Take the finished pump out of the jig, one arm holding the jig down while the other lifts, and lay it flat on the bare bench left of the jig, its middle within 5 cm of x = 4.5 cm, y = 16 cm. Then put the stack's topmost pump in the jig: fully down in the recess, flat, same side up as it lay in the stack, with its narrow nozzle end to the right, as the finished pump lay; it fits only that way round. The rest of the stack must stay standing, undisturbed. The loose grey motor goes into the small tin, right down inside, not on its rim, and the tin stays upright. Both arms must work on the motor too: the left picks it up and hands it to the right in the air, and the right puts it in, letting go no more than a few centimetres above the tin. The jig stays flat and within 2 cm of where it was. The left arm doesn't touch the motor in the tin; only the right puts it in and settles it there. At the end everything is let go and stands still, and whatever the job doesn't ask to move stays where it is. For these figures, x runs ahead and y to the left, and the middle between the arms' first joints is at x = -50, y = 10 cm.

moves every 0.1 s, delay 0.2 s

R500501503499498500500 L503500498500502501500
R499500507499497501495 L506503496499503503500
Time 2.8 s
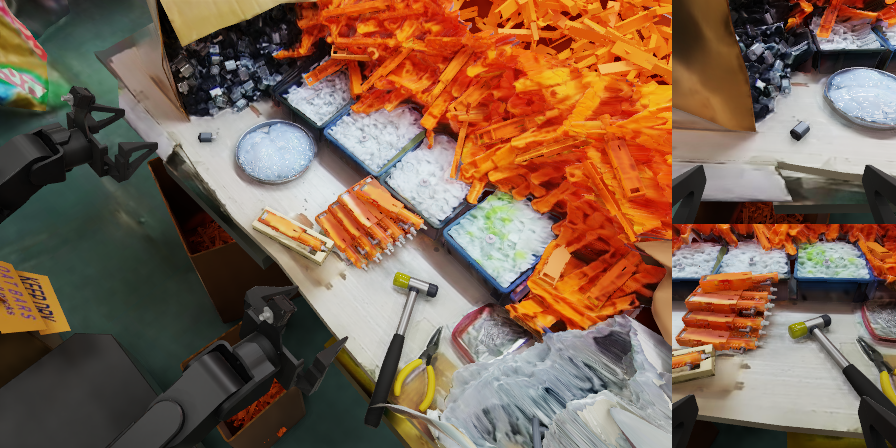C560 R498678318568534565568501427099e418676227 L419678403567535565569502428099e324676327

R500502513498494501481 L514502492499507507495
R501502522498490502483 L523501488499512510495
R501504531496486502470 L532500484500517513489
R501506536494484502477 L535502482499519516492
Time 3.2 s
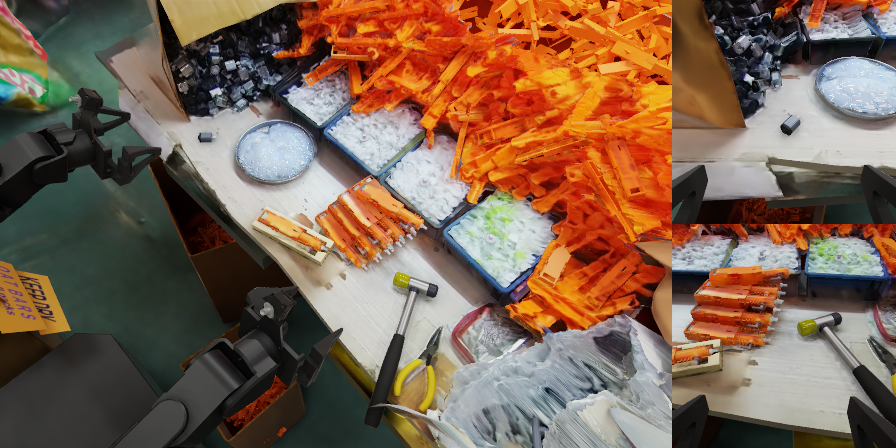C560 R497679321563537568573501432083e421676228 L422679400569541560564504423096e326676330

R501508539493483503465 L539504480498521517488
R502508539494483503477 L540504479498521516492
R502509535494484503469 L539505481499520517489
R502511532493486503482 L539507480498520518493
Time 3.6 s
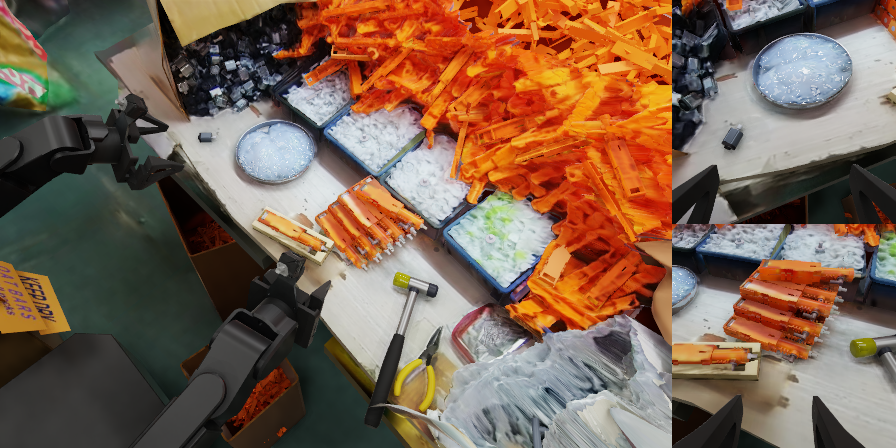C560 R496681336544545578587499452036e434673233 L437679392572558539538514408080e334674344

R503512526495490503486 L539507480498521518488
R503511521497492502495 L539507480498521518492
R502513512497495502494 L540509478497520518488
R503513507 L542509474496520518492
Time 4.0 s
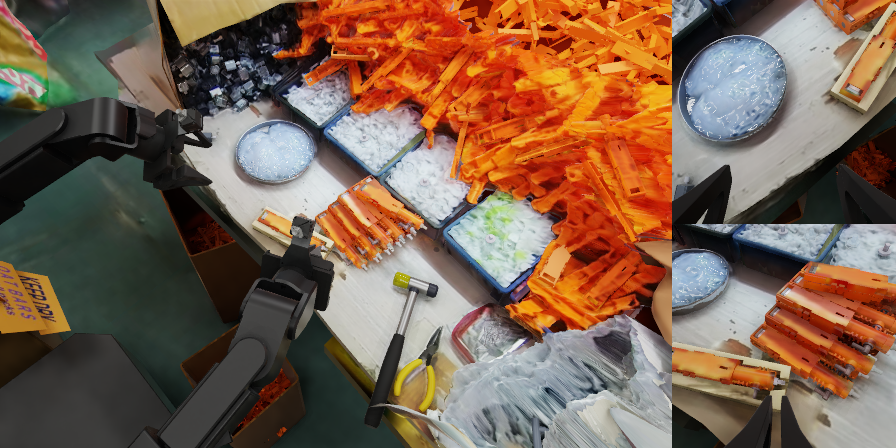C560 R496684347528551581595499467006e446670240 L451679384565574519508518402067e347669357

R503511505 L543508472496521518489
R502511505 L542508474497520519493
R501508505 L536512478497517517491
R501507506 L531514477497515515494e551458509
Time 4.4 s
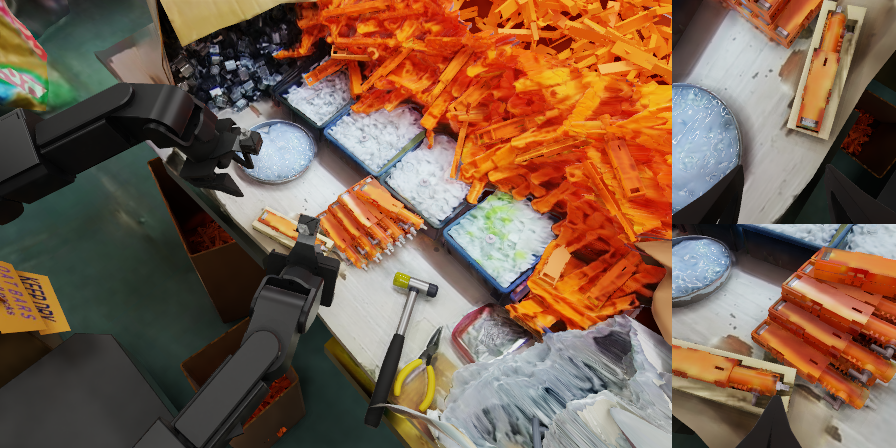C560 R496689350524553581596501471000e449669242 L468680375545589497471512405049e371656368

R501504505 L520520482498510513495e538466506
R500502505 L514522489501507510500
R499499505 L508521489499503506500
R499498505 L503520489499501505500
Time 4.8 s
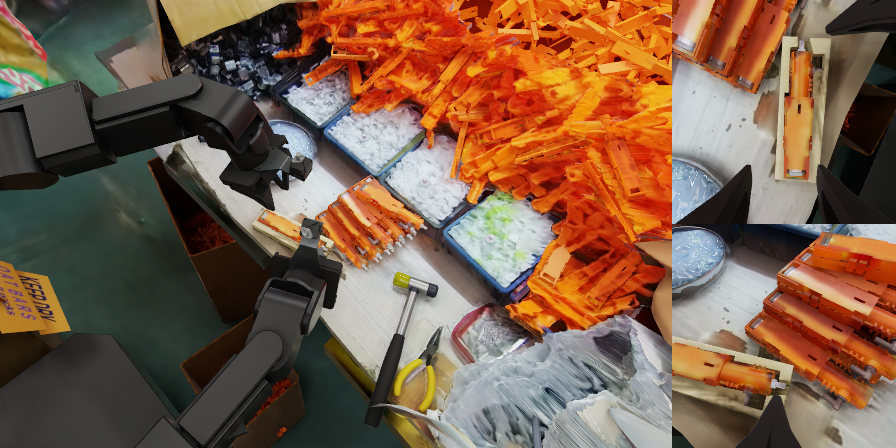C560 R497692350524554581596501471000e449669243 L480683369529595488452504412040e389642372

R499498505 L501513493
R499498505 L501507494e504493502
R498499504 L502503494e504494503
R498499503 L499502500
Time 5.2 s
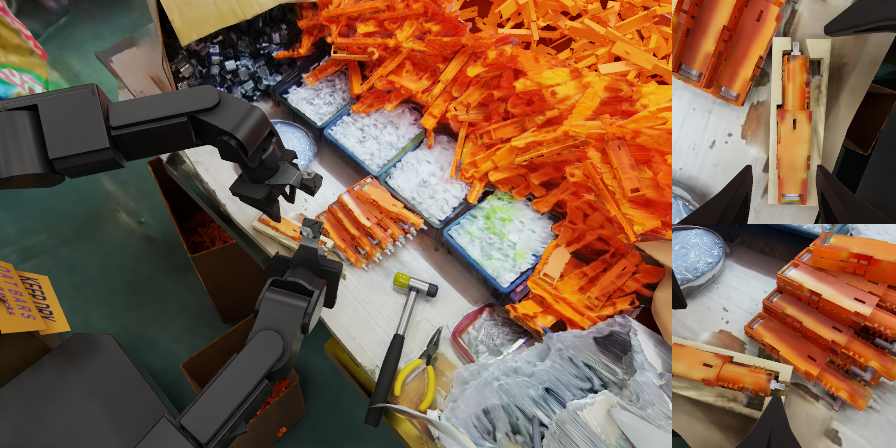C560 R497692351524554581596500471000e450669243 L482689366525596486451500413040e393639371

L499502501
L498503501
L498503501
L499502501
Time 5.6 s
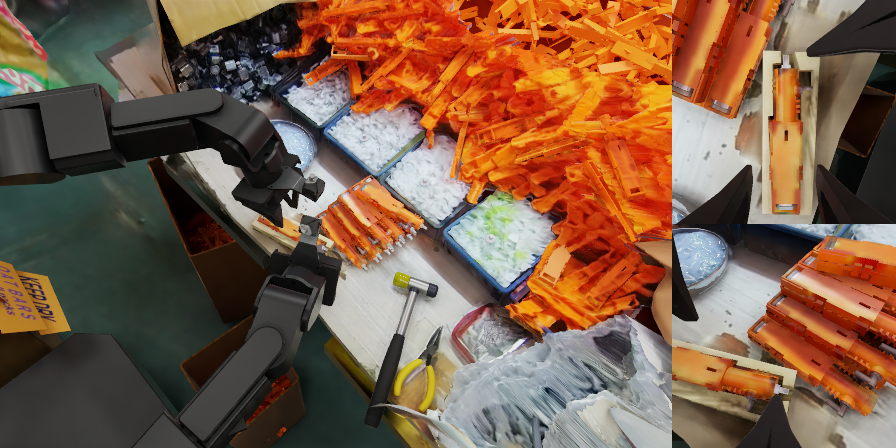C560 R497692352524553581596500472000e450669244 L483689365526596485450500413040e394638371

hold
hold
hold
hold
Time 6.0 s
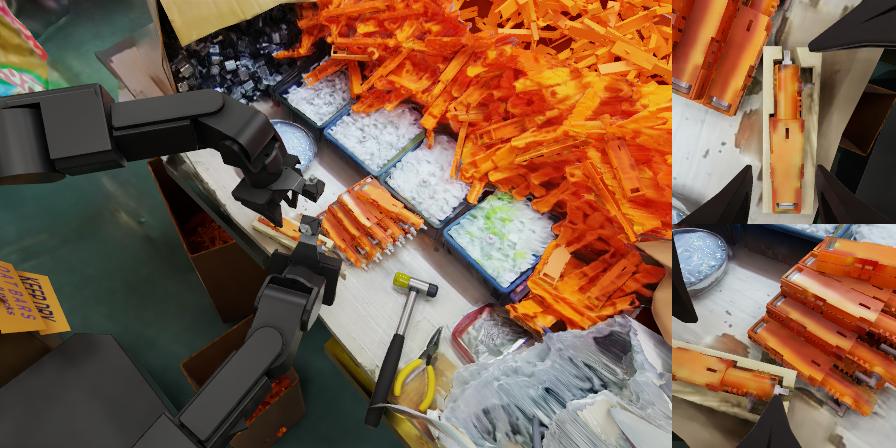C560 R497692352524553581596500472000e450669244 L483689365525596486450500413040e394637371

R500501500500500500506 L500501500
R499502500 L499502500
R498504501 L498504500
R497506502 L497506499
R497508502 L496508499
R497510501 L496510500
R498511500 L495514500e497499504
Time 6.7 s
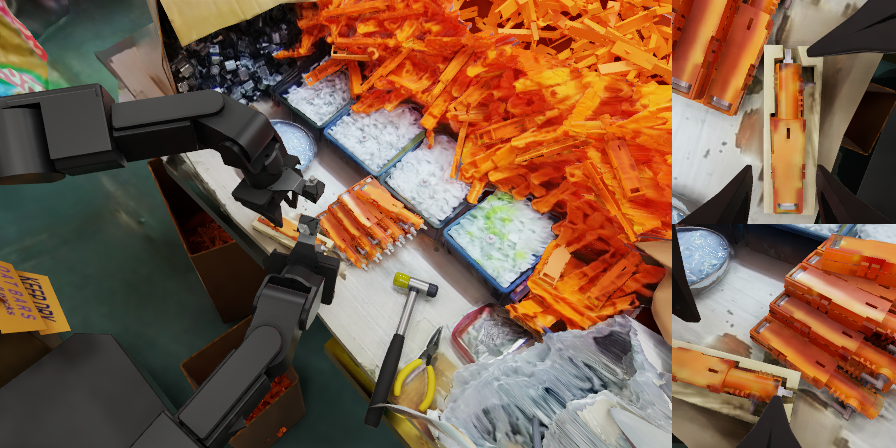C560 R496693353524553581596500472000e449669244 L483690365525596487450501414040e394637371

R499512499 L494517500e498499503
R499511498 L493516504
R498509497 L495512505
R498506497 L496511503
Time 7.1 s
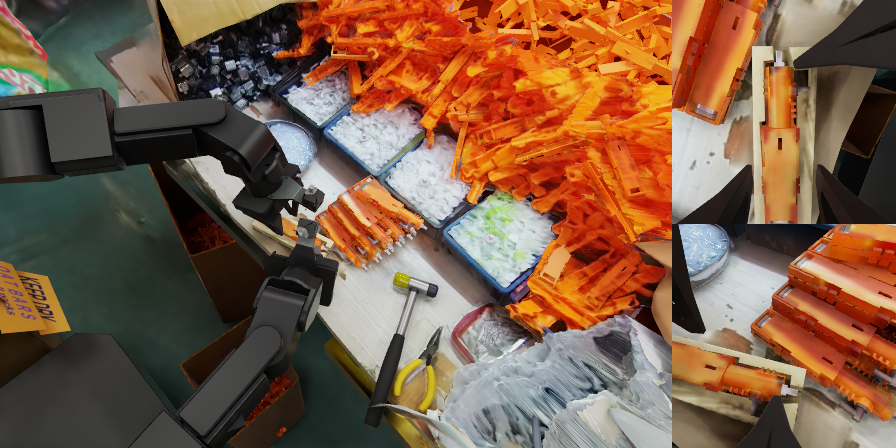C560 R496696353524553581596500472000e449669245 L482694364525596486449501414040e394637372

R497507497 L496509502
R498506497 L497507501
R498506497 L498505500
R498506497 L498504500500500500495
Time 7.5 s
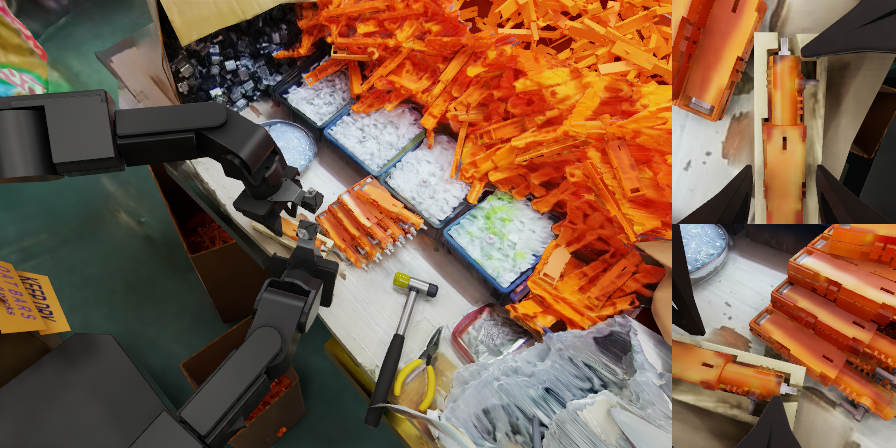C560 R496697353524553582596500472000e449669245 L482696365525596486450501413040e394637372

R498506497 L498503500500501500495
R499504498 L498502499500501500491
R499503498 L498502500500500500491
R499503498 L499502500500500500491
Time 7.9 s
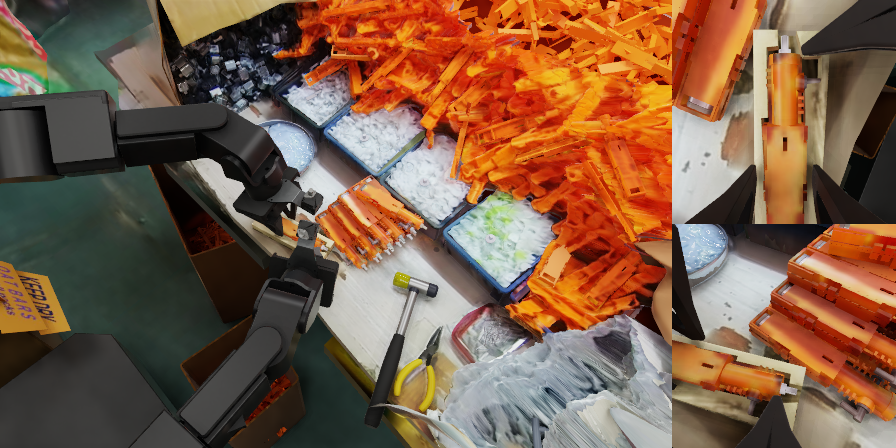C560 R496697353524552582596500472000e449669245 L482697365525596487450501414035e394637372

R499503498 L498502500500500500491
R499503498 L498501500500500500491
R499503498 L499501501500500500495
R499503498 L499501501499500500495
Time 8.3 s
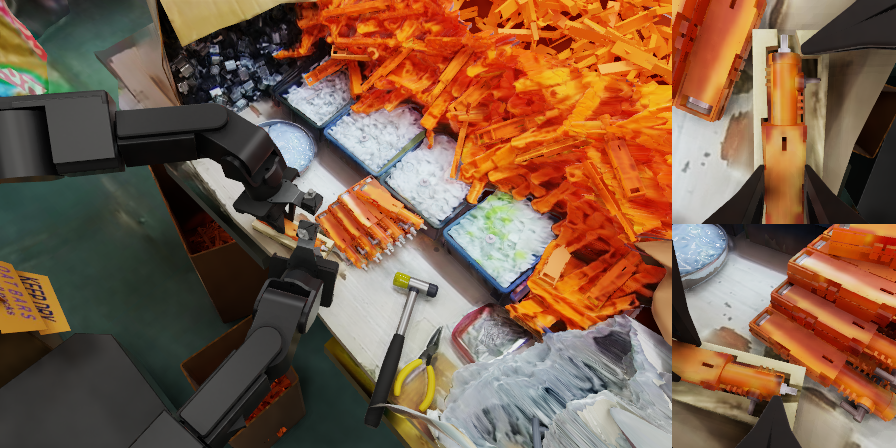C560 R496697353524552582596500472000e449669245 L482697365525596487449501414024e394637372

R499503498 L499501501500499500495
R499503498 L500499501500499500505
R499503498 L500498501e501495504
R499503498 L501496500e501494504
R499503499 L500495502
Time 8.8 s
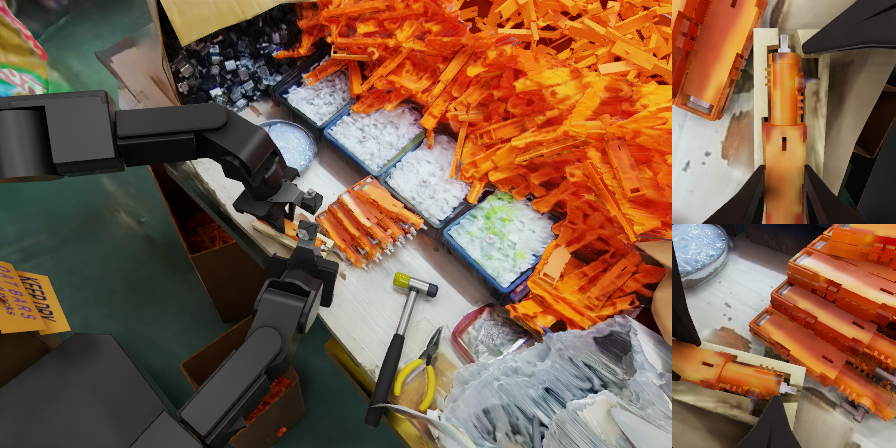C560 R496697353524552582596500472000e449669245 L482697365525596486450501413024e394637372

R499502499 L502492501
R500502498 L504489501
R499503499 L505485501
R499502499 L505483502
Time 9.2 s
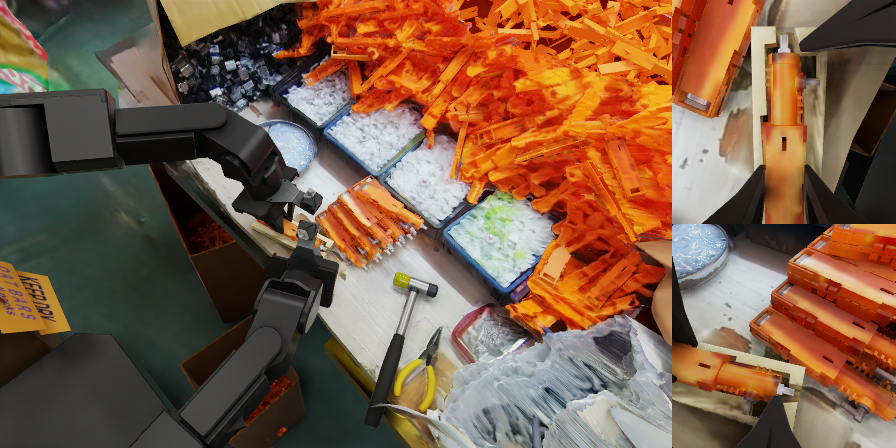C560 R496697353524552582596500472000e449669245 L481697365523596487450500413024e394636373

R499502499 L505483503
R500502499 L505484503
R500502499 L505483503
R500502499 L505483503
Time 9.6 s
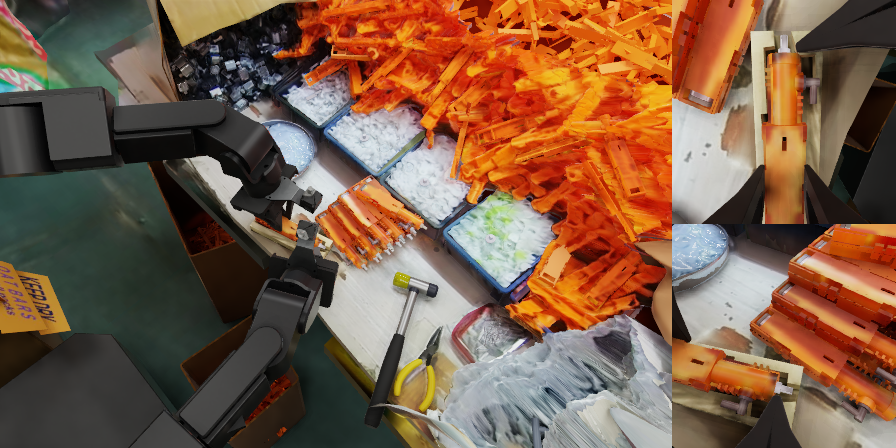C560 R496697353524552582596500472000e449669245 L481695365522597487450500414024e394636373

R500502499 L505484503
R500502499 L505487502
R500502499 L505489502
R499502499 L505491502e501493504
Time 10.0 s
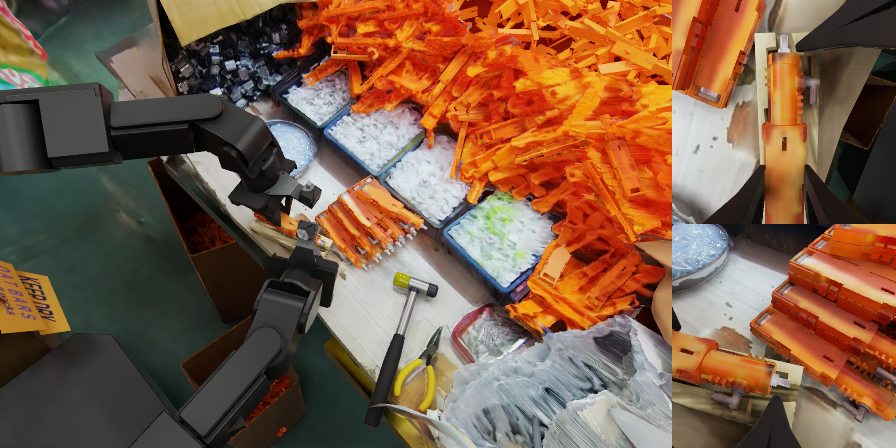C560 R496697353524552582596500472000e449669245 L481692365522597488449501414024e393635374

R499502499 L505491502e501493504
L504493504
R499502499 L504494500
L503495499
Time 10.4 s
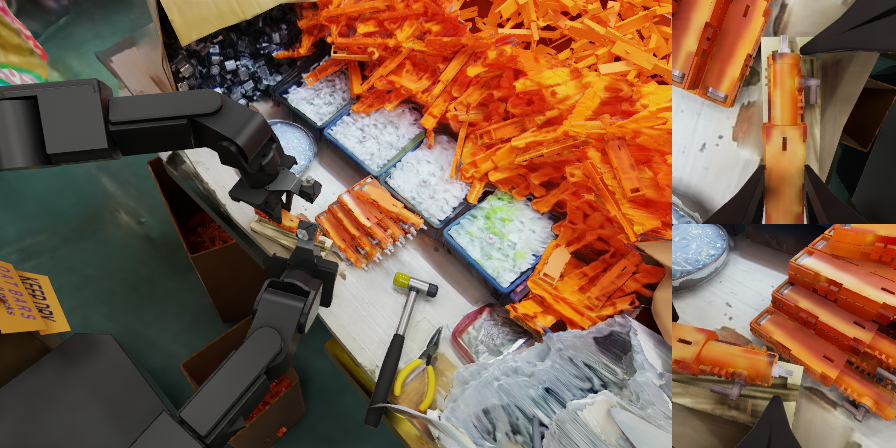C560 R496697353524552582596500472000e449669245 L481690366523596487450500413024e393635375

R499502499 L503496499
L502497499
L501499499
hold
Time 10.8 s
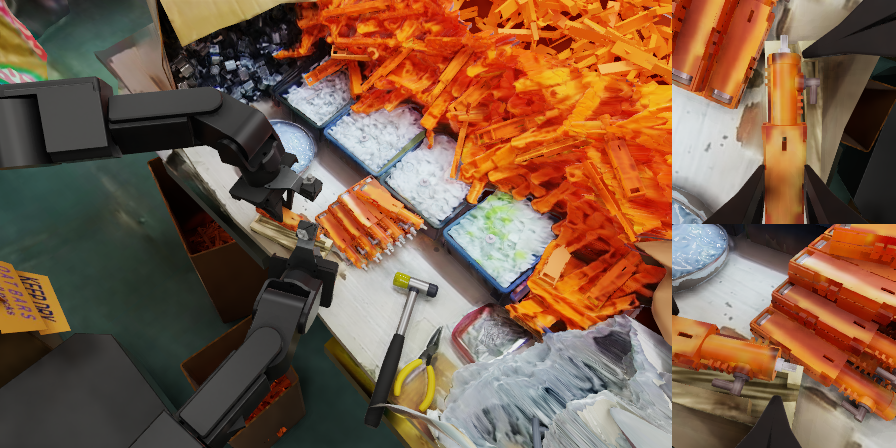C560 R496697353524552582596500472000e449669245 L482689366524596487450501414024e393634375

hold
R500502499
R500501499 L497500502
R500501500 L493500505
R500499501 L481502516
R501498501 L471505526
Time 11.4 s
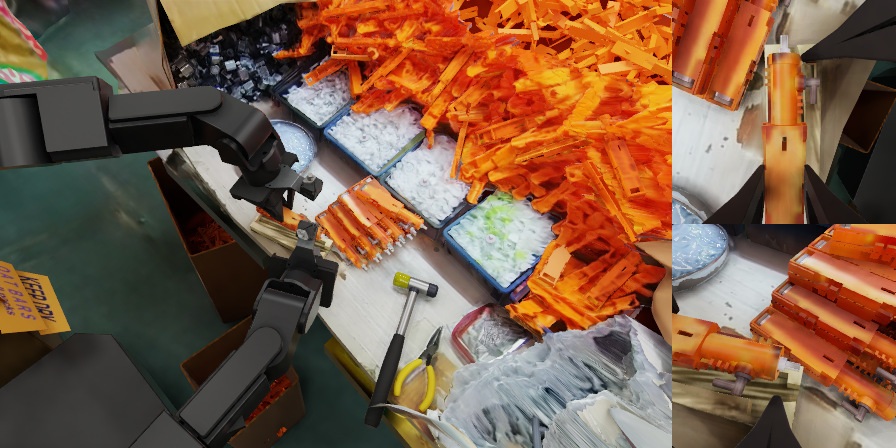C560 R496697353524552582596500472000e449669245 L482688366525596487449501414024e392634376

R502493501 L461509532500500501500
R502489502 L459508532
R504484503499499498514 L460506532
R507478504499497497506 L462506531
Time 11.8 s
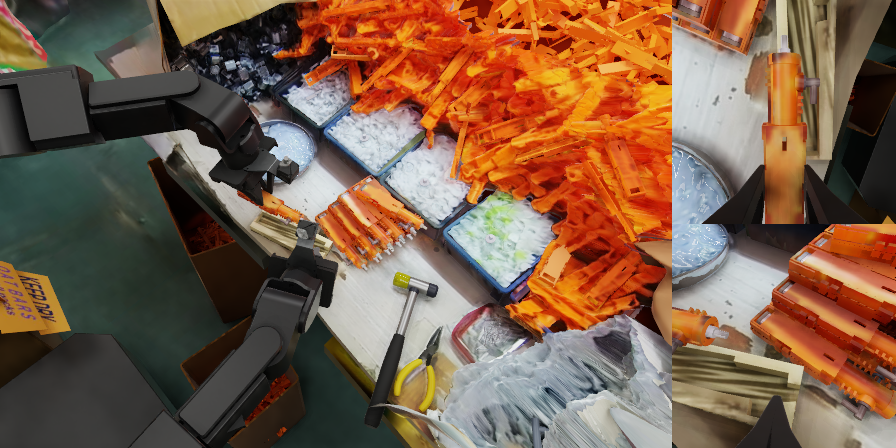C560 R496697353524554581596500472000e449669245 L471689375524596487448502414024e383636381

R510472506497493494500 L467509526e470498516
R515467507496491491500 L472512522e476497513
R521464507494488487507 L477516516
R524460510493486486507 L484517510
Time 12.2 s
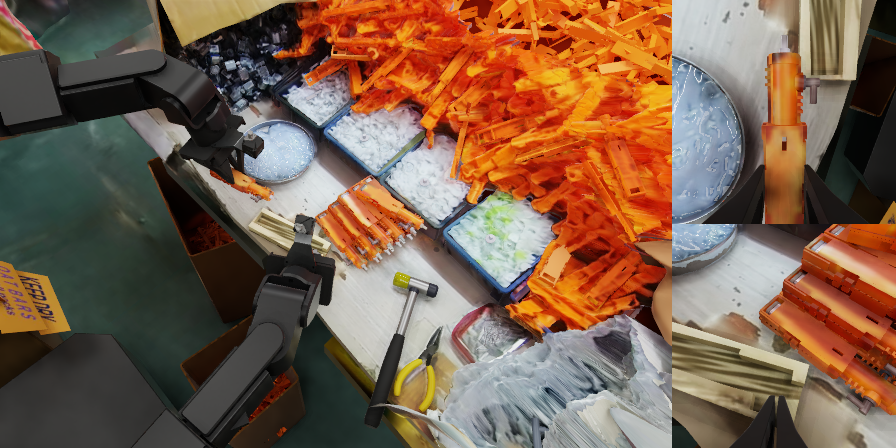C560 R494697352519561577598497479002e452667245 L459690386526596486449501414024e371636388

R526458513493486486509 L488520504
R525461513493486486506 L489521504500500503500
R523465511491485486508 L489520504500500504500
R524466510491485486506 L491518503500499504500
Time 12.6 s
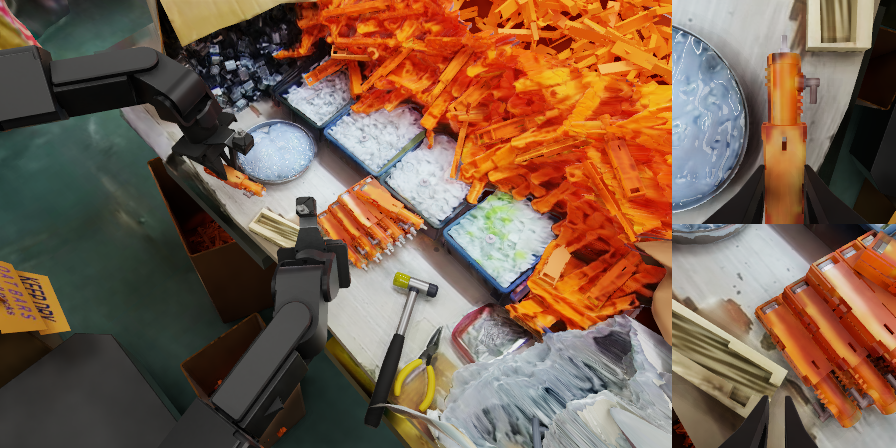C560 R498692351513570570599484498010e463661246 L456692389527595486448503414024e368636390

R525463511492486486508 L493514502
R524464510491486486506 L494511500
R522465511491485487508 L495510499500500502514
R522465511492485487505 L495510499500500502510
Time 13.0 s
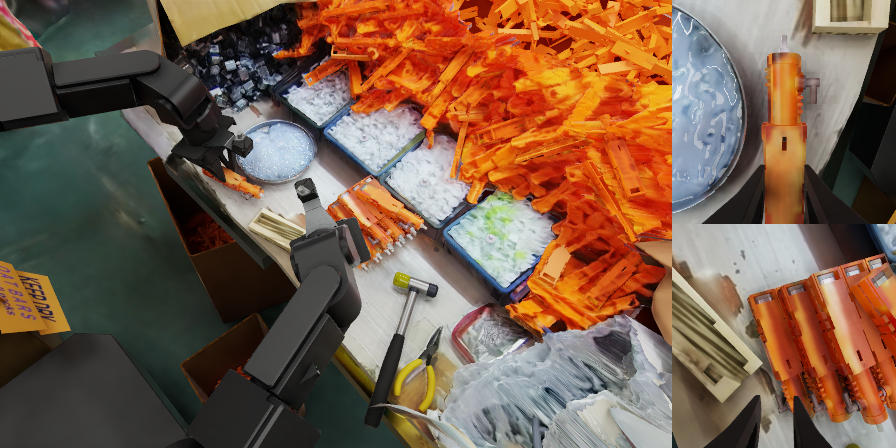C560 R503687352509581558593472524019e475650252 L455696391526596486449502414024e368636390

R524465511492486487507 L494510499500500502513
R523466510491486487506 L495508499500500501507
R522466511491486487508 L497502499
R518466513492485488506 L499496500
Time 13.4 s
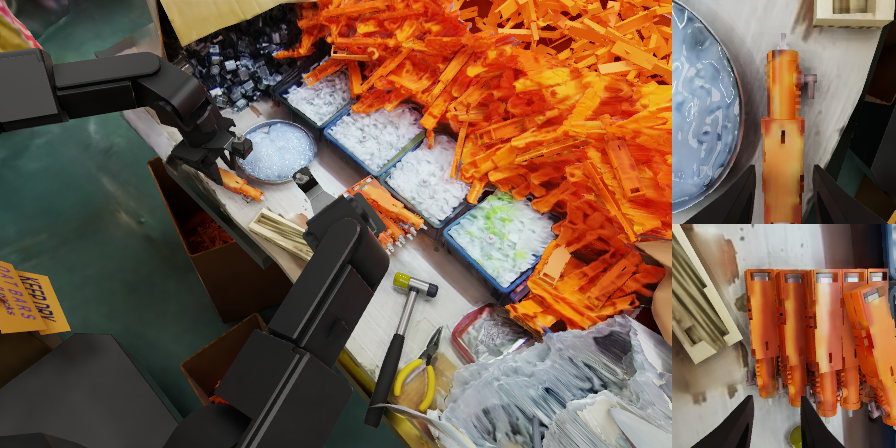C560 R509682352511590542578466553030e484636260 L454697391525596486449501414037e368636389

R516469519493487490506 L500488502
R514471525495489491500 L501481503
R511475532498491493500 L499476511502496497500
R511479534499494495500 L496475517504491497500
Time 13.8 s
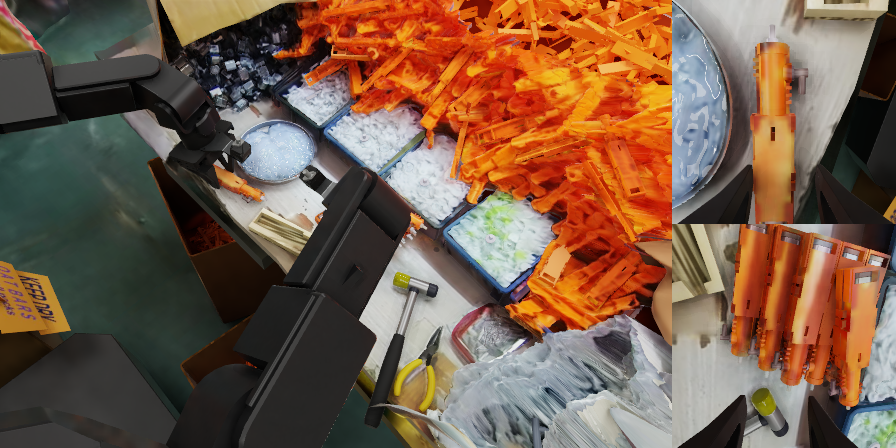C560 R517678352517594528562468572038e489623269 L452697390523596486448500414039e367636389

R511485532500497497500 L492477522505486495500
R510487532502498498500 L489484522505483494500
R509490524502499498500 L484491524507480494496
R509491518502500498500 L484491528508478494500
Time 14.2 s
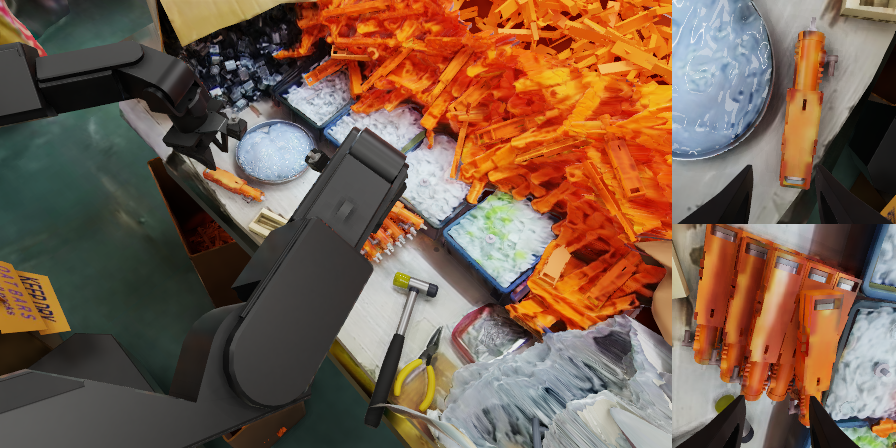C560 R520679361518595526556469577039e488612283 L450690396526596496462506407039e361637391

R507490515503499498500 L484491526508479494495
R506487515503498498500 L486492527508479493500
R503483516504498498500 L487496522506483494500
R502479517503498497500 L488500520505486496500
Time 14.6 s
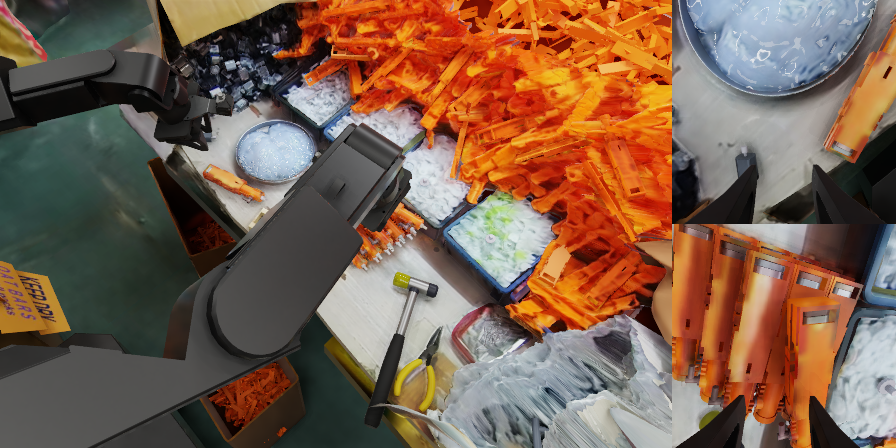C560 R522684363518595524557470577039e485609291 L444690407530594516495519402034e352642389

R500478518505497498500 L492503517503491497500
R500477517504497498500 L494506514502495497500e494499502
R499478517504497499500 L494508513502496498500e496497503
R500477517504497498500 L491512512
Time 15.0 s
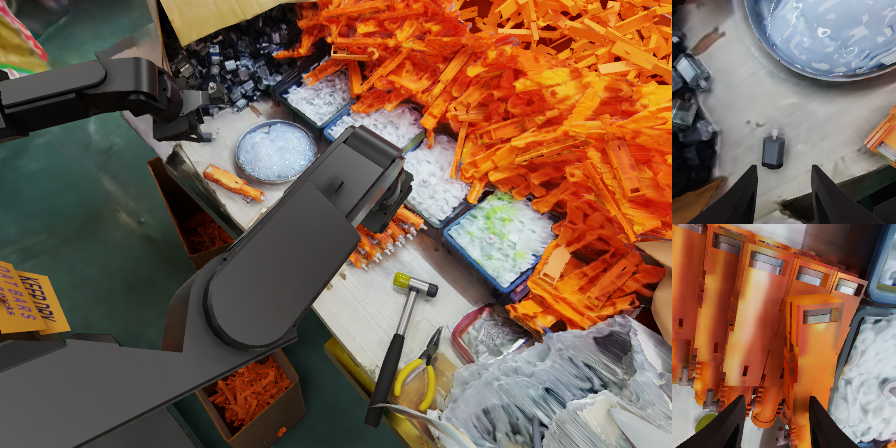C560 R523685363519595524557470577039e484609292 L441691412531592526511524403034e348645387

R500477517504498498500 L494509508
R499482514504498499500 L495506506
R497490510503498500500 L496503505
R497495506 L496502504
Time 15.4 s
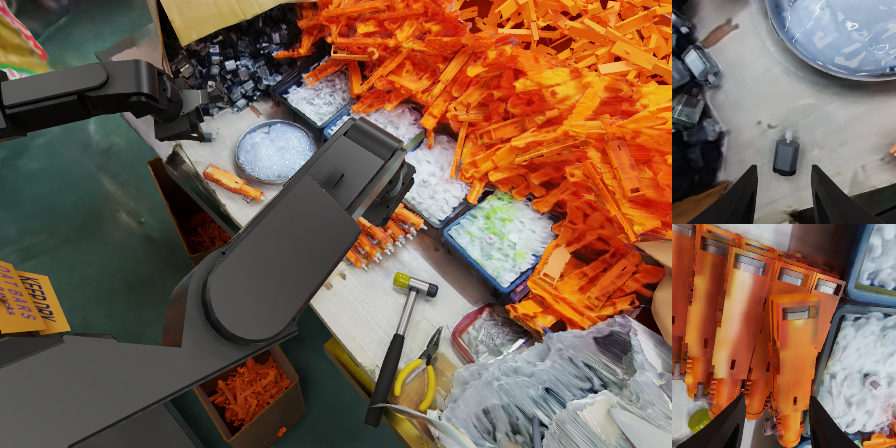C560 R523682365520595525556468576039e484607293 L440694415532590528515524404034e347645387

R499496503 L497501503
R500497503 L497501503
R501498502 L497501503
R500499500 L497501503
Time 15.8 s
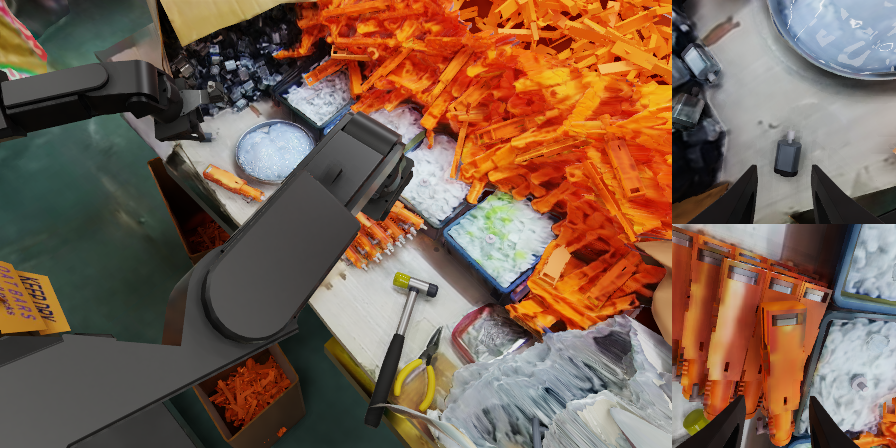C560 R523680367519594527555467577039e484606293 L440694416532590528515525404034e347645388

L497501503
L498500502
R501501499
R501501499
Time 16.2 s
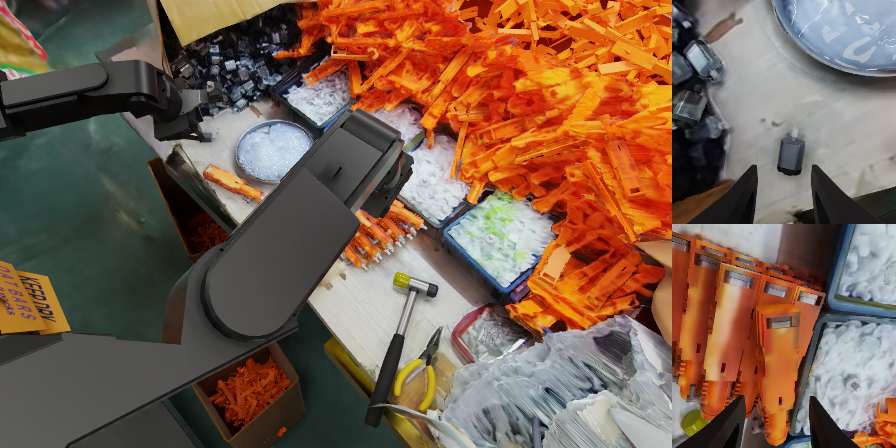C560 R523679368520594527554466577039e484606293 L439695416532590529515525404034e347645388

R501501497
R501501498
hold
hold
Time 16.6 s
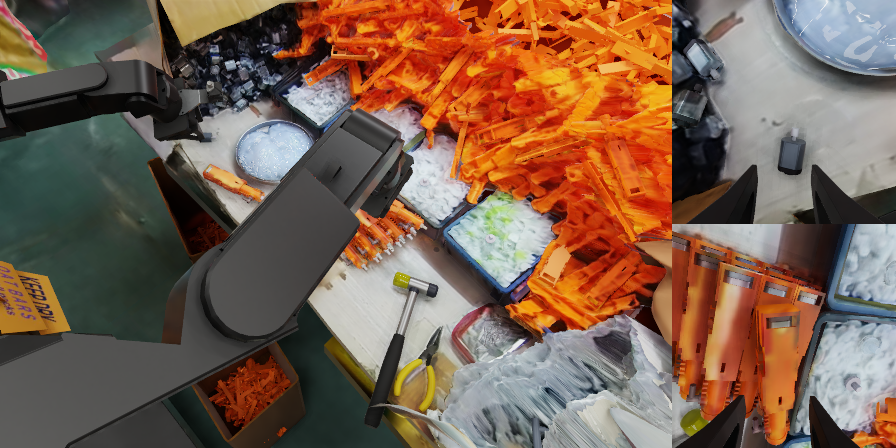C560 R523679368520594527554466577039e484606293 L439695416531590529515525404034e347645388

R500502499
R500501499
R501502499 L500501500
R502503499500502500500
R502506500 L499504500499501501500
R503509500499503501500 L498507500
R502511501 L498509501
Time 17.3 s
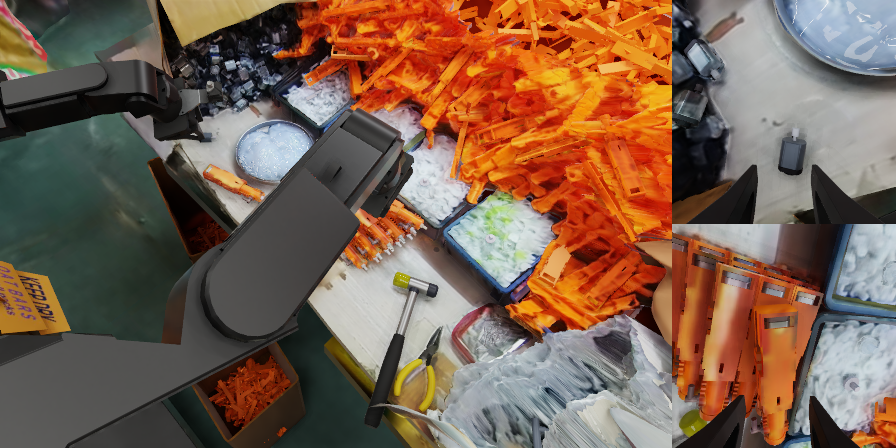C560 R523679368520594528555466576039e483606294 L439695416532590529515525404034e347645388

R501510503 L498509500500501500500
R504506501 L498511499
R506505499 L498512500
R505503498 L499510500
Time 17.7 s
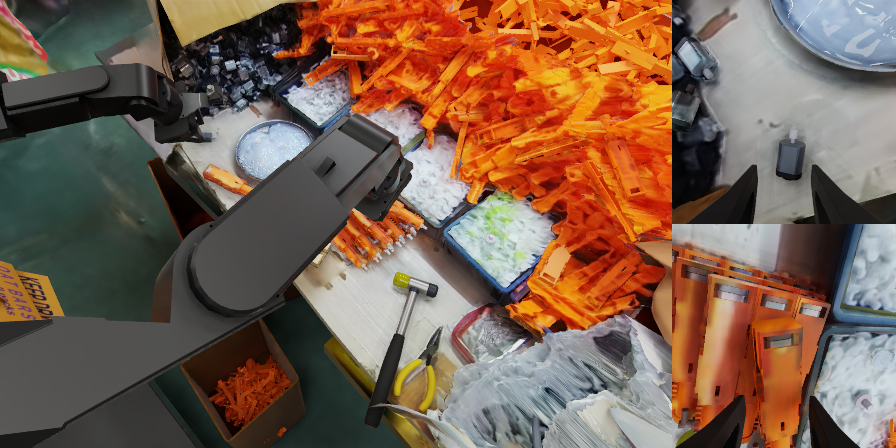C560 R523684369518594528557467575039e480606299 L439697417532590528514525404034e347645388

R504501498498501498500e495497507 L500507499
R503499500 L502505497
L502505497
R499498502500500500495 L503504496499500500495
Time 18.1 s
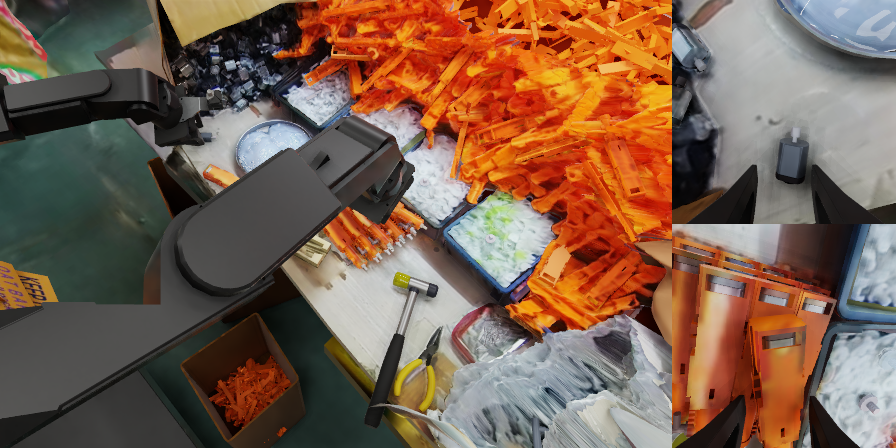C560 R524686369519594527556467576039e478605302 L438700417532590529514526404034e347645387

R499497503500500500495 L503503496499500500495
R499498503500500500492 L502503496499500500492
R500497502500500499492 L503502496499500500492
R501498500500500499492e502500497 L503502496499500500492
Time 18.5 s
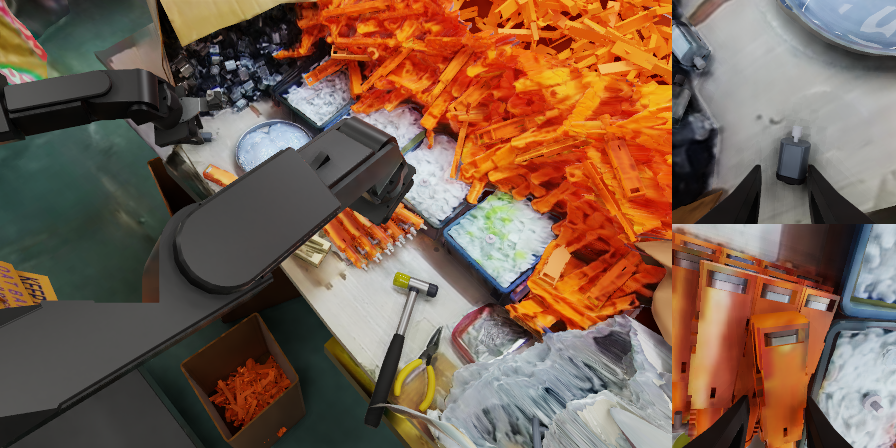C560 R524686369519594527557467575033e477604303 L438700418531590529514526404027e347645387

R500500501501500501492 L502502497499500500492
R503501496498499498492 L502501497499500500492
R501500498499501499495e502502497 L503501497499500500493
R498500502502500501495 L503501497499500500495
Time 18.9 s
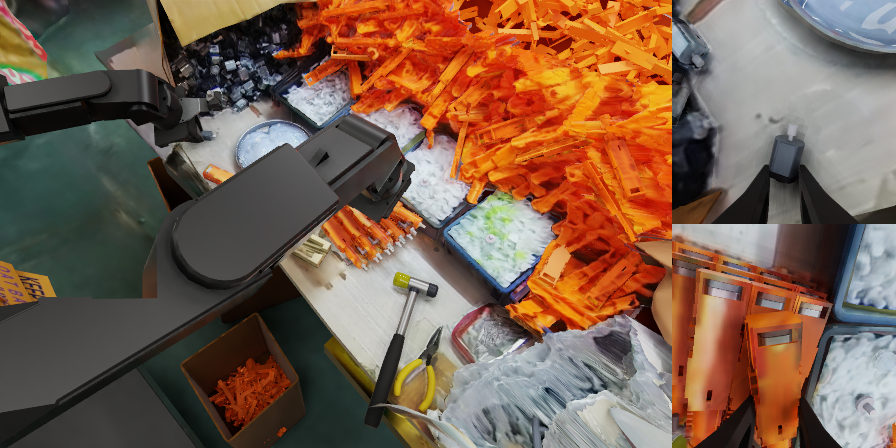C560 R524685369520594526556467576026e477604303 L438701418531591529514526404018e347645387

R499501501501500501506 L503501497499500500495
L502501498500500500506
R501502497
R500503498
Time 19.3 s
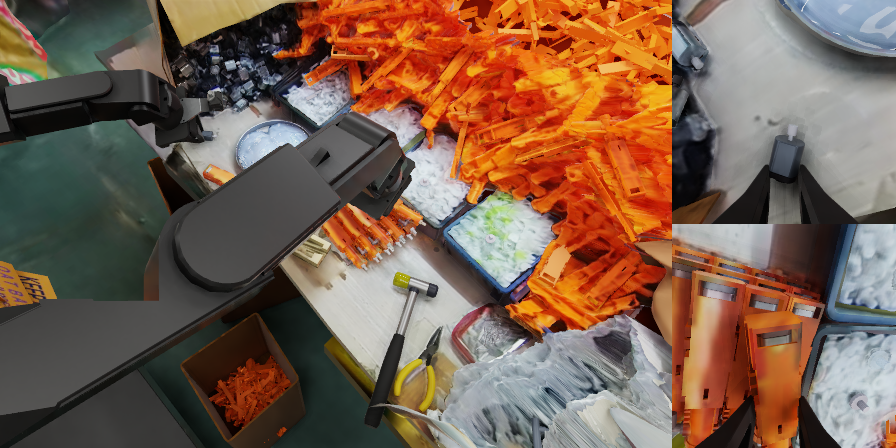C560 R524684370519594528557466575026e477604303 L438701418531591529514525404018e347645387

hold
R499499500 L499499500
R500498500 L500498499
R499494502 L500493500
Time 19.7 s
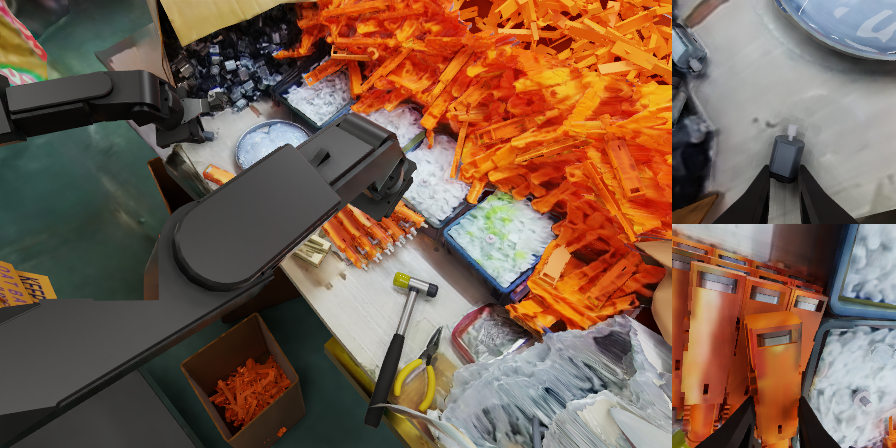C560 R525685369521594527557466575026e477604303 L439701417531591529514525404018e347646387

R500492499 L500488500
R498488499 L501481501
R497485499 L501474502
R495488500 L502475504501501497500
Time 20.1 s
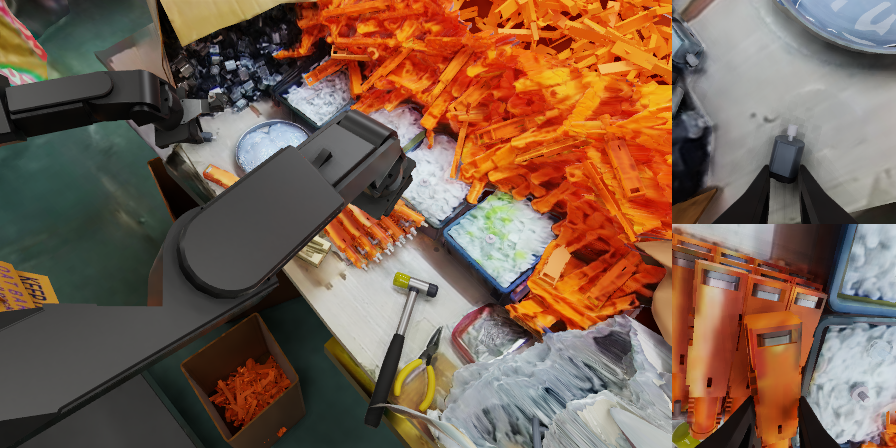C560 R524683369521594526557467575026e479604301 L438701417529591528514525404018e347646387

R492494500 L502479507501500496500
R492496500 L499482512502499497500
R494496499 L499482512502499497500
R497496498 L498482512503499498500
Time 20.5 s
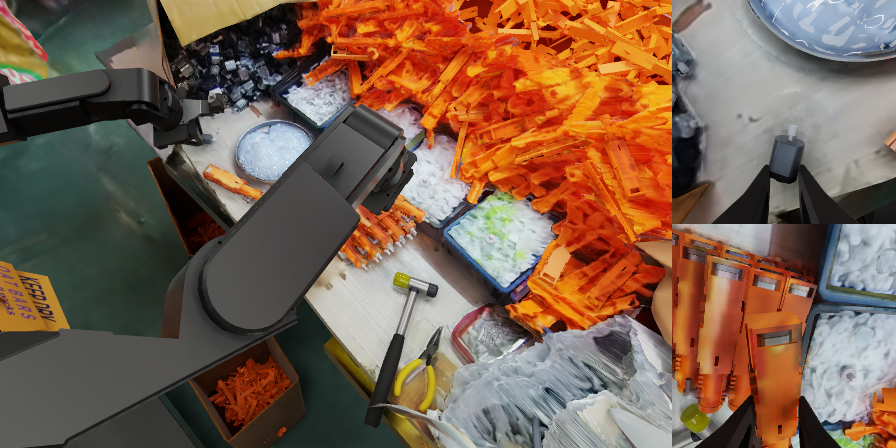C560 R524678368522594526557466575026e484605294 L439698413529592526512523403018e347646387

R497496498 L498483513503499498500
R496497497 L498484514503499497500
R497499498 L498485514503499497500
L498485514502499498500
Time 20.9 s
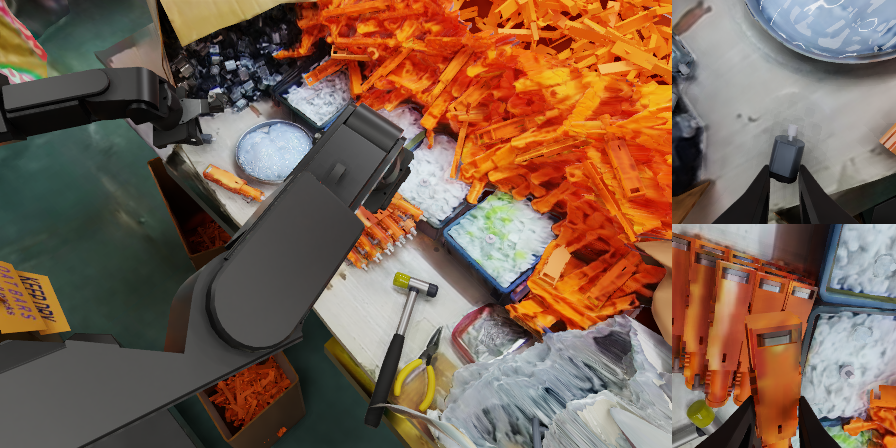C560 R522676367521594526556466575026e485606291 L439697413529592526512523403018e347645387

L498485513502499498500
L499488510502499498500
L500494504
hold
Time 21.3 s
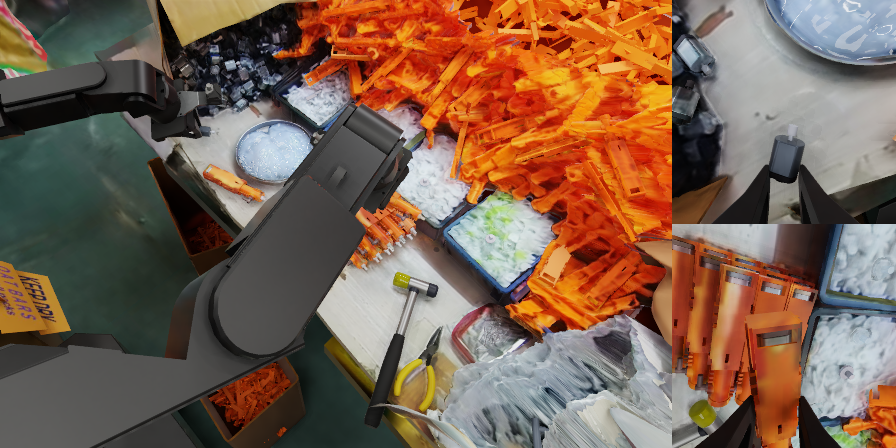C560 R522676367521594527556466575026e486607290 L438695415530591527512524404018e347644388

hold
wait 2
R497500500 L501497498
R493501499 L501494494
R482501499500497500500 L503490488501501498500
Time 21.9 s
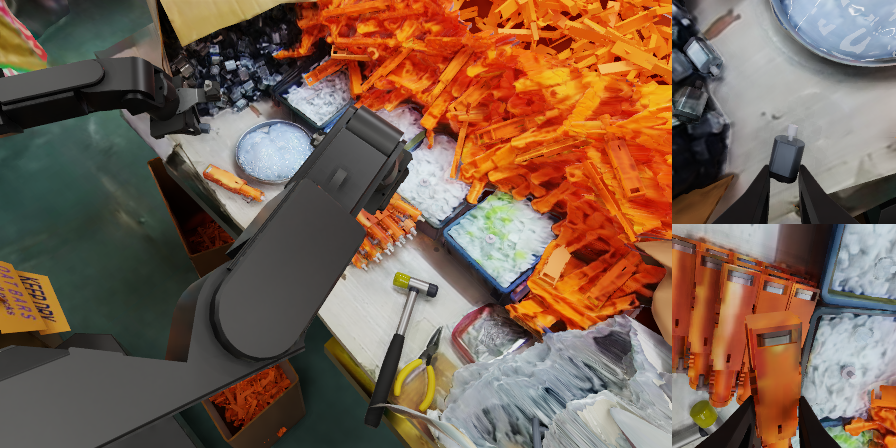C560 R522676367521594527556466575026e486607290 L438694416531591528513525404018e346644388

R473501499500495500500 L504487483502502497500
R462501501501494501500 L503486479506506494500
R455500502501493501500 L502488478510509491500
R453502502502493500500 L499490481513512488500
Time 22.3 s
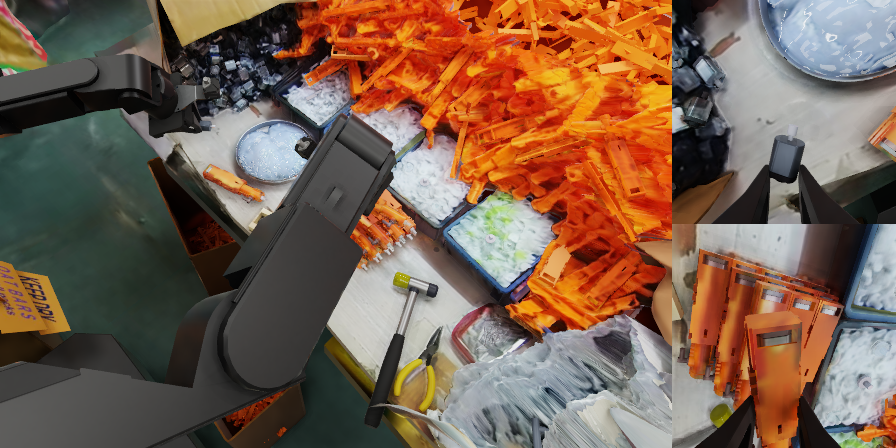C560 R514677365520595525555468577026e486614284 L441687412535589530512528405018e345644388

R454504502502494500500 L499490485516515486500
R458507500502495500500 L497494486518516486500
R460509501501497500500 L497497486518517486500
R464510503e491516497 L496499485517517486500
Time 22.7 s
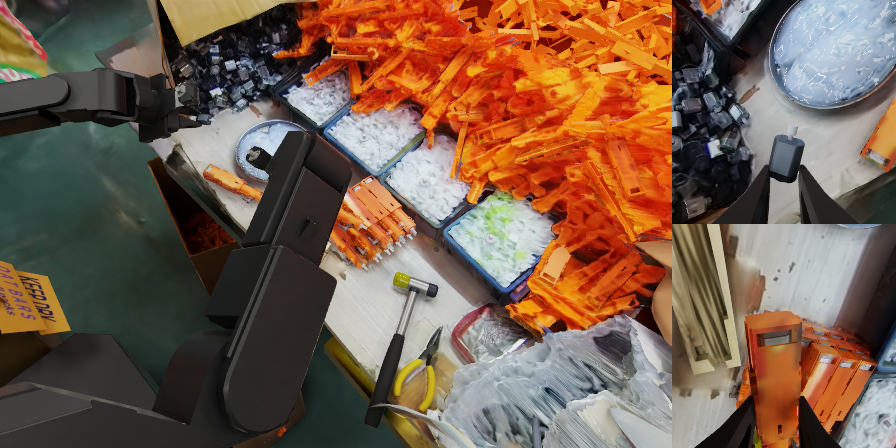C560 R497680363518595526549468581026e484626279 L443679409559569541505548412018e336646387

R468511506502498501500e493512500 L496499488517516486500
R478511503500497499500 L496500488517516486500
R483514502 L496501488517516486500
R488515503 L496504490517515487500
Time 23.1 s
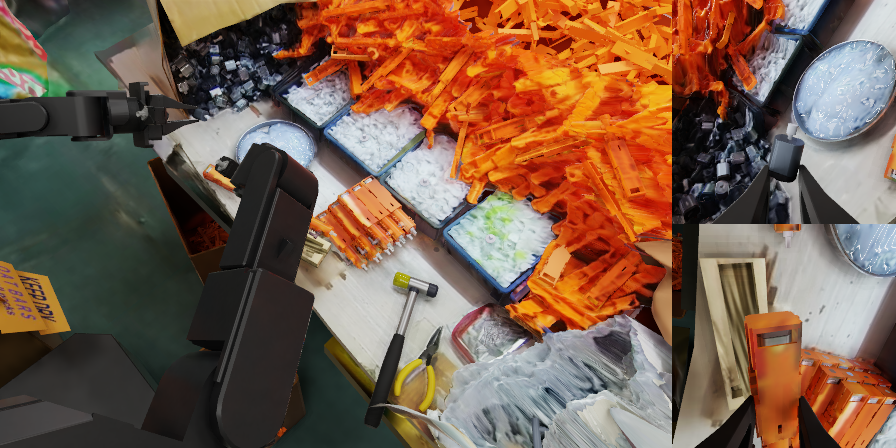C560 R486684363517595527549468581026e481634276 L444672406584537539501572430018e327645387

R492513504 L495508494518514488500
R495511503 L495508496517514488500
R496511502 L495509497517514488500
R496509502 L497509497517513488500
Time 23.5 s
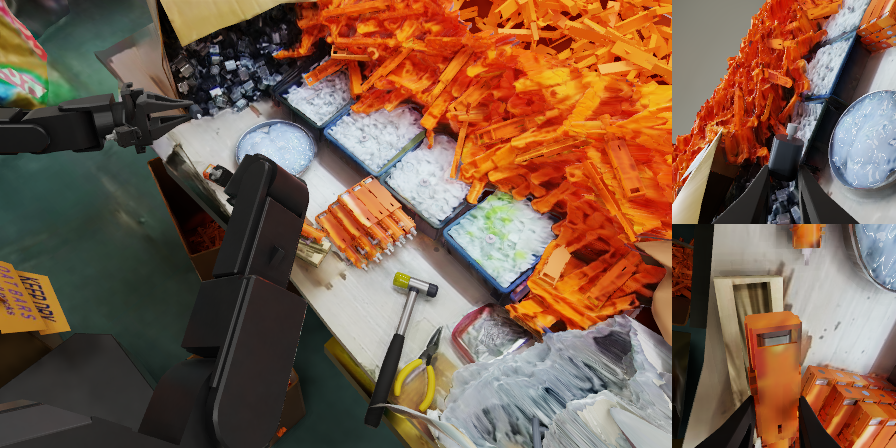C560 R484688363517595528548467581026e479636276 L445664401598502522509588453018e324645386

R496508501 L500510496516512488500e514513492
R498506502 L504509493512511490500e519514491
R498506502 L506505497508508491500
R498505502 L504501503507504494500
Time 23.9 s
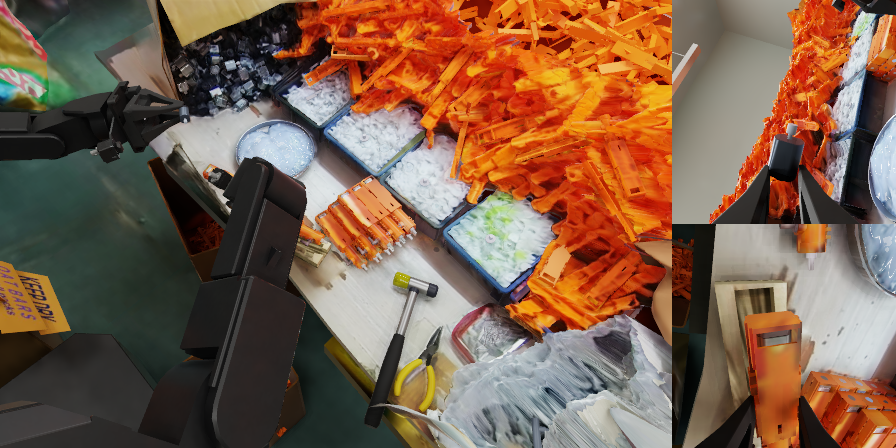C560 R483690363517594528548467581026e479636276 L443663398598478497520595476018e326646385

R497504502 L505503504504501497500
R497504502 L504504498
R497504502 L505505498
R498503501 L504503497
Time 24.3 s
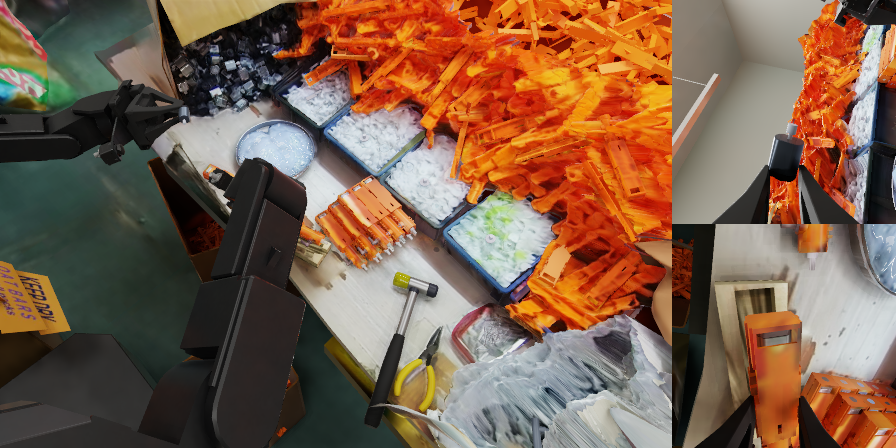C560 R483690363517594528548467581026e479636276 L443662399595471487527595483018e330648384

L504503497
L503502497
L502502499
hold
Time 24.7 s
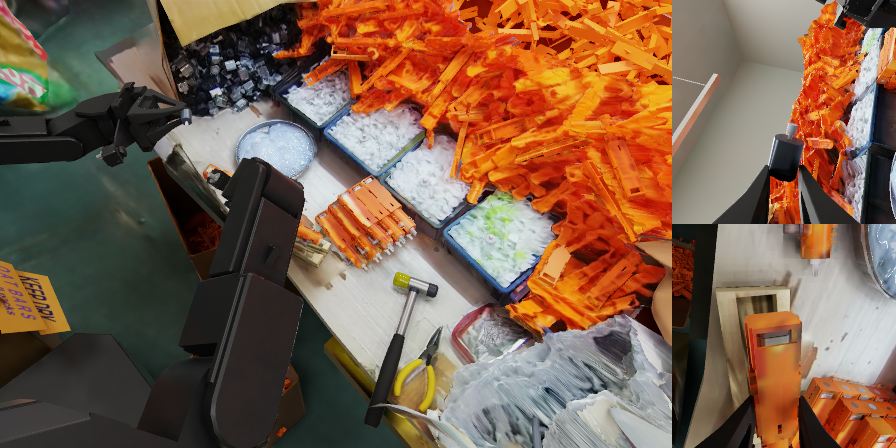C560 R482691363517595528548468582026e479636277 L444662398595471487527595483018e331649384

hold
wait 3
R500501500
R499503500
R498505500
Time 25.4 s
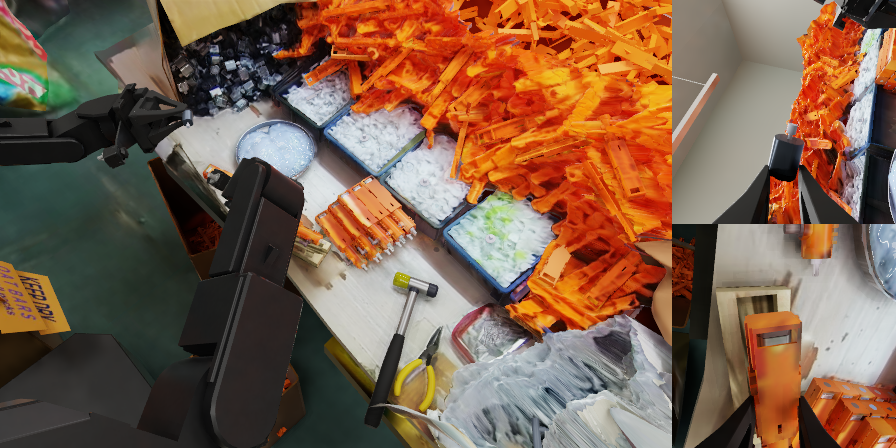C560 R482691363517595527548468582026e479636277 L444663398595471488527595482018e331649383

R497507500
R497507499
R498505499
R499503499500499500500
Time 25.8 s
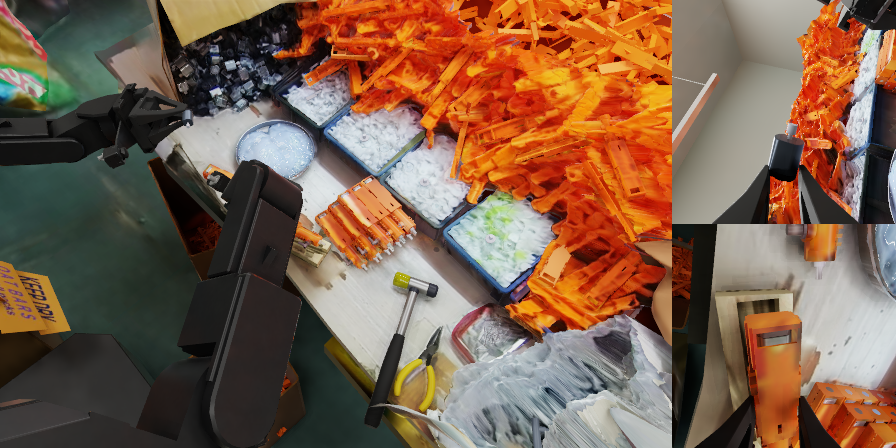C560 R482693363517595528548467582026e478637277 L444663398595471488527595482018e331649383

R499502500
hold
hold
hold
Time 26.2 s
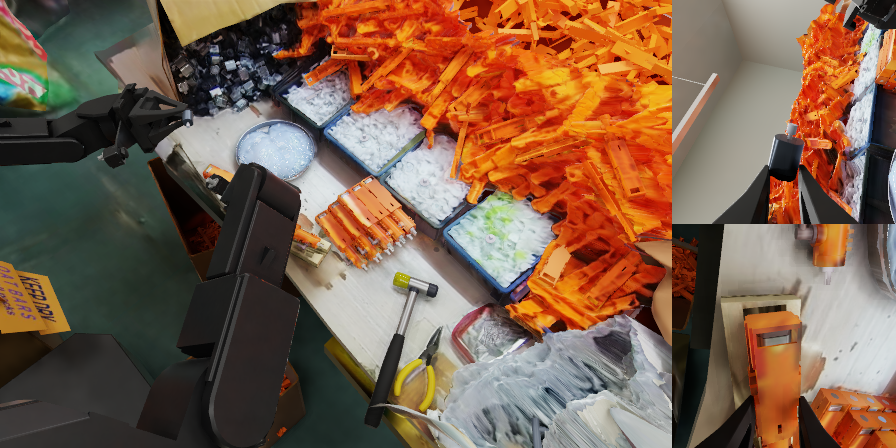C560 R481694363517595528547468582026e478637277 L444663398595471488527595483018e331649383

hold
R501501499
R501502499
R501503499
R501505499
R501506498
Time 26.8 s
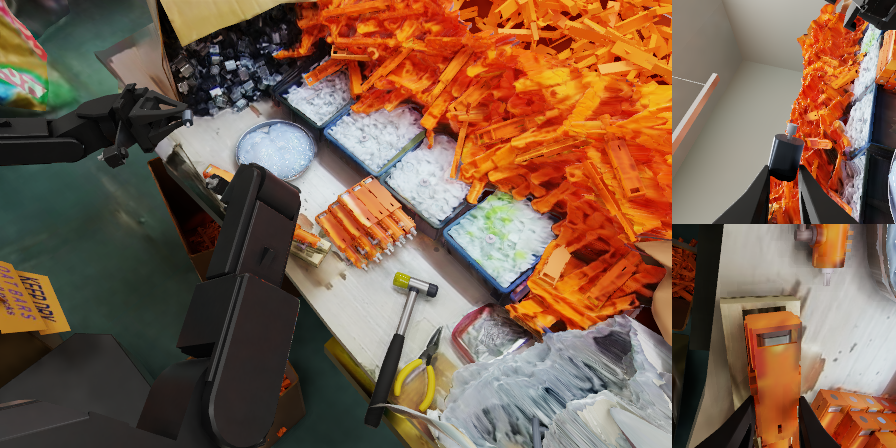C560 R481694363517594528547467582026e478637277 L444663398595471488527595483018e331649383

R500506498
R500505499
R500504499
R500503499
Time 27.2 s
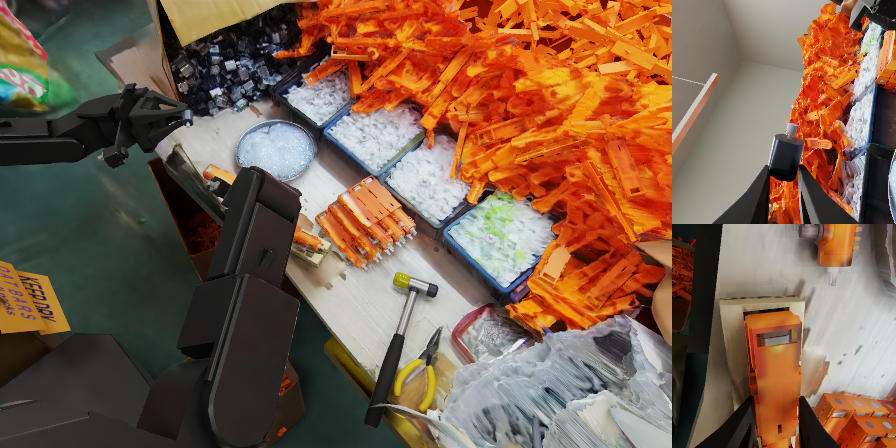C560 R482696363517594528547467582026e478637277 L444663398595471488527595483018e331649383

hold
hold
hold
hold
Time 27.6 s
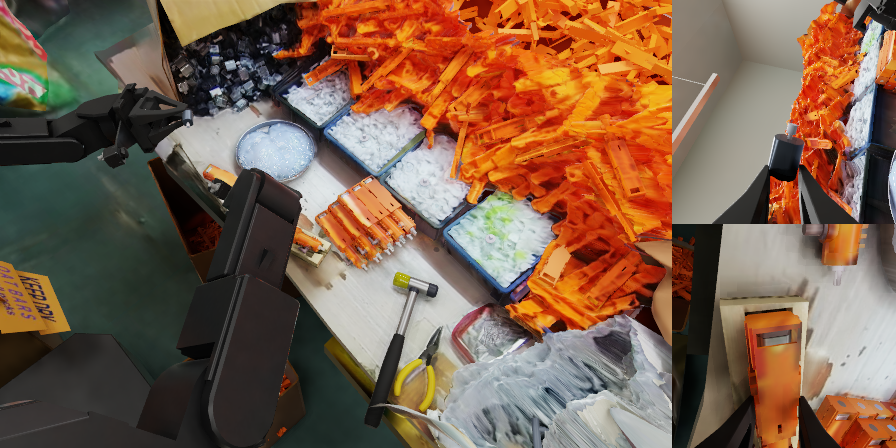C560 R482697363517595528547467582026e478637277 L444663398595471488527595483018e331649383

R500501500500500500514
R500500500500500500505
hold
hold
hold
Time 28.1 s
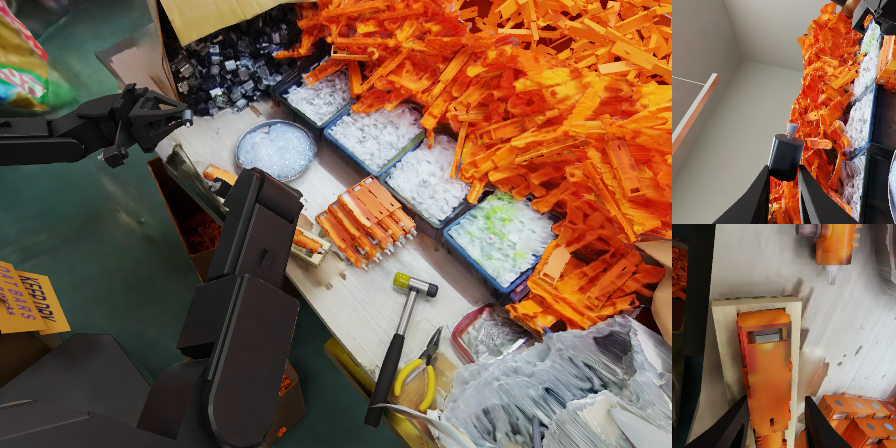C560 R482696364518594528547467582033e478637277 L444663398595471488527595483018e331649383

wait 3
R500499500
R500498500
R500496501
R500493501
R500490501
R500489502
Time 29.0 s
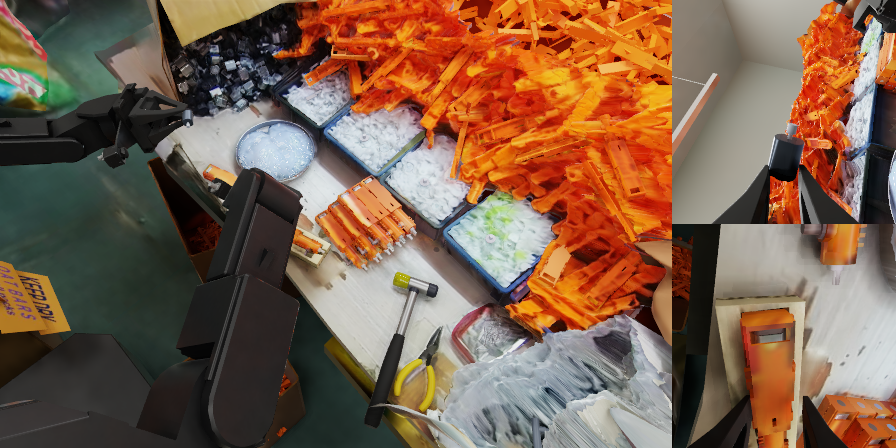C560 R482697363517595527547468582031e478637277 L444663398595471488527595483018e331649383

R501489504
R501490505
R501491505
R501491505
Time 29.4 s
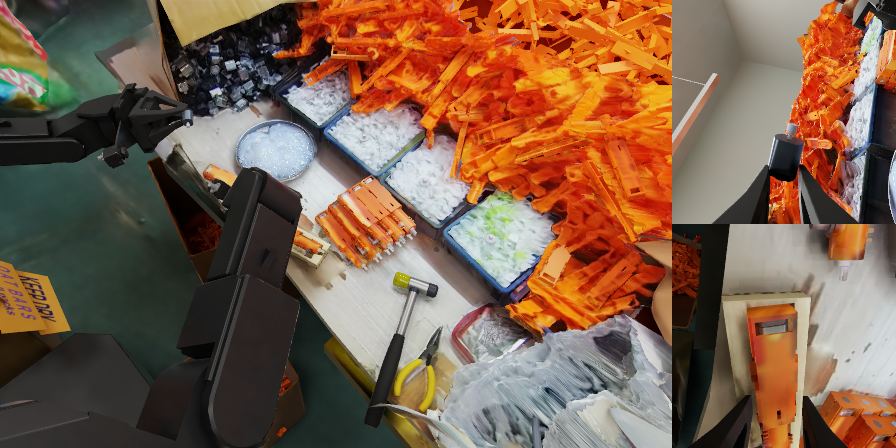C560 R482696362517595526547469583030e478637277 L444663398595471488527595483018e331649383

R501491504
R501491504
R501493504
R501496502
R501497501
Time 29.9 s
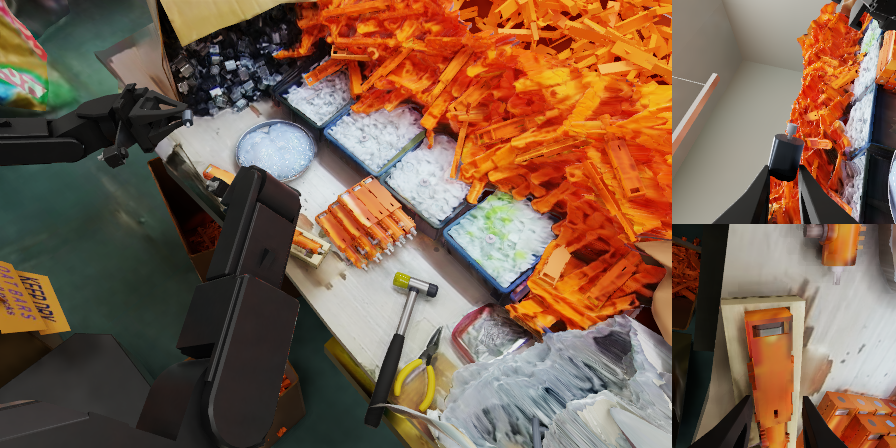C560 R481695363517595527547468582030e478637277 L444663398595471488527595483018e331649383

R501498501
R501498501
R501498500
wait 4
R501497500
R501495500
R502493500500500500495
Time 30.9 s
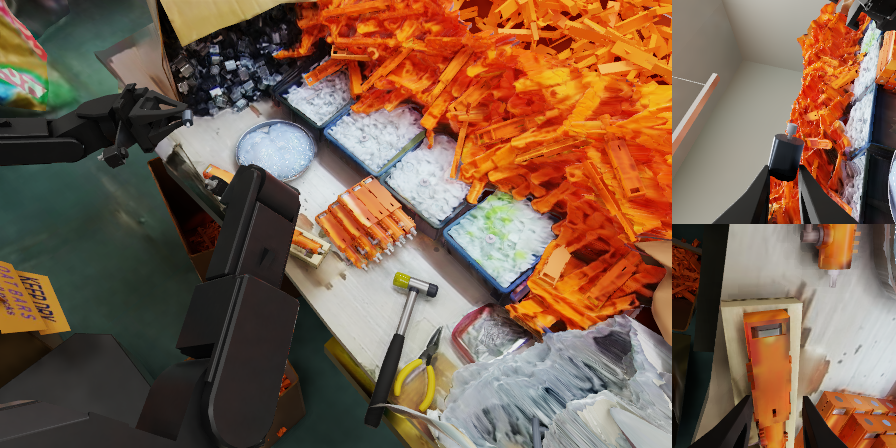C560 R481695363517595527547468582030e478637277 L444663398595471488527595483018e331649383

R503492500500500500495
R507496498500500499492
R509500496500500499492
R508505495500501499492
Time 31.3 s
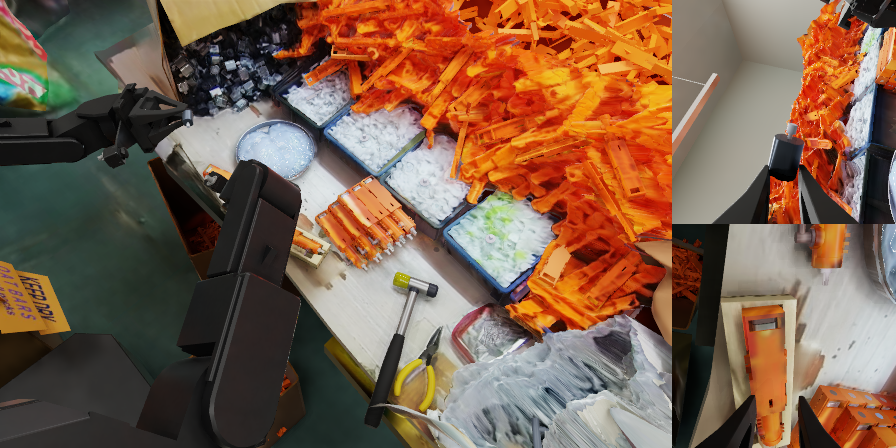C560 R481692363516595527547468583024e478637277 L444663398595471488527595483018e331649383

R507509495499501499492
R503512496499500499493
R503514496498500499495
R501515494497500499495
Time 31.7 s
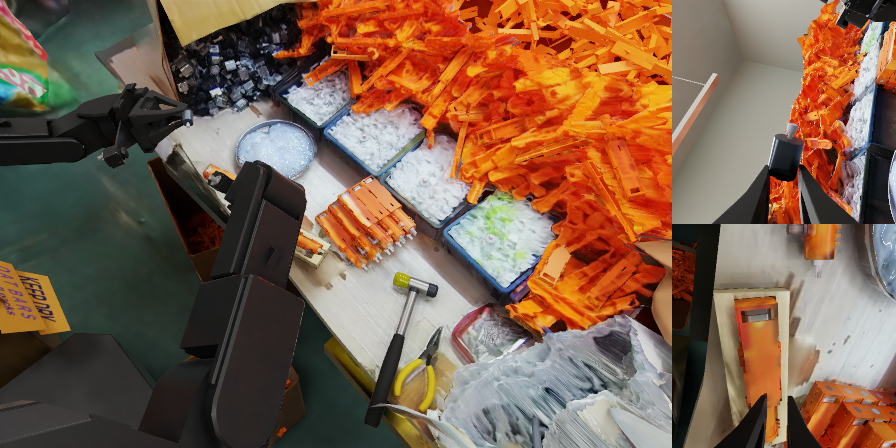C560 R483692363516594529547467582011e479636276 L444663398595471488527595483018e331649383

R503515494497501499495
R501514495
R502513494
R501511494
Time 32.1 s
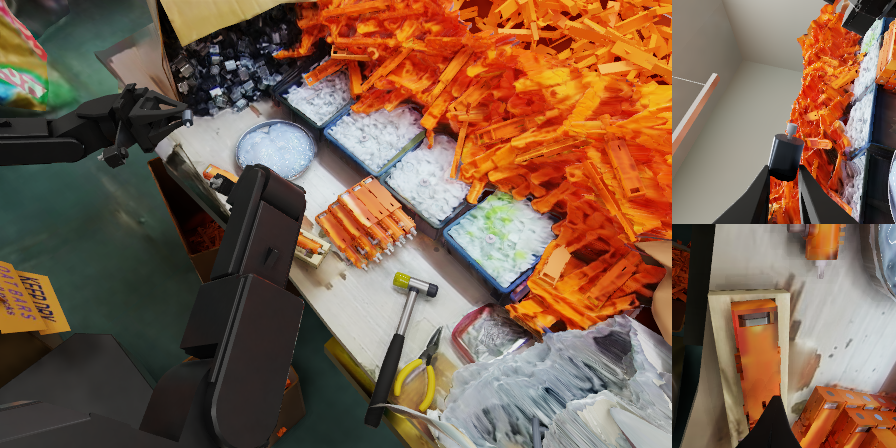C560 R483694364516594530547467582000e479636277 L444663398595471488527595483018e331649383

R501510495
R501508496
R501506495
R501503495498501499506
R500500496499501500506
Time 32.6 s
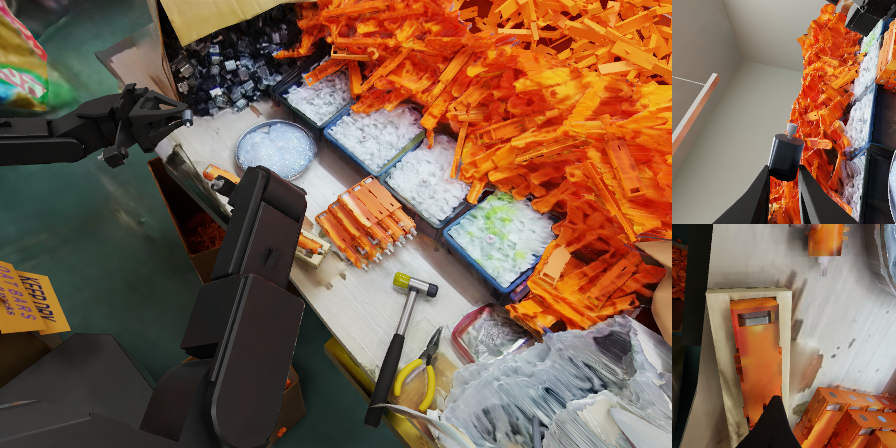C560 R483695363516594529547467582000e479636277 L444663398595471488527595483018e331649383

R497498497499500501519
R499494498499500500518
R499494499500500500520
R499494500500500500512
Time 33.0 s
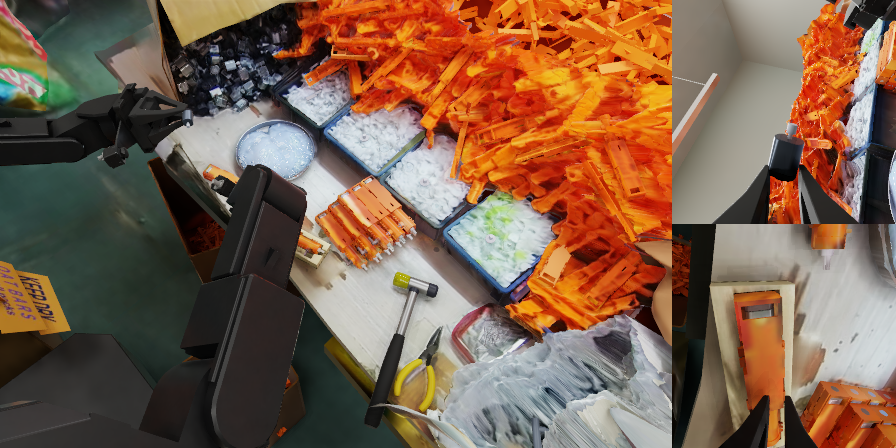C560 R483694362517595527547468582013e479636277 L444663398595471488527595483018e331649383

R500497499500500500506
hold
hold
R502500499
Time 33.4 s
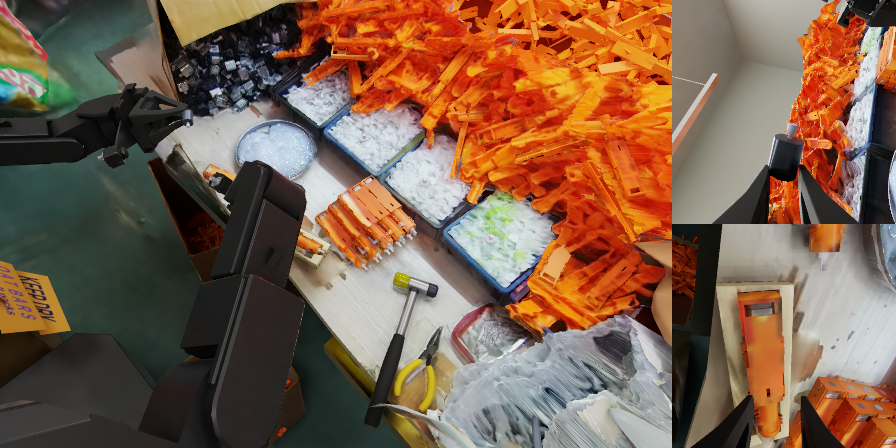C560 R483692362517595527547468582028e479636276 L444663398595471488527595483018e331649383

R502500499
hold
hold
hold
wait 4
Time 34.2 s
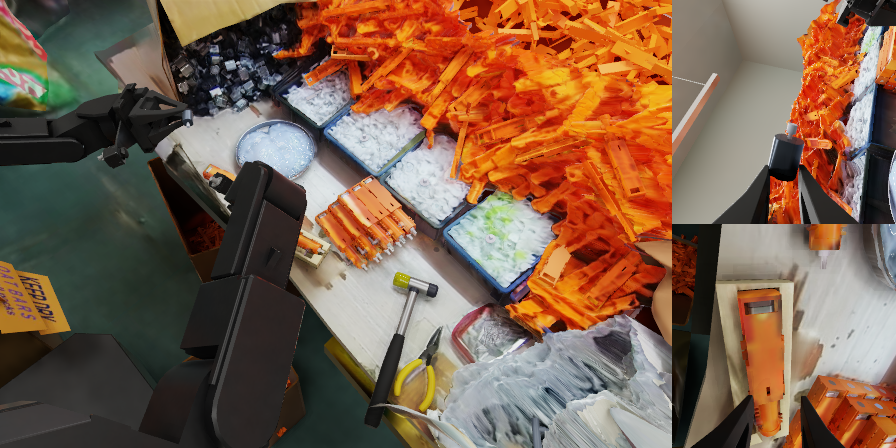C560 R483692362517595527547468582028e479636276 L444663398595471488527595483018e331649383

R500499500
R500498500
R500494501
R500491501
R500486502503502504500
R500483501505504506500
R502481497508507509500 L502500499
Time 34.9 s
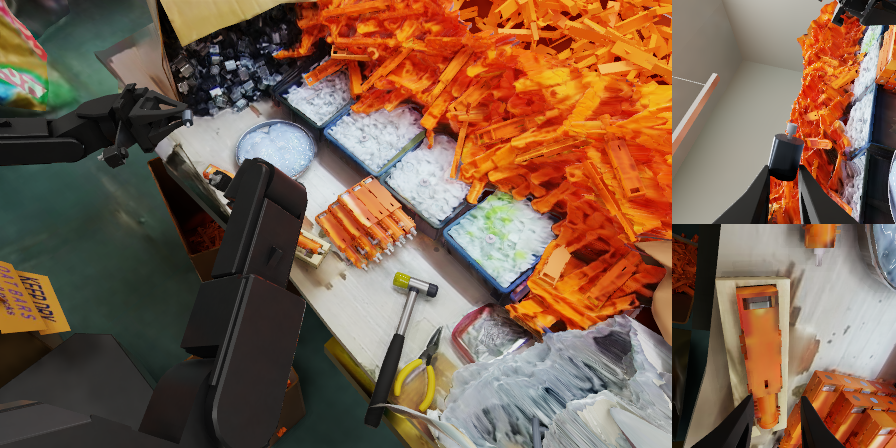C560 R483689362516595527548468582028e479636276 L444663398595471488527595483018e331649383

R499482495511510513500 L504500497
R498485491512512516500 L509501493
R493490489512512518500 L513501489
R495488489513513518500 L520502484
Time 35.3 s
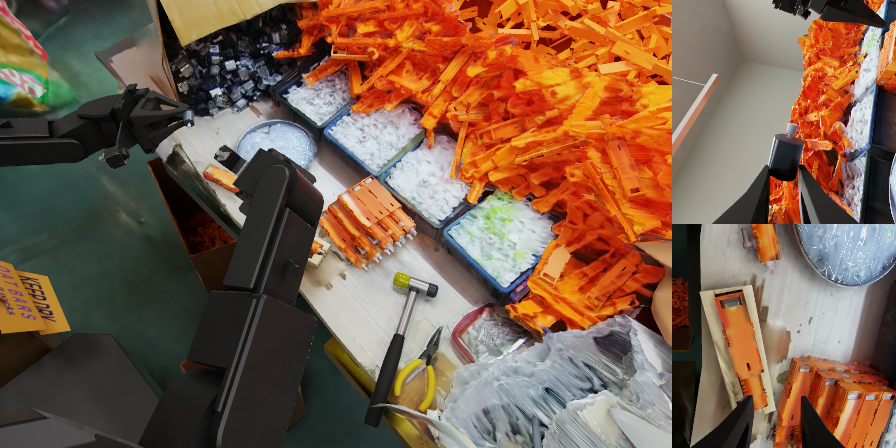C560 R485679363508592538559465573028e481637271 L445663398595471488527595483018e331649383

R495484491514513518500 L523502480
R496484491513513518500 L527504475
R494484491513512518500 L528505473
R494484491514513518500 L529505474
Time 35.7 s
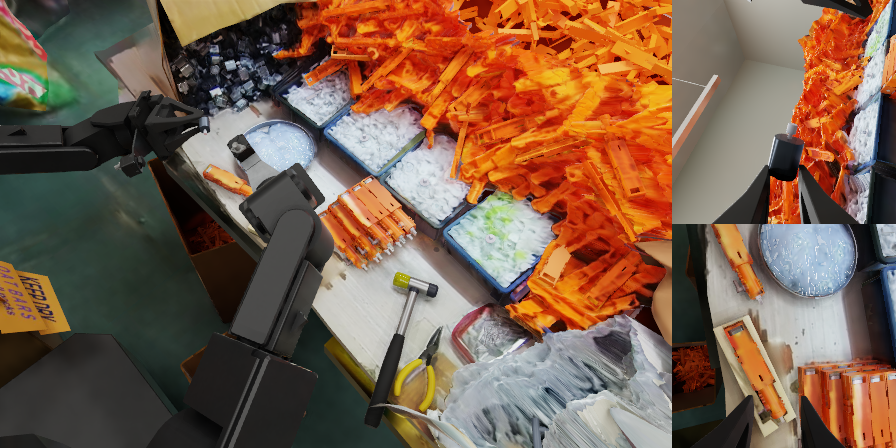C560 R483671360492581558582473549028e477645259 L453662393595469489528594483018e338652381

R495485490514513518500 L529505474
R494489492512511516500 L529505475
R494491495510510514500 L529505475
R492495502508506512500 L527506476
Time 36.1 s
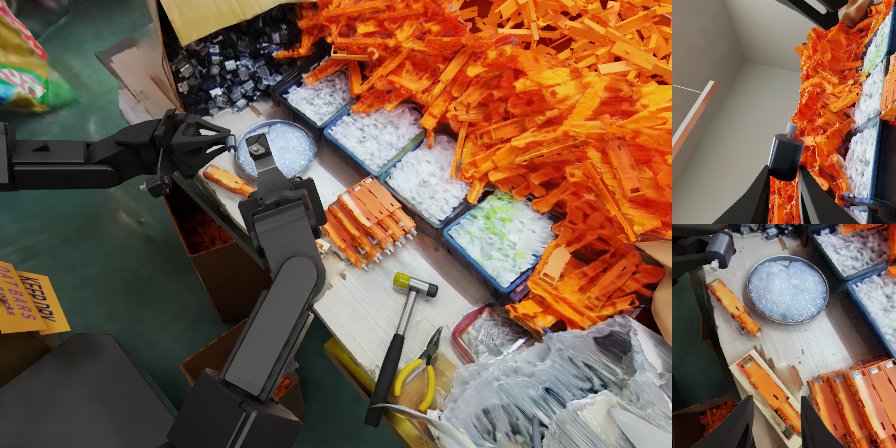C560 R483663357487565575595488528028e471653251 L464662383594469489529594483018e348655378

R489499507507503509500 L525506478
R489505510503502506500 L520506482
R491511509500500504500 L516505485
R492511508 L510505490
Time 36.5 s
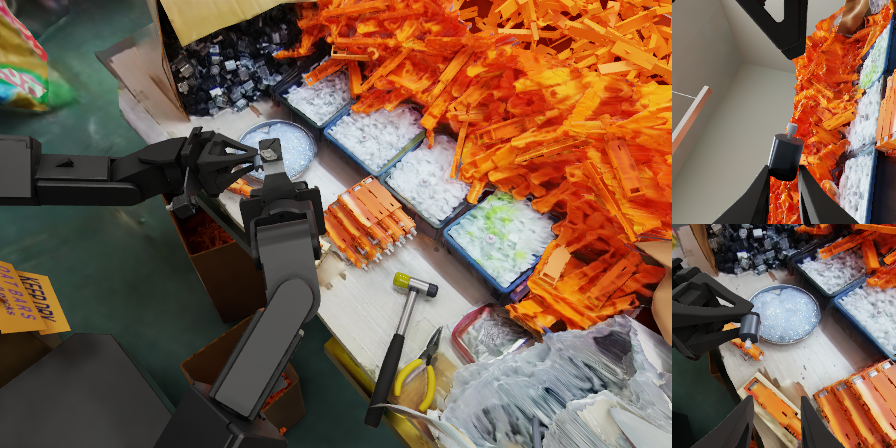C560 R483659358487555583598497517028e467657249 L475663375594469488528594483018e357656374

R494512506 L507504493
R495510504 L503504496
R495509503 L501504497
R495509503 L500504496
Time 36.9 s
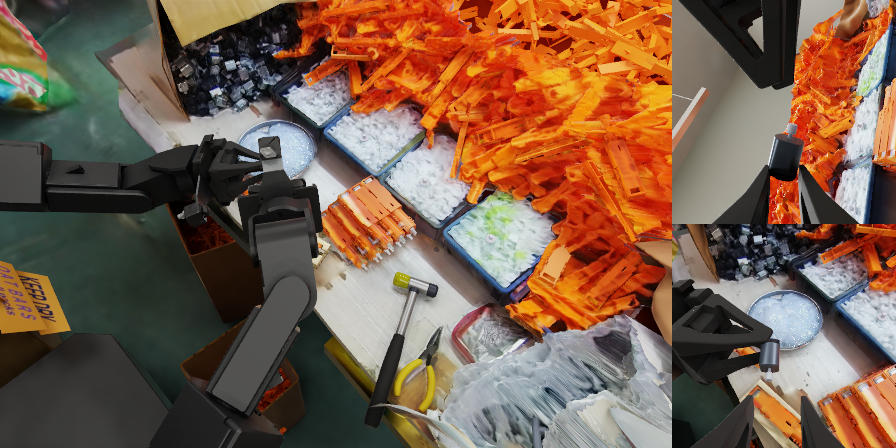C560 R482659360487553584599499517028e465658250 L479664372595470489528594482018e361657372

R495509502 L500503496
R495508502 L500503496
R496506502 L500503496
R497504501 L500502497
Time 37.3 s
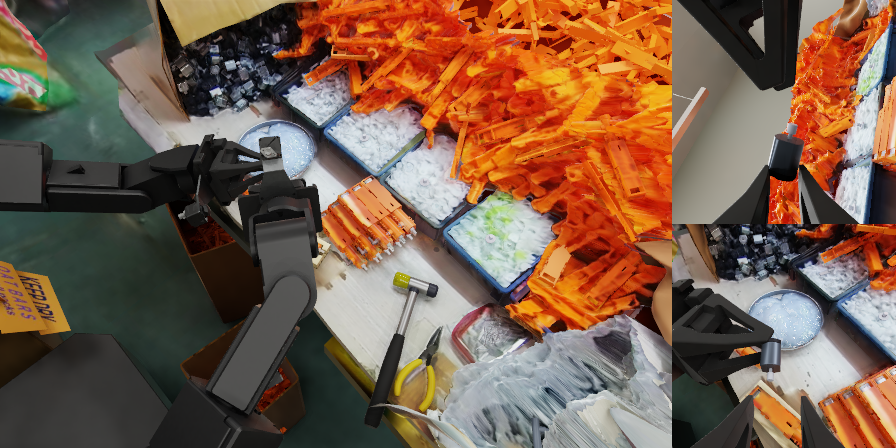C560 R482660360486553584599499517028e465658251 L479664372595470489528594483018e361657372

R498504500 L500501498
R498503500
R499503500
R499502499
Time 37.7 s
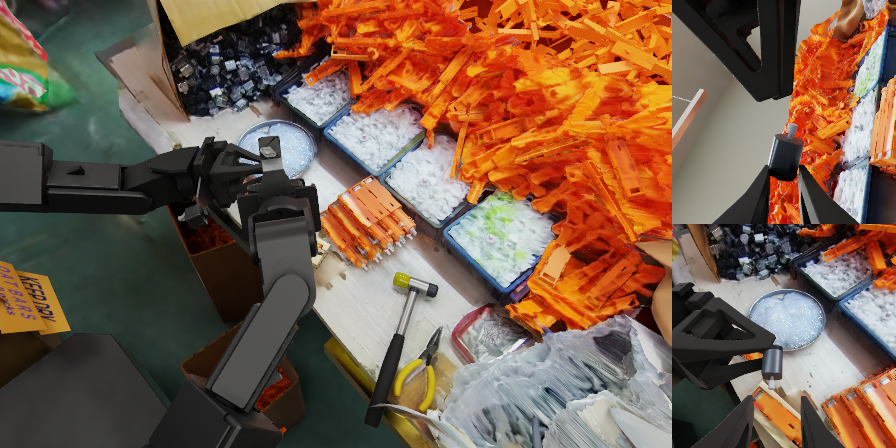C560 R482660360486553583599500517028e465659251 L479664371595470488527595483018e361657372

hold
hold
hold
hold
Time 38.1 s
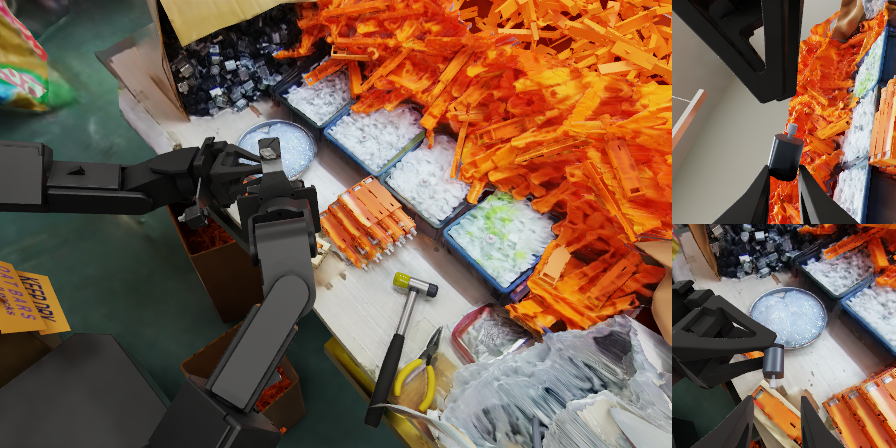C560 R481661360485554583599500517028e465659251 L479664371595470488527595483018e361657372

R499499501
R498500503
R497500506
R496501508
R498503509
R499504510
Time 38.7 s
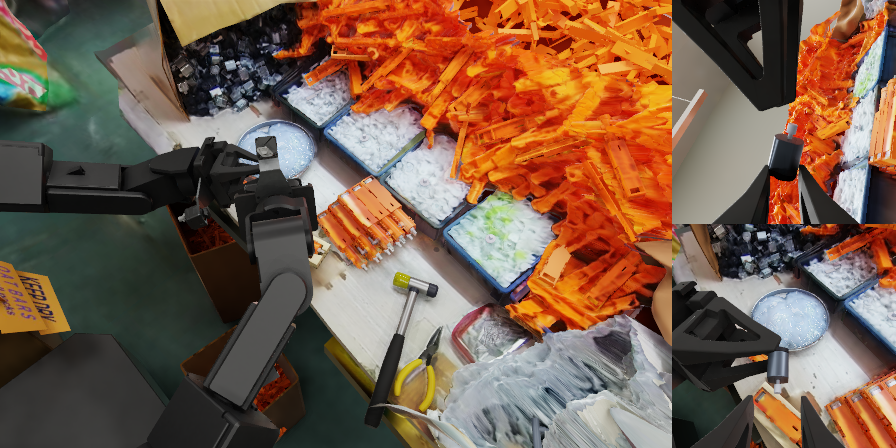C560 R480662361485554583598500518028e464659252 L479664371595470488527595483018e361657372

R501503506
R501501506
R503501507
R502502508
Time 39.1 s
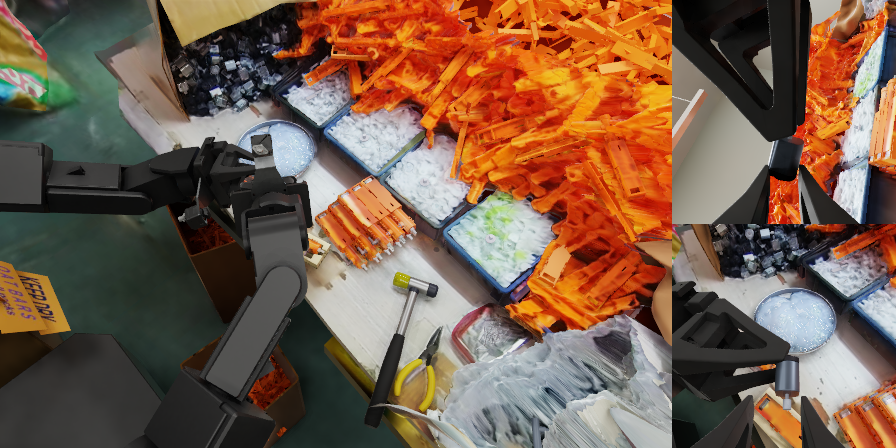C560 R478664364484554583598501518028e463660254 L479664371595470488527595483018e361657372

R502500509
R503498509
R503498507
R504497505
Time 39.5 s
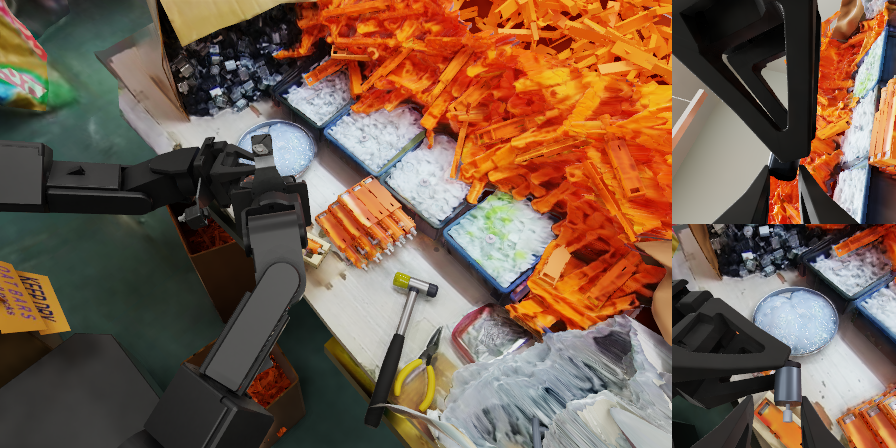C560 R478666366484554583598501518029e463660255 L479664371595470488527595483018e361657372

R504497504
R504496504501500498495
R503495504501500498495
R504494503500501499492
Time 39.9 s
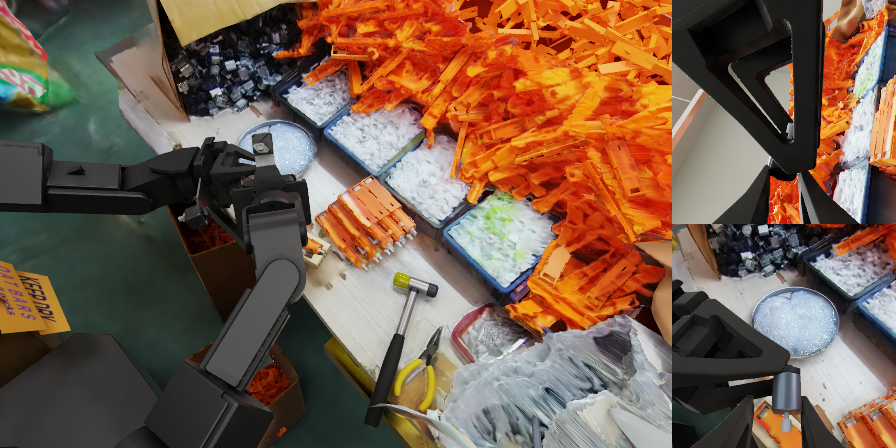C560 R478667367485554583598501518028e463660256 L479664371595470488527595483018e361657372

R503494503501500499492
R502494503501499499492
R501495502501499500492
R500496502501500500494
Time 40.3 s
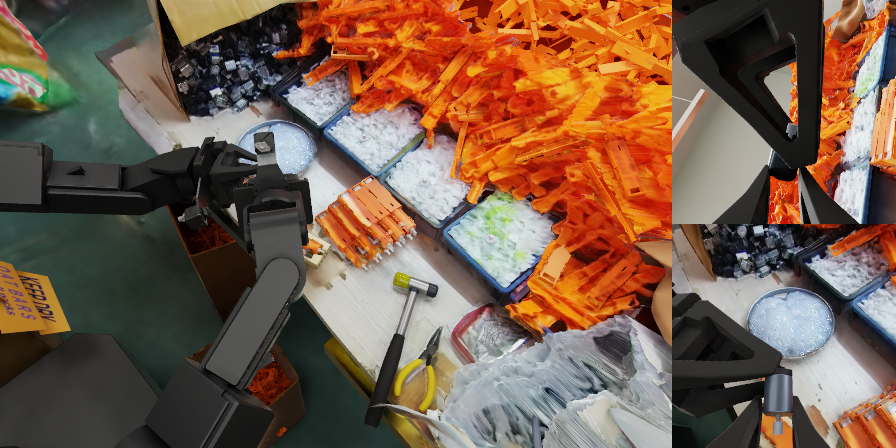C560 R479667367486555583599500516017e463660256 L479664371595470488528594483018e361657372

R500496502501500500494
R500497501501500500495
R500497501501500500495
R500497501501500500506
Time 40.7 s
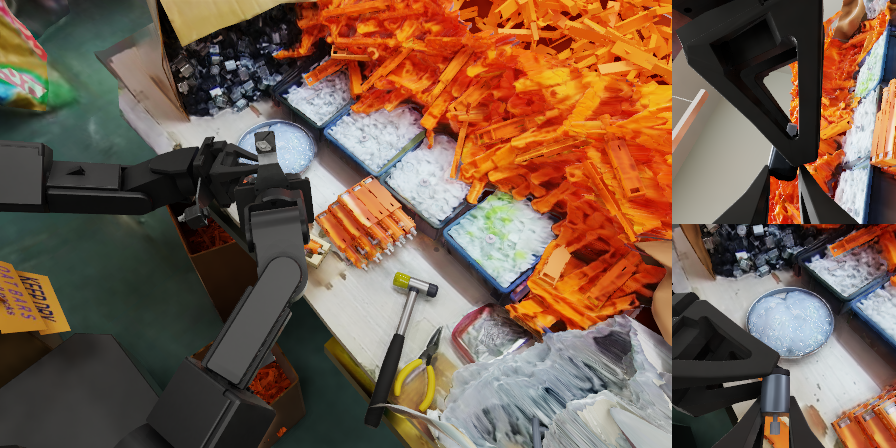C560 R479667367486555583599500517014e463659257 L479664371595470488528594483018e361657372

R500498501
R500498501
R500498501
R500498501
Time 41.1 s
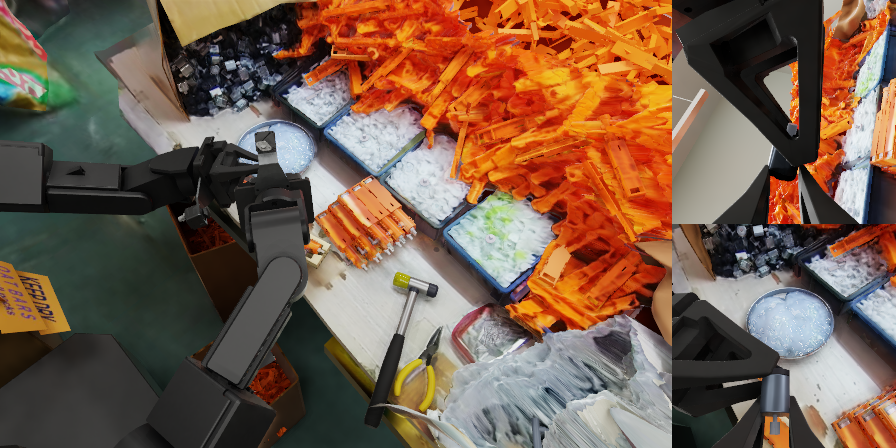C560 R479667367486554583599500517014e463659257 L479664371595470488528594483018e361657372

R500498501
R500498501
R500498501
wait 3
L500500501500500499523
L500500501500500499523
L501501501500500500514
R502505495
R502505495
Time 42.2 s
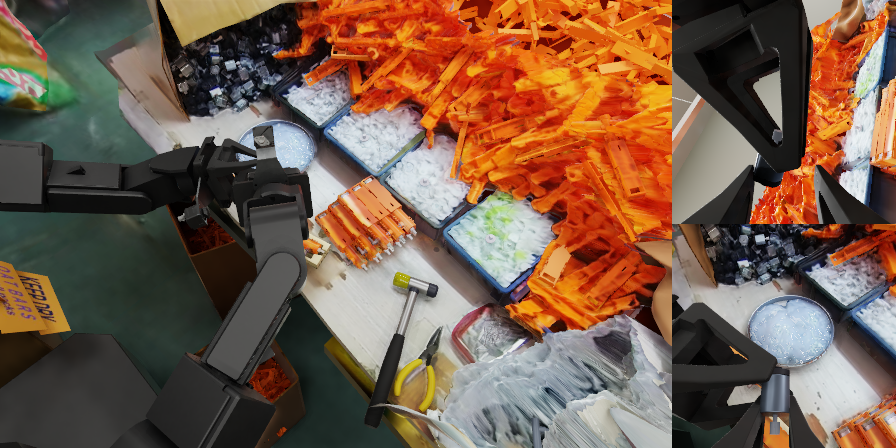C560 R478665369485553584599500517014e463659258 L479664371595470487528595483038e362657373

R501505496
R502503497
R502502497
R502502498
R501500496 L498500501
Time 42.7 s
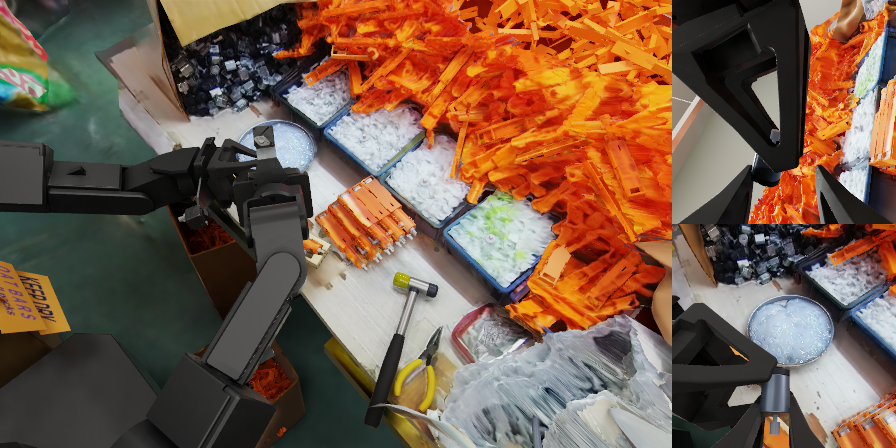C560 R479665369486553584599500517014e463659258 L479664371595470487528595483039e362657372

R501499495 L495499501
R503496490499501500500 L489500502
R504496486499502501500 L484500503
R512496481499508501500 L475502507
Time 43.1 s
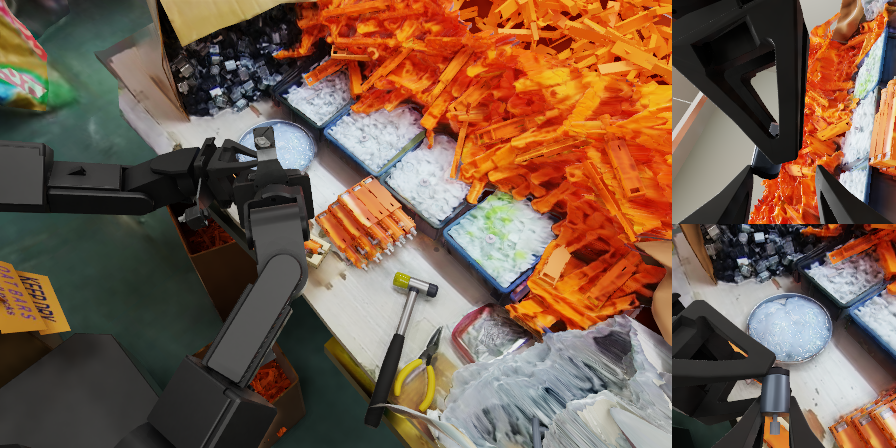C560 R479665367486554583598500517014e463659256 L479664371594470487528594483039e361657372

R520499476498513502500 L469503512
R525502475498518502500 L467499514
R531506475496523503500 L467496514
R532508475496525504500 L467493516
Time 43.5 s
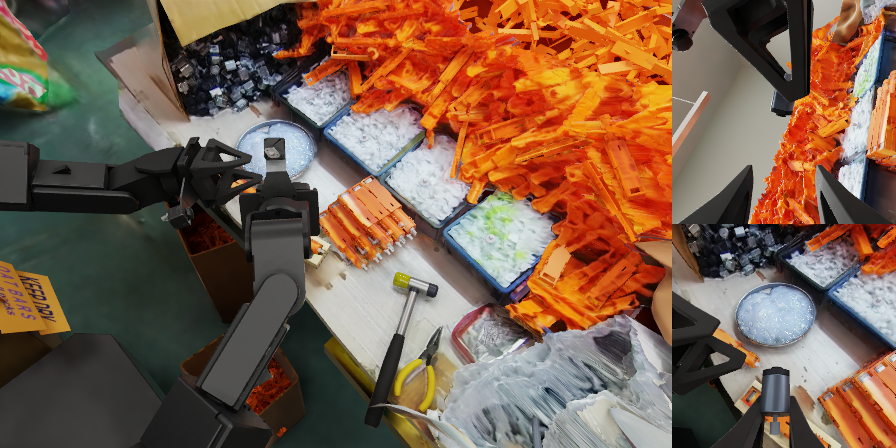C560 R485663360496556583600502504015e462661252 L472665372594470486528595483039e354657374

R532508476496526503500 L467492519
R530509479497526504500 L468491520
R529509480497525505500 L468491519
R530510479496526505500 L472492516
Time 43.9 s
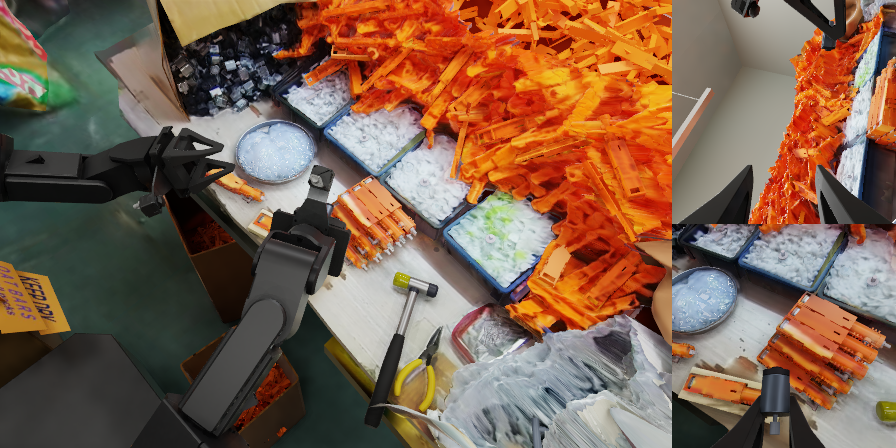C560 R501667349525563574593505465015e456665248 L461663377594470486528595482039e344656377

R531510479497526504500 L476493514
R530512480497526505500 L483494510
R532514479496526506500 L487495508
R534516481495526507500 L491497506
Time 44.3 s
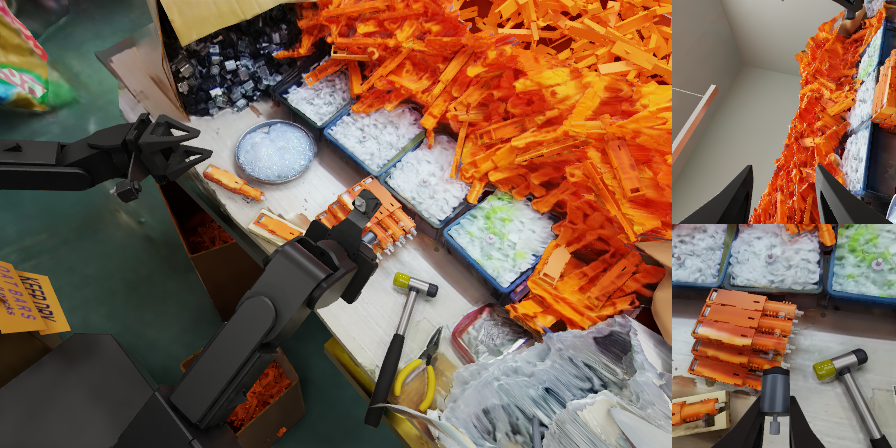C560 R515669338548568556572505431015e451667252 L452662381594470486528595483039e336653380

R536512482495527505500 L493498505
R534512484496525505500 L493498505
R531517484496524507500 L493498505
R529521485496520506500 L494498505
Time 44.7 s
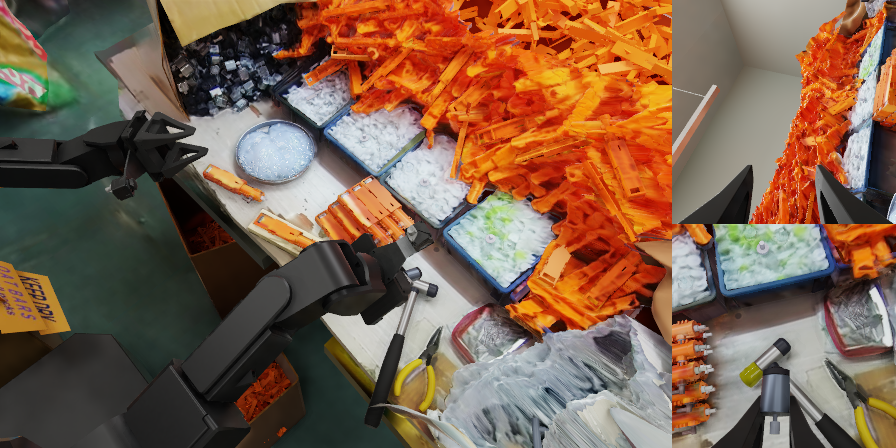C560 R530673327562573529539503408015e452666260 L451661382594470486528595483039e334653380

R527523488497515505500 L496498505
R522528490497510505500 L498498502
R519530492497506504500
R514527494498503503500
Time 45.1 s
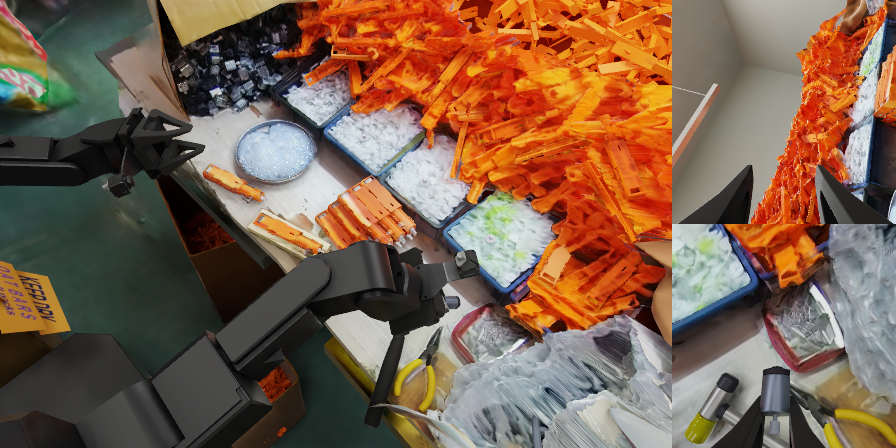C560 R542679320563577509513501401014e456662267 L450661383594470487528595483039e333652381

R511525495499501503500
R509517494
R506510495
R504504499
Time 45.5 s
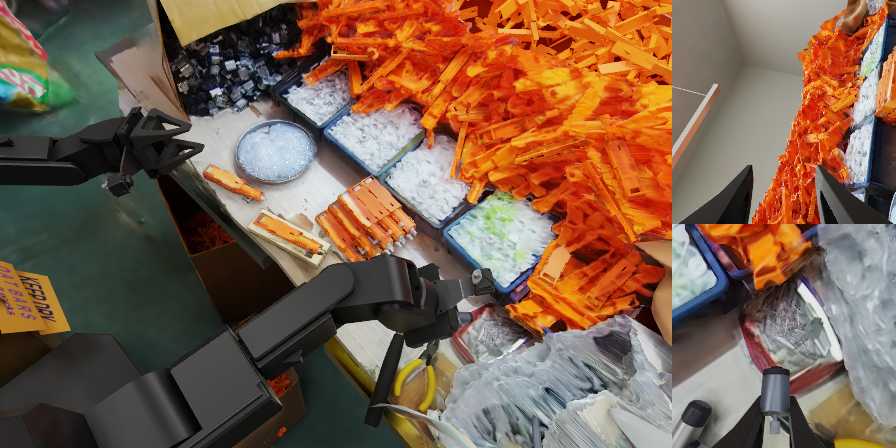C560 R548688318563578506509500400015e458660268 L450661383594470487528595483039e333652381

R502502501
R502502500
R502502500
R501502500
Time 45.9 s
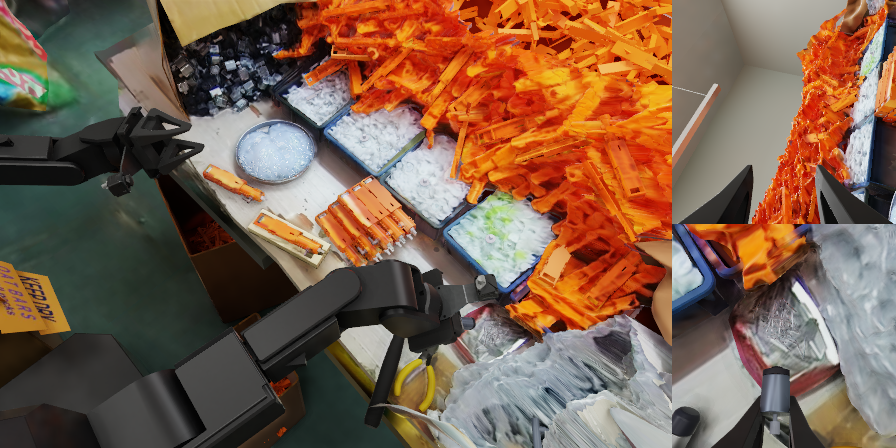C560 R549689317562578505509499400015e459659268 L450660383594470487528595483039e333652381

R501502500
hold
hold
hold
hold
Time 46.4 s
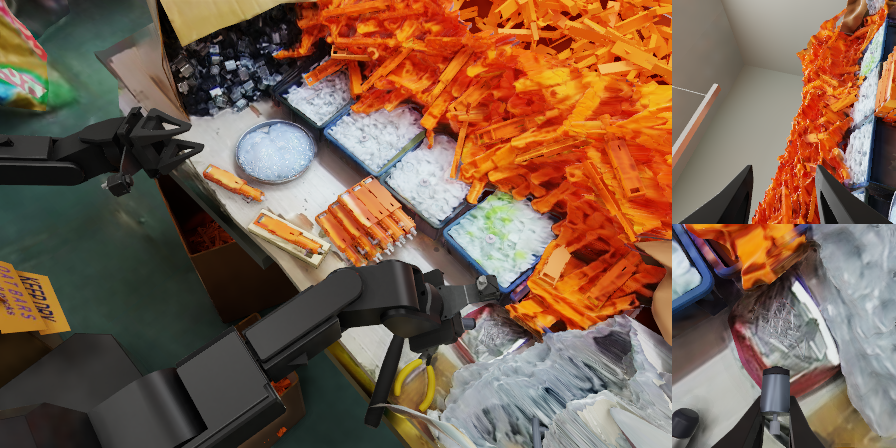C560 R549690317562579505508500400015e459659268 L450661383594470487528595483039e333652381

hold
R502501500
R503503500
R506507499
R509511498
R510513497
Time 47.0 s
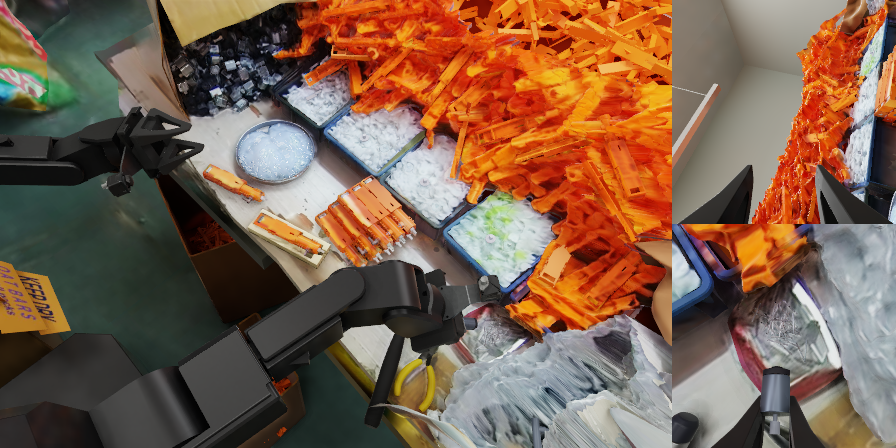C560 R550690318562578505509500400015e460659268 L450661383594470487528595483039e333652381

R510514496
R508514498
R507514498
R504511500
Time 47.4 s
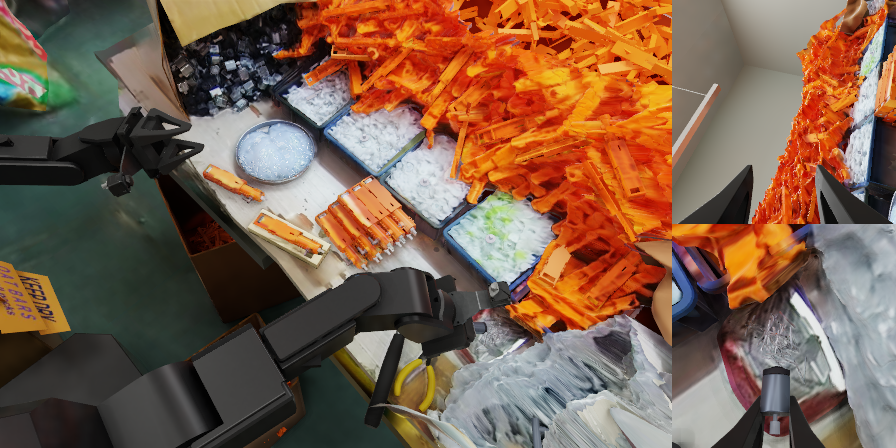C560 R554694317562578505508500400015e463656269 L450661383594470487528595483039e333652381

R502509499
R500507500
R500505499
hold
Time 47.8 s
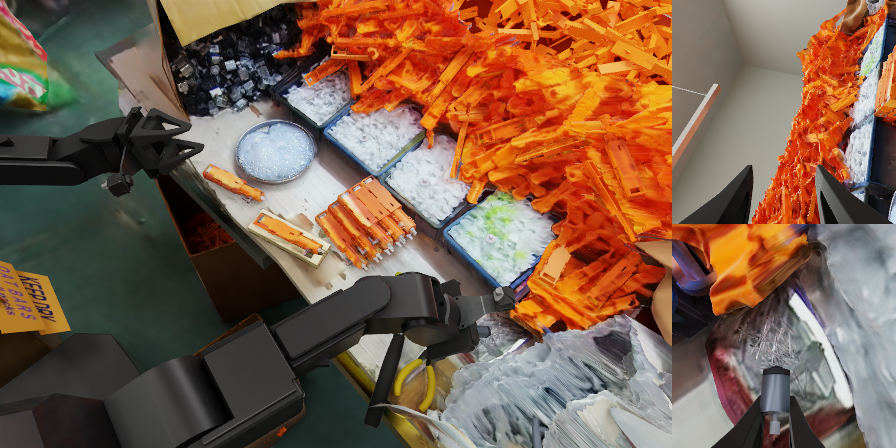C560 R556698317562578505508500400015e465655270 L450661383594470487528595483039e333652381

hold
R501499499500500501514
R500499499500500501514
R501499499500500500509
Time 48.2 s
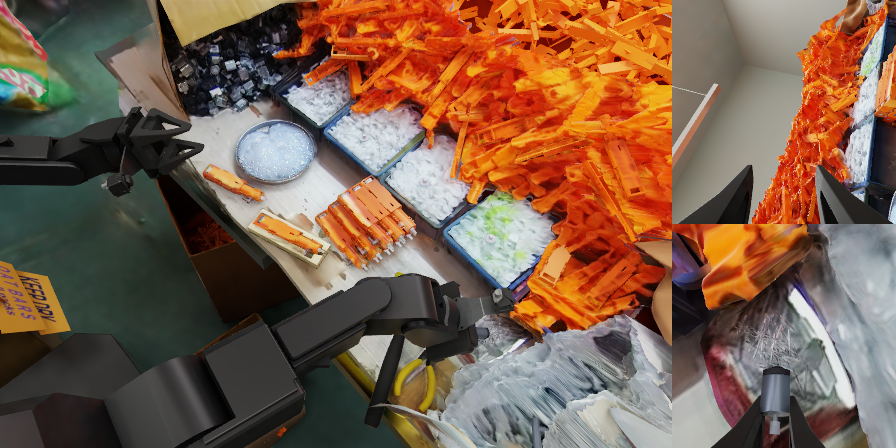C560 R556699317561579505508500400017e465654270 L450661383594470487528595483039e333652381

hold
hold
hold
hold
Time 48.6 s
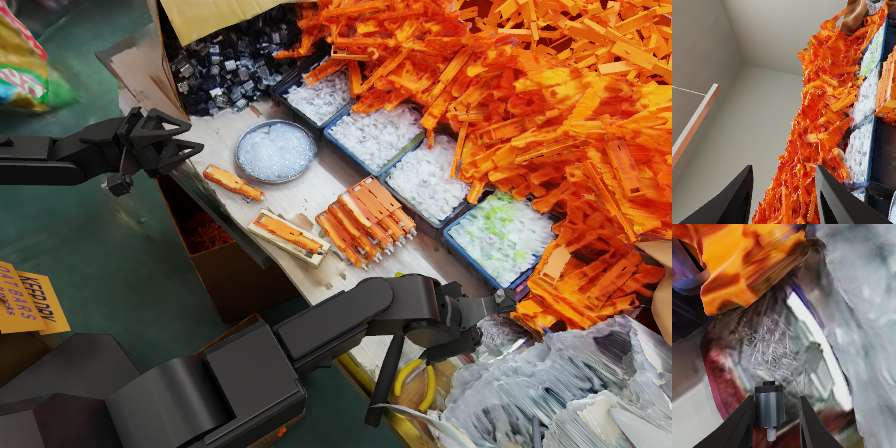C560 R556698317561579505508500400027e465654270 L450661383594470487528595483039e333652381

hold
R499498501
R499496500
R498490501
R499484501
R496475503
R491473502
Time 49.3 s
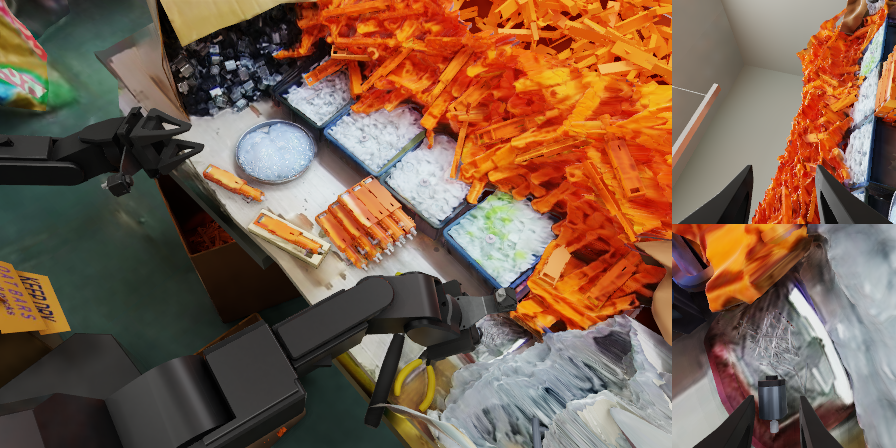C560 R556697317559580506508501400027e465654270 L450661383594470487528595483039e333652381

R484470504500499497513
R479468505500499497513
R477469509500499497514
R477471511500498497508
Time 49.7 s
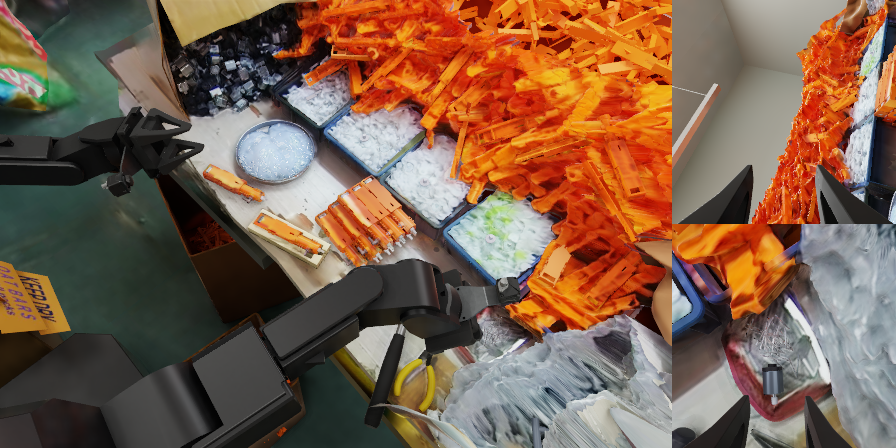C560 R552686316559581504507500400036e463656269 L450661383594470487528595483039e333652381

R483479510501498497507
R488487506
R491496504
R493500504
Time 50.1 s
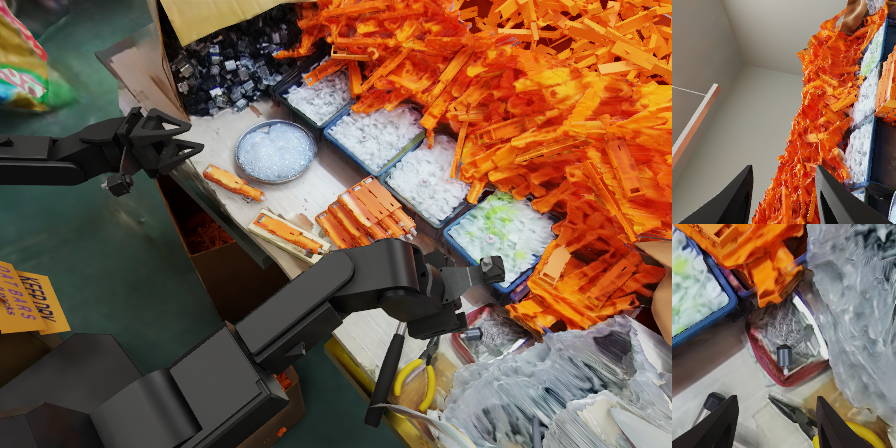C560 R547676318561579505507501400048e461658268 L450661383594470487528595483039e333652381

R494502504
R494503504
R494503504
R494503504
R495502503
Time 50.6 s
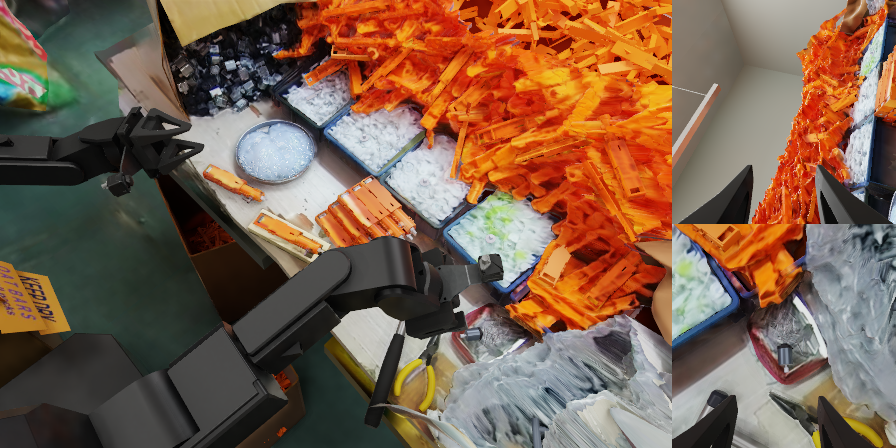C560 R546675318561579505507501400049e460659268 L450661383594470487528595483039e333652381

R498500501
hold
hold
hold
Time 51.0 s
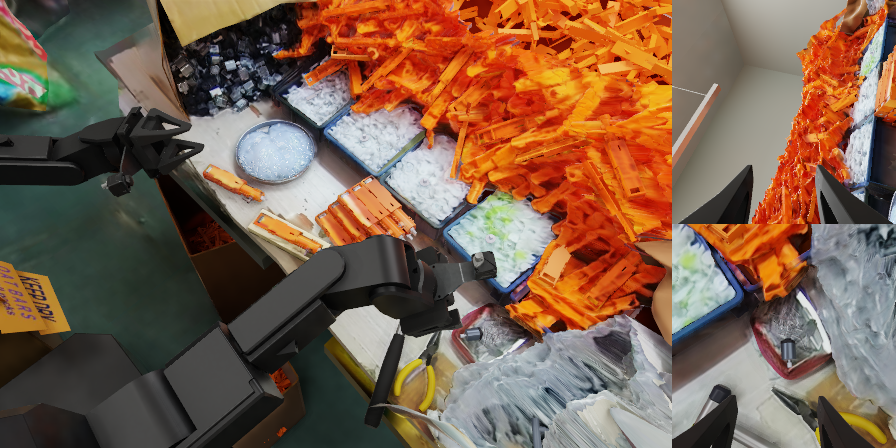C560 R545676319561579506508501400049e459659268 L450661383594470487528595483039e333652381

hold
hold
hold
hold
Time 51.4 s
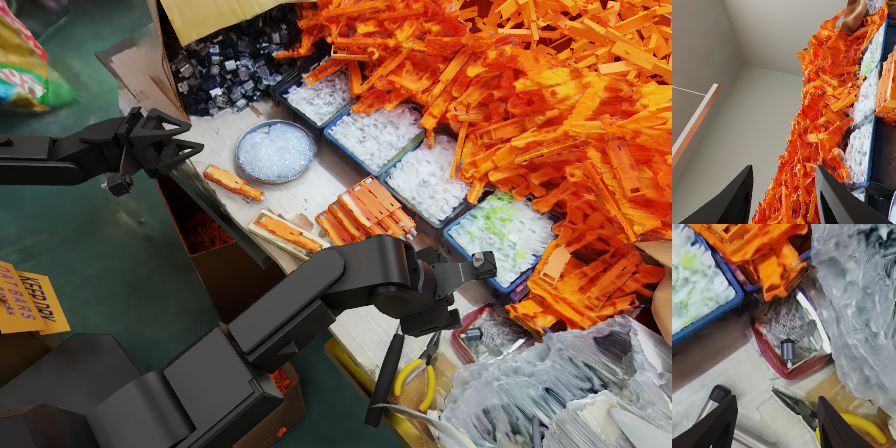C560 R545676319561579505508501400049e459659268 L450661383594470487528595483039e333652381

hold
hold
hold
hold
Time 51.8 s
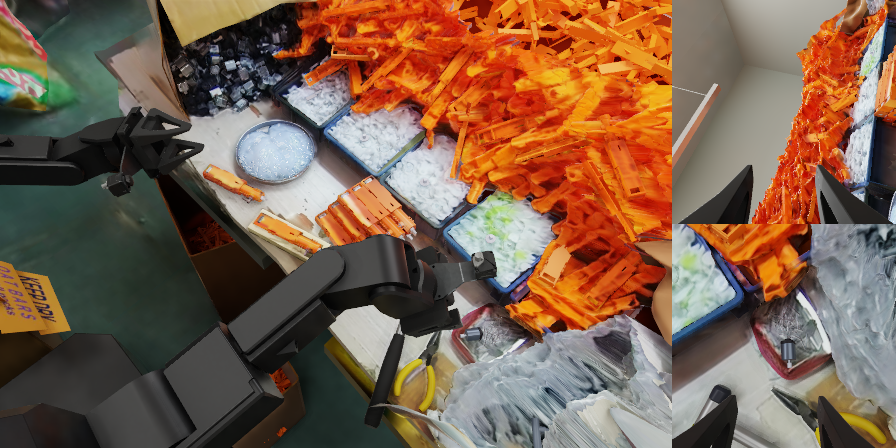C560 R545676319562579505508500400049e459659268 L450661383594470487528595483039e333652381

hold
hold
hold
hold
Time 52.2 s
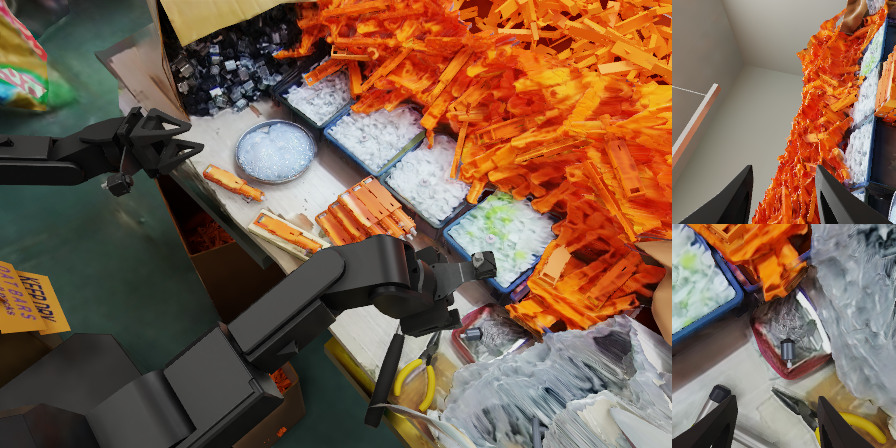C560 R545676319562579505508500400049e459659268 L450661383594470487528595483039e333652381

done
